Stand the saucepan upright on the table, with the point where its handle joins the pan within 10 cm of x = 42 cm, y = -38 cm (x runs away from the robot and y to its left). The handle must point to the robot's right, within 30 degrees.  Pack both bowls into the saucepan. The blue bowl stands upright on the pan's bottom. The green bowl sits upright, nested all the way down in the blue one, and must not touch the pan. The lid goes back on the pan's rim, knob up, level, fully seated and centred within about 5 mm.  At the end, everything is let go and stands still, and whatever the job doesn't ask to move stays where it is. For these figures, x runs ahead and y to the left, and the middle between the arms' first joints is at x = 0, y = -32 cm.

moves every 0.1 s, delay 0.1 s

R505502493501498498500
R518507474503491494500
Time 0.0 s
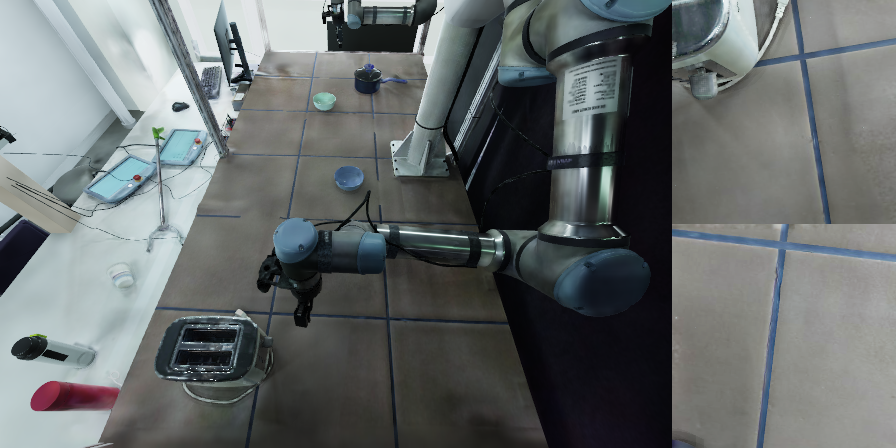C555 R507684726508600501492500600088 L483674310501600496518504598088

R538511448506482488500
R562513422509471481500
R585509405511462476500
R573505422509468480500
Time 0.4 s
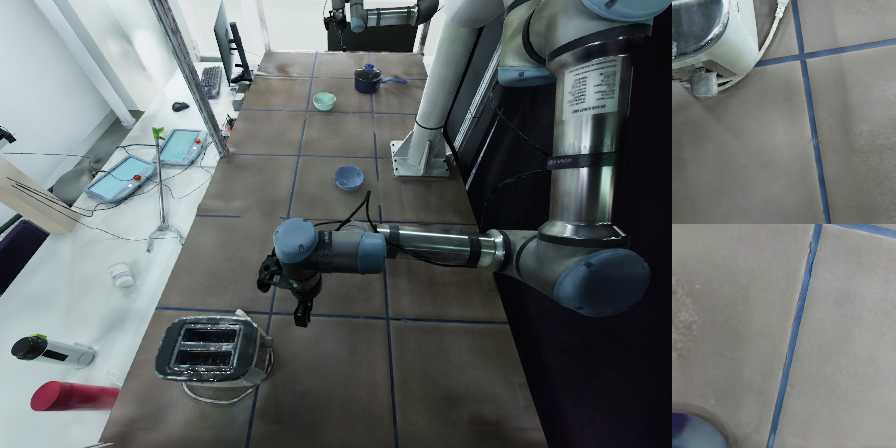C555 R515687715516598507479497598088 L483674310501600496518504598088

R583495422509465479500
R586486429508465479500
R585480436507465479500
R572479450506470483500
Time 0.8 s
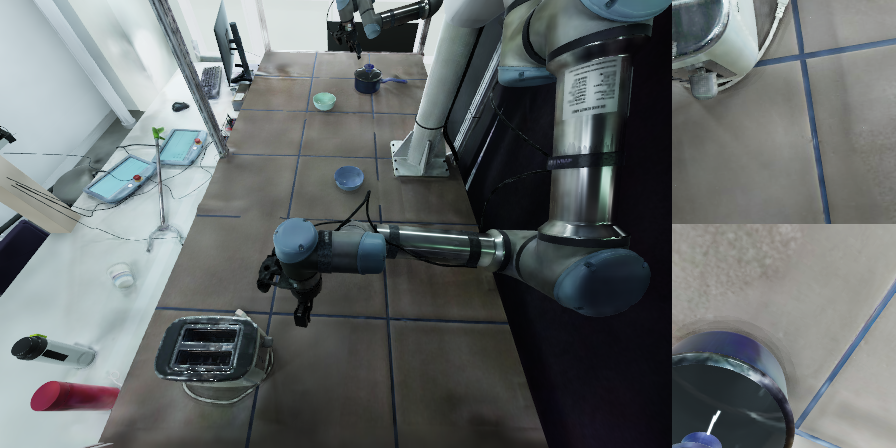C555 R534687695530593521451496587088 L483674310501600496518504598088

R551483467504479488500
R531488481502487493500
R516493490501493496500
R508496495501497498500
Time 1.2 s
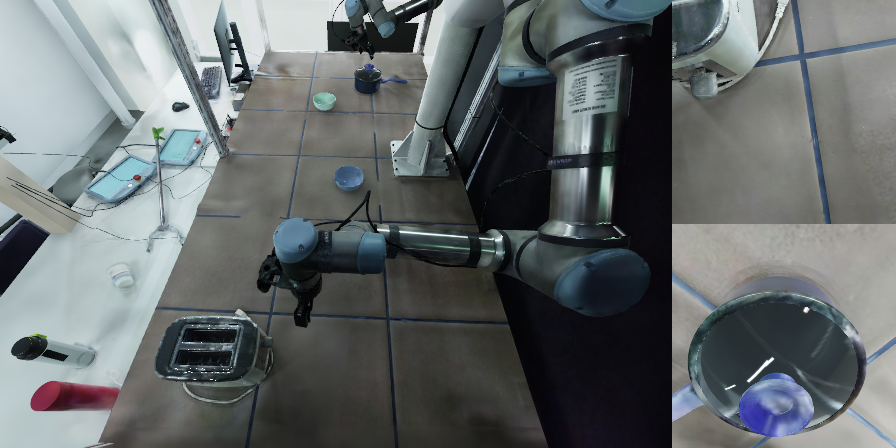C555 R548683686535588531435500576088 L483674310501600496518504598088

R503498498
hold
hold
hold
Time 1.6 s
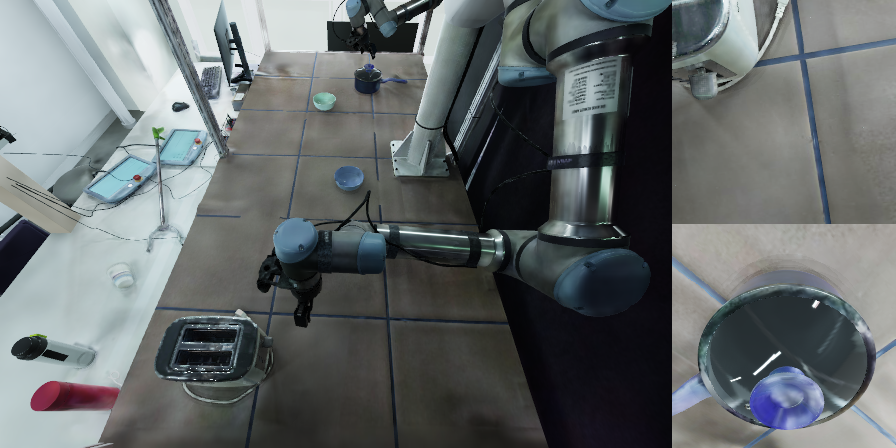C555 R550682685536588532433500574088 L483674310501600496518504598088

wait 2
R500511499
R503534498
R509556497
R513561498
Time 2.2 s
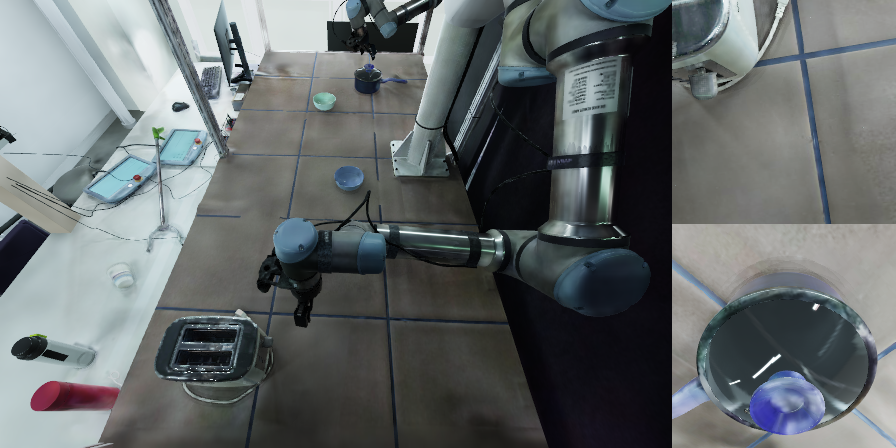C555 R549685684536588533433500574088 L483674310501600496518504598088

R513549499
R510533500
R507519501
R504510501
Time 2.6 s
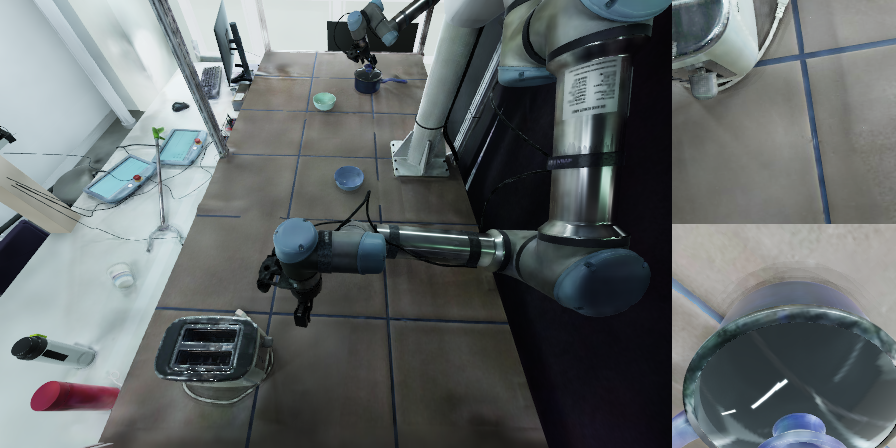C555 R552697684536588532433500574088 L483674310501600496518504598088

R503505501
R502502501
R501501501
hold
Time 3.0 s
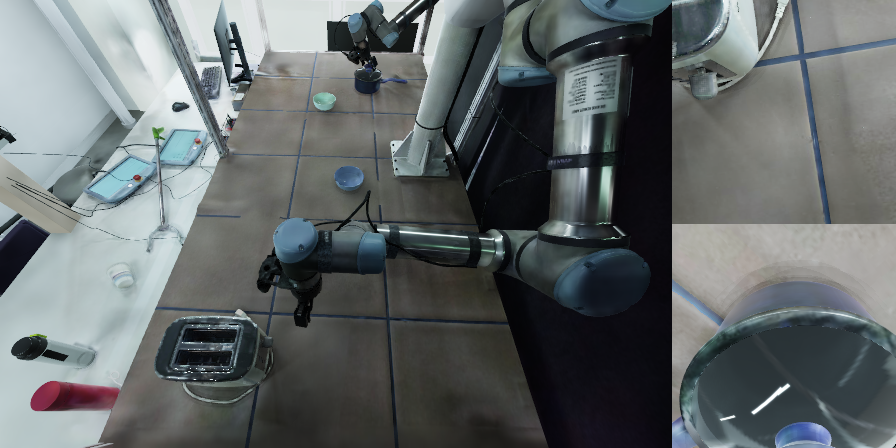C555 R553699684536588532433500574088 L483674310501600496518504598088

hold
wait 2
R500500500500500500460
R500501500499500500460
R500501500499500500460
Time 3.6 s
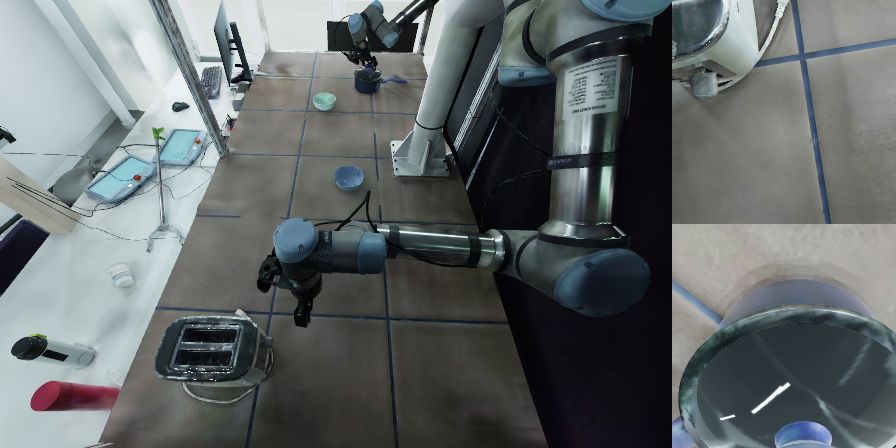C555 R553699684536587532433500574088 L483674310501600496518504598088

hold
R500501500500500500460
R500501500500500500460
R500501500500500500460
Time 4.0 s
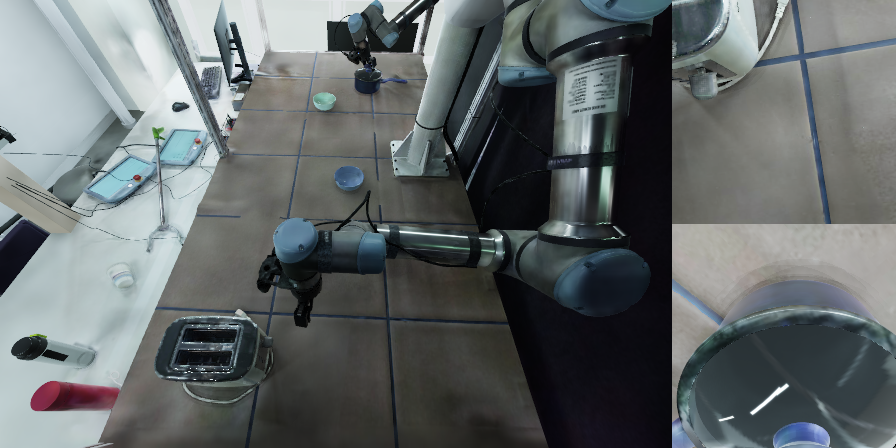C555 R553699684536588532433500574063 L483674310501600496518504598088

R500501500500500500460
R500495500
R500489500
R500486500
R500481499
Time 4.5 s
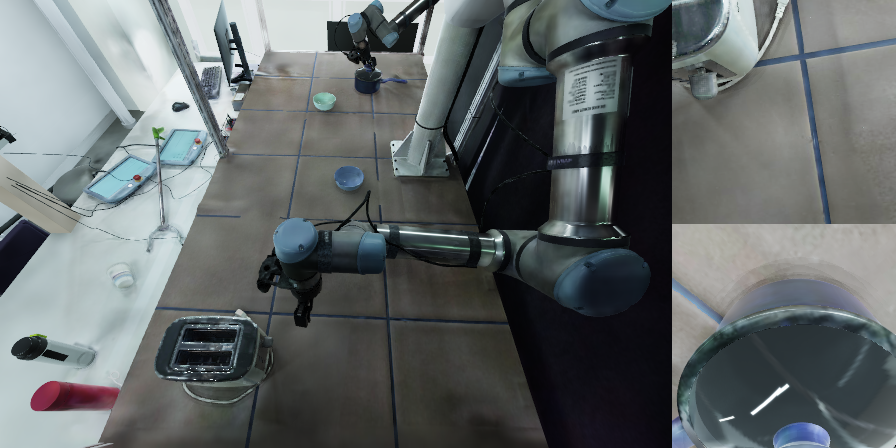C555 R553698684536588532433500575063 L483674310501600496518504598088

R500479499
R500480499
R500478500
R500477500
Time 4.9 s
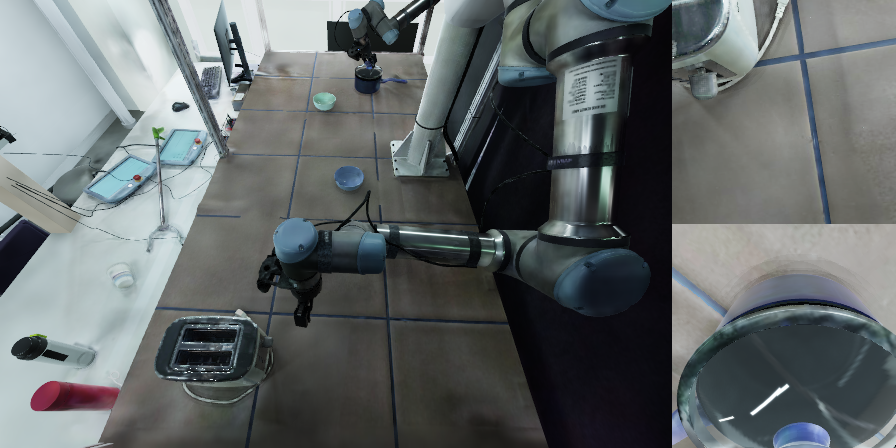C555 R553694684536588532433500575063 L483674310501600496518504598088

R500479500
R500478500
R499478499
R499480499
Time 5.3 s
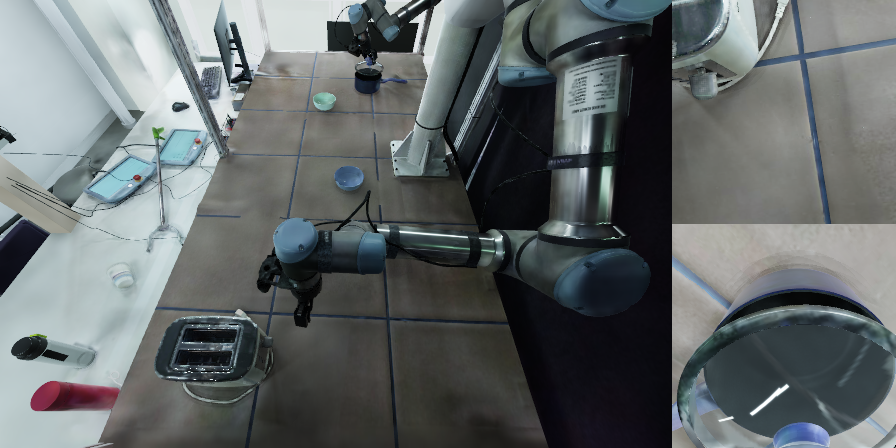C555 R553689684536588532433500575063 L483674310501600496518504598088

R499479499
R499478499
R499479499
R499484499
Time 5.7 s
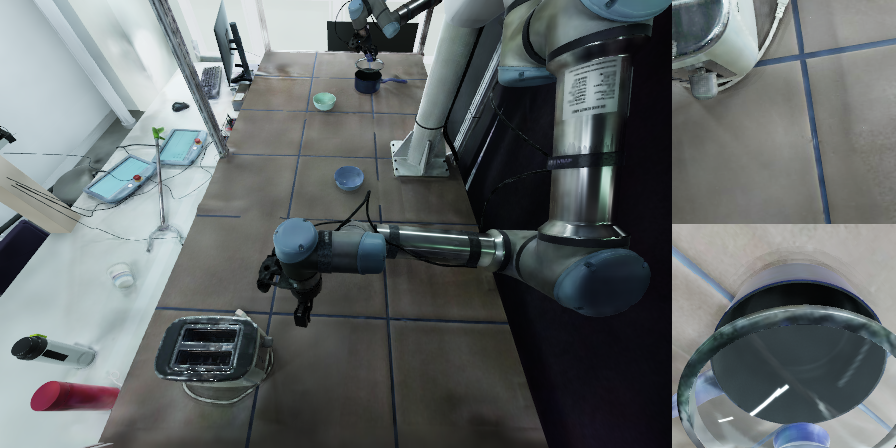C555 R553684684536588532434500575063 L483674310501600496518504598088

R499489499
R498494499
R498497499
R498498499
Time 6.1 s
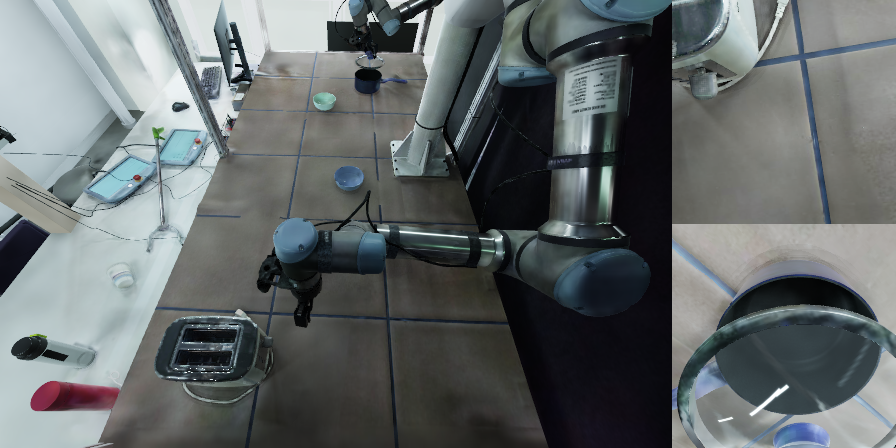C555 R553681684536588532433500575063 L483674310501600496518504598088

hold
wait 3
R498504494
R490511477501499500490
R480521450502499501490
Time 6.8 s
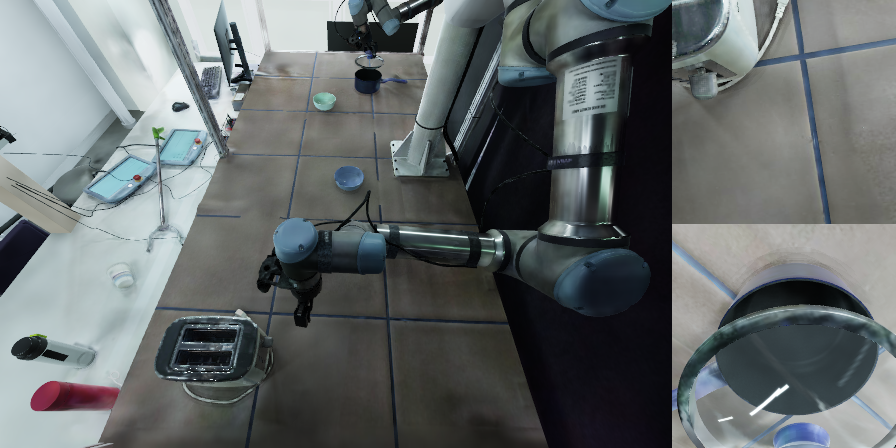C555 R552680684536588532433500574063 L483674310501600496518504598088

R473533416502498501490
R472543379503498501490
R480536396
R490539370
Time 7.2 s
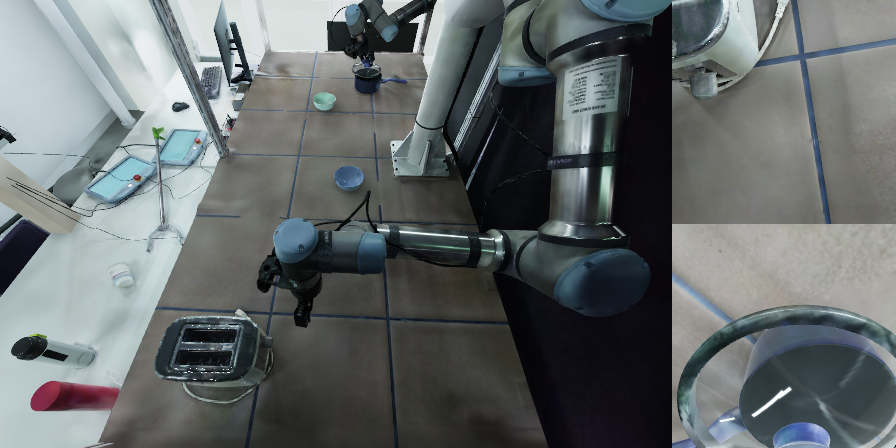C555 R546687667534588534432498573063 L483674310501600496518504598088

R497528402
R509531375
R525530353499501500490
R525524378
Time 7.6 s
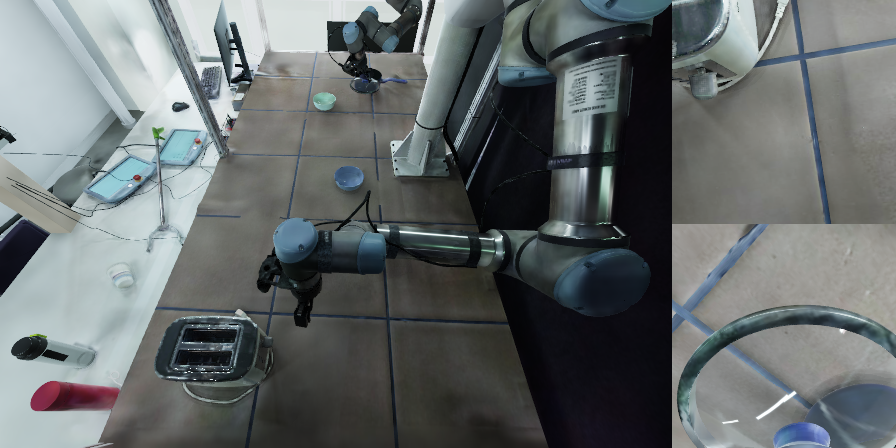C555 R544695639534587535432497573063 L483674310501600496518504598088

R540520364
R533513402
R543509396499501499490
R546505401499501498490
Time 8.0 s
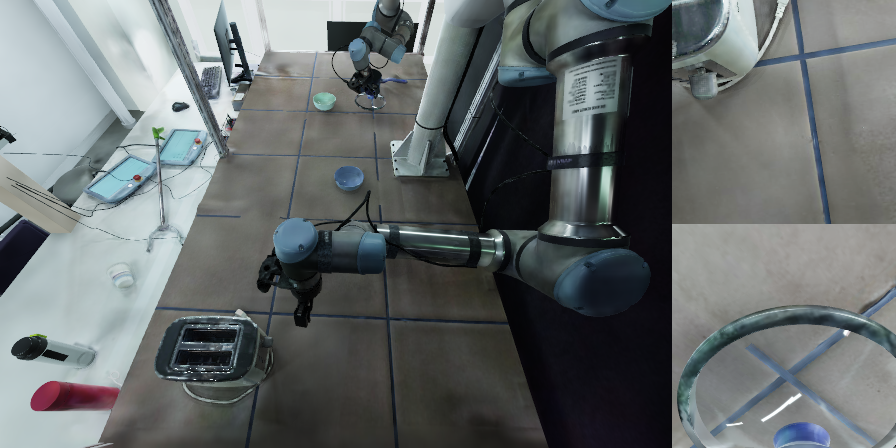C555 R551700608534588534432498573063 L483674310501600496518504598088

R543502415
R533501439
R522500462
R513500481
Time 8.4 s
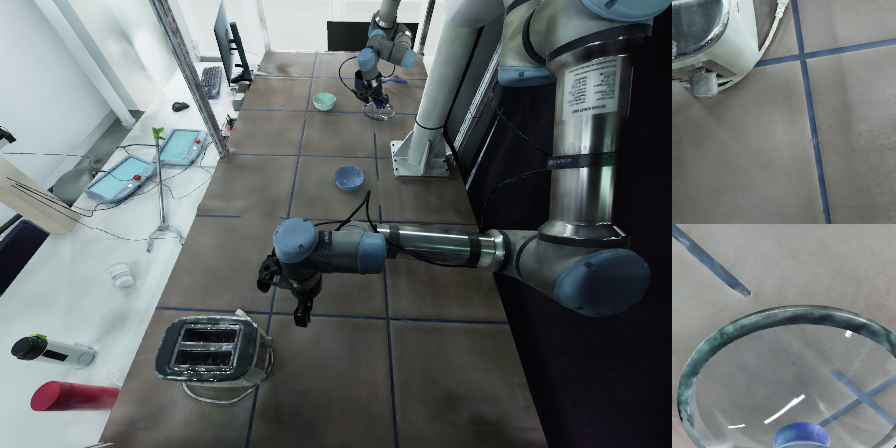C555 R561701588535588533432500574063 L483674310501600496518504598088

R507500491
R504500496
R502501499
hold
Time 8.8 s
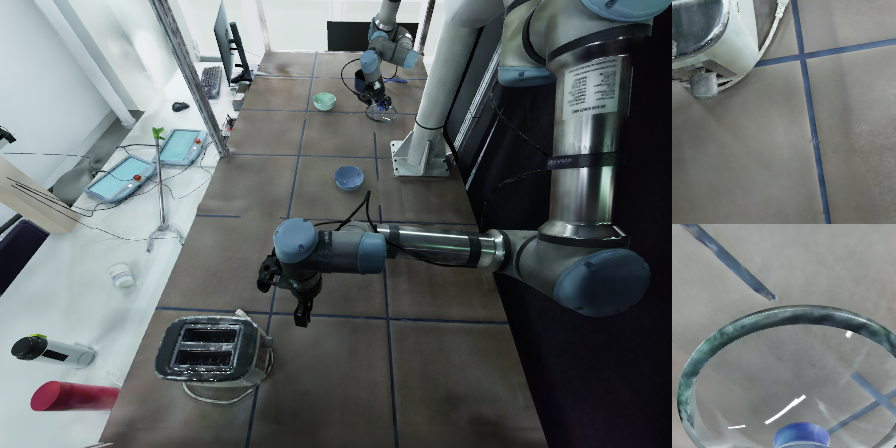C555 R563701584536588533433500574063 L483674310501600496518504598088

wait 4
R500506501
R499512500
R500517500
R500521500
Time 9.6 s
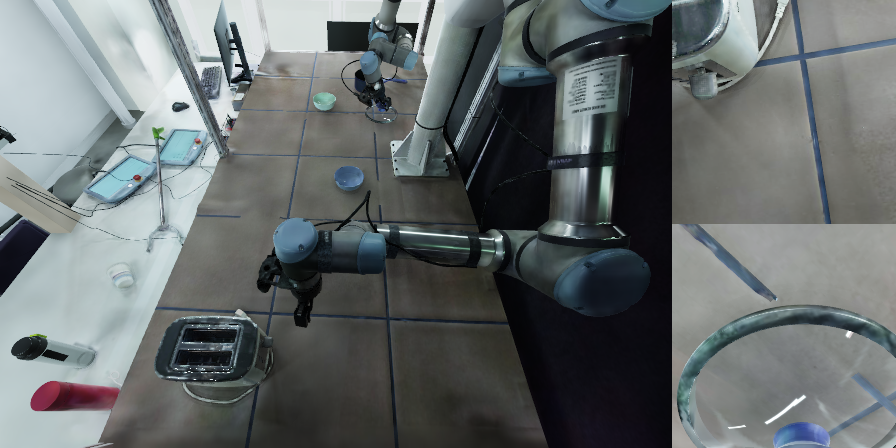C555 R563702584536587533433500574063 L483674310501600496518504598088

R500523500
R500521500
R500521500
R500521500
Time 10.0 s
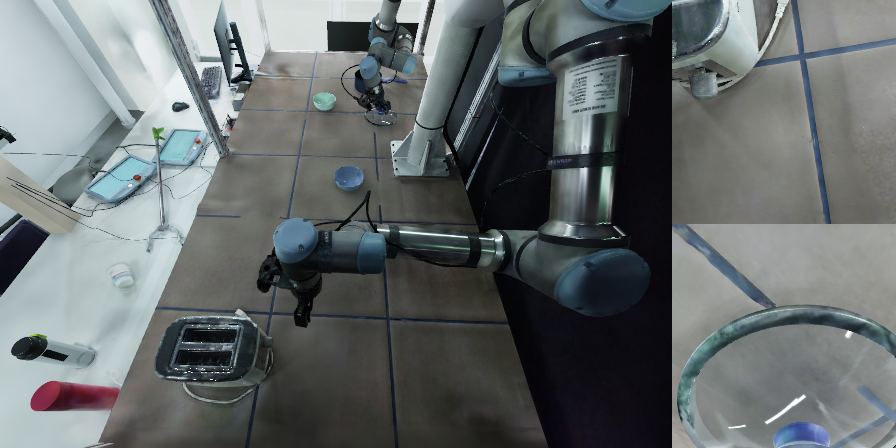C555 R563707584536587533433500574063 L483674310501600496518504598088

R500523501
R500524501
R500525501
R500521500
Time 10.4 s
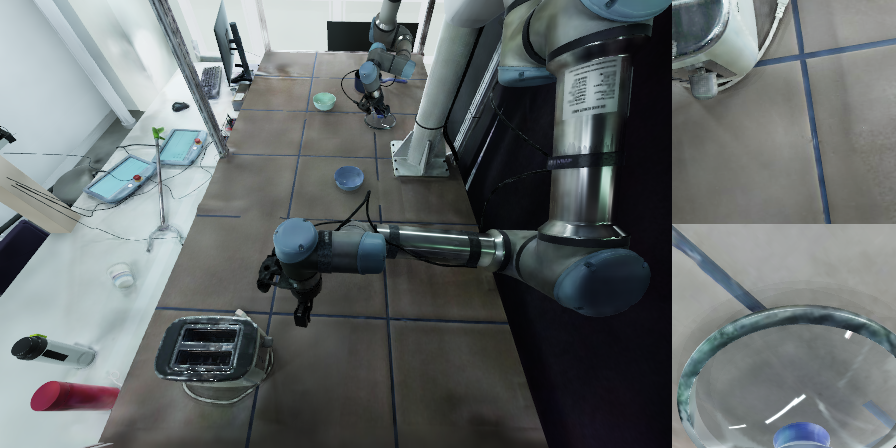C555 R563713584536587533433500574063 L483674310501600496518504598088

R500517500
R500513500
R500511500
R500509500
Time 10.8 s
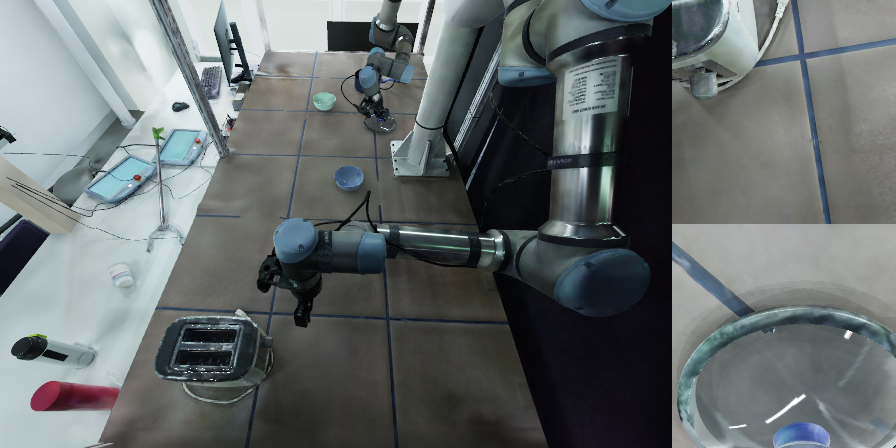C555 R563717584536587533433500574063 L483674310501600496518504598088

R500507500499501500519
R500506500499501500519
R500504500499501500519
R500502500500500500519
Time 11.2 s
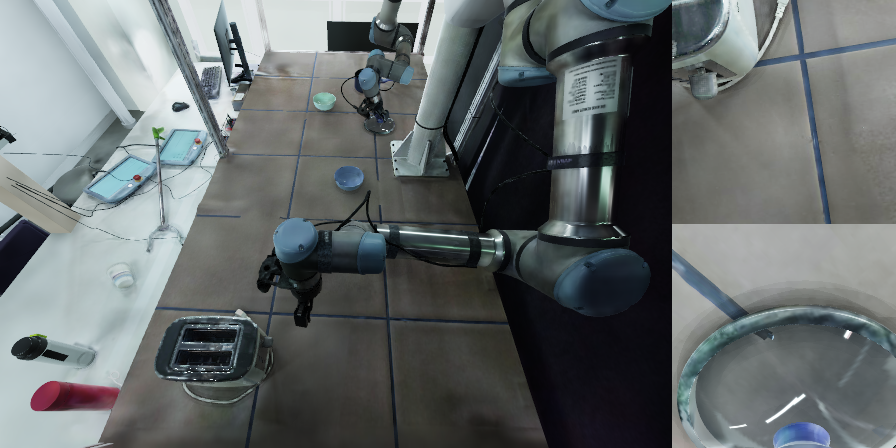C555 R563719584536588532433500574064 L483674310501600496518504598088

R500501500500500500517
hold
R500494501
R500488501
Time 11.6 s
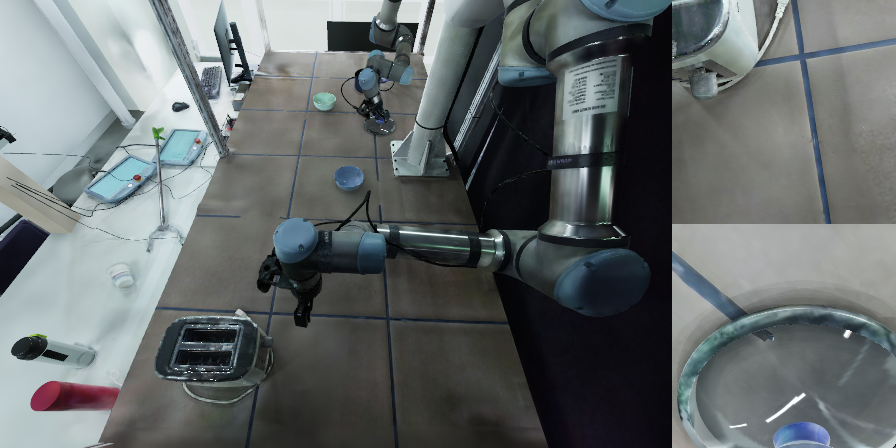C555 R563719584536588532433500574082 L483674310501600496518504598088

R500485500
R499481500500500500460
R499478500500500500460
R499479499500500500460
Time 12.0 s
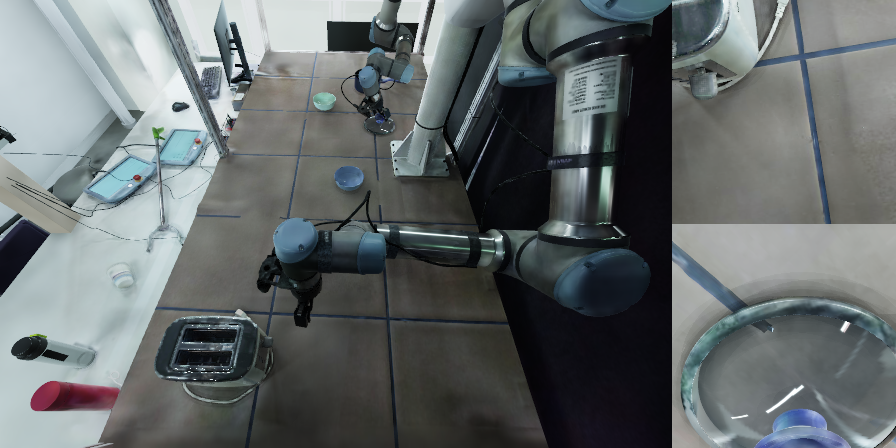C555 R563717584536587533433500574082 L483674310501600496518504598088

R499478498
R499477498500500500471
R500479498499500501487
R500477499
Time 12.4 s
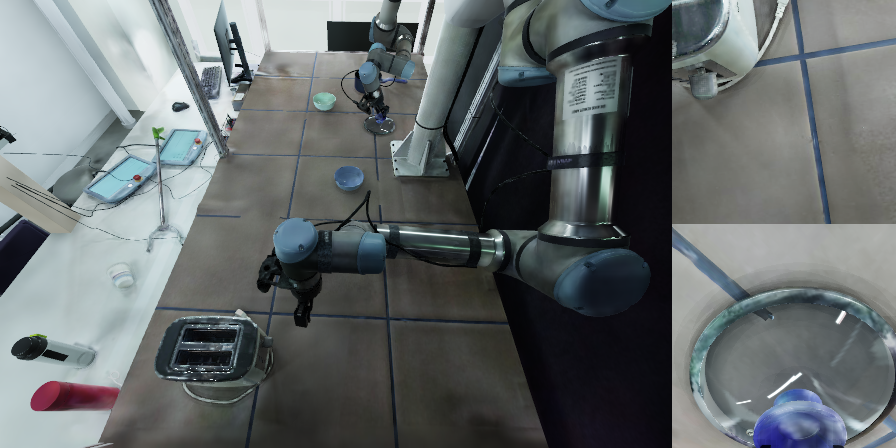C555 R563712584536587533433500574042 L483674310501600496518504598088

R500477499
R499478499
R499483500
R499489499
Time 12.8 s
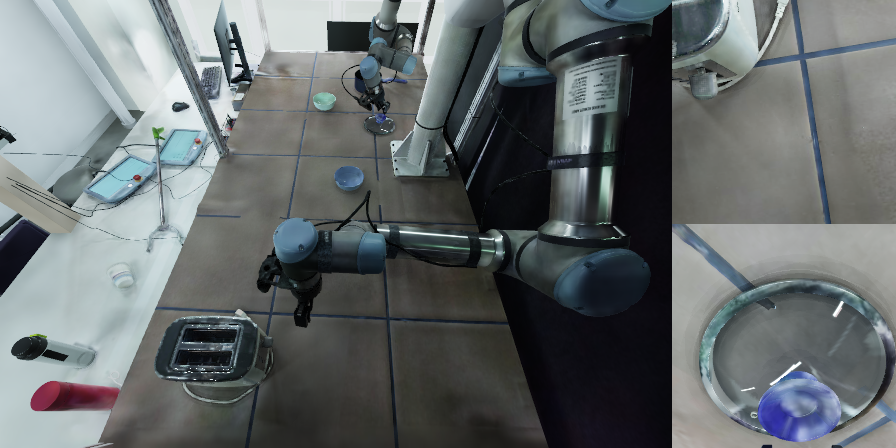C555 R563707584536588532433500574040 L483674310501600496518504598088

R499493499
R499496499
R499497499
R499498499
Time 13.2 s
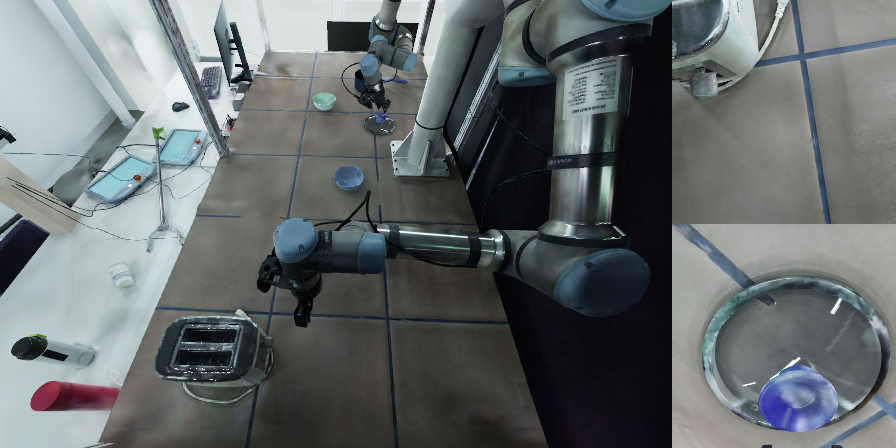C555 R563705584536588532433500574040 L483674310501600496518504598088

R499498499
hold
hold
hold
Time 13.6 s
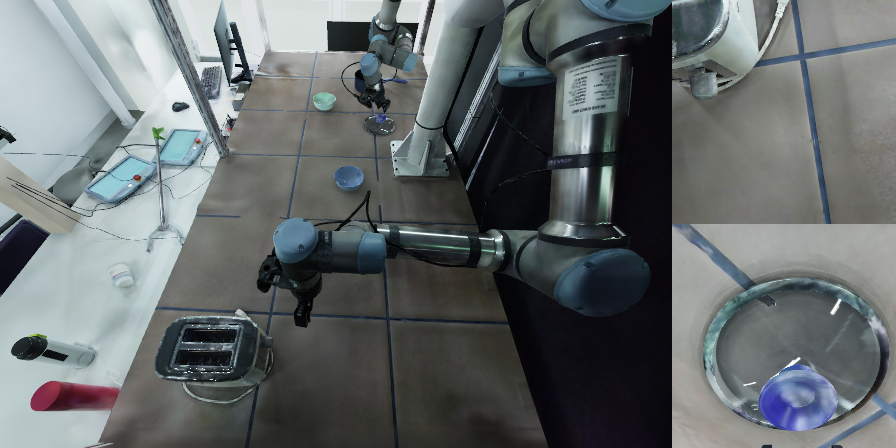C555 R563704584535588532433500574040 L483674310501600496518504598088

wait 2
R496502507501502500500
R483504525502509501500
R466506553502518503500
R449506587503530505500
R438502619503540507500
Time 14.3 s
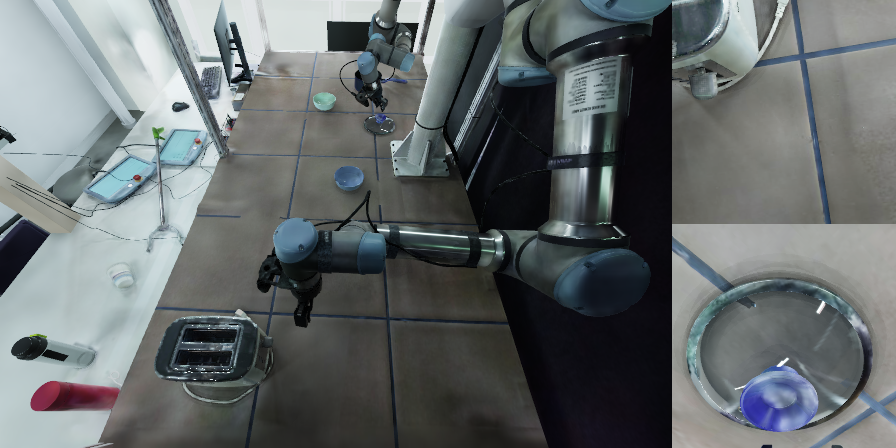C555 R559705589536588530438499578040 L483674310501600496518504598088

R449500602502534506500
R452493620501540506500
R461484633500545507500
R472485608500537506500
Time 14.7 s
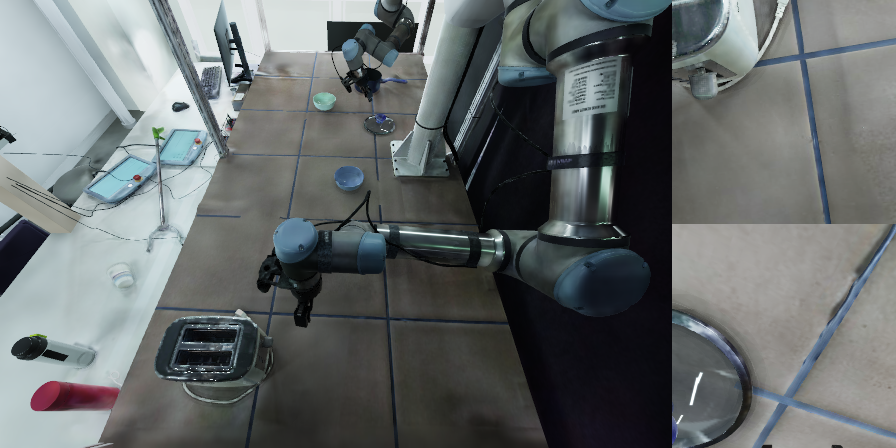C555 R546705615539590520464495593040 L483674310501600496518504598088

R482478619498542506500
R495472619497543507500
R506468617495544507500
R514468605495540507500
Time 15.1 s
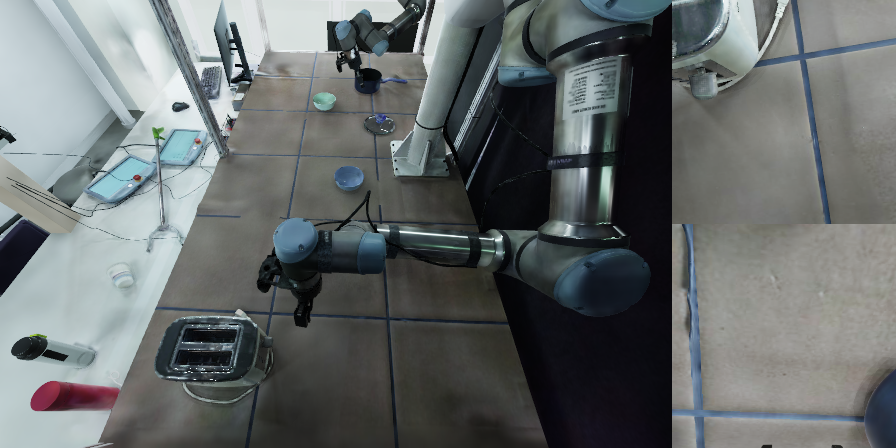C555 R540700643539592505499495600040 L483674310501600496518504598088

R517474581495532505500
R514482553497522504500
R510490531498513502500
R506495516499507501500
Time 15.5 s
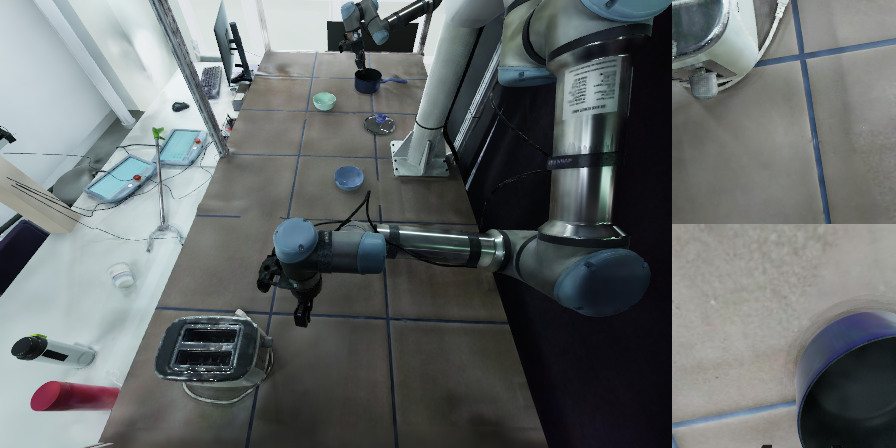C555 R543693664534594492527499596040 L483674310501600496518504598088

R504498508499503500500
R503500504
R502500503
R502501502
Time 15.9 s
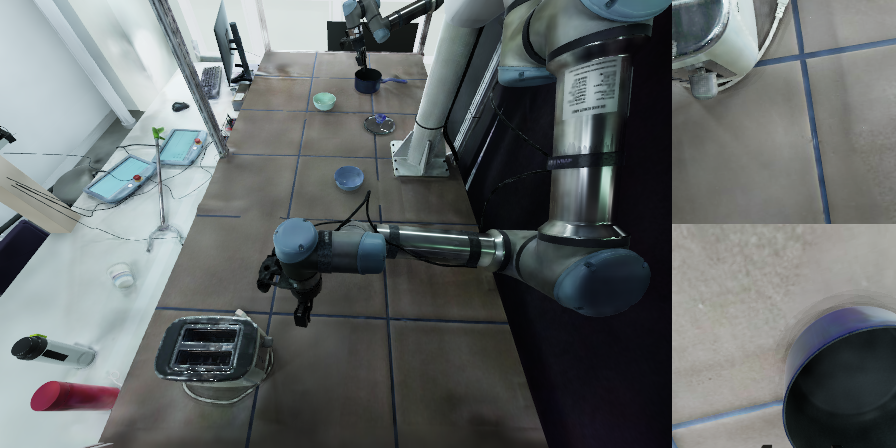C555 R544692667533594489530500595040 L483674310501600496518504598088

hold
hold
hold
hold
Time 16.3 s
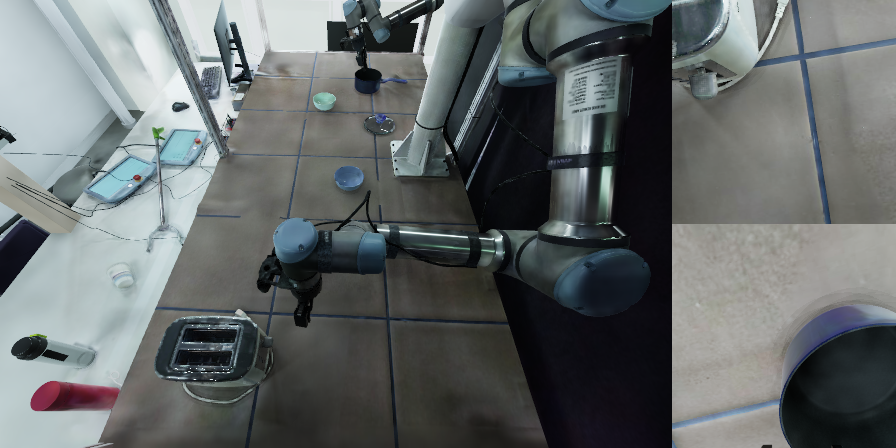C555 R544692668533594489531500595040 L483674310501600496518504598088

hold
R499506498
R498521496
R499541492501500500500
R500557488
R504564486
R505557487
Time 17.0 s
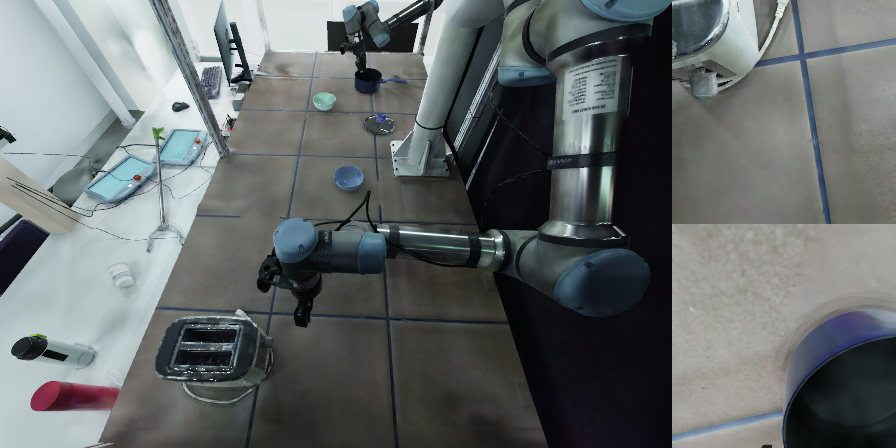C555 R544700666533594490530500595040 L483674310501600496518504598088

R505540490
R503525493
R502513495
R500506497
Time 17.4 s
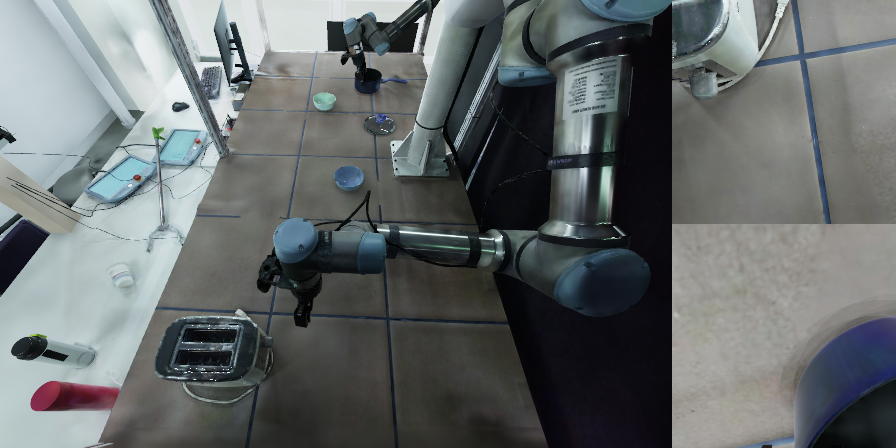C555 R545711664533594490531499595040 L483674310501600496518504598088

R500503498
hold
hold
hold
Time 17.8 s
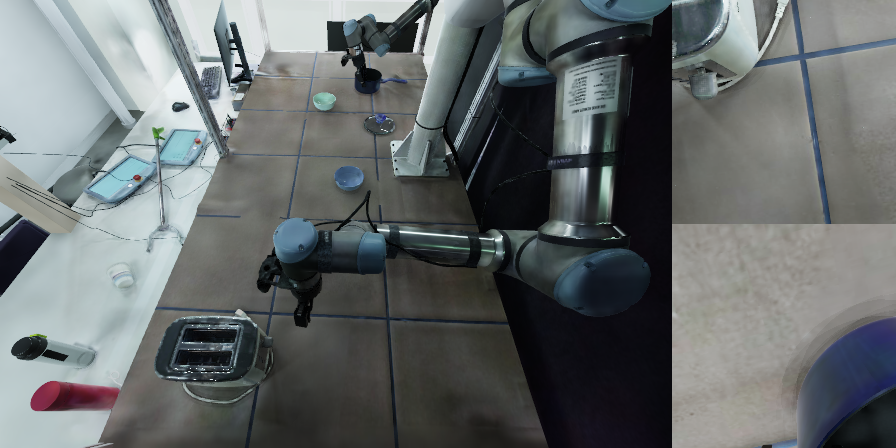C555 R546713663533594490531499595040 L483674310501600496518504598088

hold
hold
R499500500500500500460
R500501500500500500460
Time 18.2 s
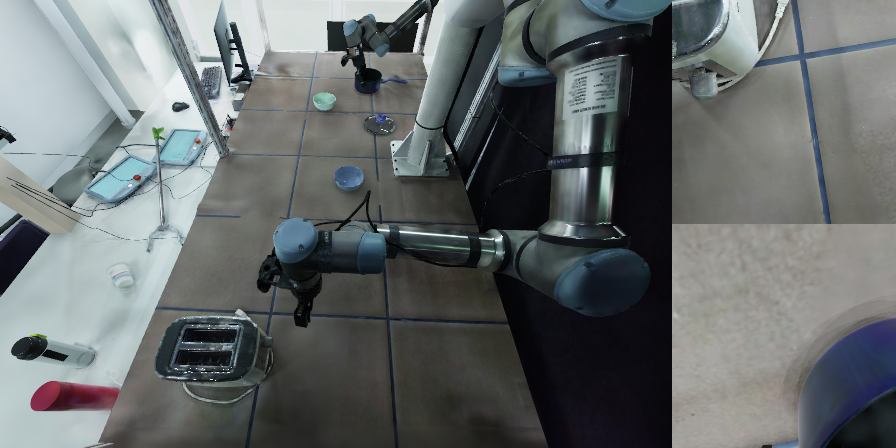C555 R545713663533594490531500595040 L483674310501600496518504598088

R500501500500500500460
hold
R500501500500500500473
R500501500500500500488
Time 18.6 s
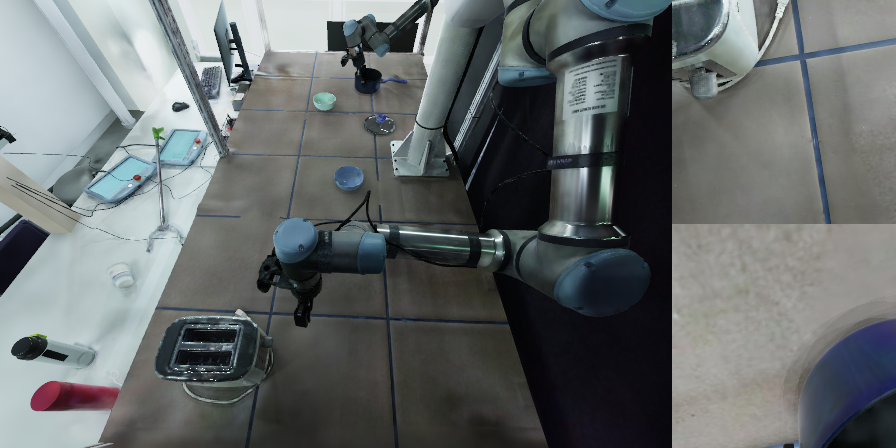C555 R545713663533594490531500595008 L483674310501600496518504598088

R500501500500500500495
R500501500500500500495
R500494501500500500495
R500488501
R500485501
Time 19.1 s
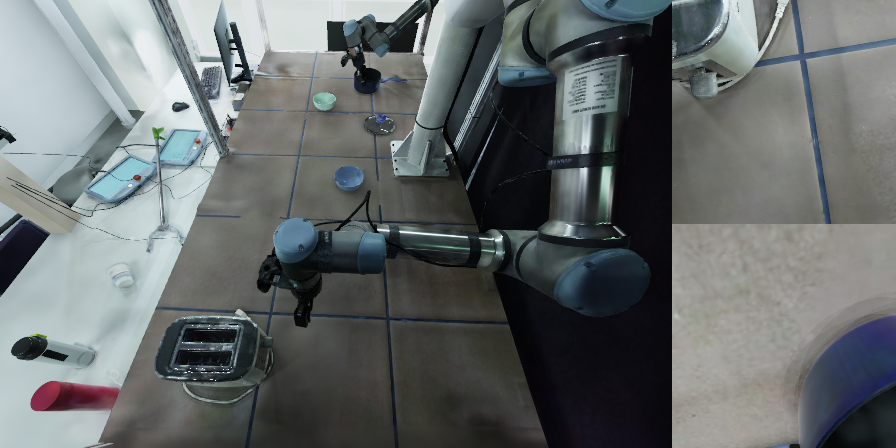C555 R545713663533594490531500595005 L483674310501600496518504598088

R500480500
R501478500
R501479500
R501484500
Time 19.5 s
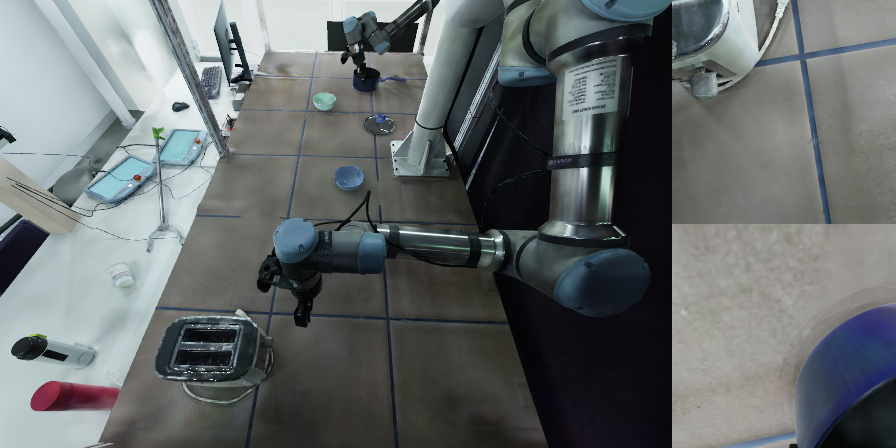C555 R545709663533594490530500595005 L483674310501600496518504598088

R501489501
R501494501
R501497501
R501498501
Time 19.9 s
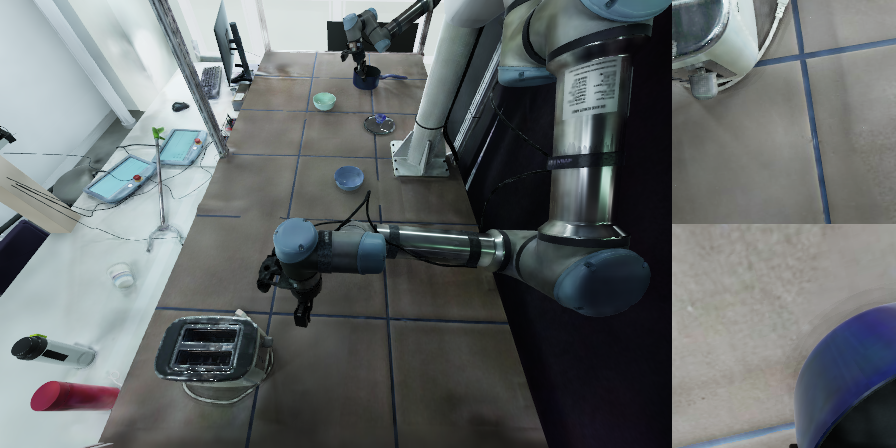C555 R545706663533594490530500595005 L483674310501600496518504598088

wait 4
R497500495500498500496
R491501481500493500496
R483501459501485501496
R476500433501476501496
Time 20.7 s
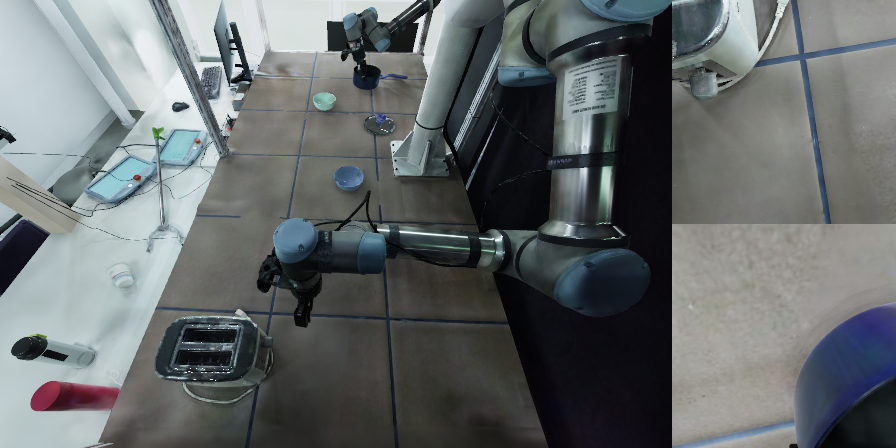C555 R545705662533594490529499596005 L483674310501600496518504598088

R473497408501466501496
R476491387501458501496
R484484373501452501496
R491485398501462500496
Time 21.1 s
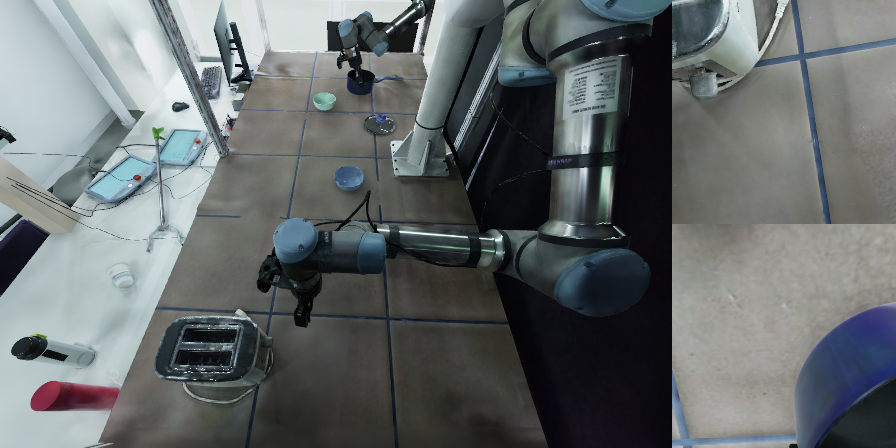C555 R539705643534594500505499600005 L483674310501600496518504598088

R501478396500460500496
R511472398500460499496
R518466397499458499496
R523463403499458499496
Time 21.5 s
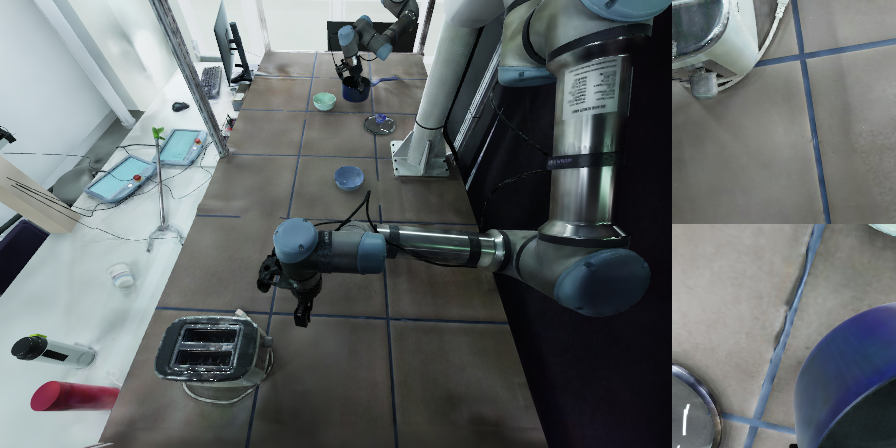C555 R538700617532594512471498596005 L483674310501600496518504598088

R524464417499463499496
R521471438499471499496
R515480460499481499496
R509488477499489499496
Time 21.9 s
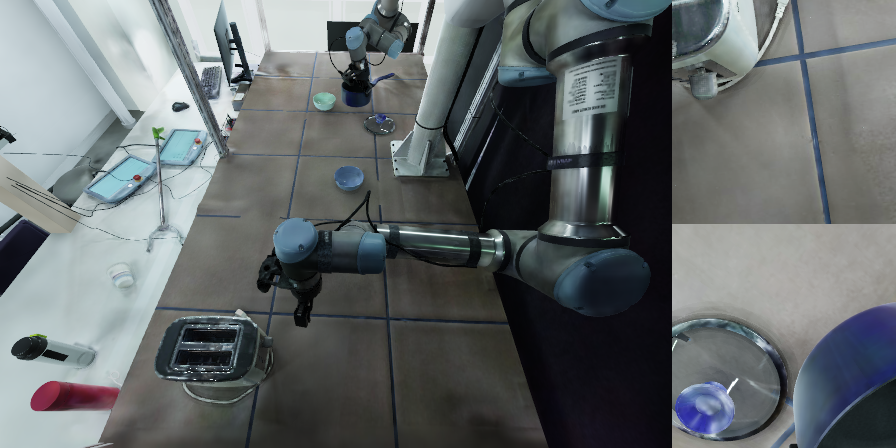C555 R543692597528594520443499582005 L483674310501600496518504598088

R505493487500494500496
R503497493
R501498496
R501499497
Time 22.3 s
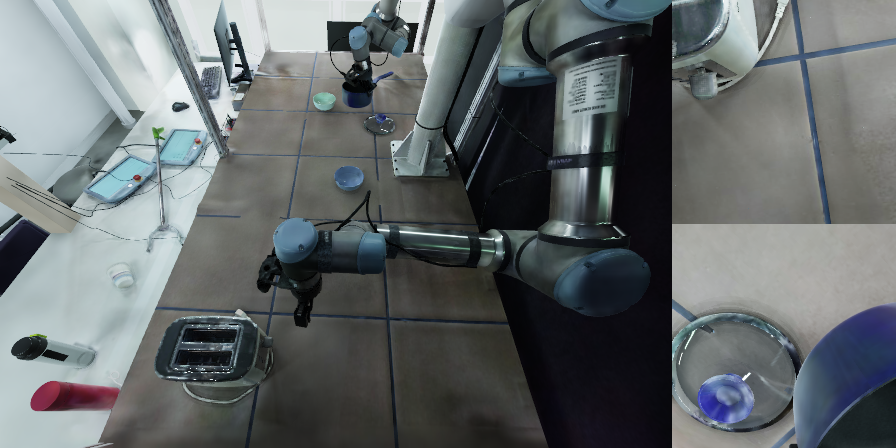C555 R544690593527594522437500578005 L483674310501600496518504598088

R500500498
hold
hold
hold
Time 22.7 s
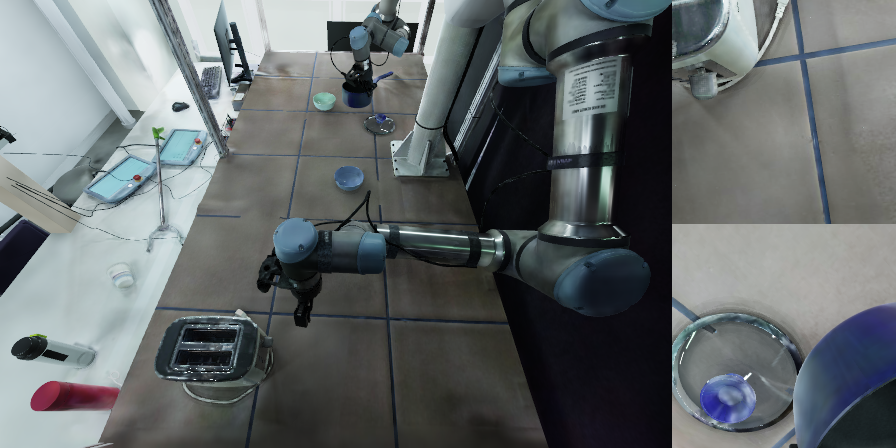C555 R545690593526594522437499577005 L483674310501600496518504598088

R497503497499498500496
R489509487499493500496
R478519471499485500496
R466528452498476501496
R455535432498466501496
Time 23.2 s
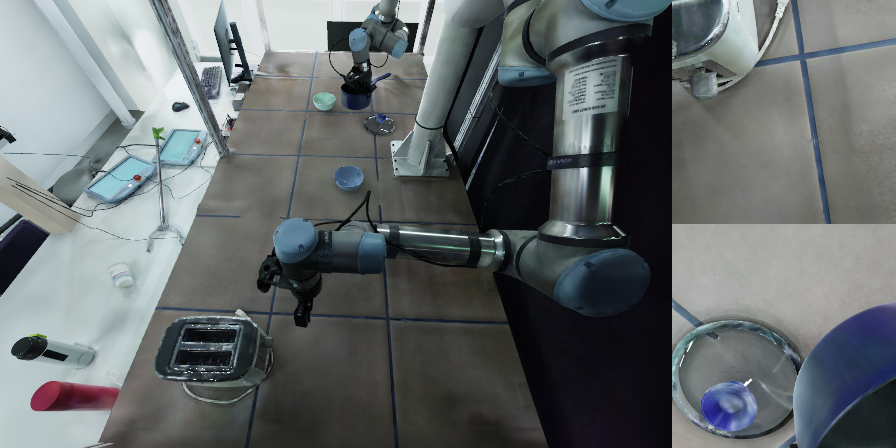C555 R542691590525594523433500574005 L483674310501600496518504598088

R447537413498459501496
R443535397499453501496
R443530386500449501496
R457521409500460500496
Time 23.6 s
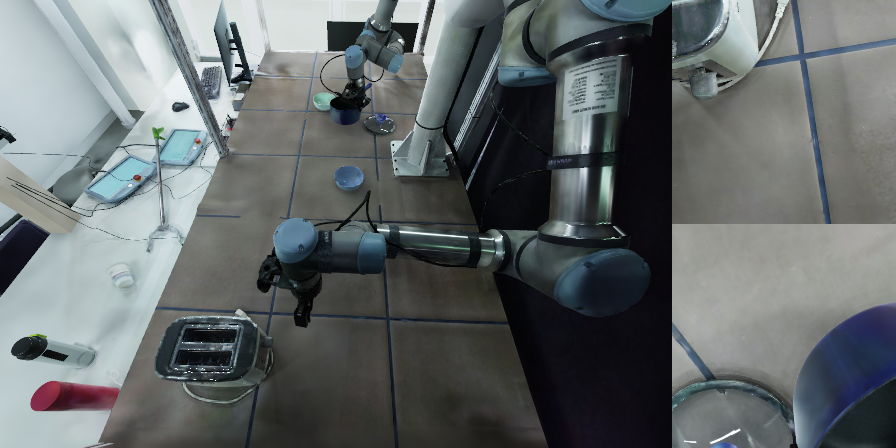C555 R530700571516595528413500549005 L483674310501600496518504598088

R461514407501461500496
R466507409502462500496
R468503408502463500496
R473499415503466500496
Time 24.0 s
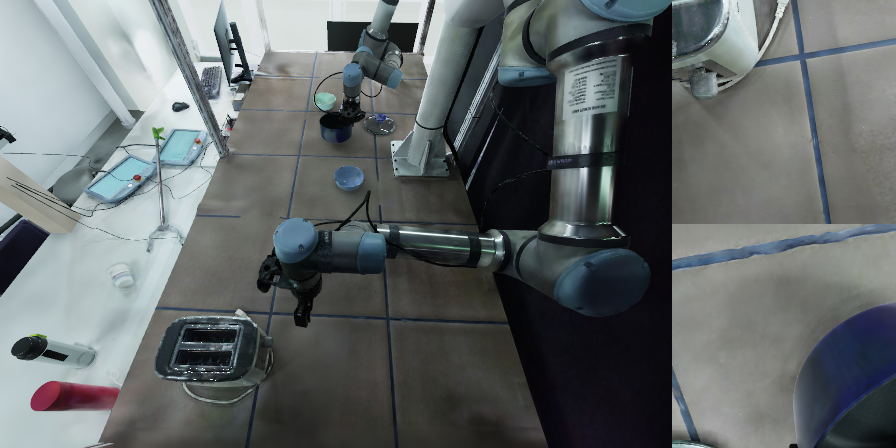C555 R520704547505595532401500517005 L483674310501600496518504598088

R479497433502473500496
R487497455502482500496
R492497474501490500496
R496499486501495500496
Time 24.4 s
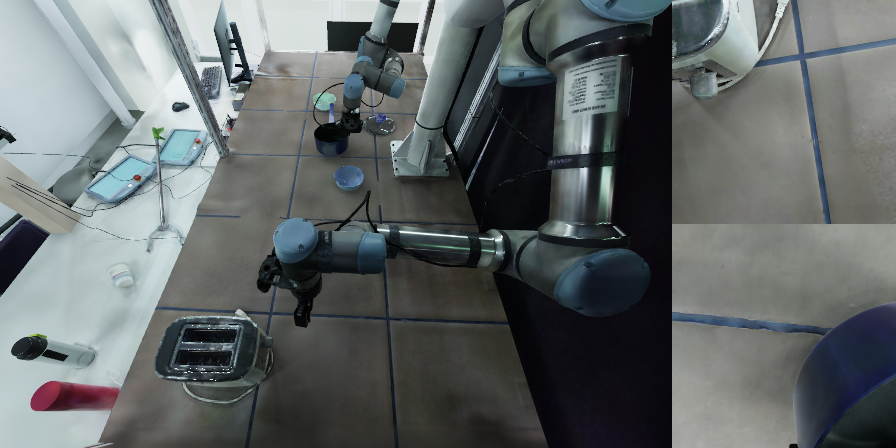C555 R515704530497594534400500493005 L483674310501600496518504598088

R498499494
R499500497
hold
hold
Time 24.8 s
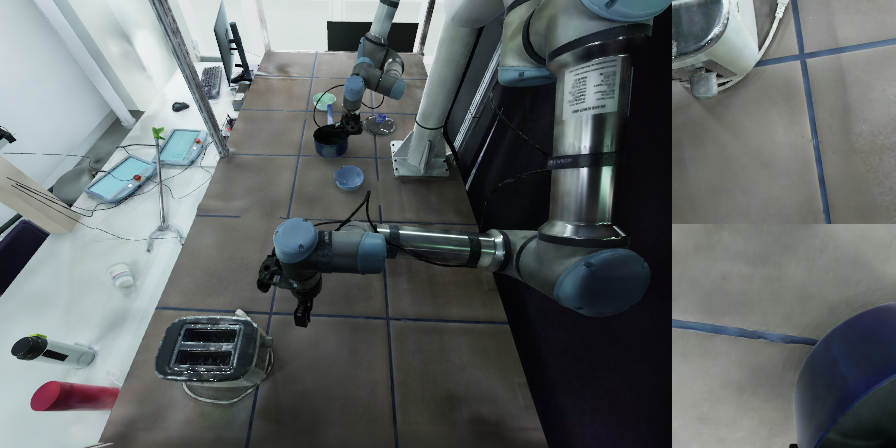C555 R514704528496594534401500490005 L483674310501600496518504598088

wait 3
R500506501
R500512500
R500518500
R500522501
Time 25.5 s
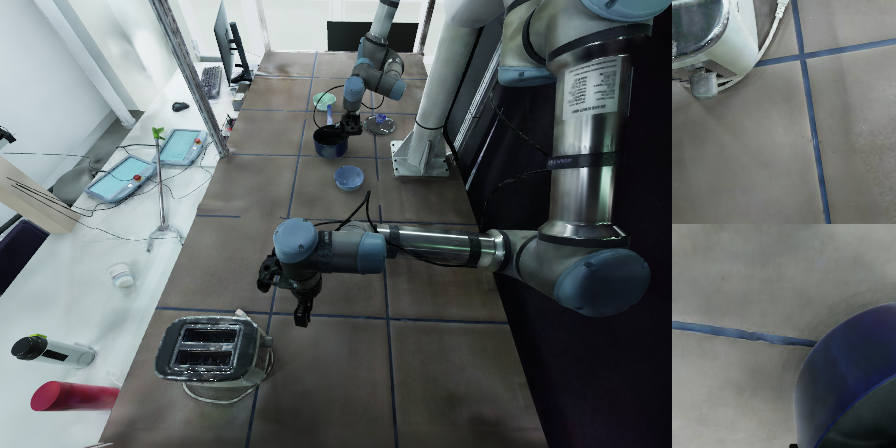C555 R514705527496594534401500489005 L483674310501600496518504598088

R500521502
R500518502
R500514502
R500512502
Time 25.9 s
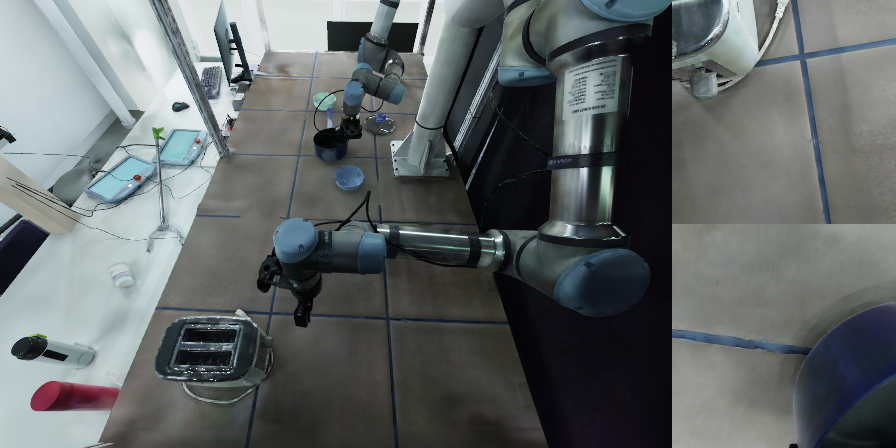C555 R514709527496594534401500489005 L483674310501600496518504598088

R500511502
R500509502500500500531
R500508502500500500531
R501506502500500500531
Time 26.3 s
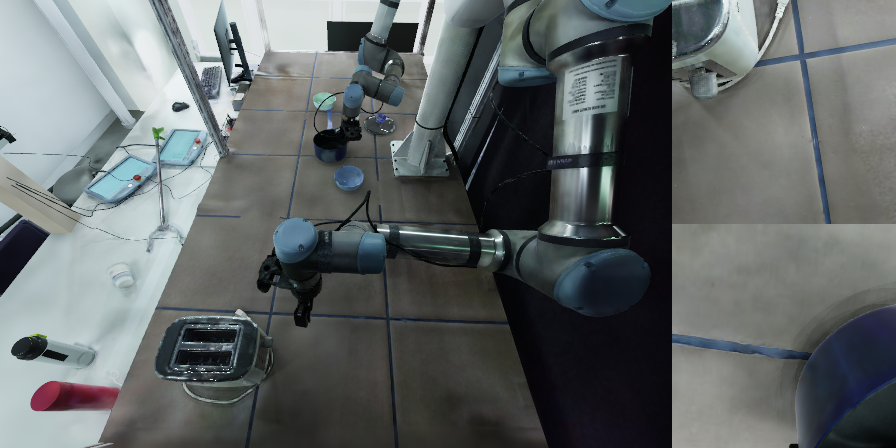C555 R514711527496594534401500489005 L483674310501600496518504598088

R501505503500500500531
R501503502500500500520
R501502502
R501496502
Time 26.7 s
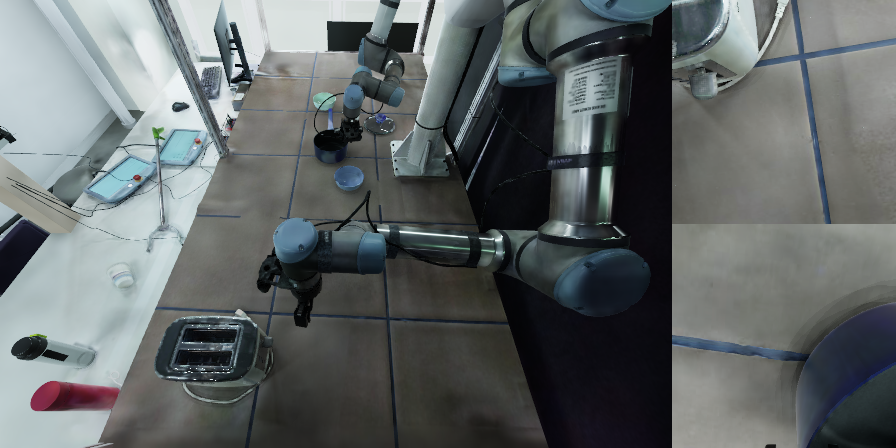C555 R514712527496594534401500489035 L483674310501600496518504598088

R500489501
R500488501
R500483500
R499480500
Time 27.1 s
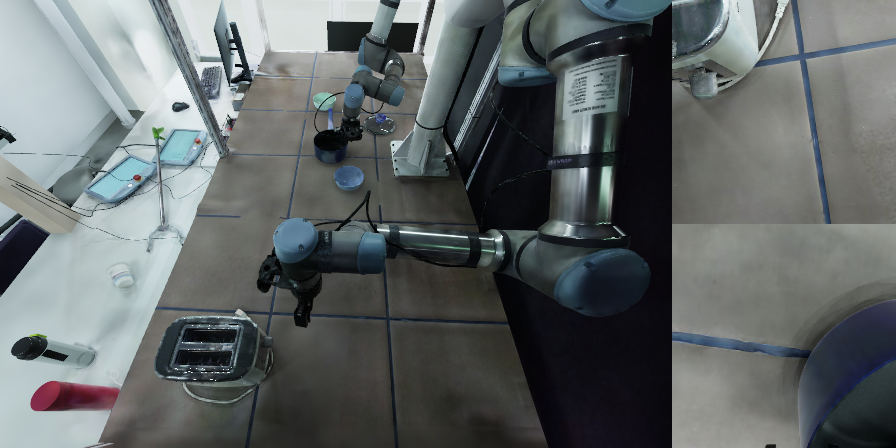C555 R514711528496594534401500489035 L483674310501600496518504598088

R499481499
R499479498
R499477498
R498480498
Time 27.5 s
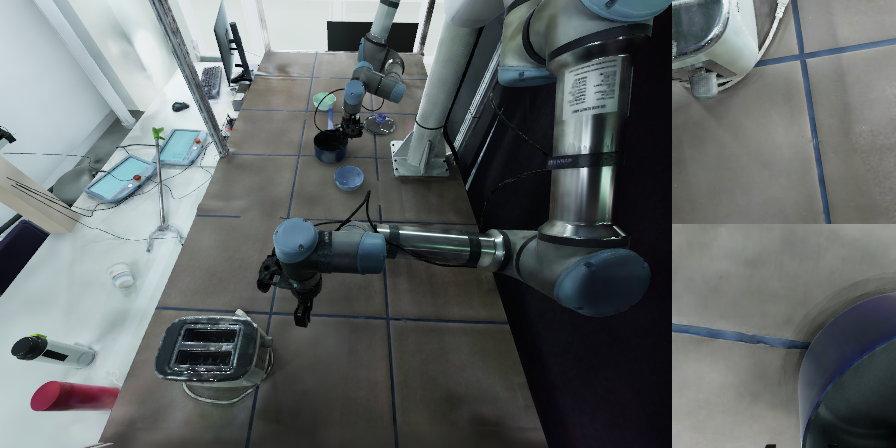C555 R514707528496594535401500489035 L483674310501600496518504598088

R498478499
R498477499
R498480499
R499485498
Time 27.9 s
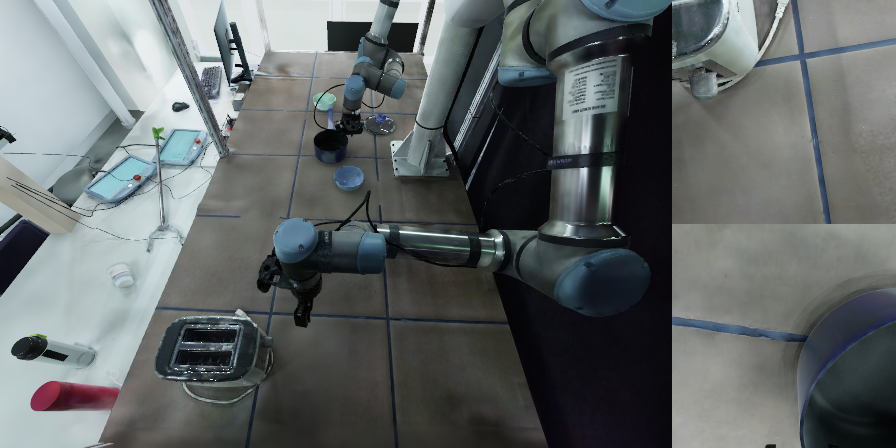C555 R514703528496594535401500489035 L483674310501600496518504598088

R499490498
R499493498
R498495499
R498496499
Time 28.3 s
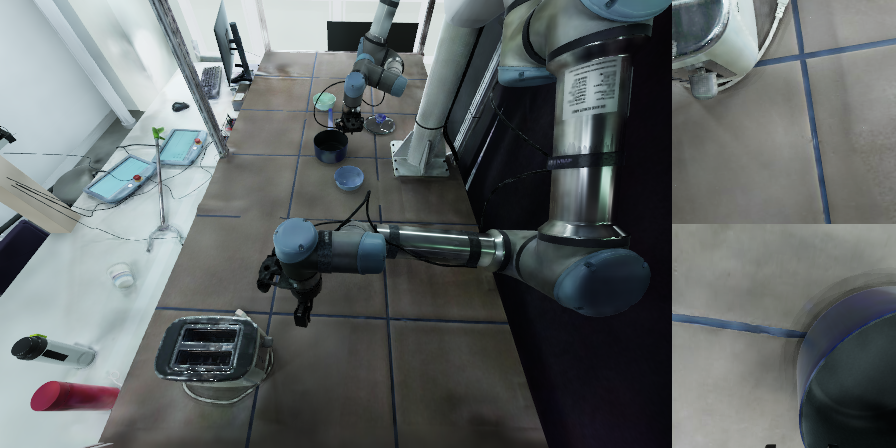C555 R514701528496594535401500489035 L483674310501600496518504598088

R498497499
R499498499
hold
hold
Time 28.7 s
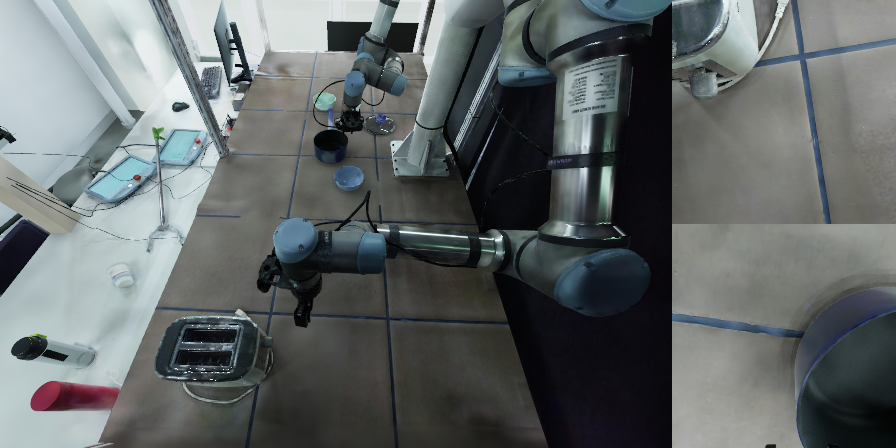C555 R514700528496594534401500489035 L483674310501600496518504598088

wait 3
R499502495499503499500
R495504481494509499500
R490506461488519499500
R483506440482529497500
R476503421477538495500
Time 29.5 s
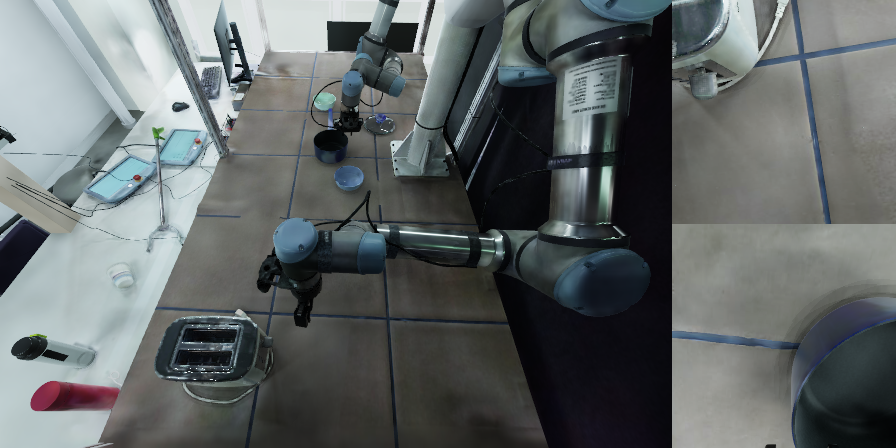C555 R513700524499595530400500496035 L483674310501600496518504598088

R470497409474544492500
R467490405474546490500
R466483410475543488500
R469480423479537488500
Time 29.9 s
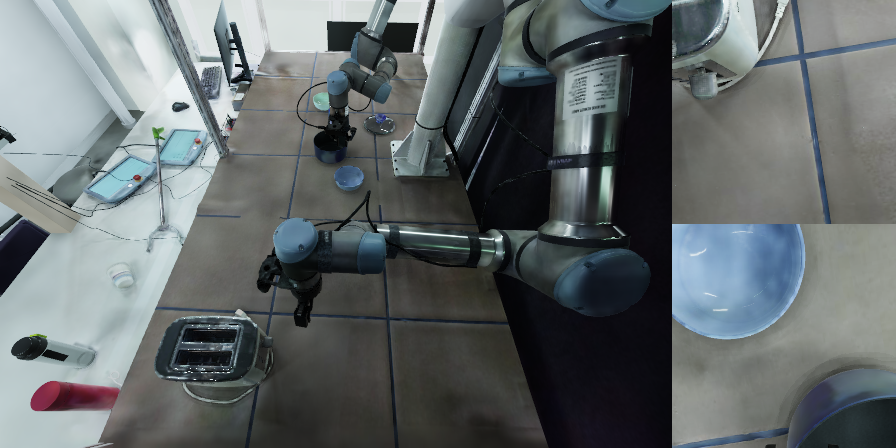C555 R507700503511599508405508529035 L483674310501600496518504598088

R476481442484528489500
R484486463490519492500
R490491478494511495500
R495495489497506498500
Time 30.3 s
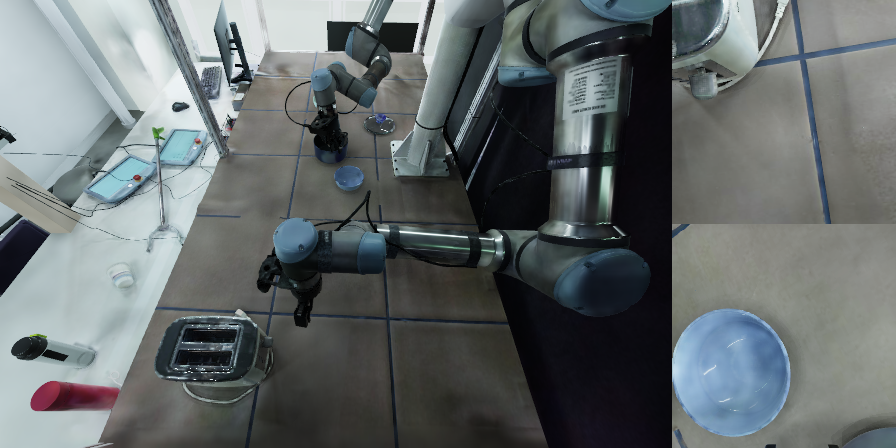C555 R501696488519598490416522550035 L483674310501600496518504598088

R497498495498503499500
R498499498
hold
hold
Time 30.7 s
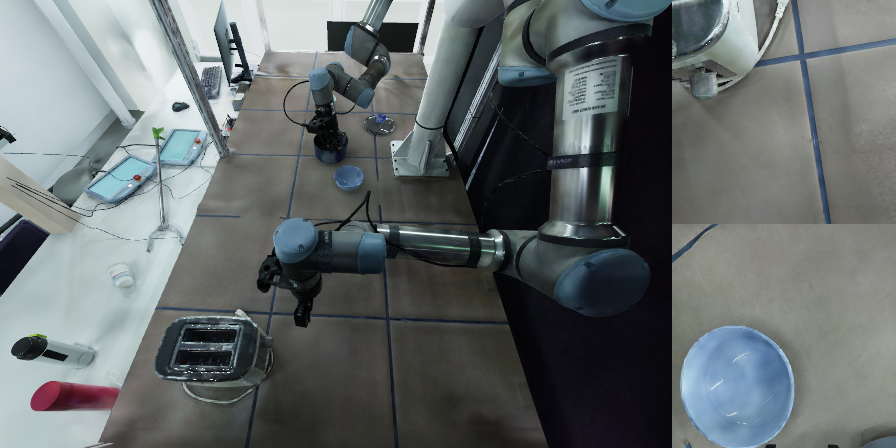C555 R500695486520597487418524553035 L483674310501600496518504598088

hold
hold
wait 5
R501514494
R502542481
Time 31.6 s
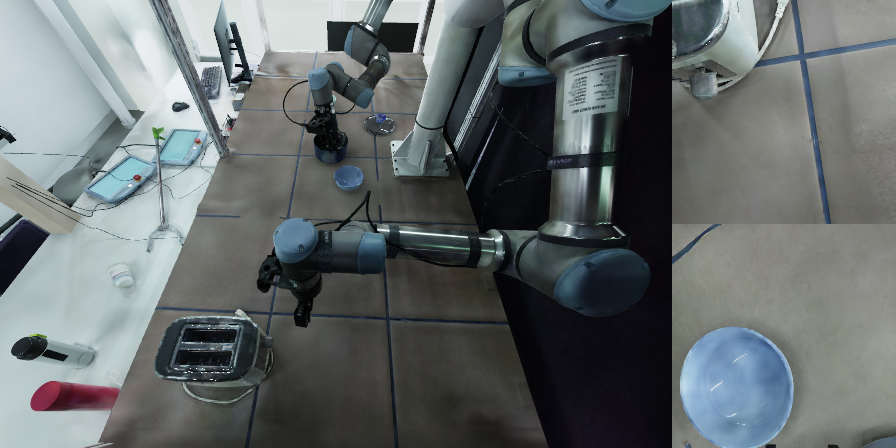C555 R500695486520597487419524553035 L483674310501600496518504598088

R505570469
R508575465
R507560471
R506539480
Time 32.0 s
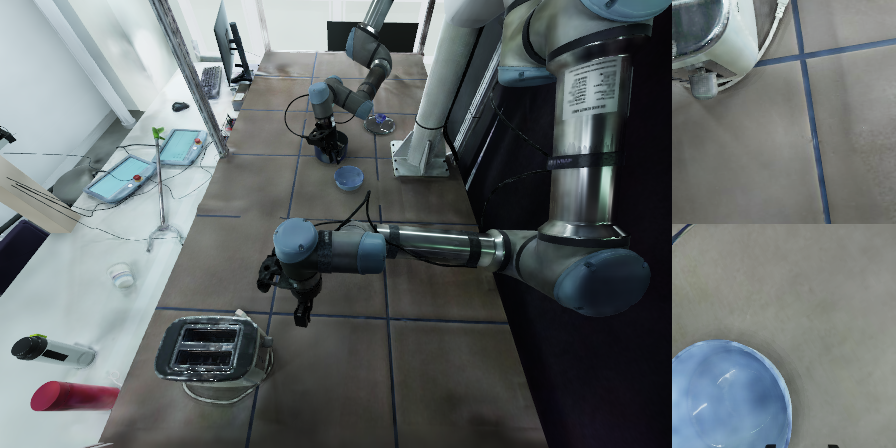C555 R500709481520597487419524553035 L483674310501600496518504598088

R505521487
R504509492
R503503494
R502500495
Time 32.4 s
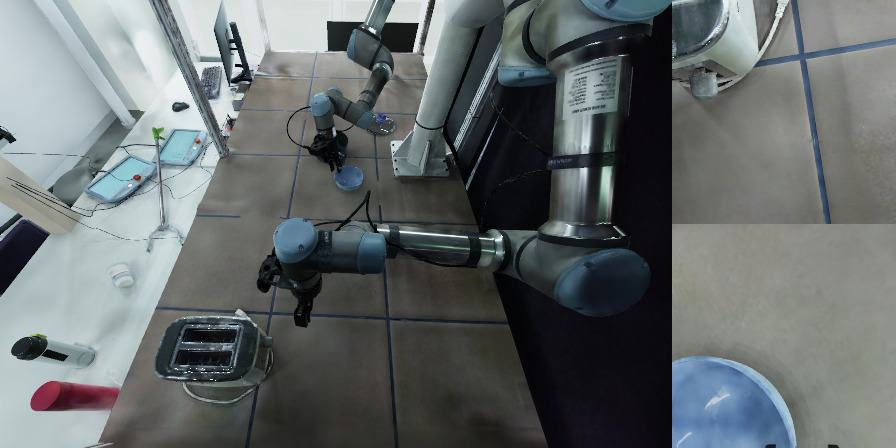C555 R501716479520597487419524553035 L483674310501600496518504598088

R502499496
R501498497
R501498499
hold
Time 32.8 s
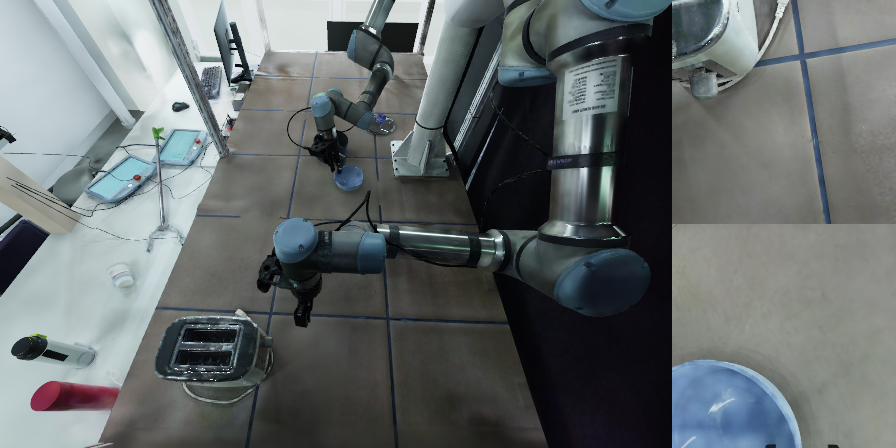C555 R501716477520597487419524553035 L483674310501600496518504598088

hold
hold
hold
hold
R499502502501500500465
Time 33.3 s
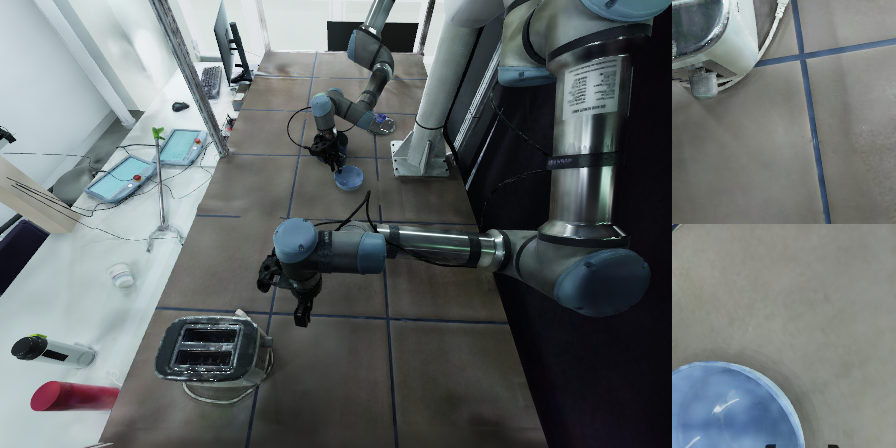C555 R501716477520597487419524553035 L483674310501600496518504598088

R499504502501500500465
R499504502501500500465
R499504501
R499502500500500500478
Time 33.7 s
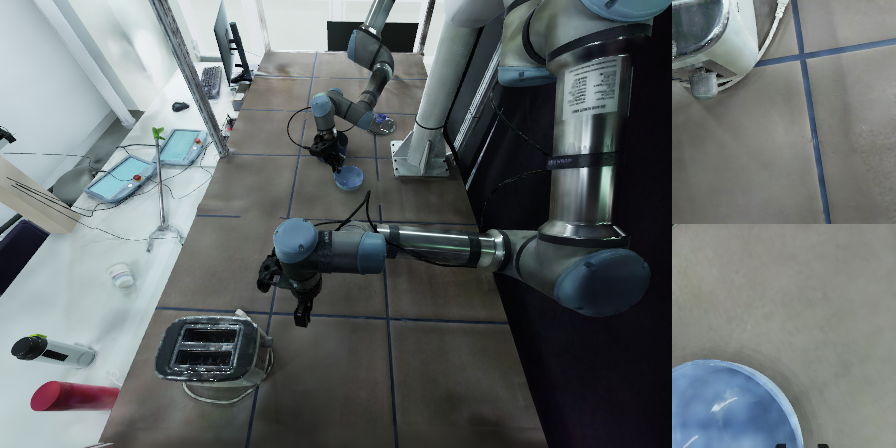C555 R501716478520597487419524553015 L483674310501600496518504598088

R500501499500500500493
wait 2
R500494499
R500488499
R500485499
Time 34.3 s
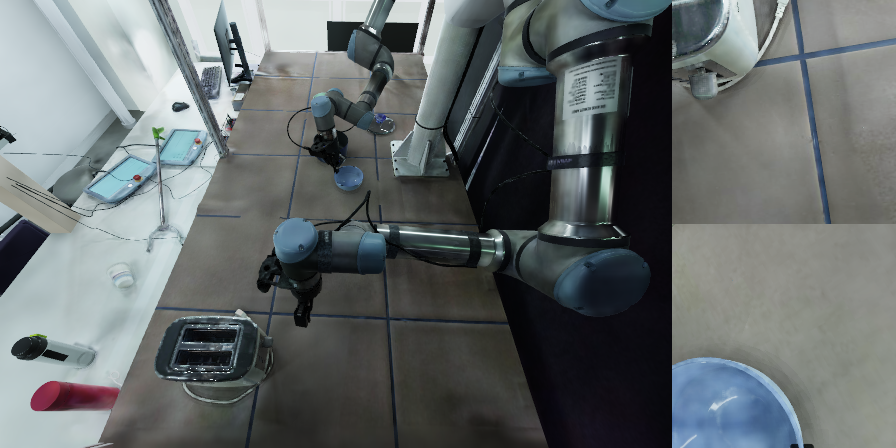C555 R501716478520597487419524553003 L483674310501600496518504598088

R499480499
R498478500
R498480500
R499479500
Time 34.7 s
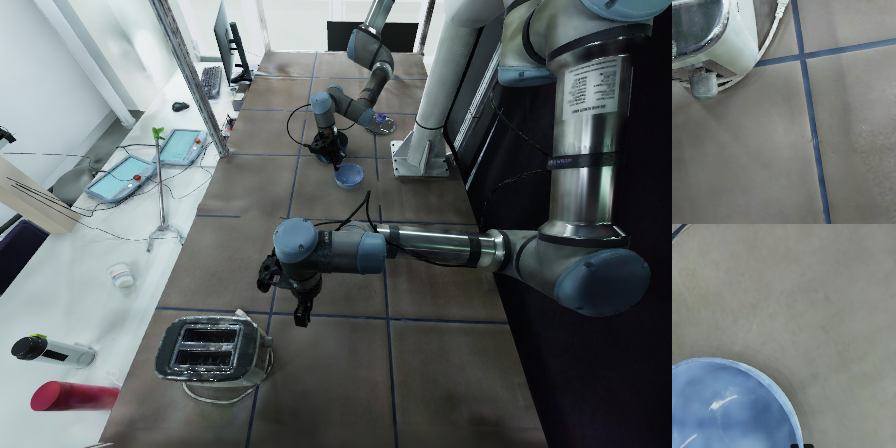C555 R502712477520597487419524553003 L483674310501600496518504598088

R499478500
R499480500
R499479500
R499478500
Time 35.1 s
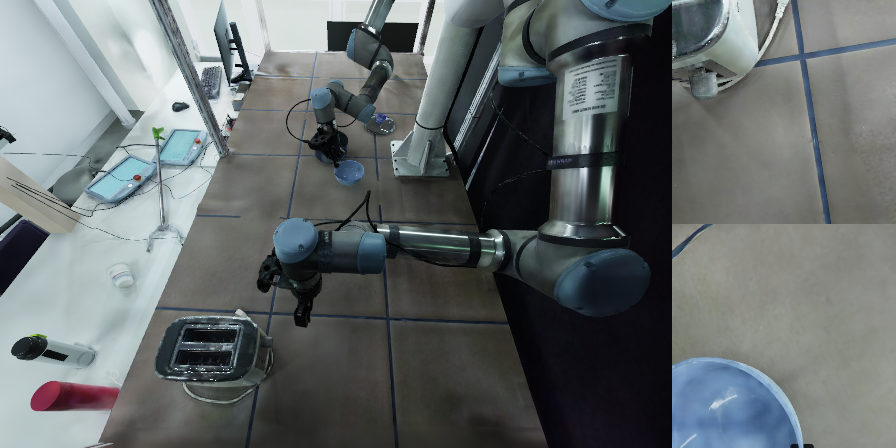C555 R502707477520597487419524553003 L483674310501600496518504598088

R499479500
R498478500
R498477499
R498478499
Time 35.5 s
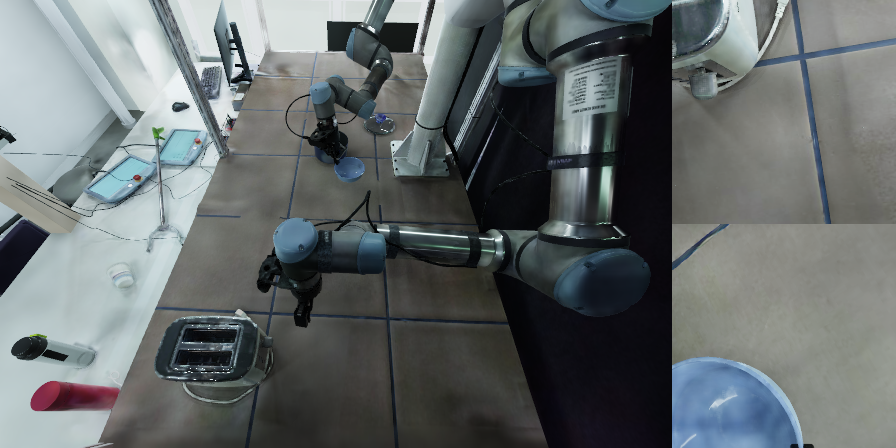C555 R502703478520597488419524553003 L483674310501600496518504598088

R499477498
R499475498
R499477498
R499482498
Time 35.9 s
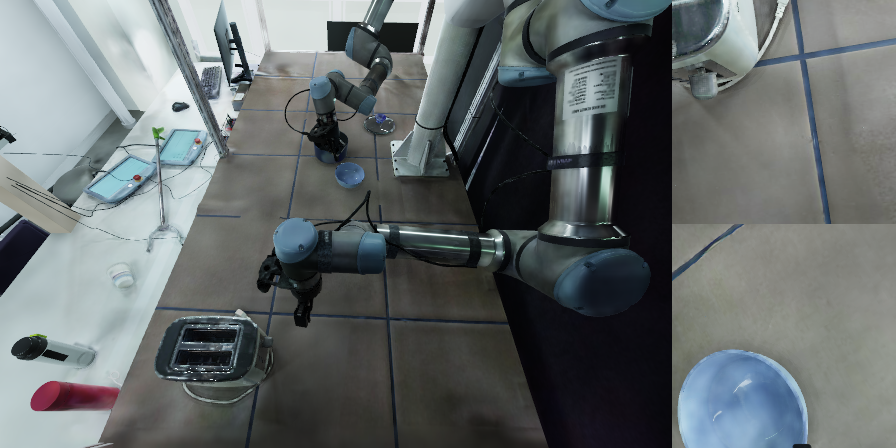C555 R502698478520597488419524553000 L483674310501600496518504598088

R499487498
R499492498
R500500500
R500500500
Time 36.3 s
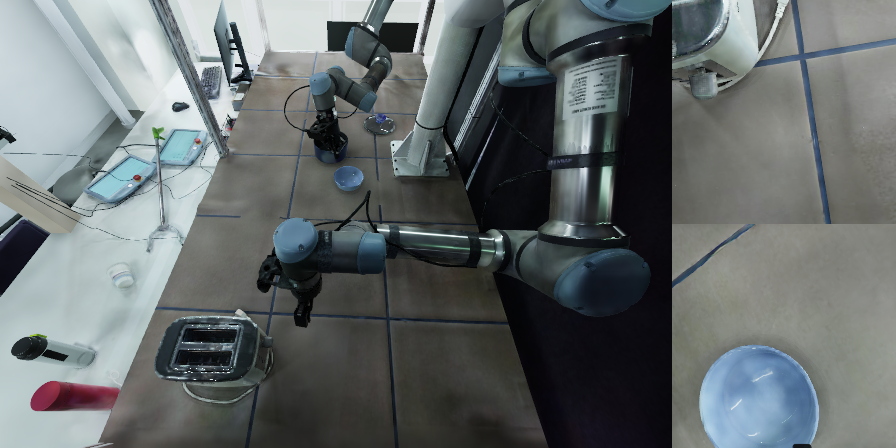C555 R502695478520597488419524553000 L483674310501600496518504598088

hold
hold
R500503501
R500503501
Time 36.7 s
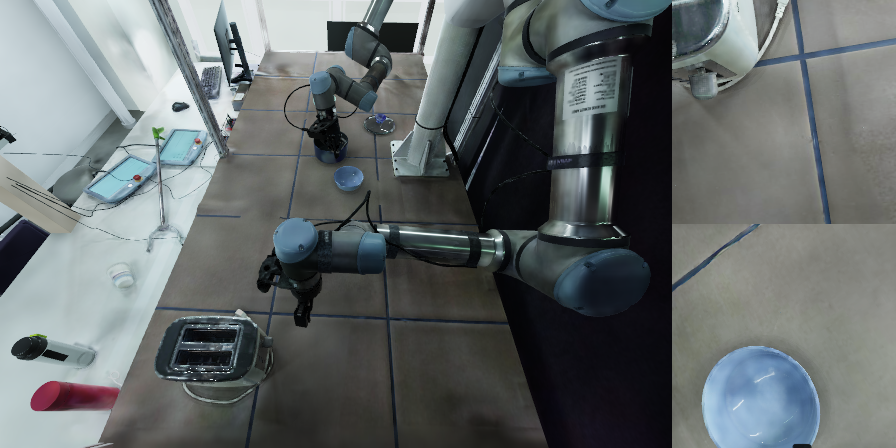C555 R502694478520597487419524553000 L483674310501600496518504598088

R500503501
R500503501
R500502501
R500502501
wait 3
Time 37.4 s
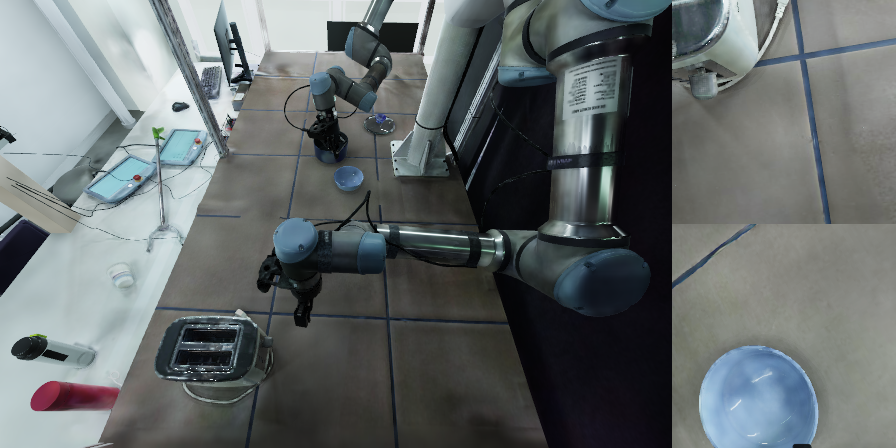C555 R501695478520597487419524553000 L483674310501600496518504598088

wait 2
R501498499500500500535
R501496499500500500535
R500496499500500500535
R500496499500500500535
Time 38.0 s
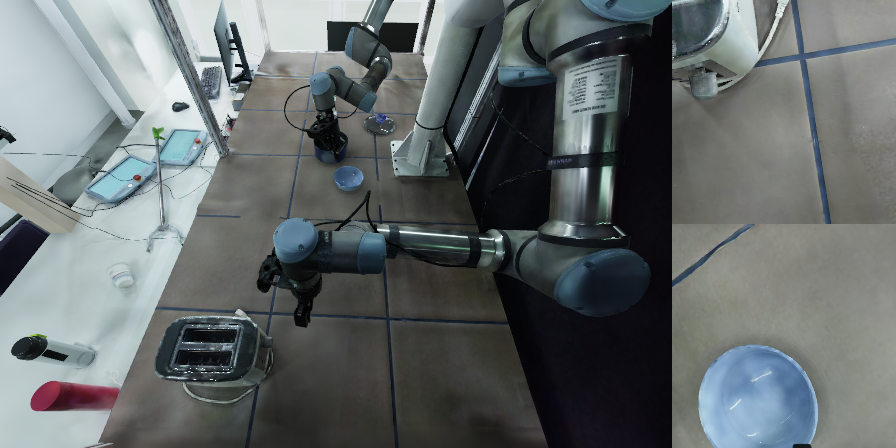C555 R502695478520597488419524553007 L483674310501600496518504598088

R500496499500500500522
R500497499500500500506
R500497498
R500497498
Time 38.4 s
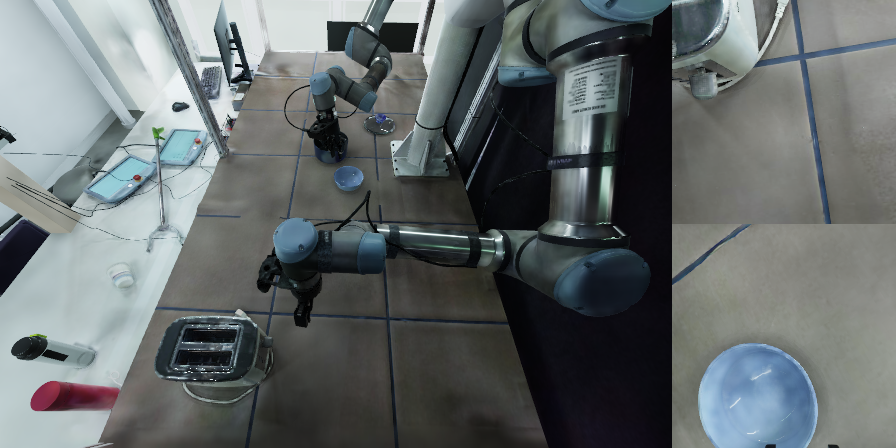C555 R502695479520597488419524553035 L483674310501600496518504598088

R500496498
R500497498
R499498499
hold
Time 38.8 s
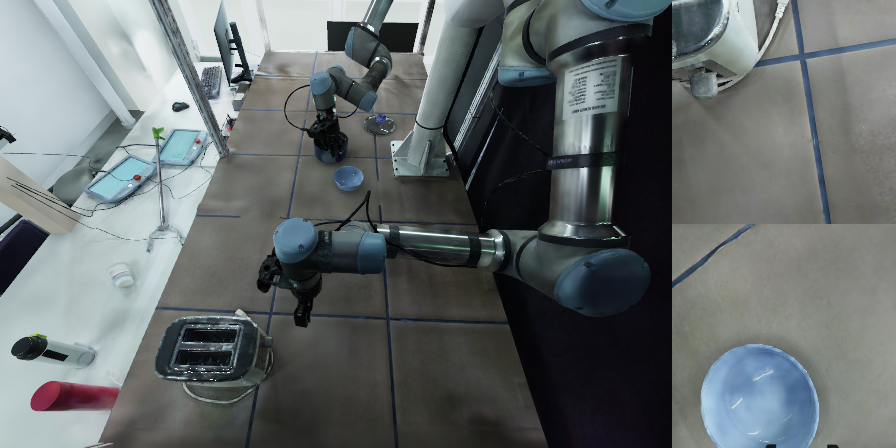C555 R502694478520597488419524553035 L483674310501600496518504598088

hold
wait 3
R499515499
R497545496
R497574495
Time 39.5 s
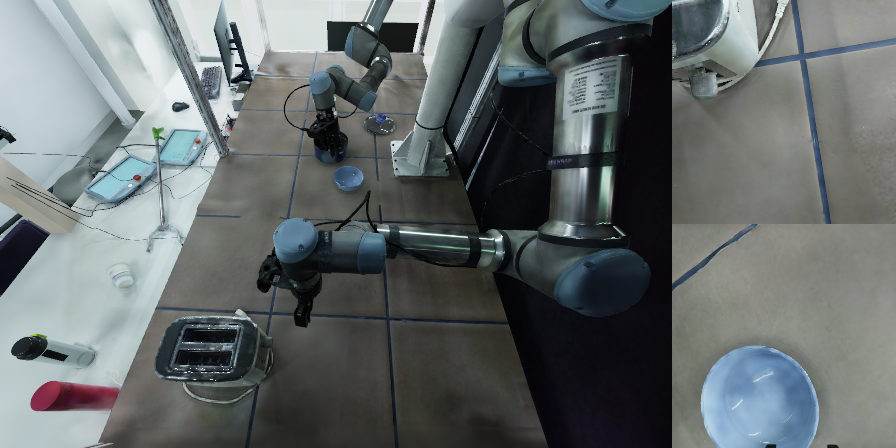C555 R501695478520597488419524553035 L483674310501600496518504598088

R499581496
R501566497
R502544499
R502525499
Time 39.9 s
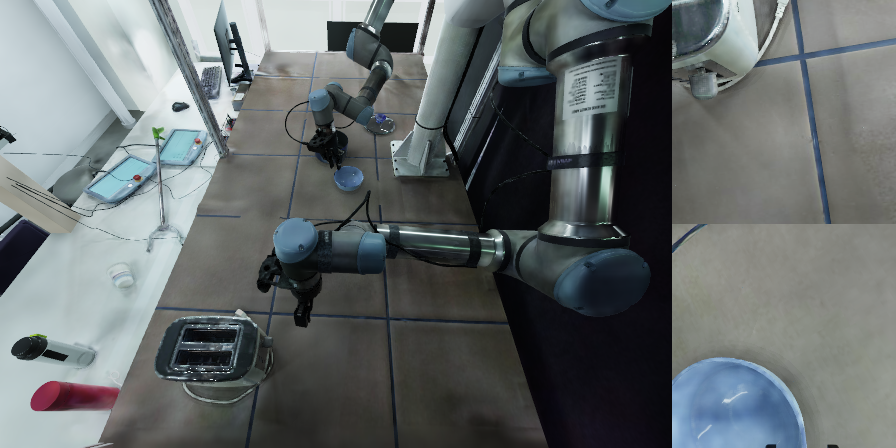C555 R500711477520597488419524553035 L483674310501600496518504598088

R502512499
R502506499
R503503499
R503502499
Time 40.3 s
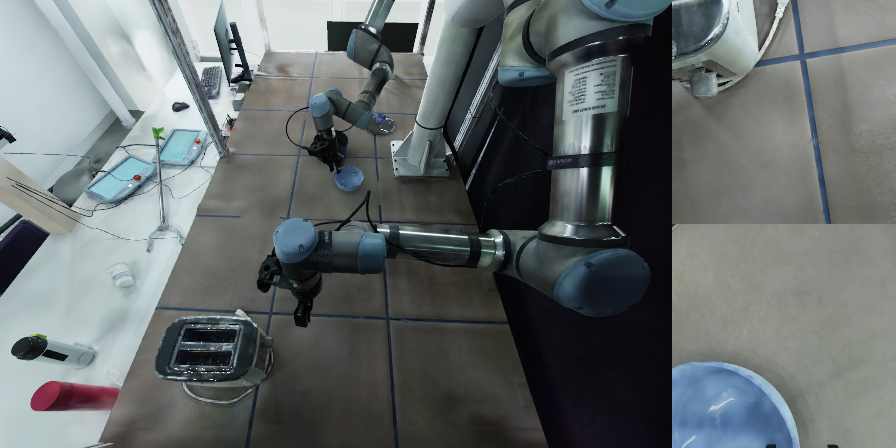C555 R500716477520597488419524553035 L483674310501600496518504598088

R502501499
hold
hold
hold
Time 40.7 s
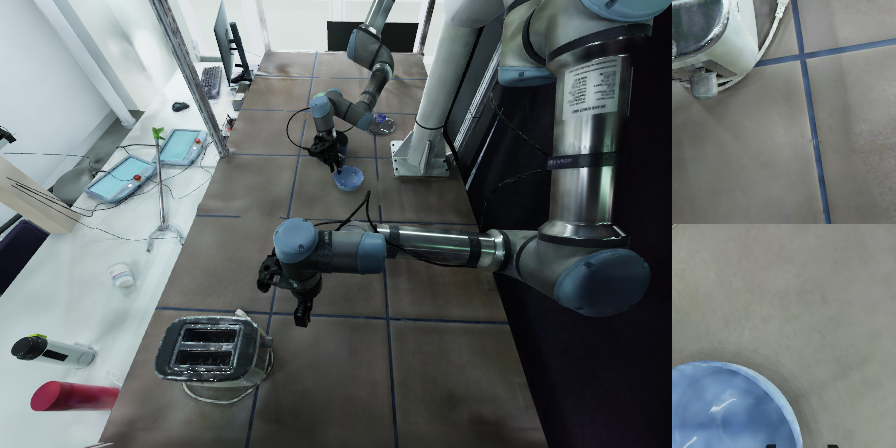C555 R501716477520597488419524553035 L483674310501600496518504598088

hold
R499500500499500500465
R499501500499500500465
R499501500499500500465
hold
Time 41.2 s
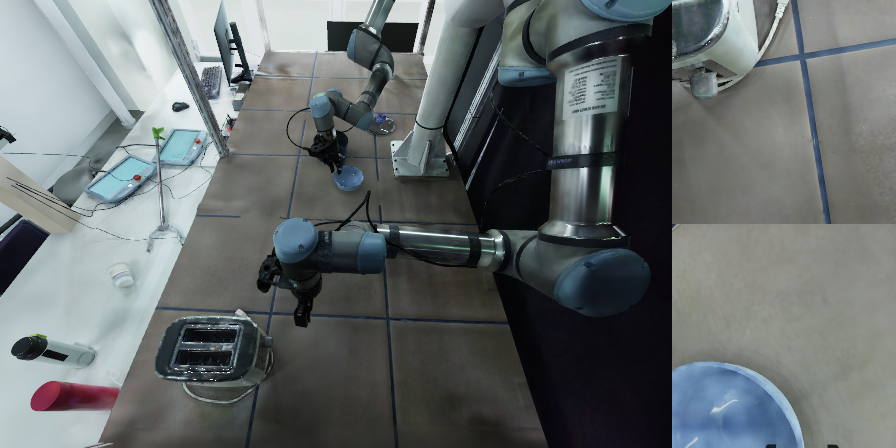C555 R501716476520597487419524553028 L483674310501600496518504598088

R499502502500500500478
R499502503501500500494
R499502503
R499502503
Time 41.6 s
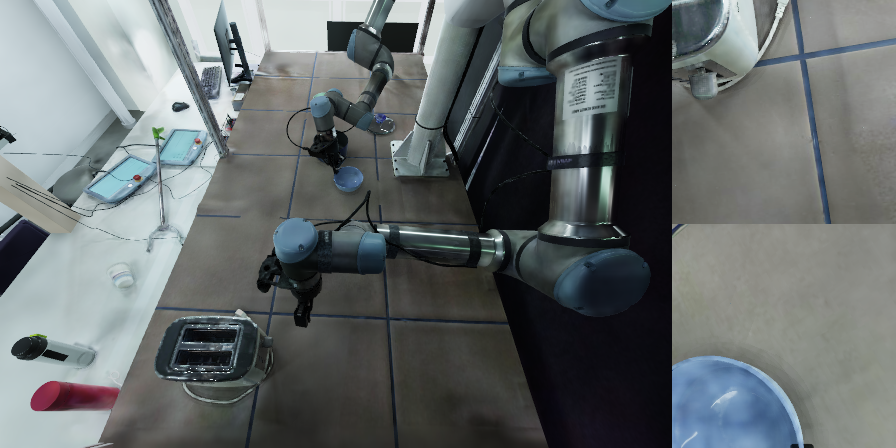C555 R501716476520597487419524553003 L483674310501600496518504598088

R499496503
R499489502
R500486501
R500480499
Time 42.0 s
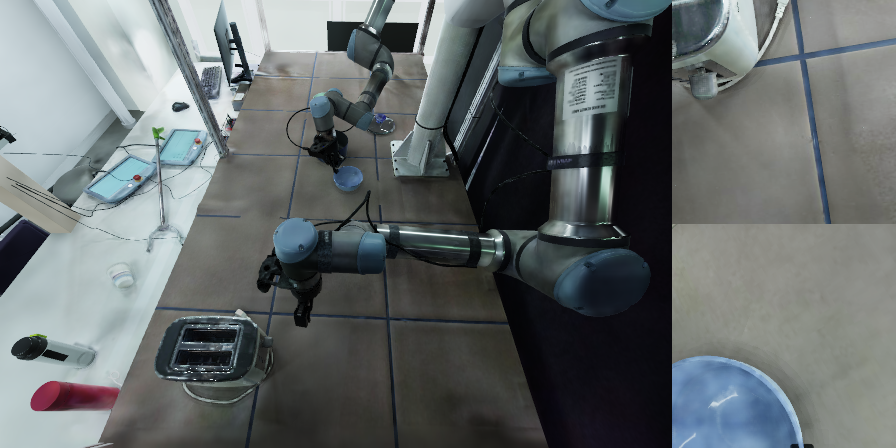C555 R501716477520597488419524553003 L483674310501600496518504598088

R500477498
R501478498
R500477498
R501476498
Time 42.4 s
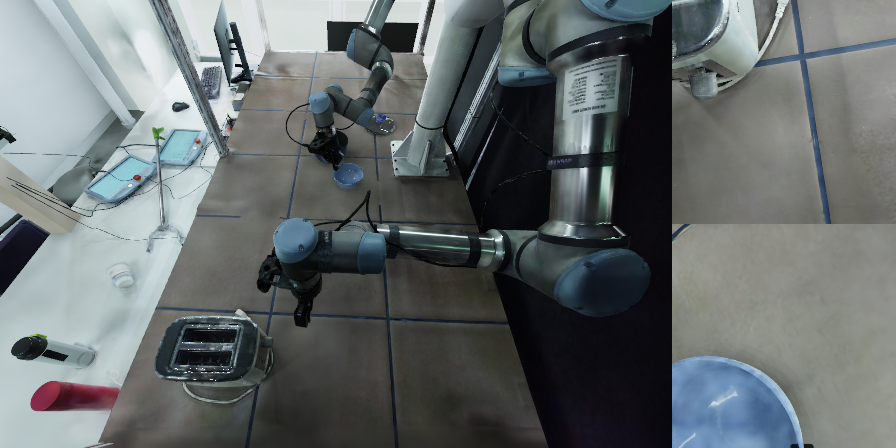C555 R501712477520597488419523553003 L483674310501600496518504598088

R500477498
R501476498
R501475498
R501477498
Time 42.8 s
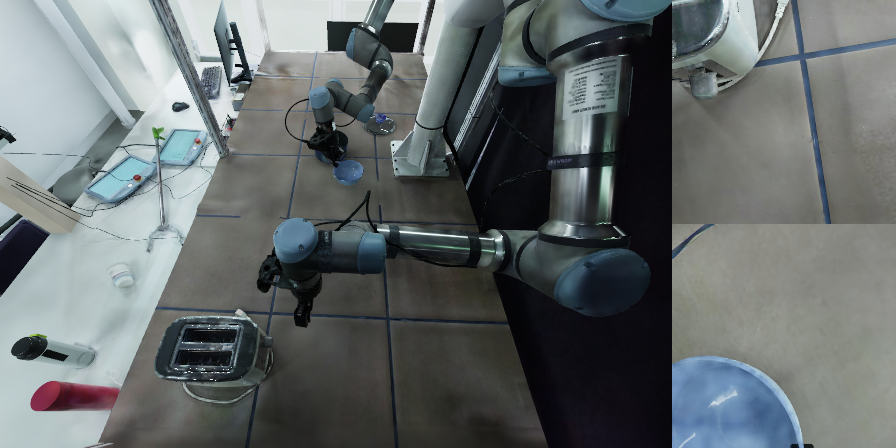C555 R501707477520597488419523553003 L483674310501600496518504598088

R500476497
R500475497
R500477497
R500475496
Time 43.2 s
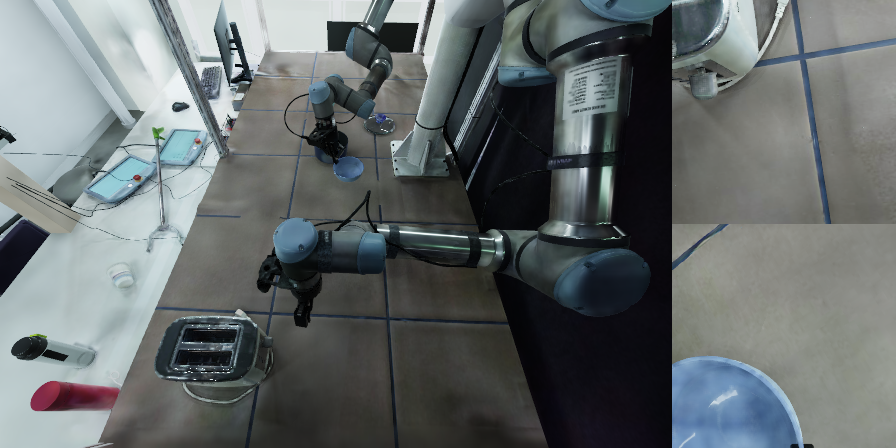C555 R501702478520597488419523554003 L483674310501600496518504598088

R501473496
R501475496
R501480496
R501485495
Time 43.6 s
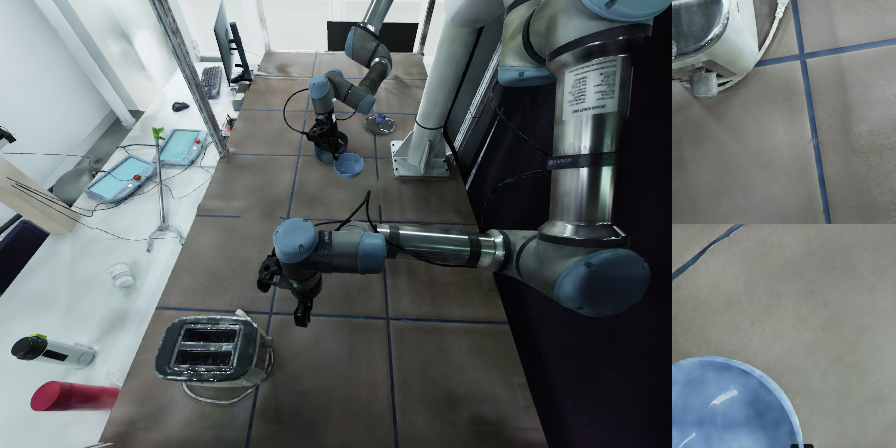C555 R501697478520597488419523554003 L483674310501600496518504598088

R501489495
R500492495
R500493496
R500494496
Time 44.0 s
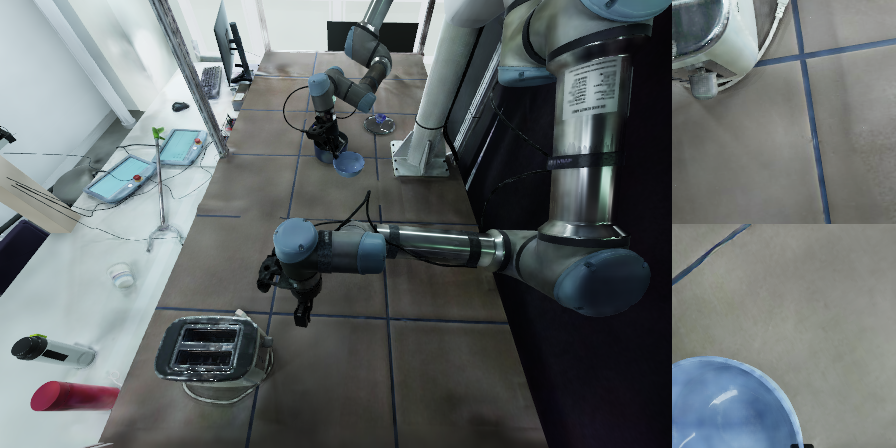C555 R501695478520597488419523554003 L483674310501600496518504598088

R500495496
R501496497
R501498498
hold
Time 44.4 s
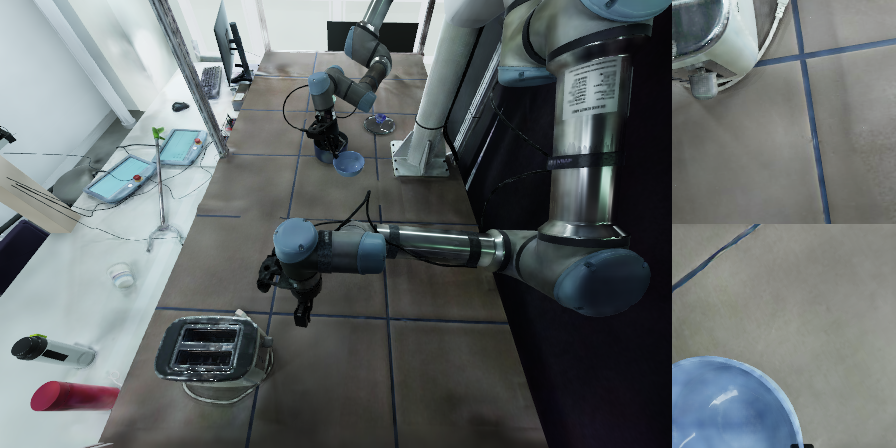C555 R501694477520597488419524553003 L483674310501600496518504598088

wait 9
R494500513500501501497
R481497544502506502497
R466490586503511504497
R453480629505517506497
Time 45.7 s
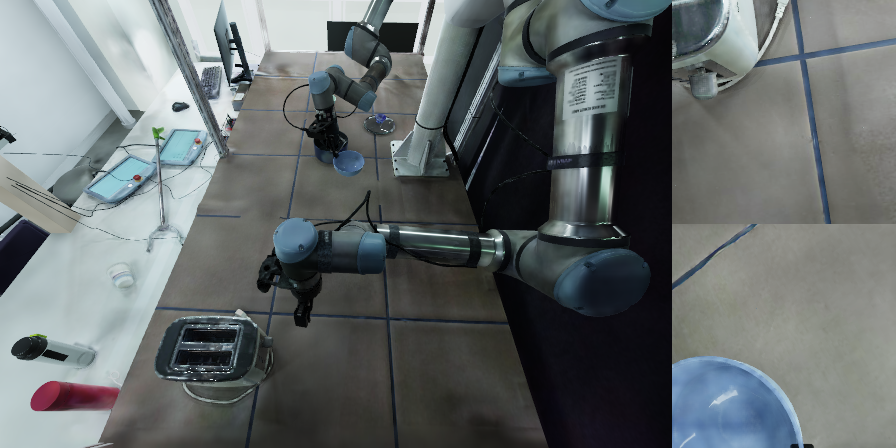C555 R500694480520597488419523554003 L483674310501600496518504598088

R461482613504515505497
R464474629505518506497
R472471627505517506497
R480475600504514505497
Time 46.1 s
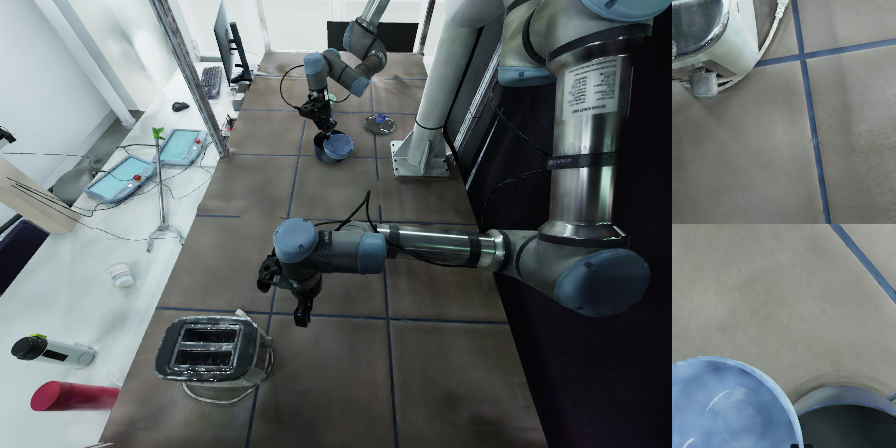C555 R490690508514598489426517565003 L483674310501600496518504598088

R486477583503511504497
R492484553502507503497
R495490532501504501497
R497494518
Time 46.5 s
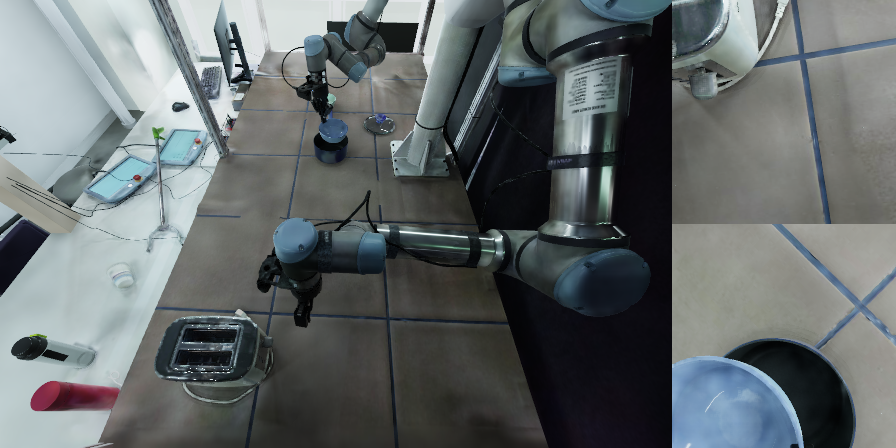C555 R486685529509599491432513572003 L483674310501600496518504598088

R498496509
R499497505
R499498503
R499498502
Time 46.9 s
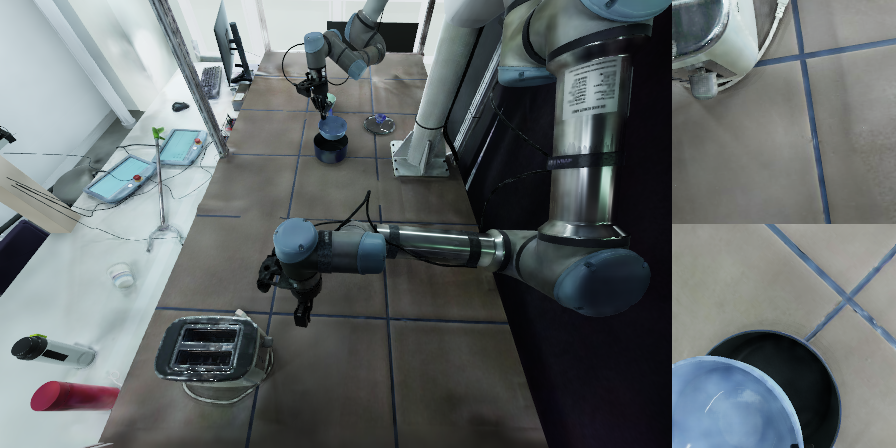C555 R486684532509599491433513573003 L483674310501600496518504598088

hold
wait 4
R500507499
R499513499
R499518499
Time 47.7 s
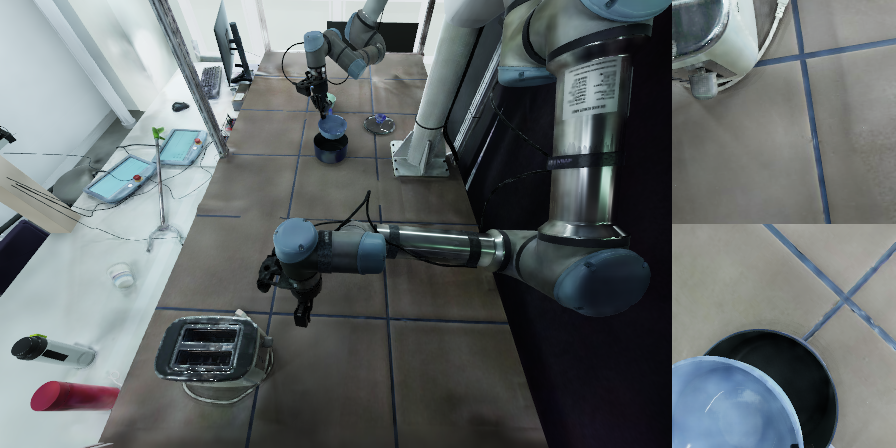C555 R486684532509599491433513573003 L483674310501600496518504598088

R499523500
R499525500
R500523500
R500524500
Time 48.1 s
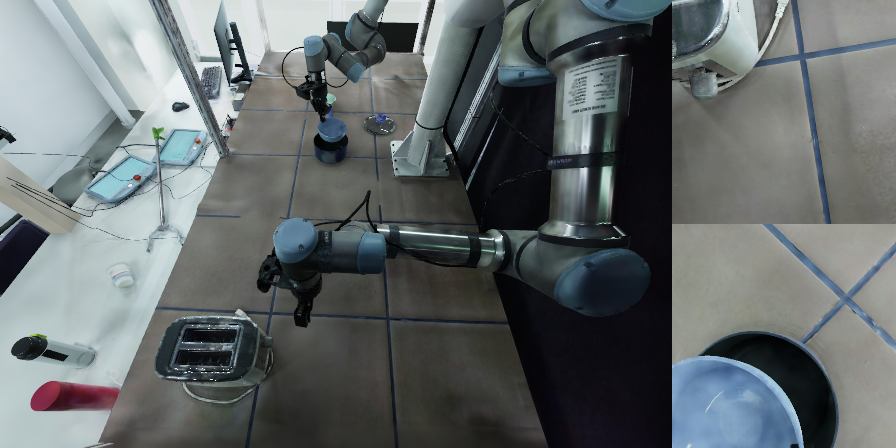C555 R485688532509599491433513573003 L483674310501600496518504598088

R501524500
R501525500
R501526500
R501527500
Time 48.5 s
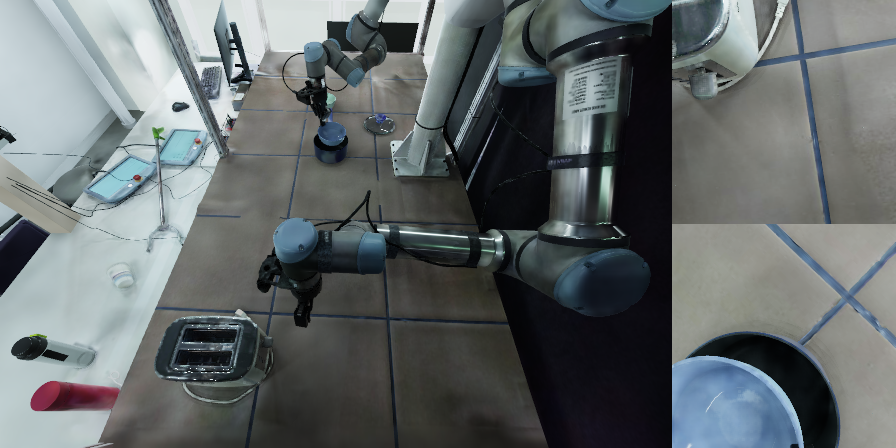C555 R485693532509599491433513573003 L483674310501600496518504598088

R501527499
R501525499
R501525499
R501525500
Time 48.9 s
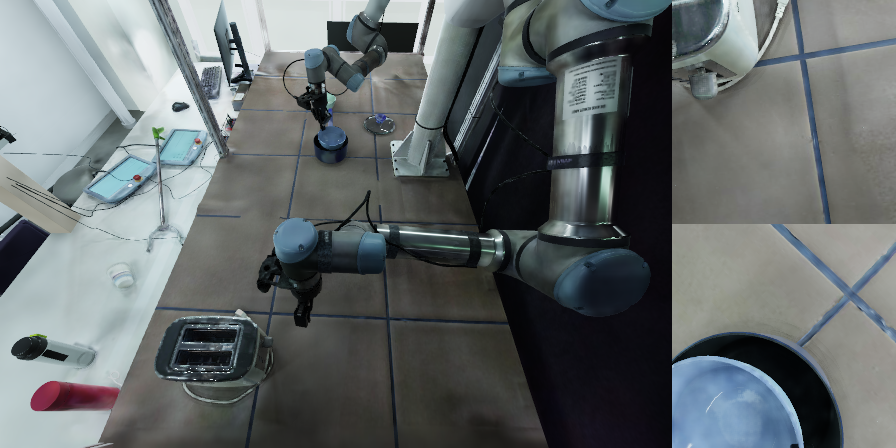C555 R485699532509599491433513573003 L483674310501600496518504598088

R501526500
R502527500
R502527500
R502524500
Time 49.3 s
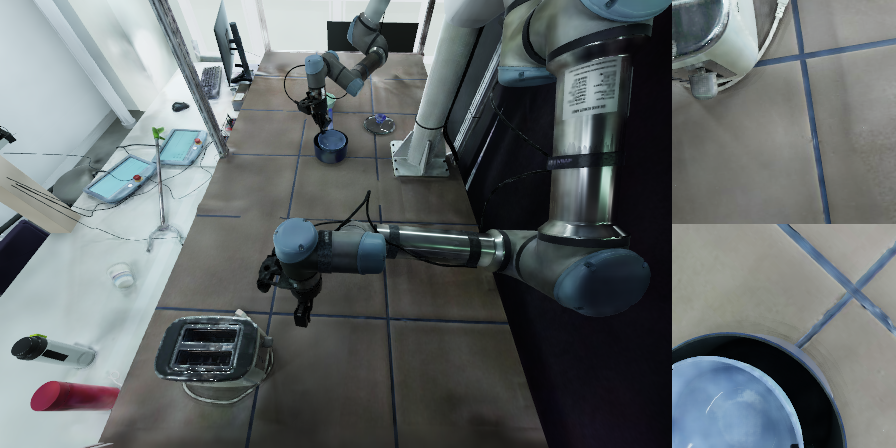C555 R485705532509599491433513573003 L483674310501600496518504598088

R502520500
R501516500
R501513500
R501512500
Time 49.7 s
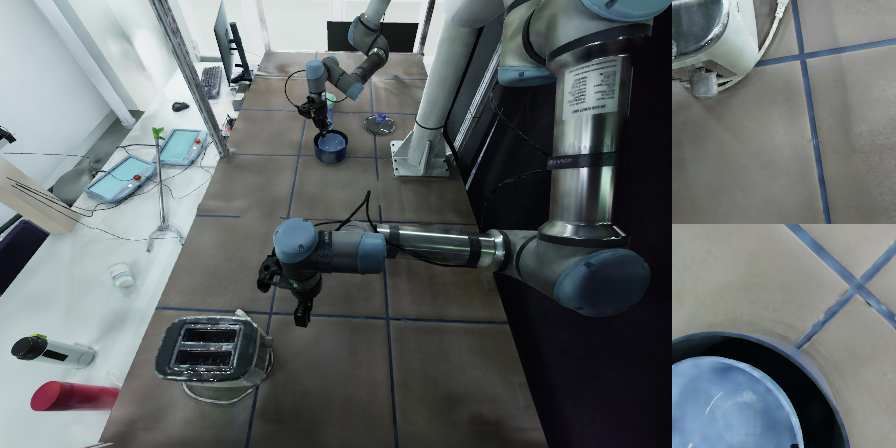C555 R485709532509599491433513573003 L483674310501600496518504598088

R501509500500501500514
R501508500500501500512
R502506500500500500512
R502504500500500500512
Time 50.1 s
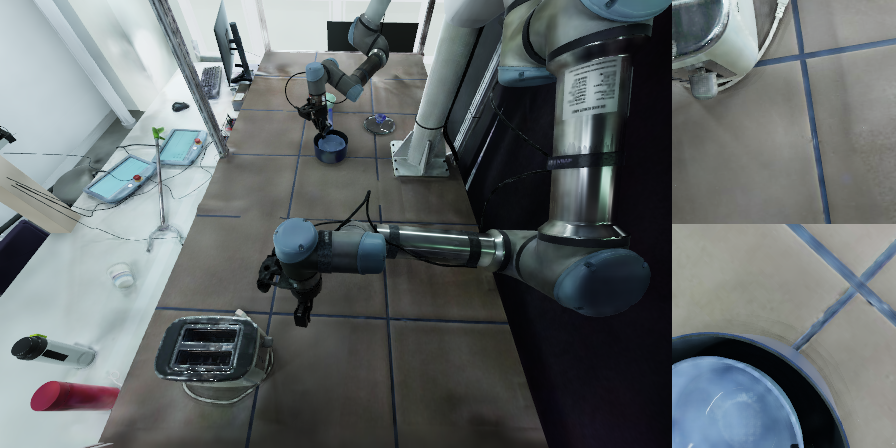C555 R485711532509599491434513574008 L483674310501600496518504598088

R502503500
R502502500
R501496500
R501490500
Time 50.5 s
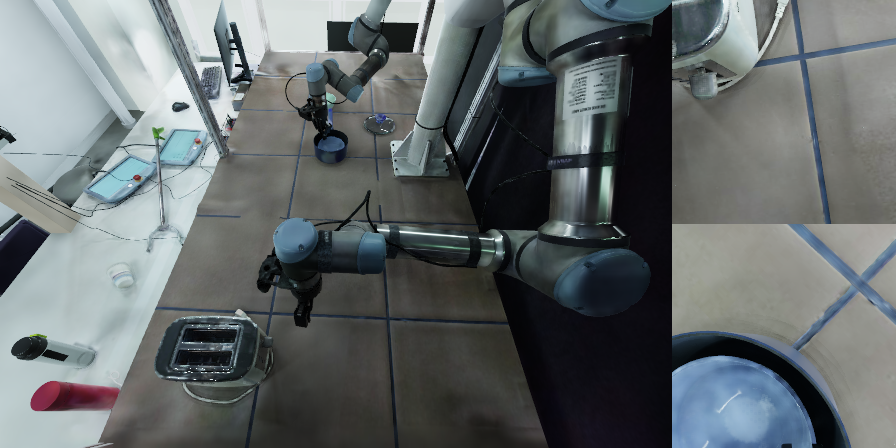C555 R485712532509599491433513574015 L483674310501600496518504598088

R501485500
R500480499500500500520
R499477500500500500520
R498476500500500500520
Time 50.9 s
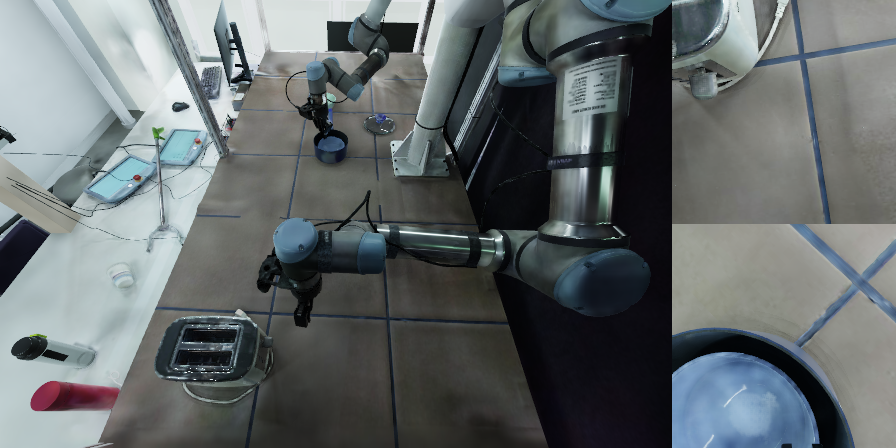C555 R486710533509599491434513574015 L483674310501600496518504598088

R498475499500500501520
R498473498499500501508
R498474498
R498480498
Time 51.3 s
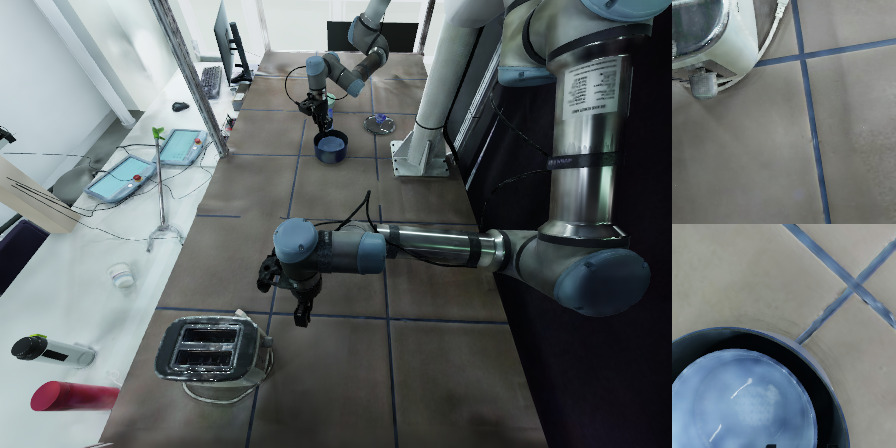C555 R486705533509599491434512574035 L483674310501600496518504598088

R498485498
R498490499
R498493499
R499495499
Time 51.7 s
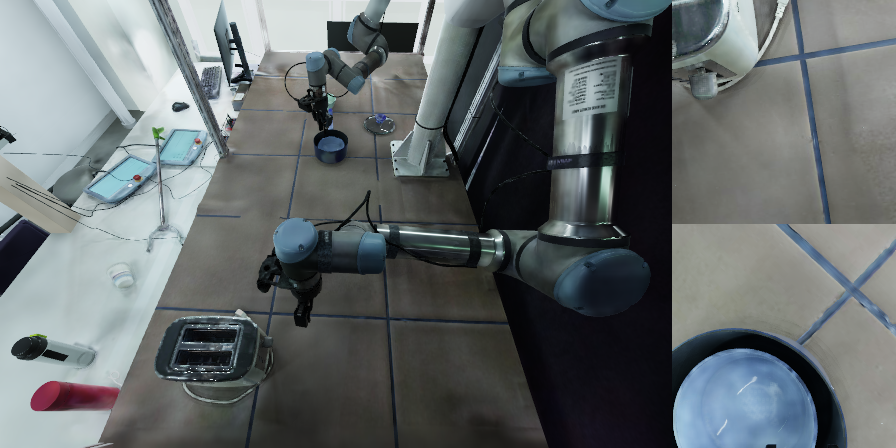C555 R485701533508599491434512574035 L483674310501600496518504598088

R499496499
R499497499
R499497499
R499498499
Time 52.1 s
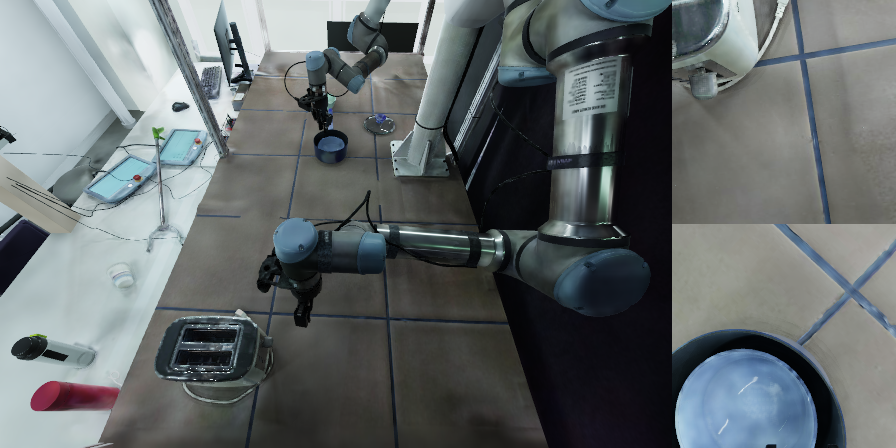C555 R485701533508599491434513574035 L483674310501600496518504598088

hold
hold
hold
hold
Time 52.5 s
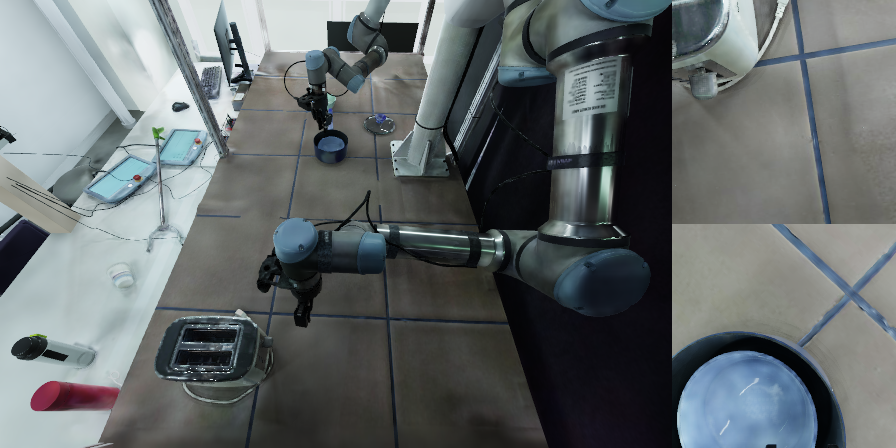C555 R485700532508599490433513574035 L483674310501600496518504598088

hold
R495504514501500499500
R480510550502499498500
R461516605502499497500
R464516600502499497500
R455517648502499496500
R467512618501499497500
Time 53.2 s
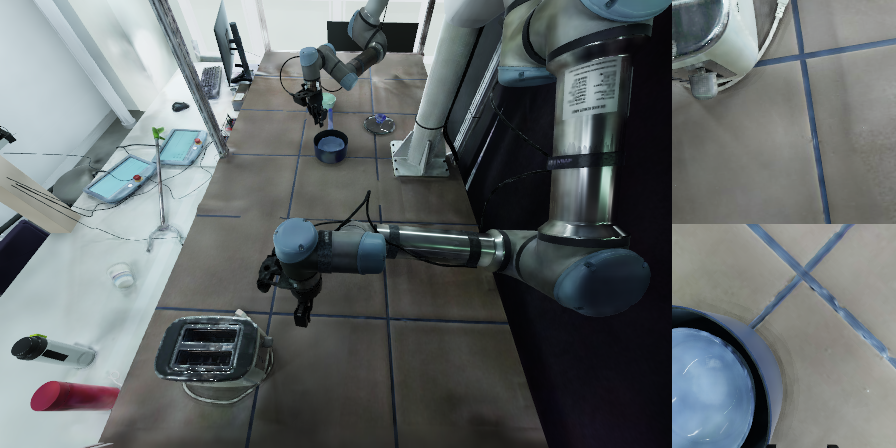C555 R478703549510599492433513573035 L483674310501600496518504598088

R465510663500499496500
R475507628499500497500
R479503669497500496500
R487501631497501497500
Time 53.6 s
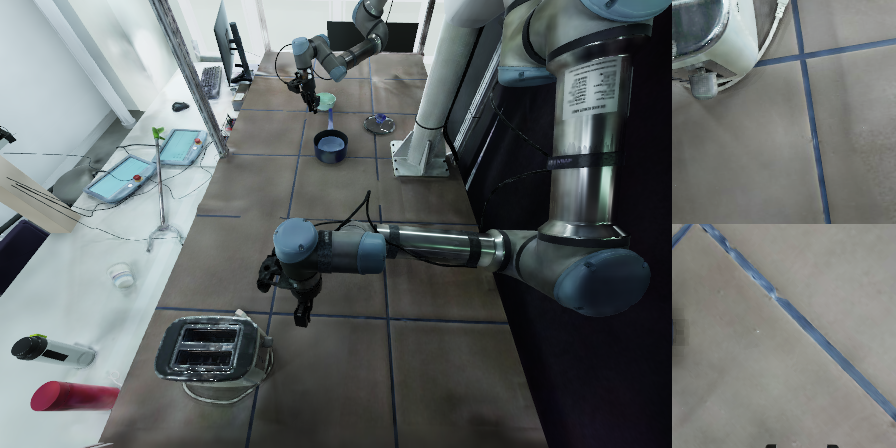C555 R469705583513599492433514573035 L483674310501600496518504598088

R495497662495501497500
R500497623496501498500
R509493641494502498500
R510495605495501498500
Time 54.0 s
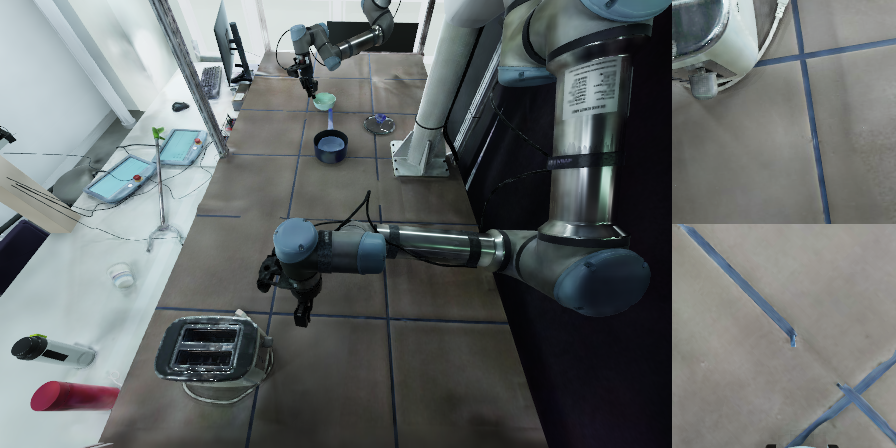C555 R467705617515598489434518572035 L483674310501600496518504598088

R516493608494502499500
R517494590495501499500
R514495566496501500500
R510497543
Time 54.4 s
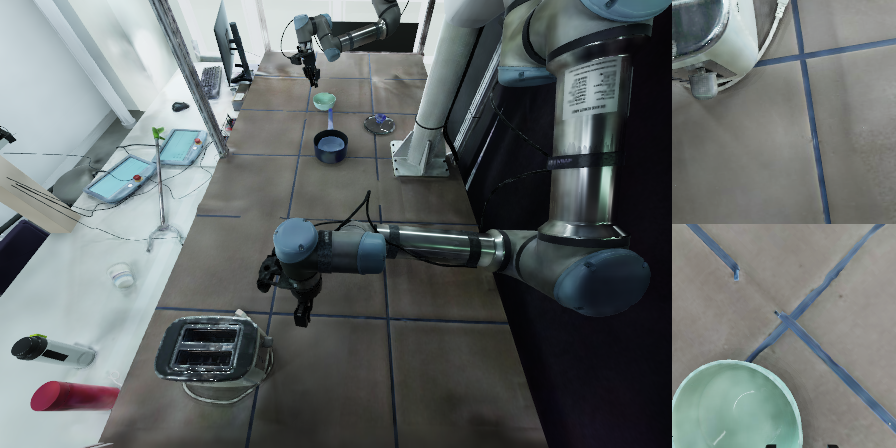C555 R470703642516597484435522572035 L483674310501600496518504598088

R506499524
R504500513
R502501507
R502501504
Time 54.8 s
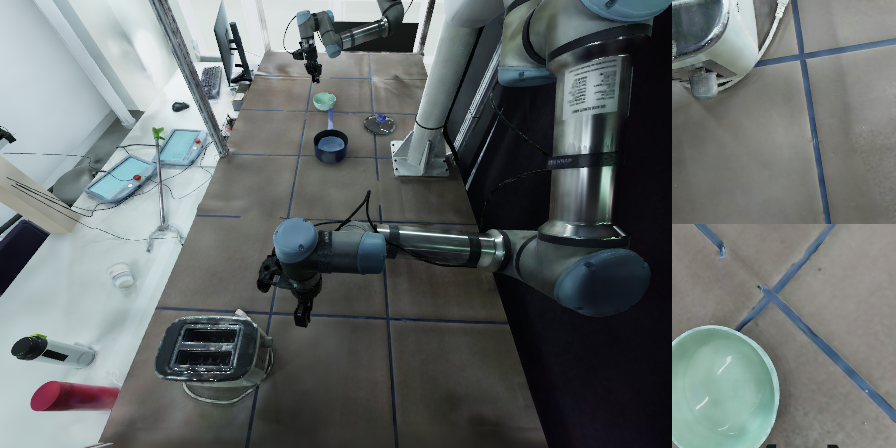C555 R471702650516597483435524572035 L483674310501600496518504598088

hold
hold
hold
R499500498
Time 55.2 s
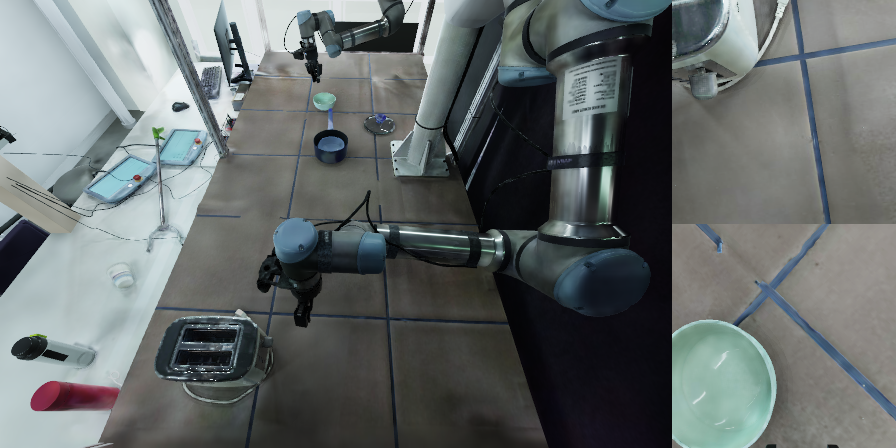C555 R472702651516597482435524572035 L483674310501600496518504598088

R499500498
R499500498
R499500498
R500500498
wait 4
R499508493
R500527478
R501546462
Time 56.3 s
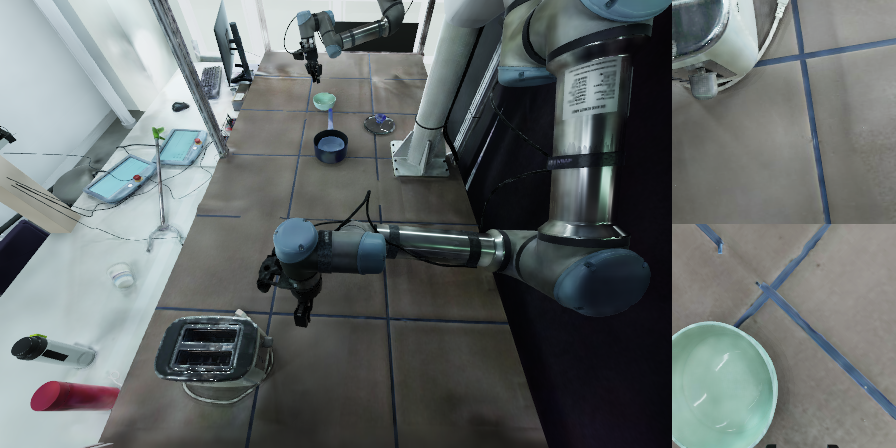C555 R472703650516597483435524572035 L483674310501600496518504598088

R502552458
R503542466
R502528477
R502516487
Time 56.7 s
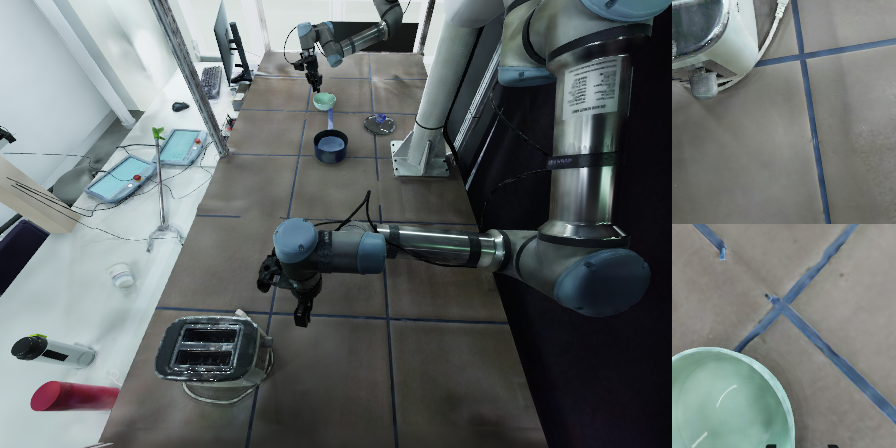C555 R472713642516597483435524572035 L483674310501600496518504598088

R501508494
R500504498
R500502499
hold
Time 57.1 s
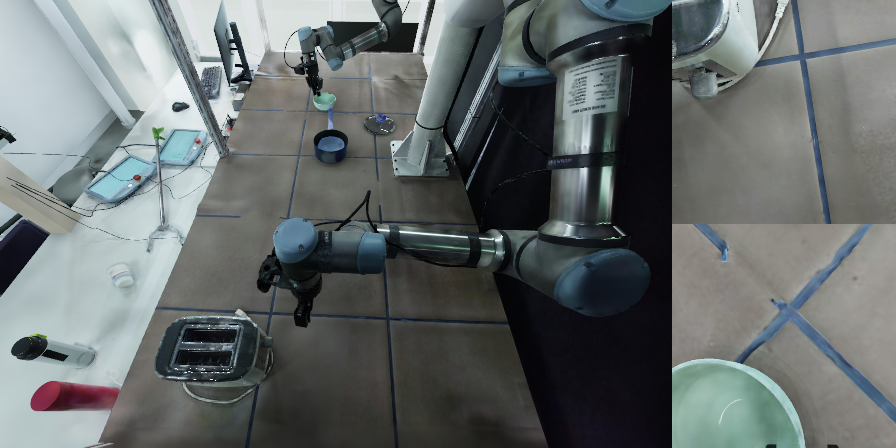C555 R472716639516597483435524572035 L483674310501600496518504598088

hold
hold
hold
R500500501500500500465
R500501501500500500465
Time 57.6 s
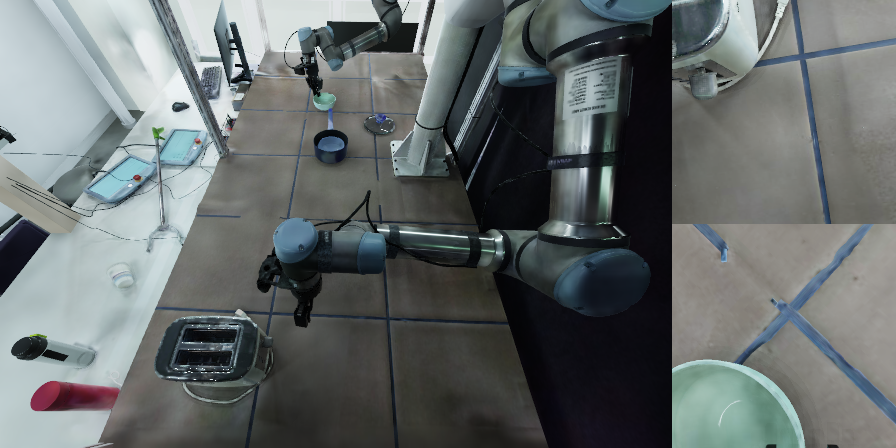C555 R472717639516597483435524572035 L483674310501600496518504598088

R500501501500500500465
hold
R500501500500500500478
R500501500500500500493
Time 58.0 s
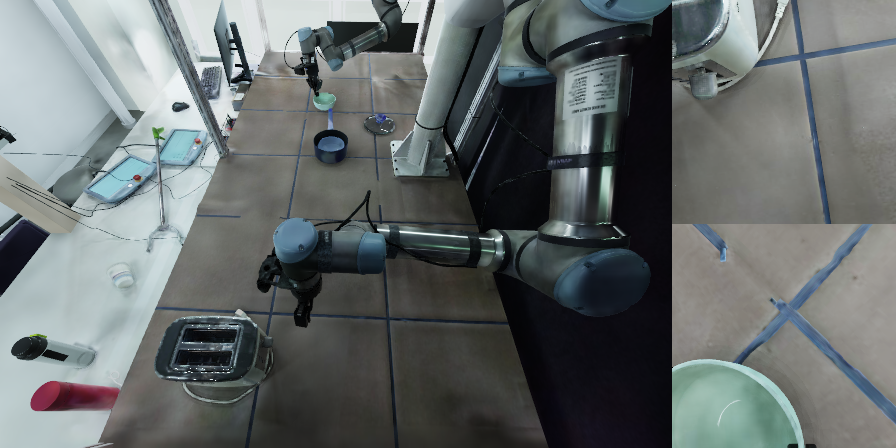C555 R472717639516597483435524572005 L483674310501600496518504598088

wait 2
R500494500
R500488500
R500485500
R500480500
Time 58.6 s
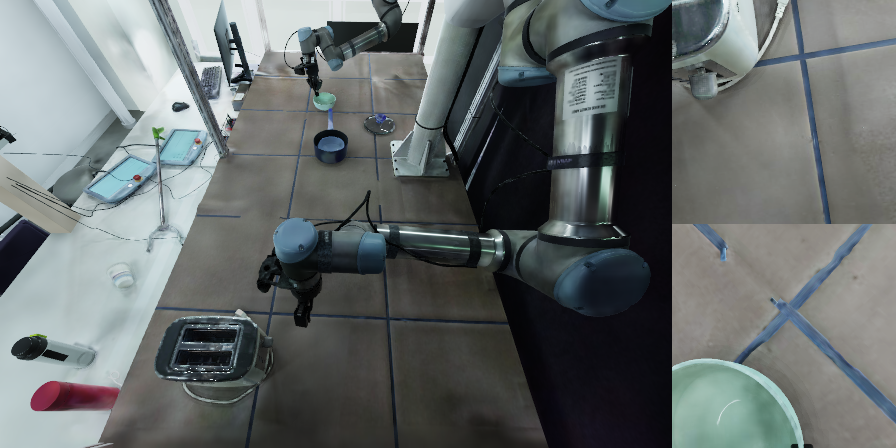C555 R472716639516597483435524572002 L483674310501600496518504598088

R500478501
R501480501
R501478501
R501477501
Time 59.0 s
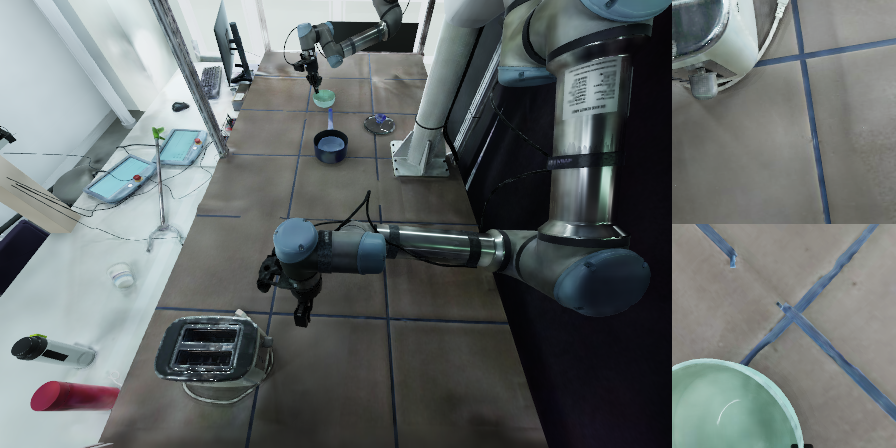C555 R472711639516597483435524572003 L483674310501600496518504598088

R500479501
R500478501
R500477501
R500479501
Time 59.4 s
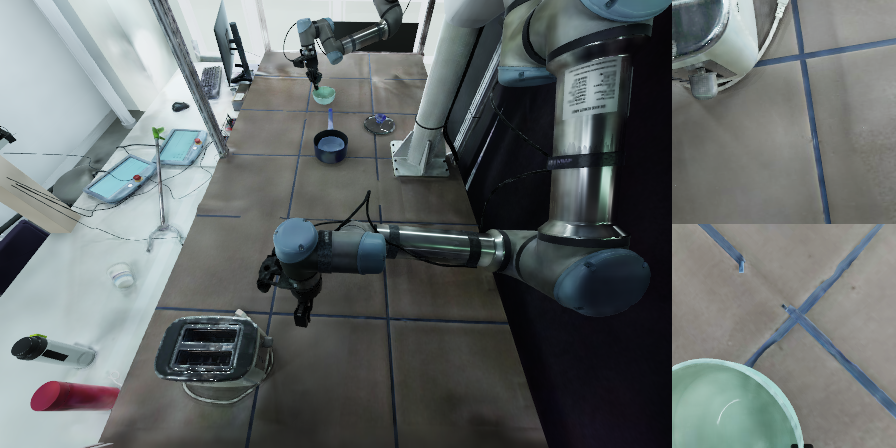C555 R472706639516597483435524572003 L483674310501600496518504598088

R500478501
R501478501
R501479501
R501478501
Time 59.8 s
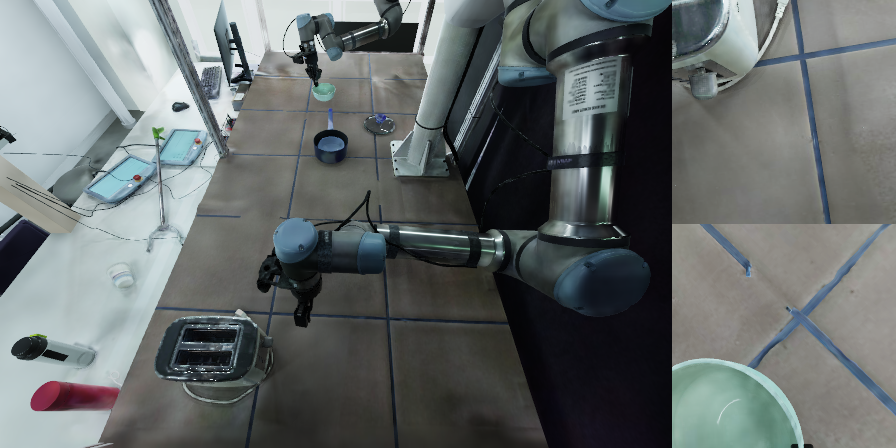C555 R472701639516597483435524572003 L483674310501600496518504598088

R500477501
R500479501
R500478501
R500477500
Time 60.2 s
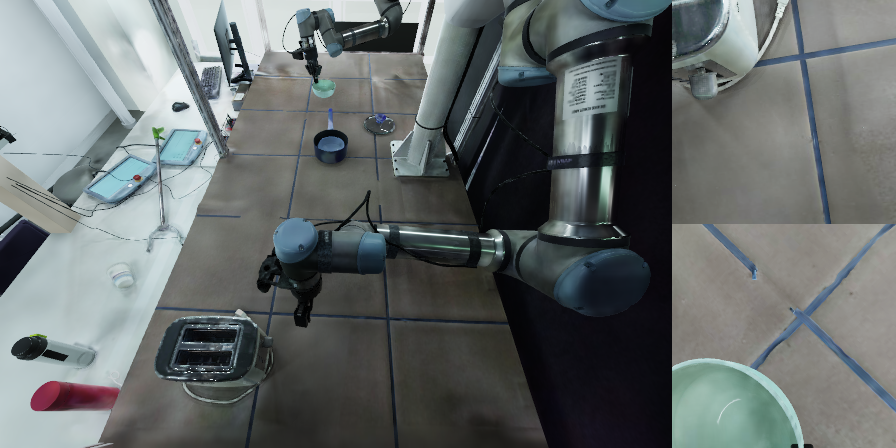C555 R472697639516597483435524572003 L483674310501600496518504598088

R500478500
R500477500
R500476500
R499478499
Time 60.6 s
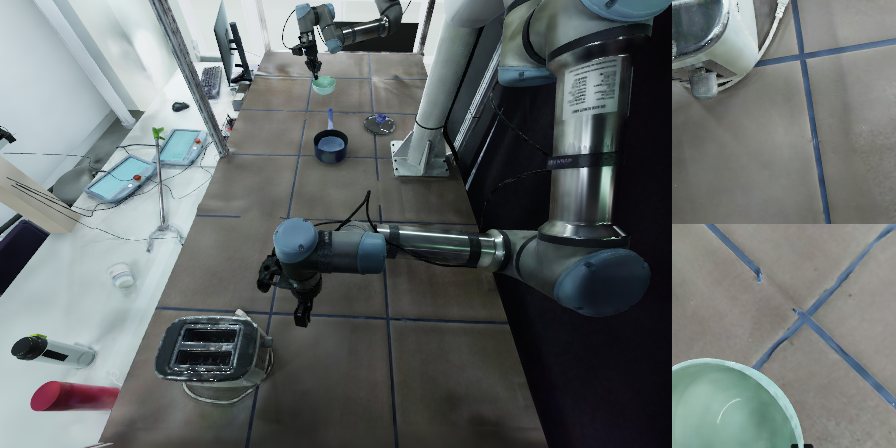C555 R472692640516597483435524572003 L483674310501600496518504598088

R499483499
R499489499
R499493500
R500496500
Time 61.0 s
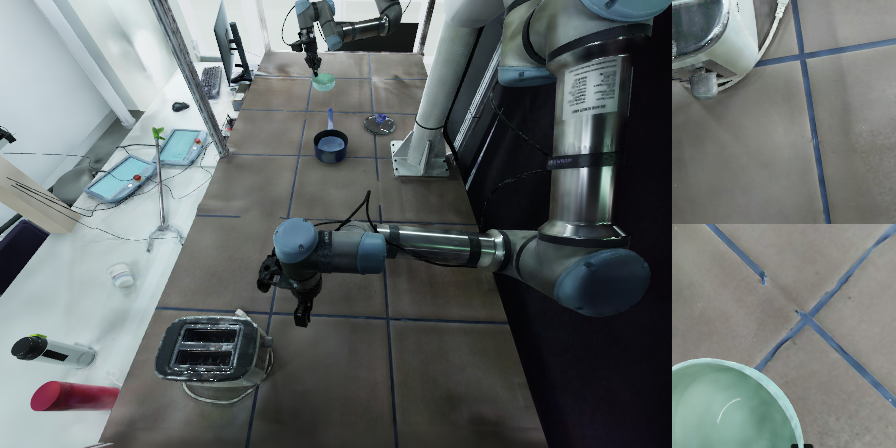C555 R472688639516597483435524572003 L483674310501600496518504598088

R500497500
R500498500
hold
hold
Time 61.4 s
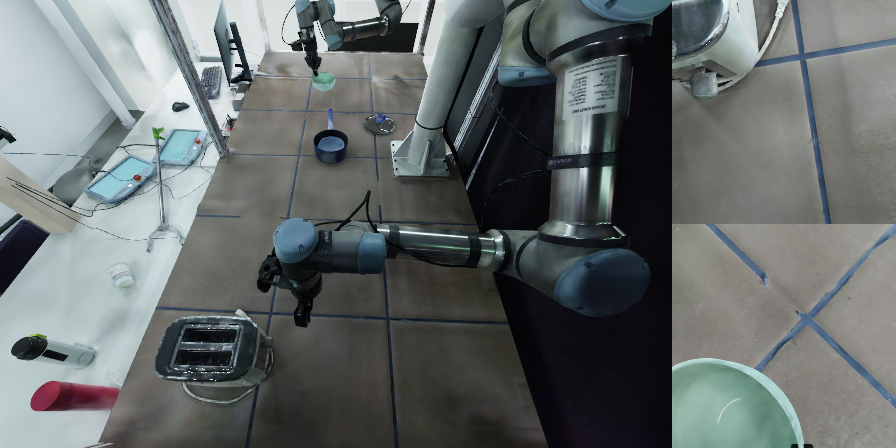C555 R472687639516597483435524572003 L483674310501600496518504598088

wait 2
R497500487
R491501450501500499498
R487501395
R488501401
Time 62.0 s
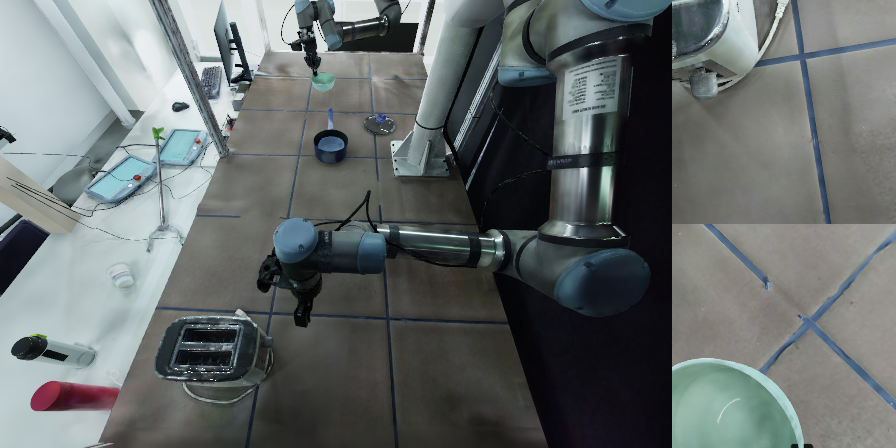C555 R471687636516597483435524572003 L483674310501600496518504598088

R493500353502499499498
R497499383
R508495339
R509495373
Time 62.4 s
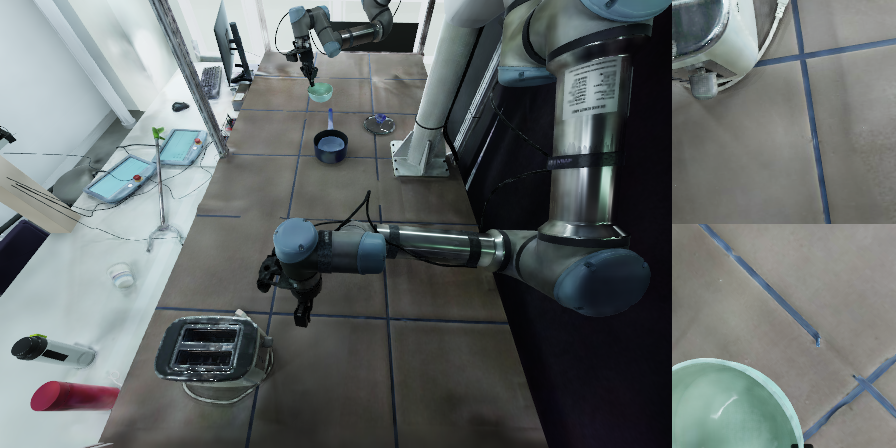C555 R469686606517597484435523572003 L483674310501600496518504598088

R524489335499500499498
R522491372
R536485347497501499498
R530487384
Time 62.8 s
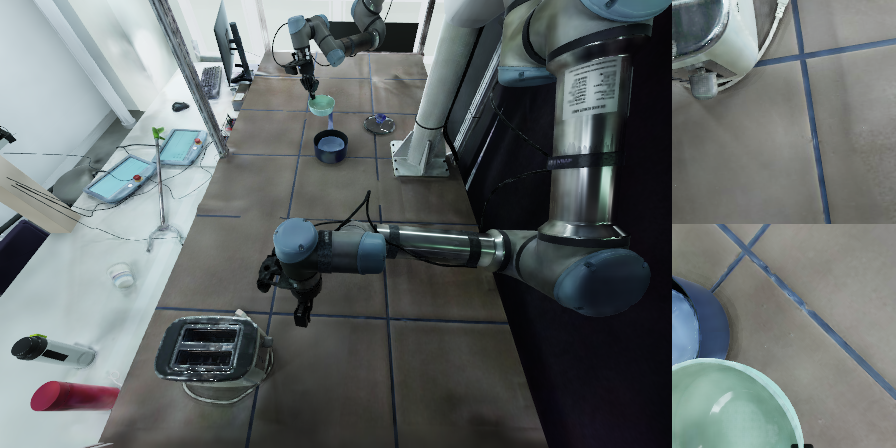C555 R472684572517597484435524572002 L483674310501600496518504598088

R538483377497501499498
R536484396497501499498
R528488423
R520492449
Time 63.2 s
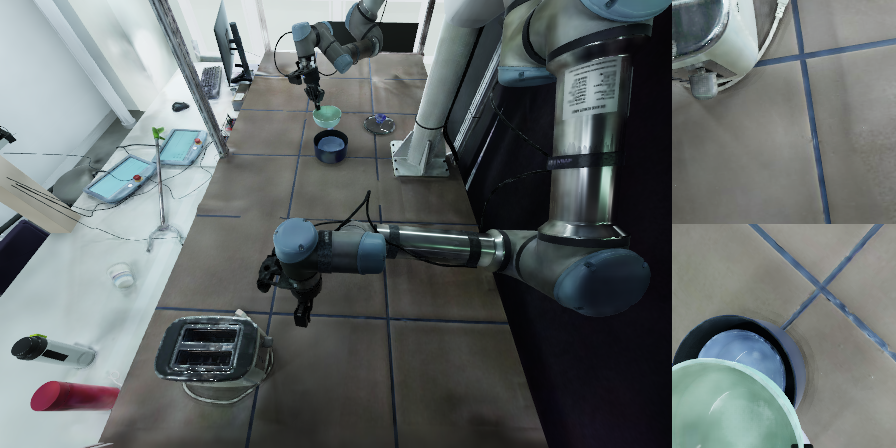C555 R480681543518597481435526572002 L483674310501600496518504598088

R512496471
R506499485
R503500492
R502501496
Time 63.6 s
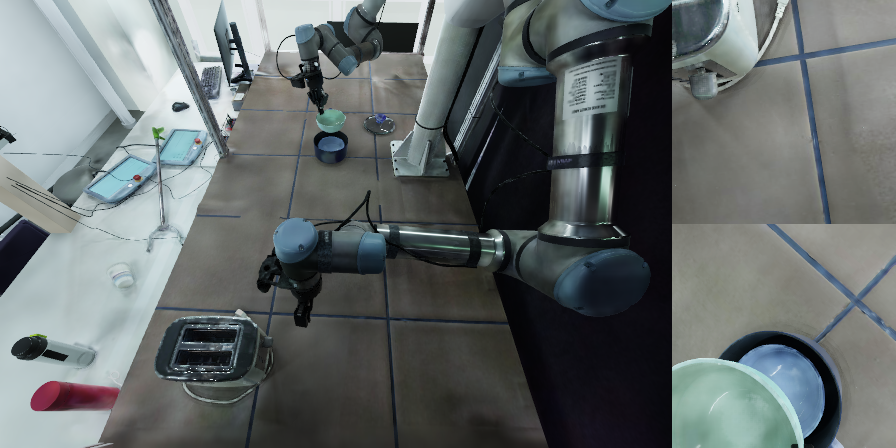C555 R484679534518596480436527572002 L483674310501600496518504598088

hold
hold
R499500502
R499500503
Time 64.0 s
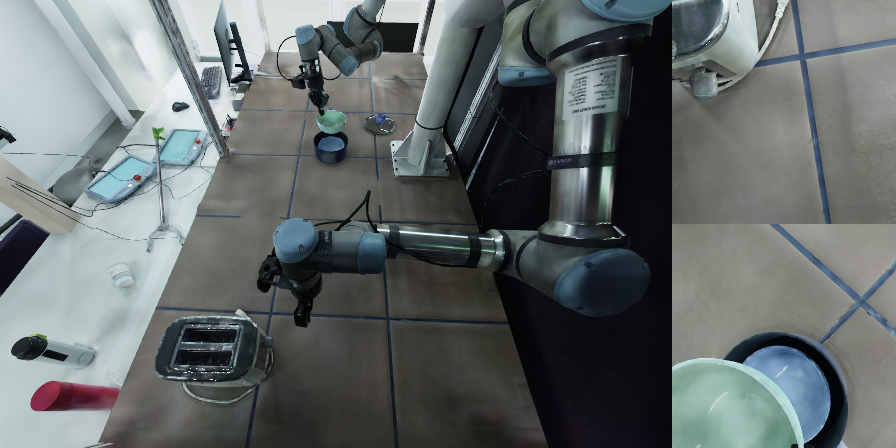C555 R484679533518596480436527572002 L483674310501600496518504598088

R499500503
R499500503
R499500503
R499500502
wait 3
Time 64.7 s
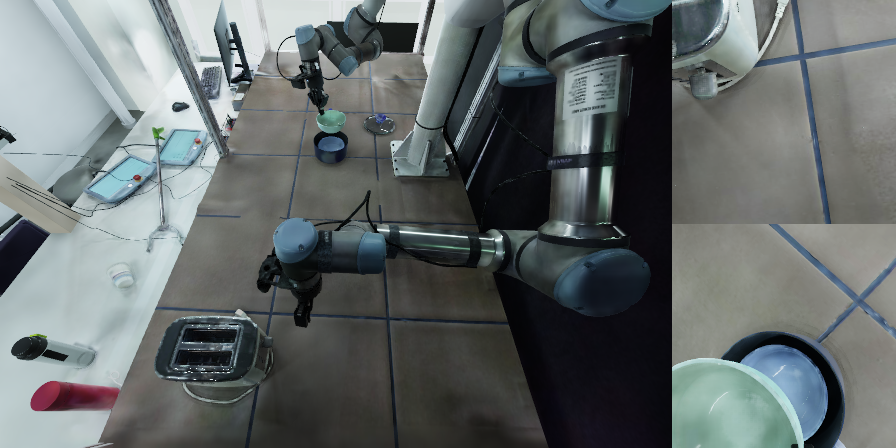C555 R484679534518596480436527572002 L483674310501600496518504598088

hold
R500506499
R500512498
R500518498
R500523498
R501525497
R500526497
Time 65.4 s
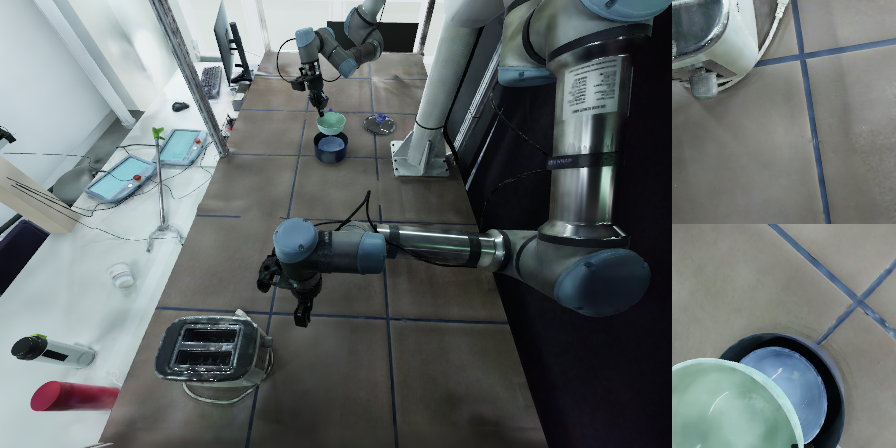C555 R484682533518596480436527572002 L483674310501600496518504598088

R501523498
R501523498
R501523499
R501525499
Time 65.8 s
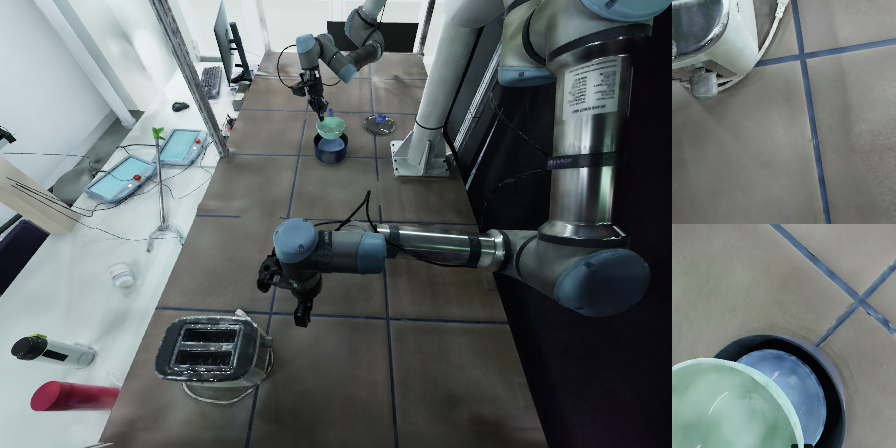C555 R484687533518596480436527572002 L483674310501600496518504598088

R501526499
R501527500
R501527500
R501527500
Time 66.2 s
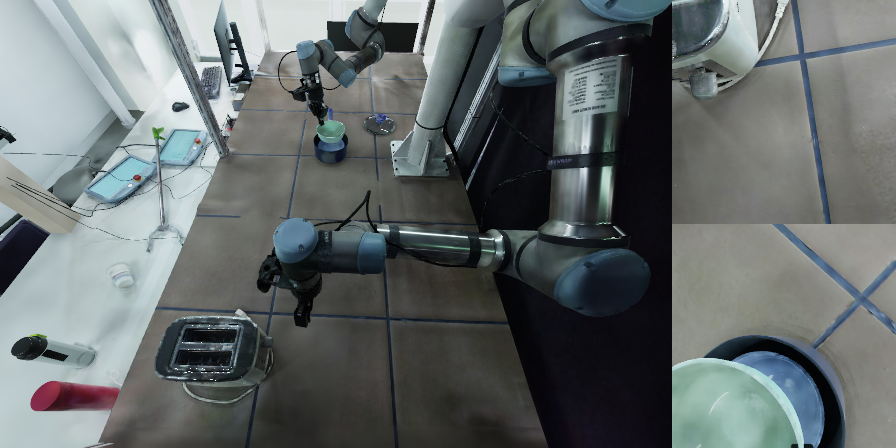C555 R484693533518596480436527572002 L483674310501600496518504598088

R501524500
R501524499
R501524499
R502525499
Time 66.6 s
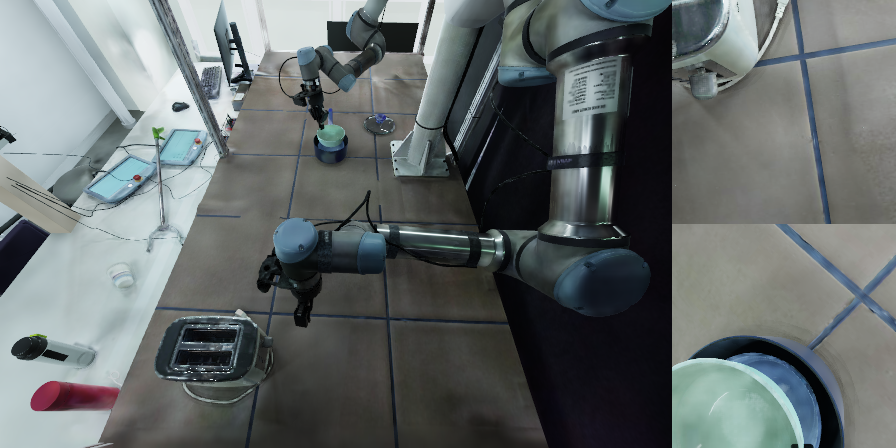C555 R483698533518596480436527572002 L483674310501600496518504598088

R502526500
R502527500
R502527500
R501524500
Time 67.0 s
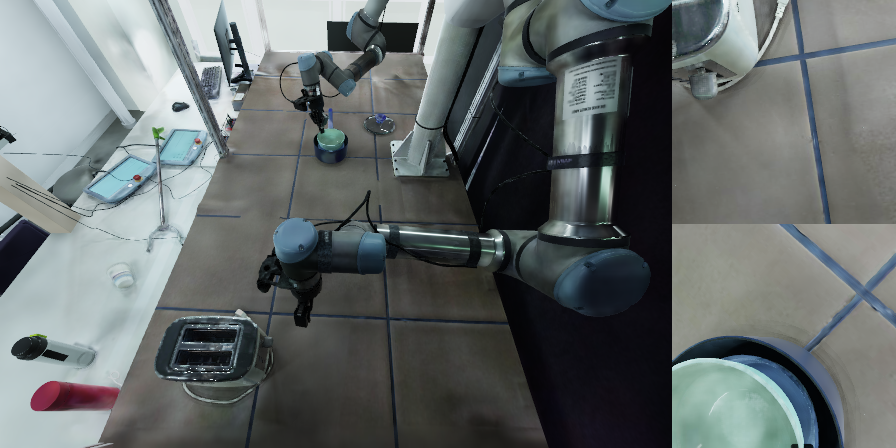C555 R484704533518596480436527572002 L483674310501600496518504598088

R501520500
R501516500
R501513500
R502511500
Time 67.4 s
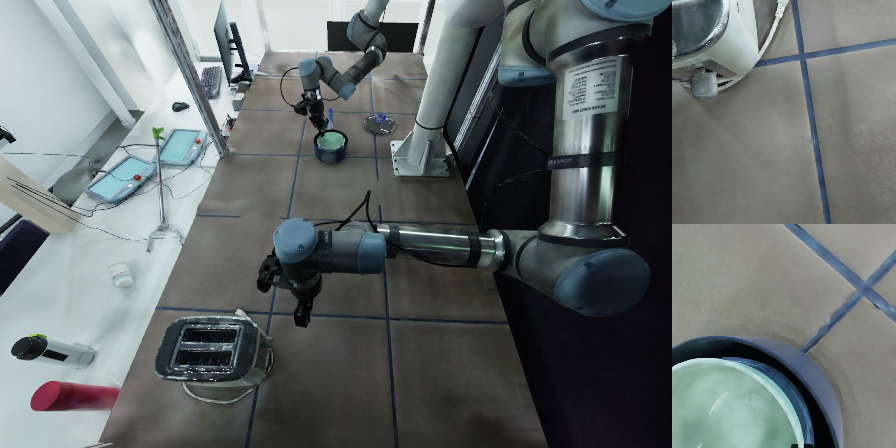C555 R483709533518596480436527572002 L483674310501600496518504598088

R502509499500500500514
R502508499500500500508
R502506499500500500508
R501505500500500500508
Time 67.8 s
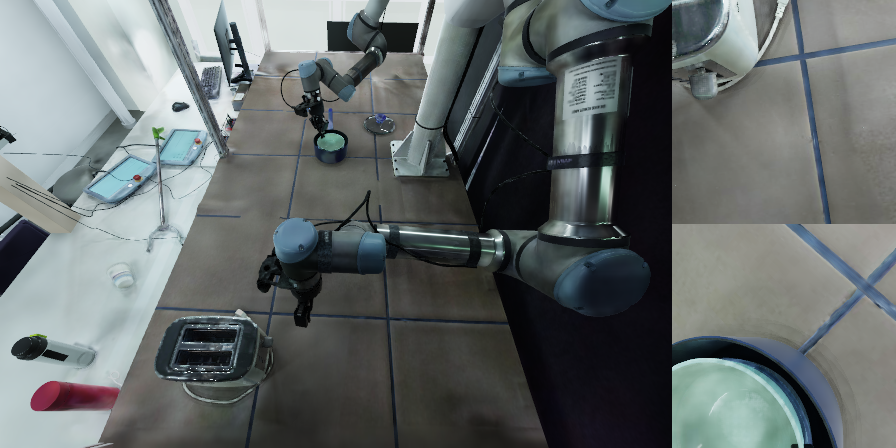C555 R484710533518596480436527572007 L483674310501600496518504598088

R501504500
R501503500
R500497501
R499491503
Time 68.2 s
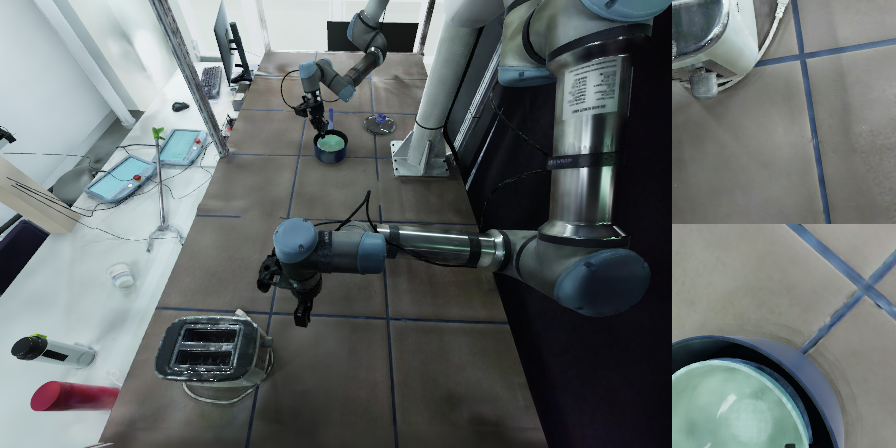C555 R483711533518596480436527572010 L483674310501600496518504598088

R499485503
R499479502
R499479501
R499478501500500500540
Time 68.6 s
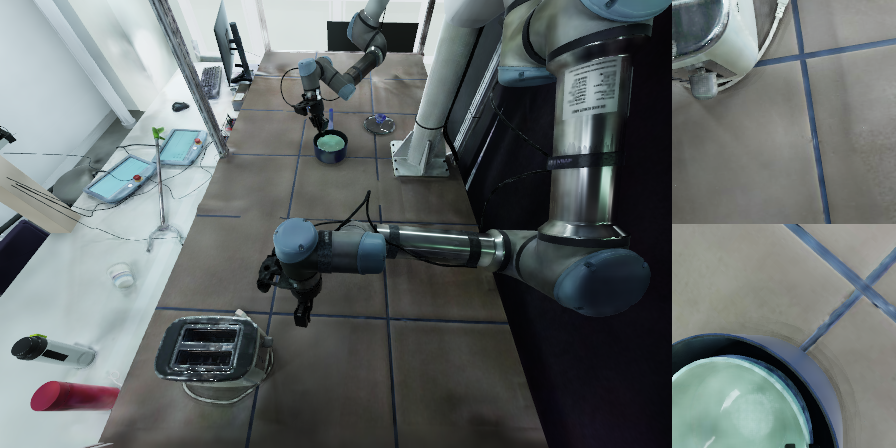C555 R483708533518596480436527572010 L483674310501600496518504598088

R500477500500500500540
R500479500500500500540
R500478499500500500540
R499476499500499500540
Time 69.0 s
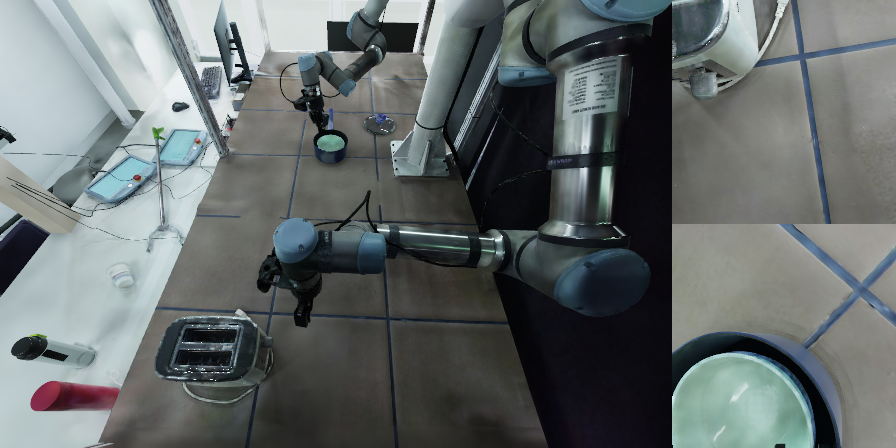C555 R484703534518596480436527572031 L483674310501600496518504598088

R499478498500499500540
R499477498500499500537
R499476498500500500537
R499478498500500500528
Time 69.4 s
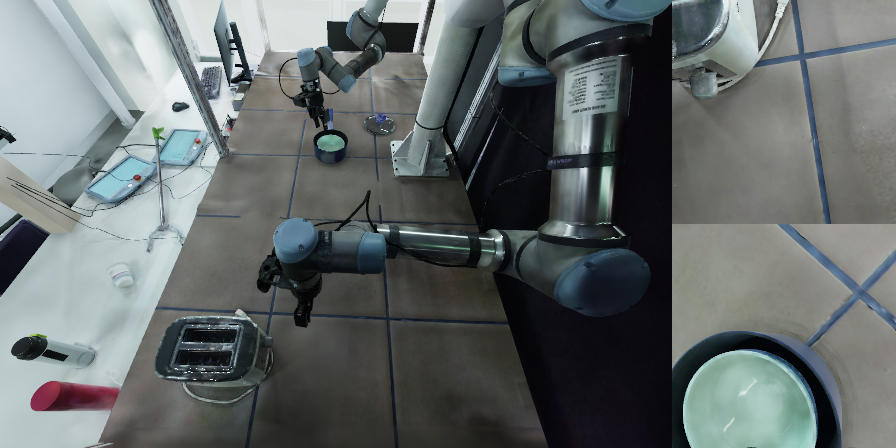C555 R483699534518596480436527572067 L483674310501600496518504598088

R499476498500500500513
R499476498
R500478498
R500477499
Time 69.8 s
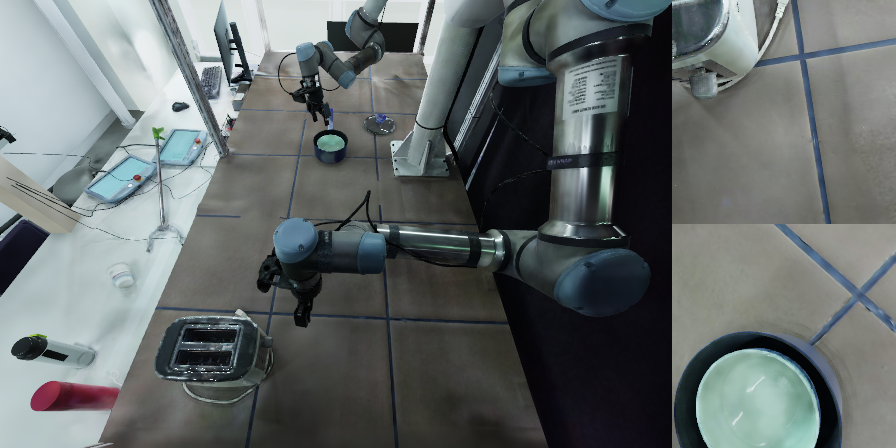C555 R483694534518596481436527572088 L483674310501600496518504598088

R500476499
R499477499
R499476498
R499476498
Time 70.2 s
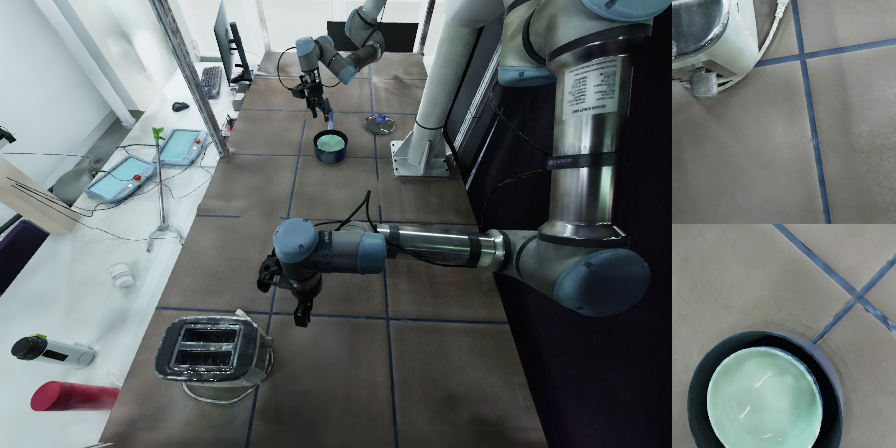C555 R483689534518596481436527572088 L483674310501600496518504598088

R499478498
R500483498
R500488498
R500492498
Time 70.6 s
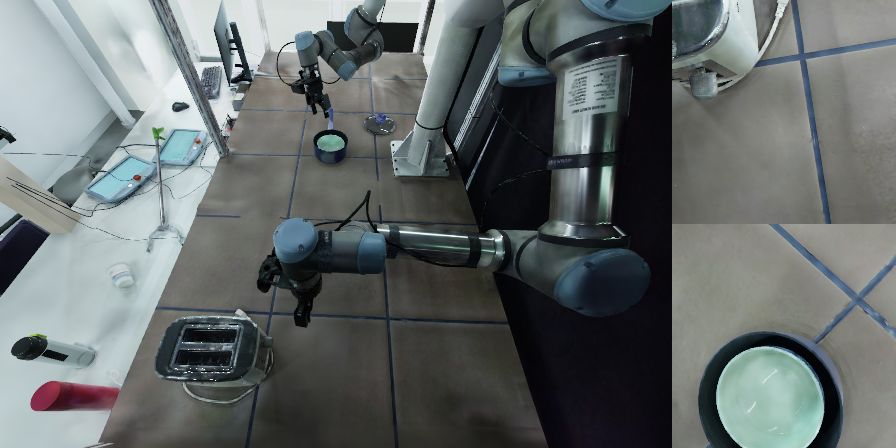C555 R483684534518596481436527572088 L483674310501600496518504598088

R499495499
R499496499
R499497499
hold
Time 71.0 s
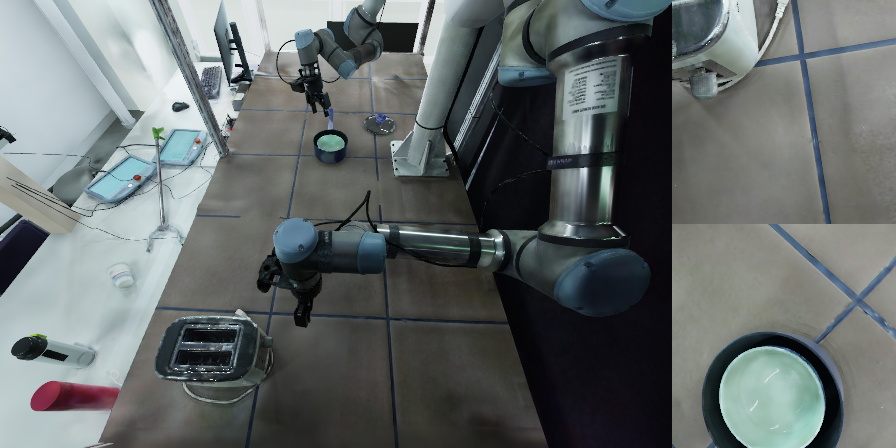C555 R483683534518596481436527572088 L483674310501600496518504598088

hold
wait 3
R510507504501500499500
R537523514505501498500
R576542532510501496500
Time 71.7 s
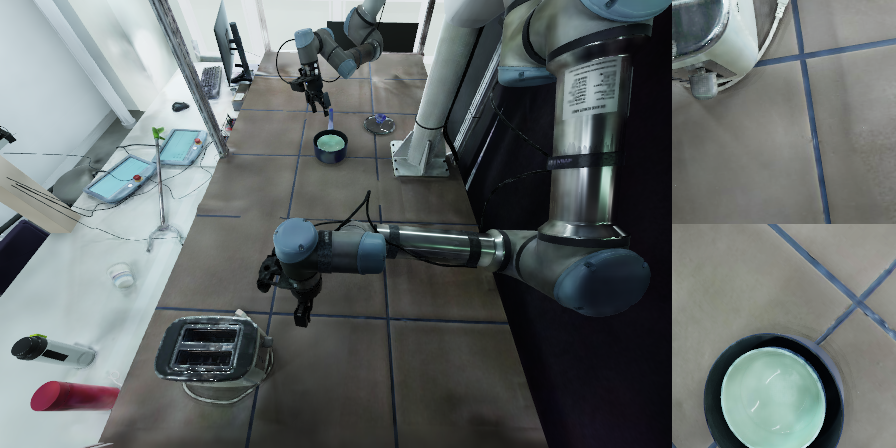C555 R484682533518596481435527572088 L483674310501600496518504598088

R620559555517501494500
R606551550515500495500
R631550569519499494500
R599535554515499496500
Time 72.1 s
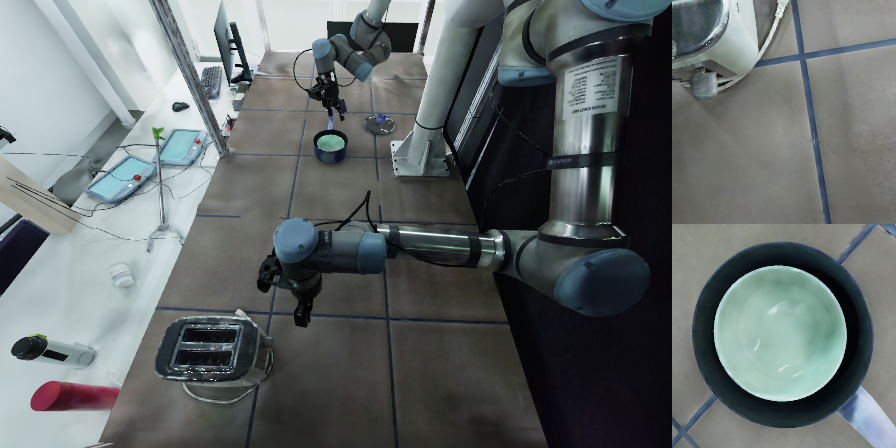C555 R505693543522597490437522575088 L483674310501600496518504598088

R619530573518498496500
R590520558514499497500
R607514575517497497500
R611505586519496498500
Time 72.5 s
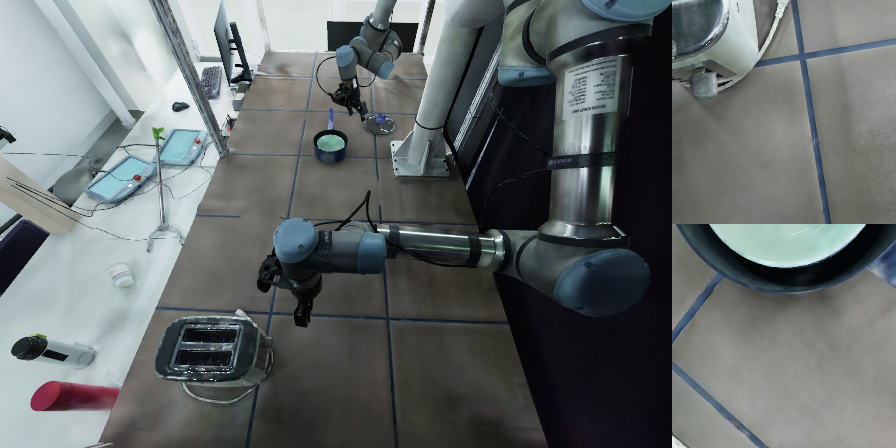C555 R531701557525597504437514576088 L483674310501600496518504598088

R589501571515496499500
R582495571515496499500
R562492557512496500500
R542493541508497500500
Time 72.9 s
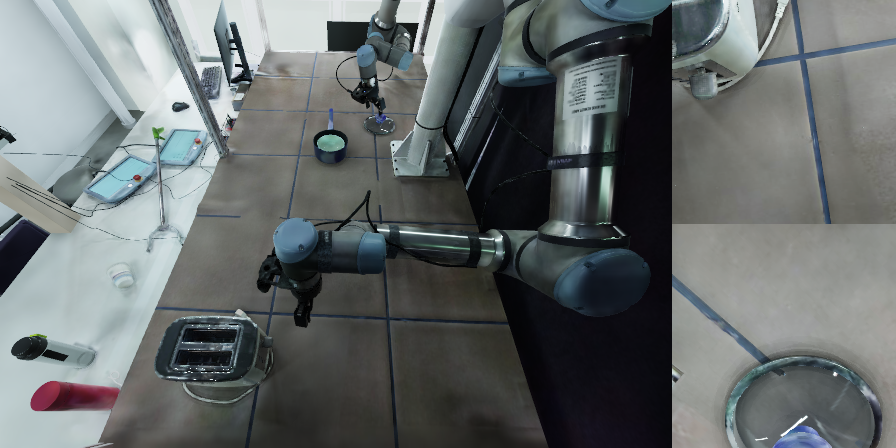C555 R554702575526595517434504575088 L483674310501600496518504598088

R527495527505498500500
R514498515
R508499508
R504500504
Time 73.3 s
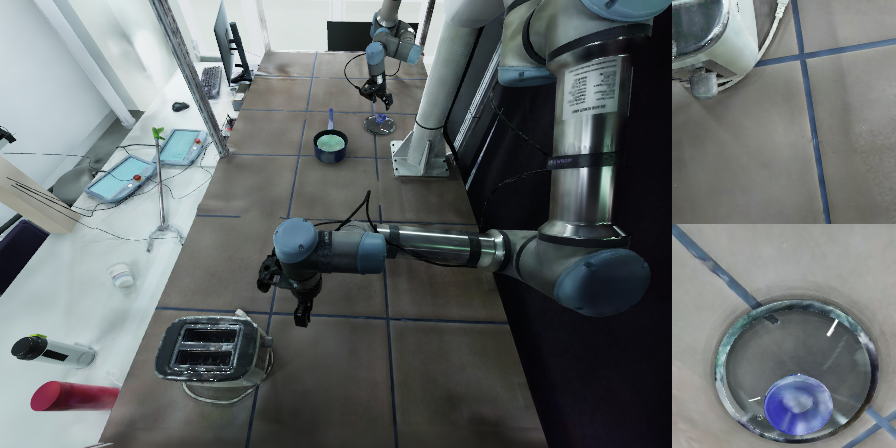C555 R561700582525594522433501574088 L483674310501600496518504598088

R503500503
R502501502
hold
hold
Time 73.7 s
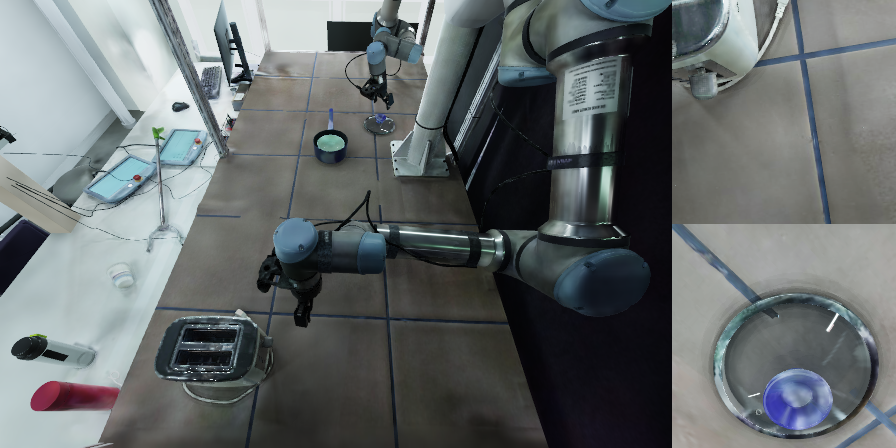C555 R562700583526594523433500574088 L483674310501600496518504598088

hold
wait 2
R499512498
R498538497
R499563497
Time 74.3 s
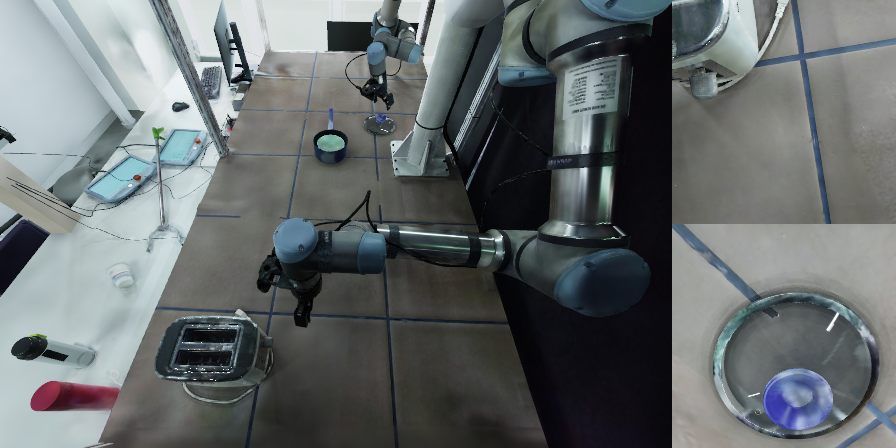C555 R562701583526594523433500574088 L483674310501600496518504598088

R500570499
R501557501
R501538502
R501521502
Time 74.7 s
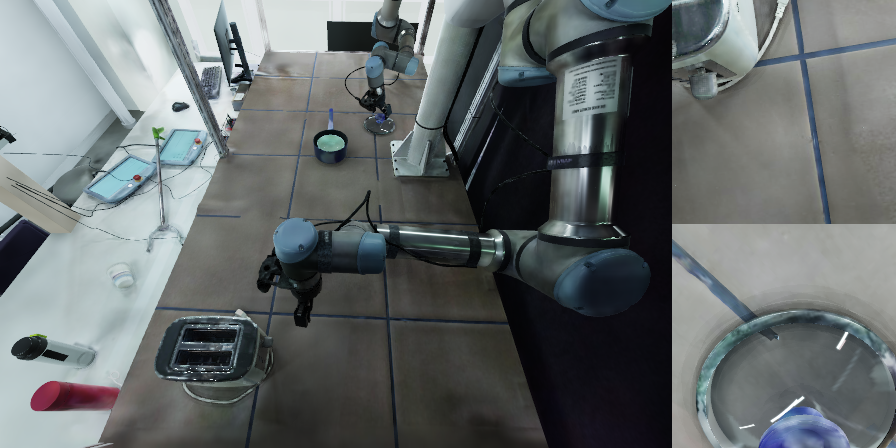C555 R562715582526594523433500574088 L483674310501600496518504598088

R500510501
R500505501
R500502501
hold
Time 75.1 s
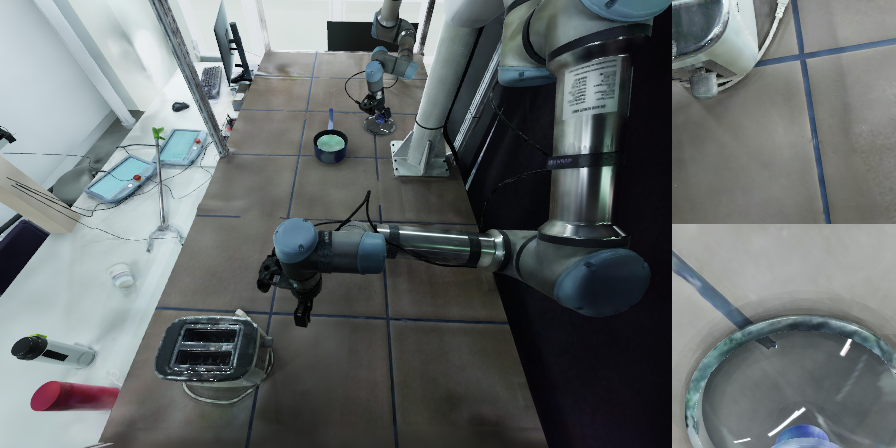C555 R562719583526594523433500574088 L483674310501600496518504598088

hold
hold
hold
R500501499500500500460
R500502499500500500460
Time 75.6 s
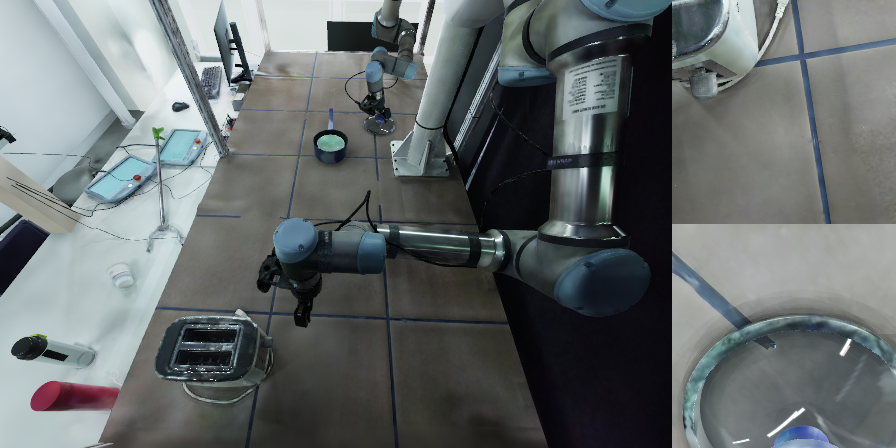C555 R562719583526594523433500574088 L483674310501600496518504598088

R500502499500500500460
hold
R500501499500500500460
R500500499500500500460
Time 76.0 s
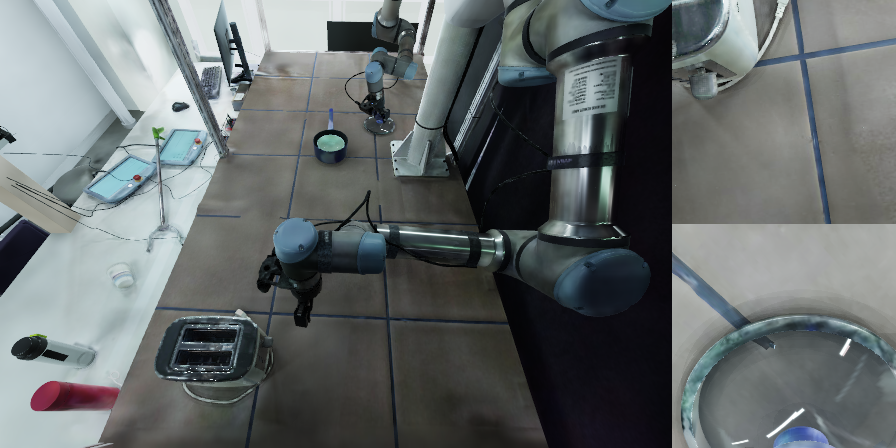C555 R562720583526594523433500574063 L483674310501600496518504598088

R500500499500500500460
R500500499500500500460
R500494499
R500488500
R500485500
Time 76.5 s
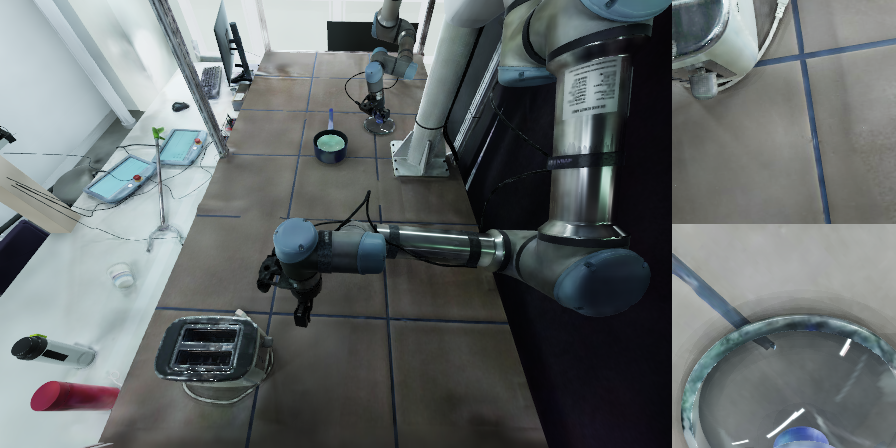C555 R562719583526594523433500574063 L483674310501600496518504598088

R500480499
R499478499
R499479499
R499483498
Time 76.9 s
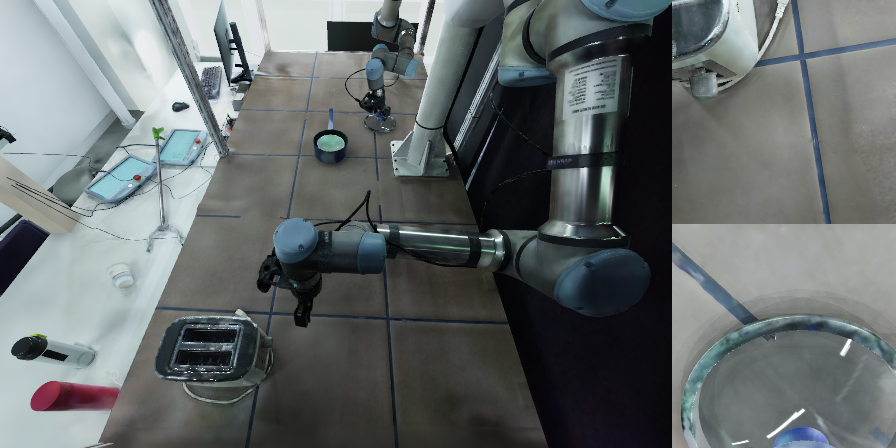C555 R563716583526594524433500574063 L483674310501600496518504598088

R499489499
R499493499
R499496499
R499497499
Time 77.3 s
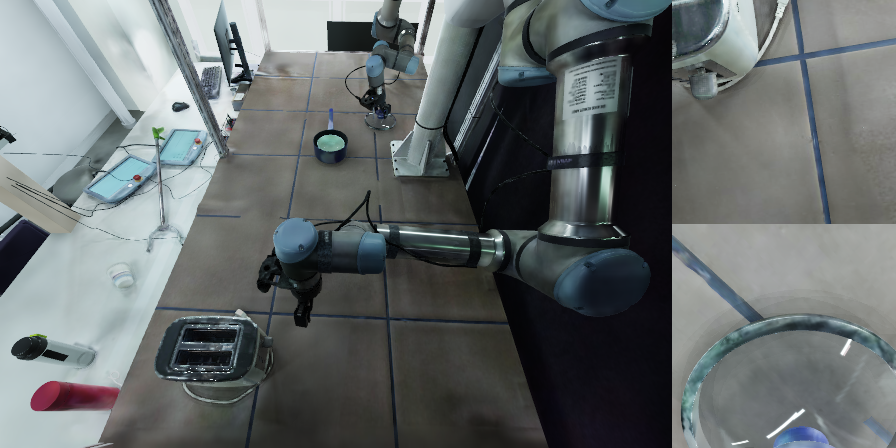C555 R562713583526594524433500574063 L483674310501600496518504598088

R499498499
R499498499
R499498499
R500499499
hold
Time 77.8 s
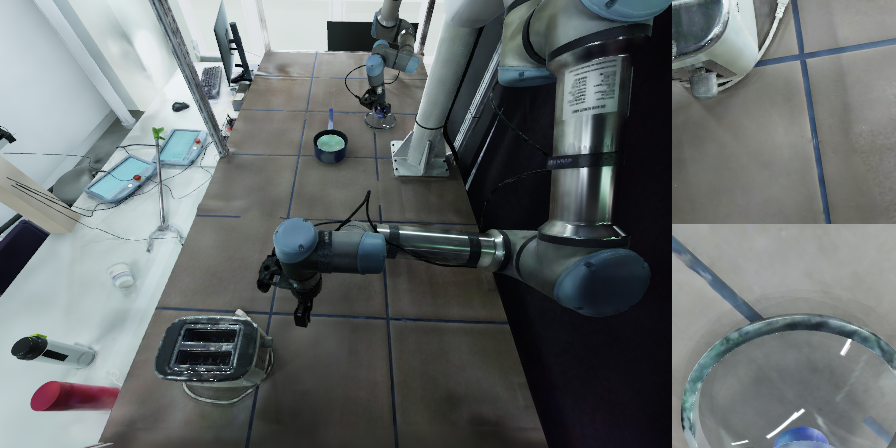C555 R562712583526594523433500574063 L483674310501600496518504598088

R497499494
R488496479
R475490457
R461480434
R449467414
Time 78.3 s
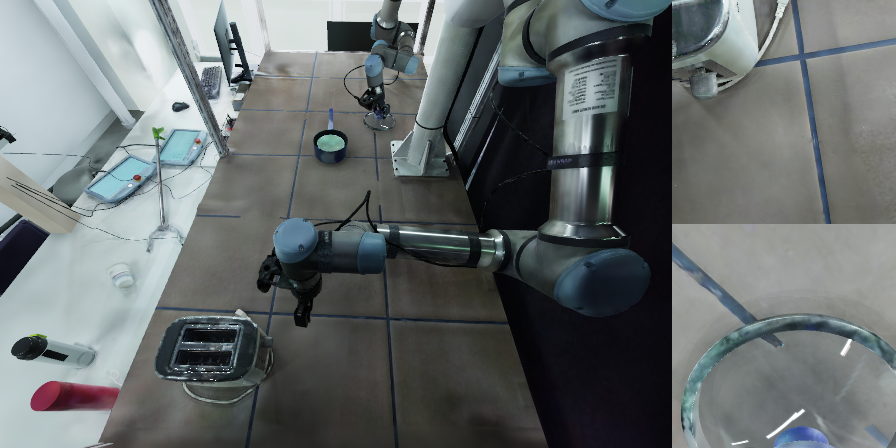C555 R560711578526594523433500574063 L483674310501600496518504598088

R442452402
R441441401
R455451424
R461451435
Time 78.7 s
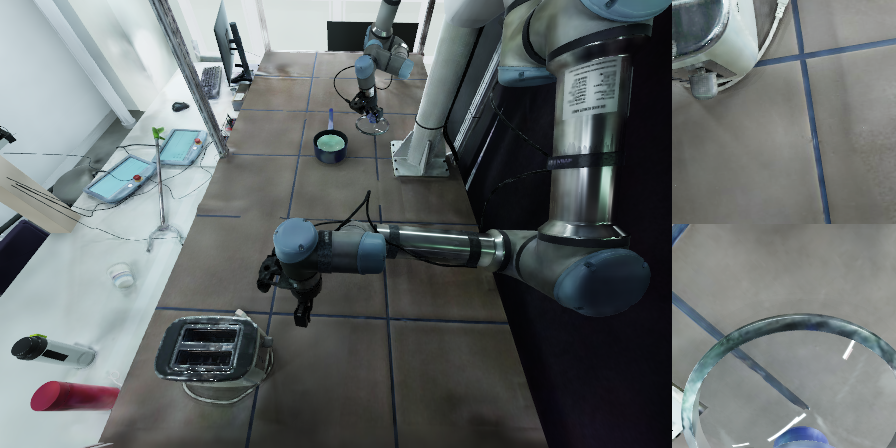C555 R547701556526594523433500574063 L483674310501600496518504598088

R472461452
R481472468
R488482480
R494491490
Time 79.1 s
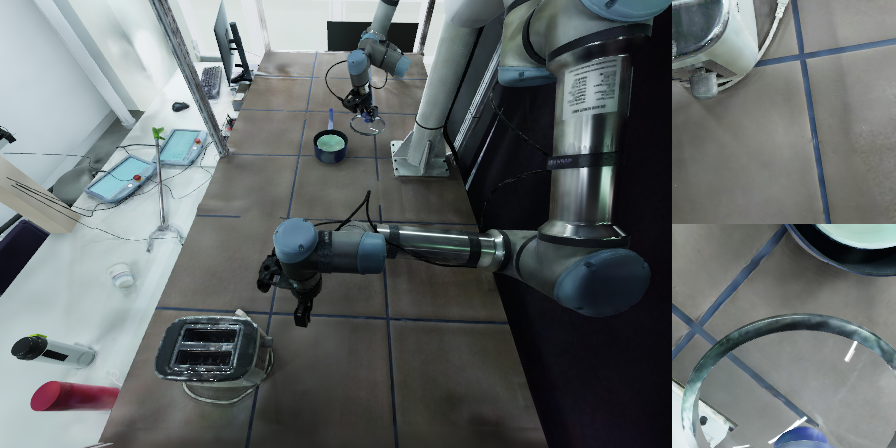C555 R539691544526594523433500574063 L483674310501600496518504598088

R497496495
R498499498
hold
hold
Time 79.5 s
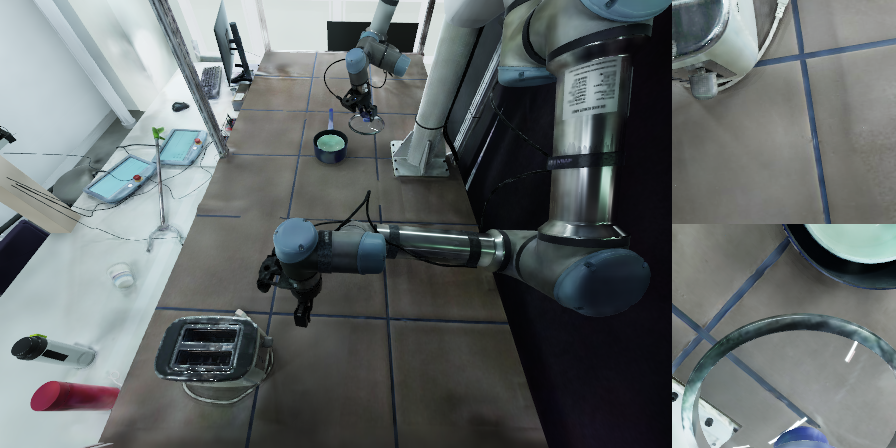C555 R538689542526594523433500574063 L483674310501600496518504598088

hold
R495502497
R479505488
R457507476
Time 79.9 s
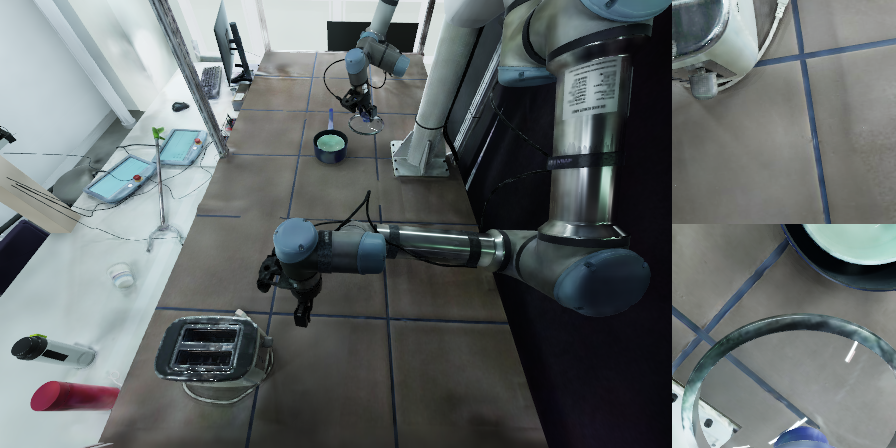C555 R538690541526594523433500574063 L483674310501600496518504598088

R432509464
R410507456
R396504454
R392499457
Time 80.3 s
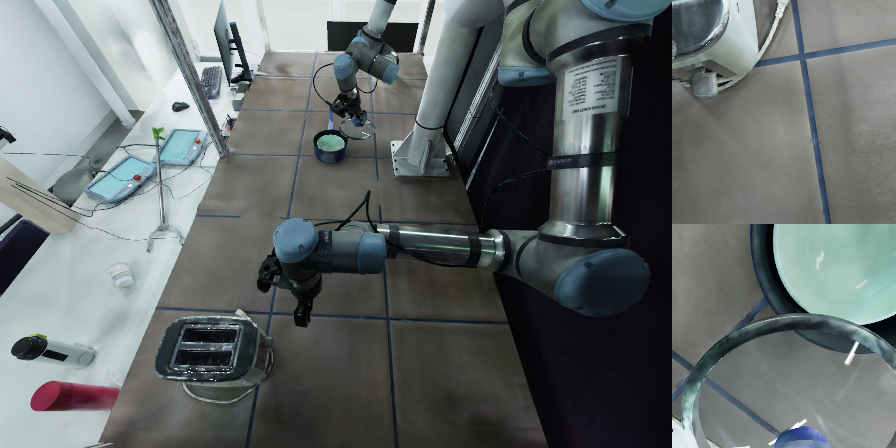C555 R524692534526594523433500574063 L483674310501600496518504598088

R401495464
R421493474
R447494483
R468495491
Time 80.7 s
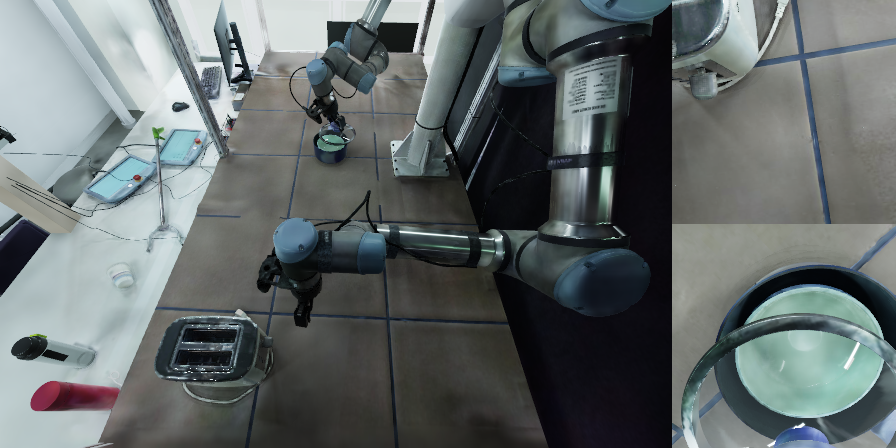C555 R500691525526594523433500574063 L483674310501600496518504598088

R483497495
R492498497
R496499499
hold
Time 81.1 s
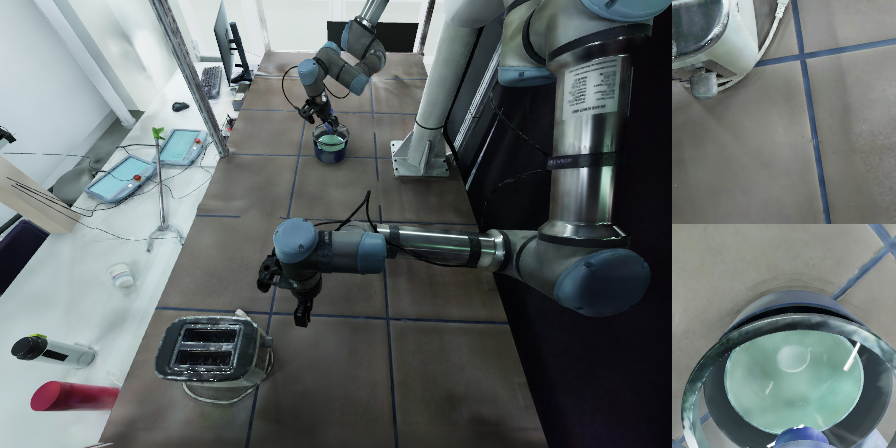C555 R494691523526594523433500574063 L483674310501600496518504598088

hold
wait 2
R501506500
R501512500
R501518500
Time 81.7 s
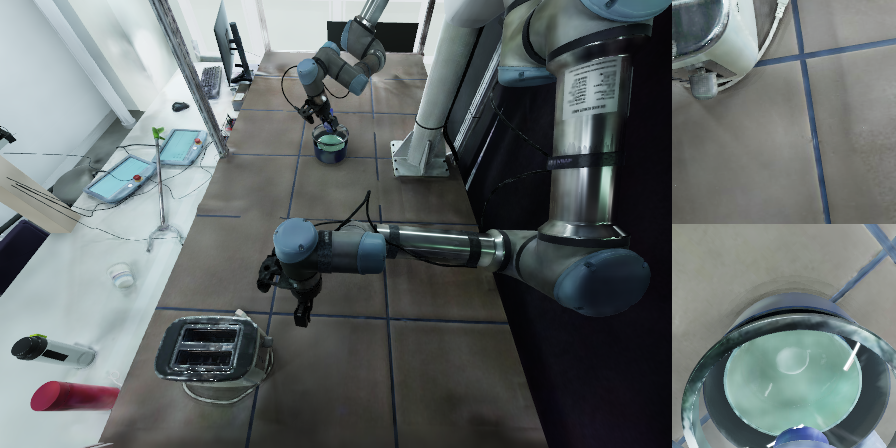C555 R494691523526594523433500574063 L483674310501600496518504598088

R502524501
R503522502
R503519502
R503515502
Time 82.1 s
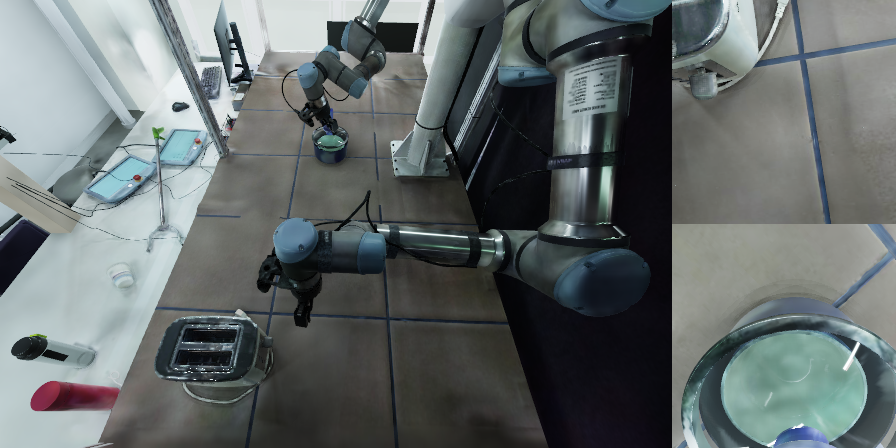C555 R494695523525594523433500574063 L483674310501600496518504598088

R502513502
R502512501
R502510501501500500525
R502509501501500500525
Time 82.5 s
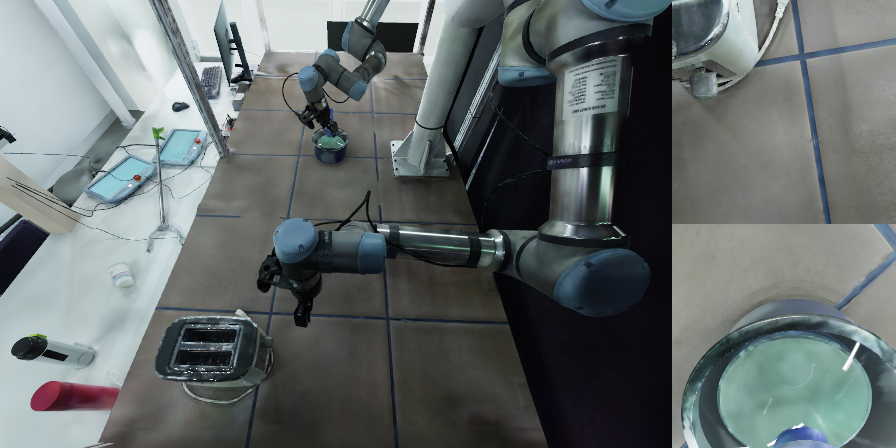C555 R494697523525594523433500574063 L483674310501600496518504598088

R502507502501500500525
R502505502500500500525
R502504502500500500523
R502504502500500499506
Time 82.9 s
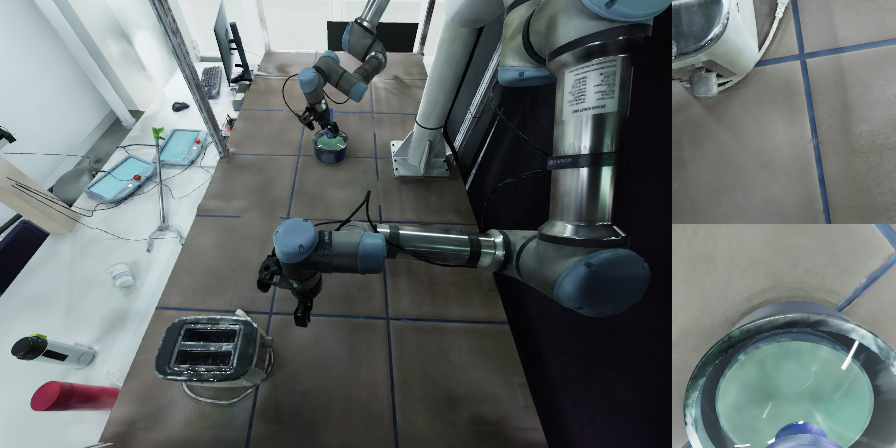C555 R494698523525594523433500574085 L483674310501600496518504598088

R502497501
R502490501
R502487501
R501482500
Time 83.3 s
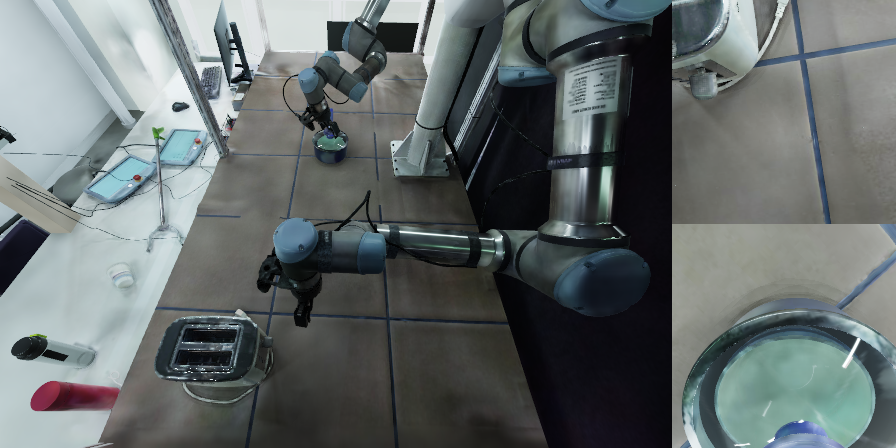C555 R494698523526594523433500574088 L483674310501600496518504598088

R499478500
R498479499
R498477498
R498476498
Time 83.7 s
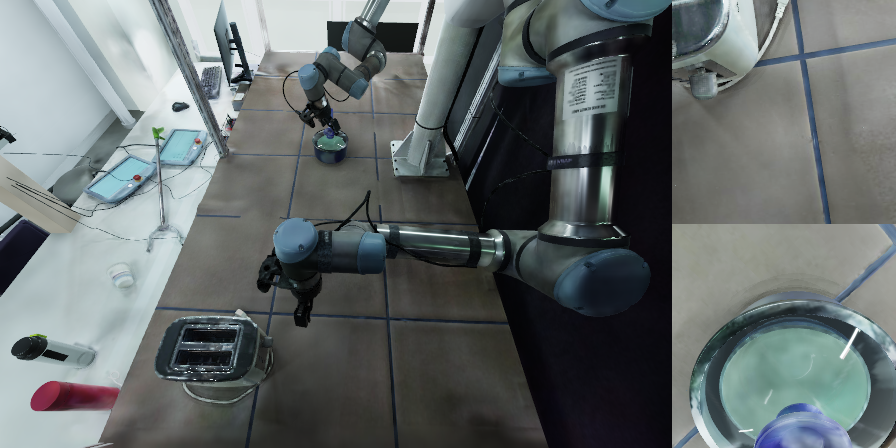C555 R495695524526594523433500574088 L483674310501600496518504598088

R498478498
R498477499
R498476499
R498478499
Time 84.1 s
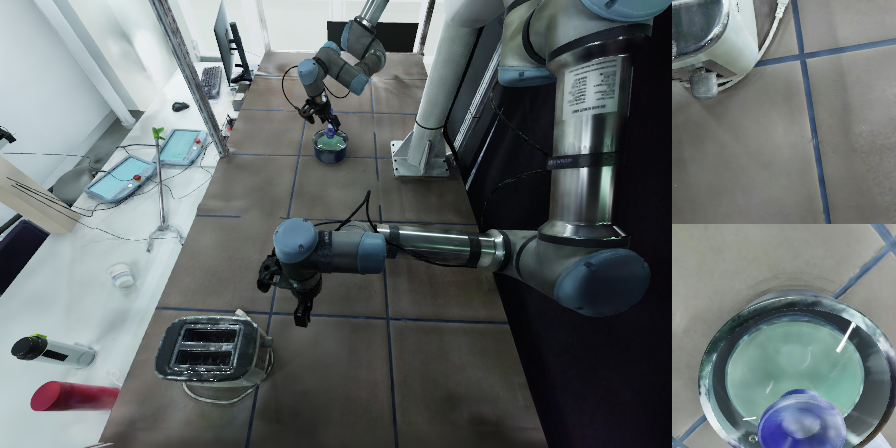C555 R495690523526594523433500574088 L483674310501600496518504598088

R498477499
R498476499
R498478499
R498483498
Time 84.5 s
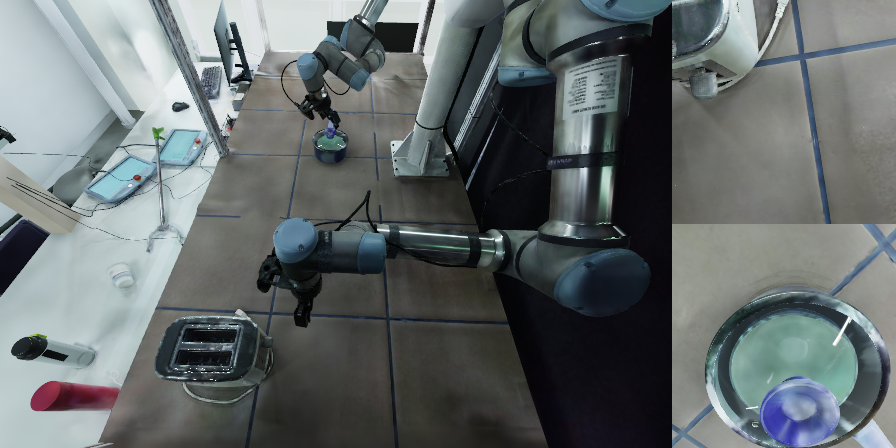C555 R495685524526594523433500574088 L483674310501600496518504598088

R499488498
R499492498
R499494499
R498495499
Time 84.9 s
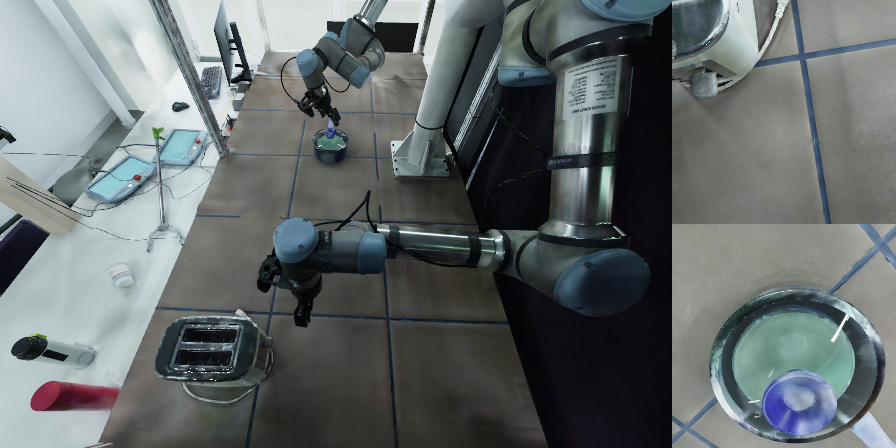C555 R495683523526594523433500574088 L483674310501600496518504598088

R498496499
R498496499
R499497499
hold
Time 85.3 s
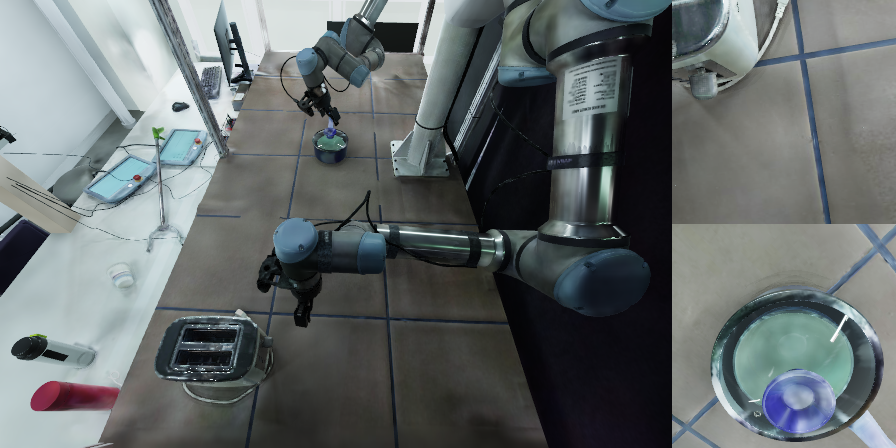C555 R494682523526594523433500574088 L483674310501600496518504598088

hold
hold
hold
hold
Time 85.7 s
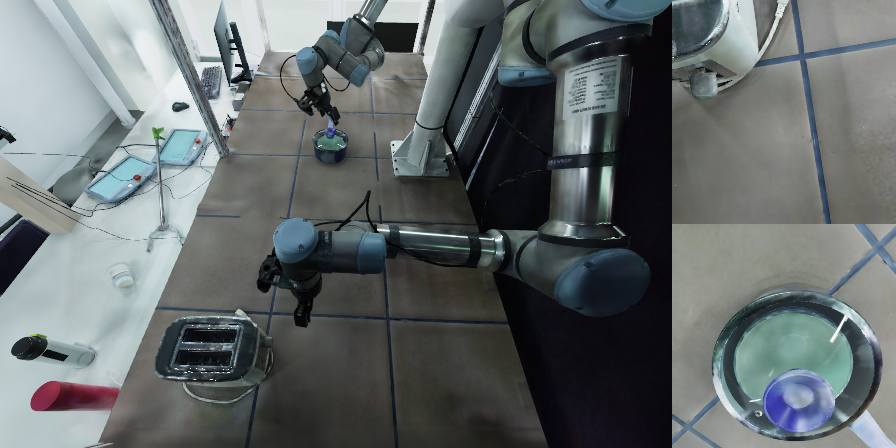C555 R494681523526594523433501574088 L483674310501600496518504598088

hold
hold
hold
hold
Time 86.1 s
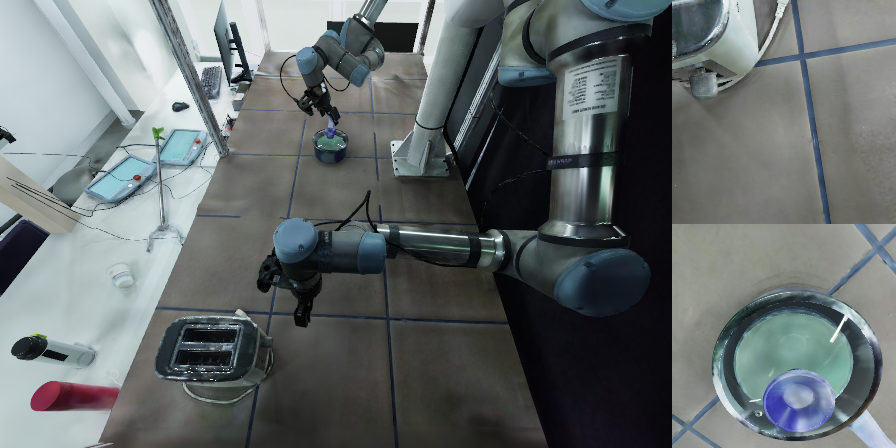C555 R494681523526594523433501574088 L483674310501600496518504598088

hold
hold
hold
hold
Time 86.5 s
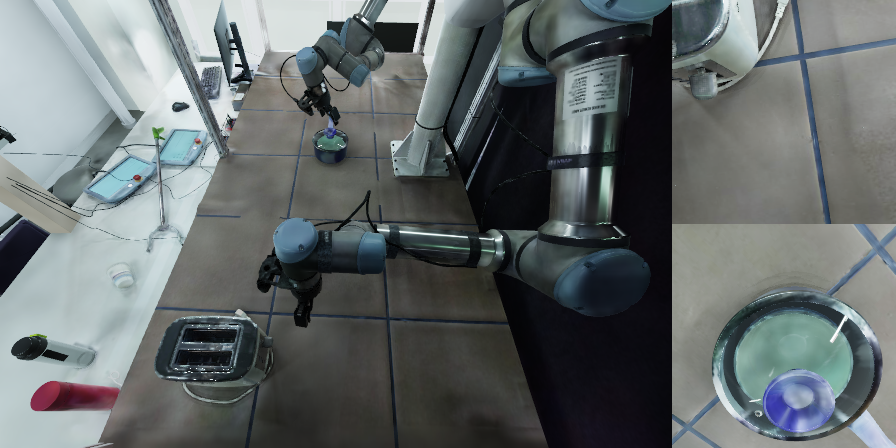C555 R494681523526594523433501574088 L483674310501600496518504598088

hold
hold
hold
hold
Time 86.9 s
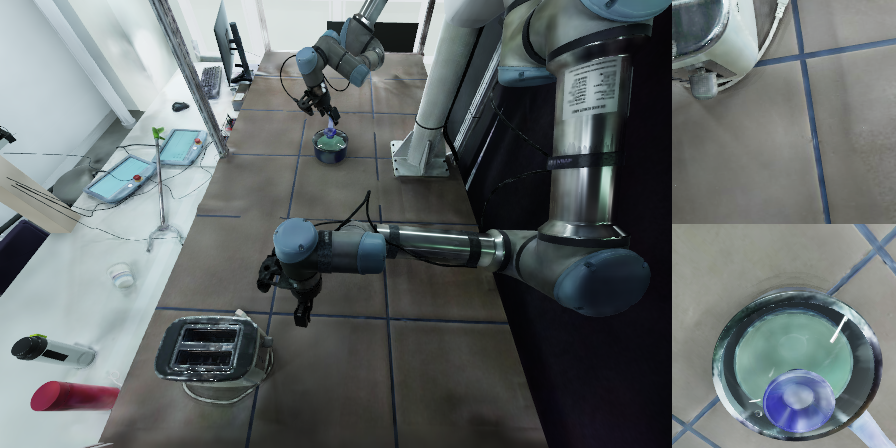C555 R494681523526594523433501574088 L483674310501600496518504598088

done
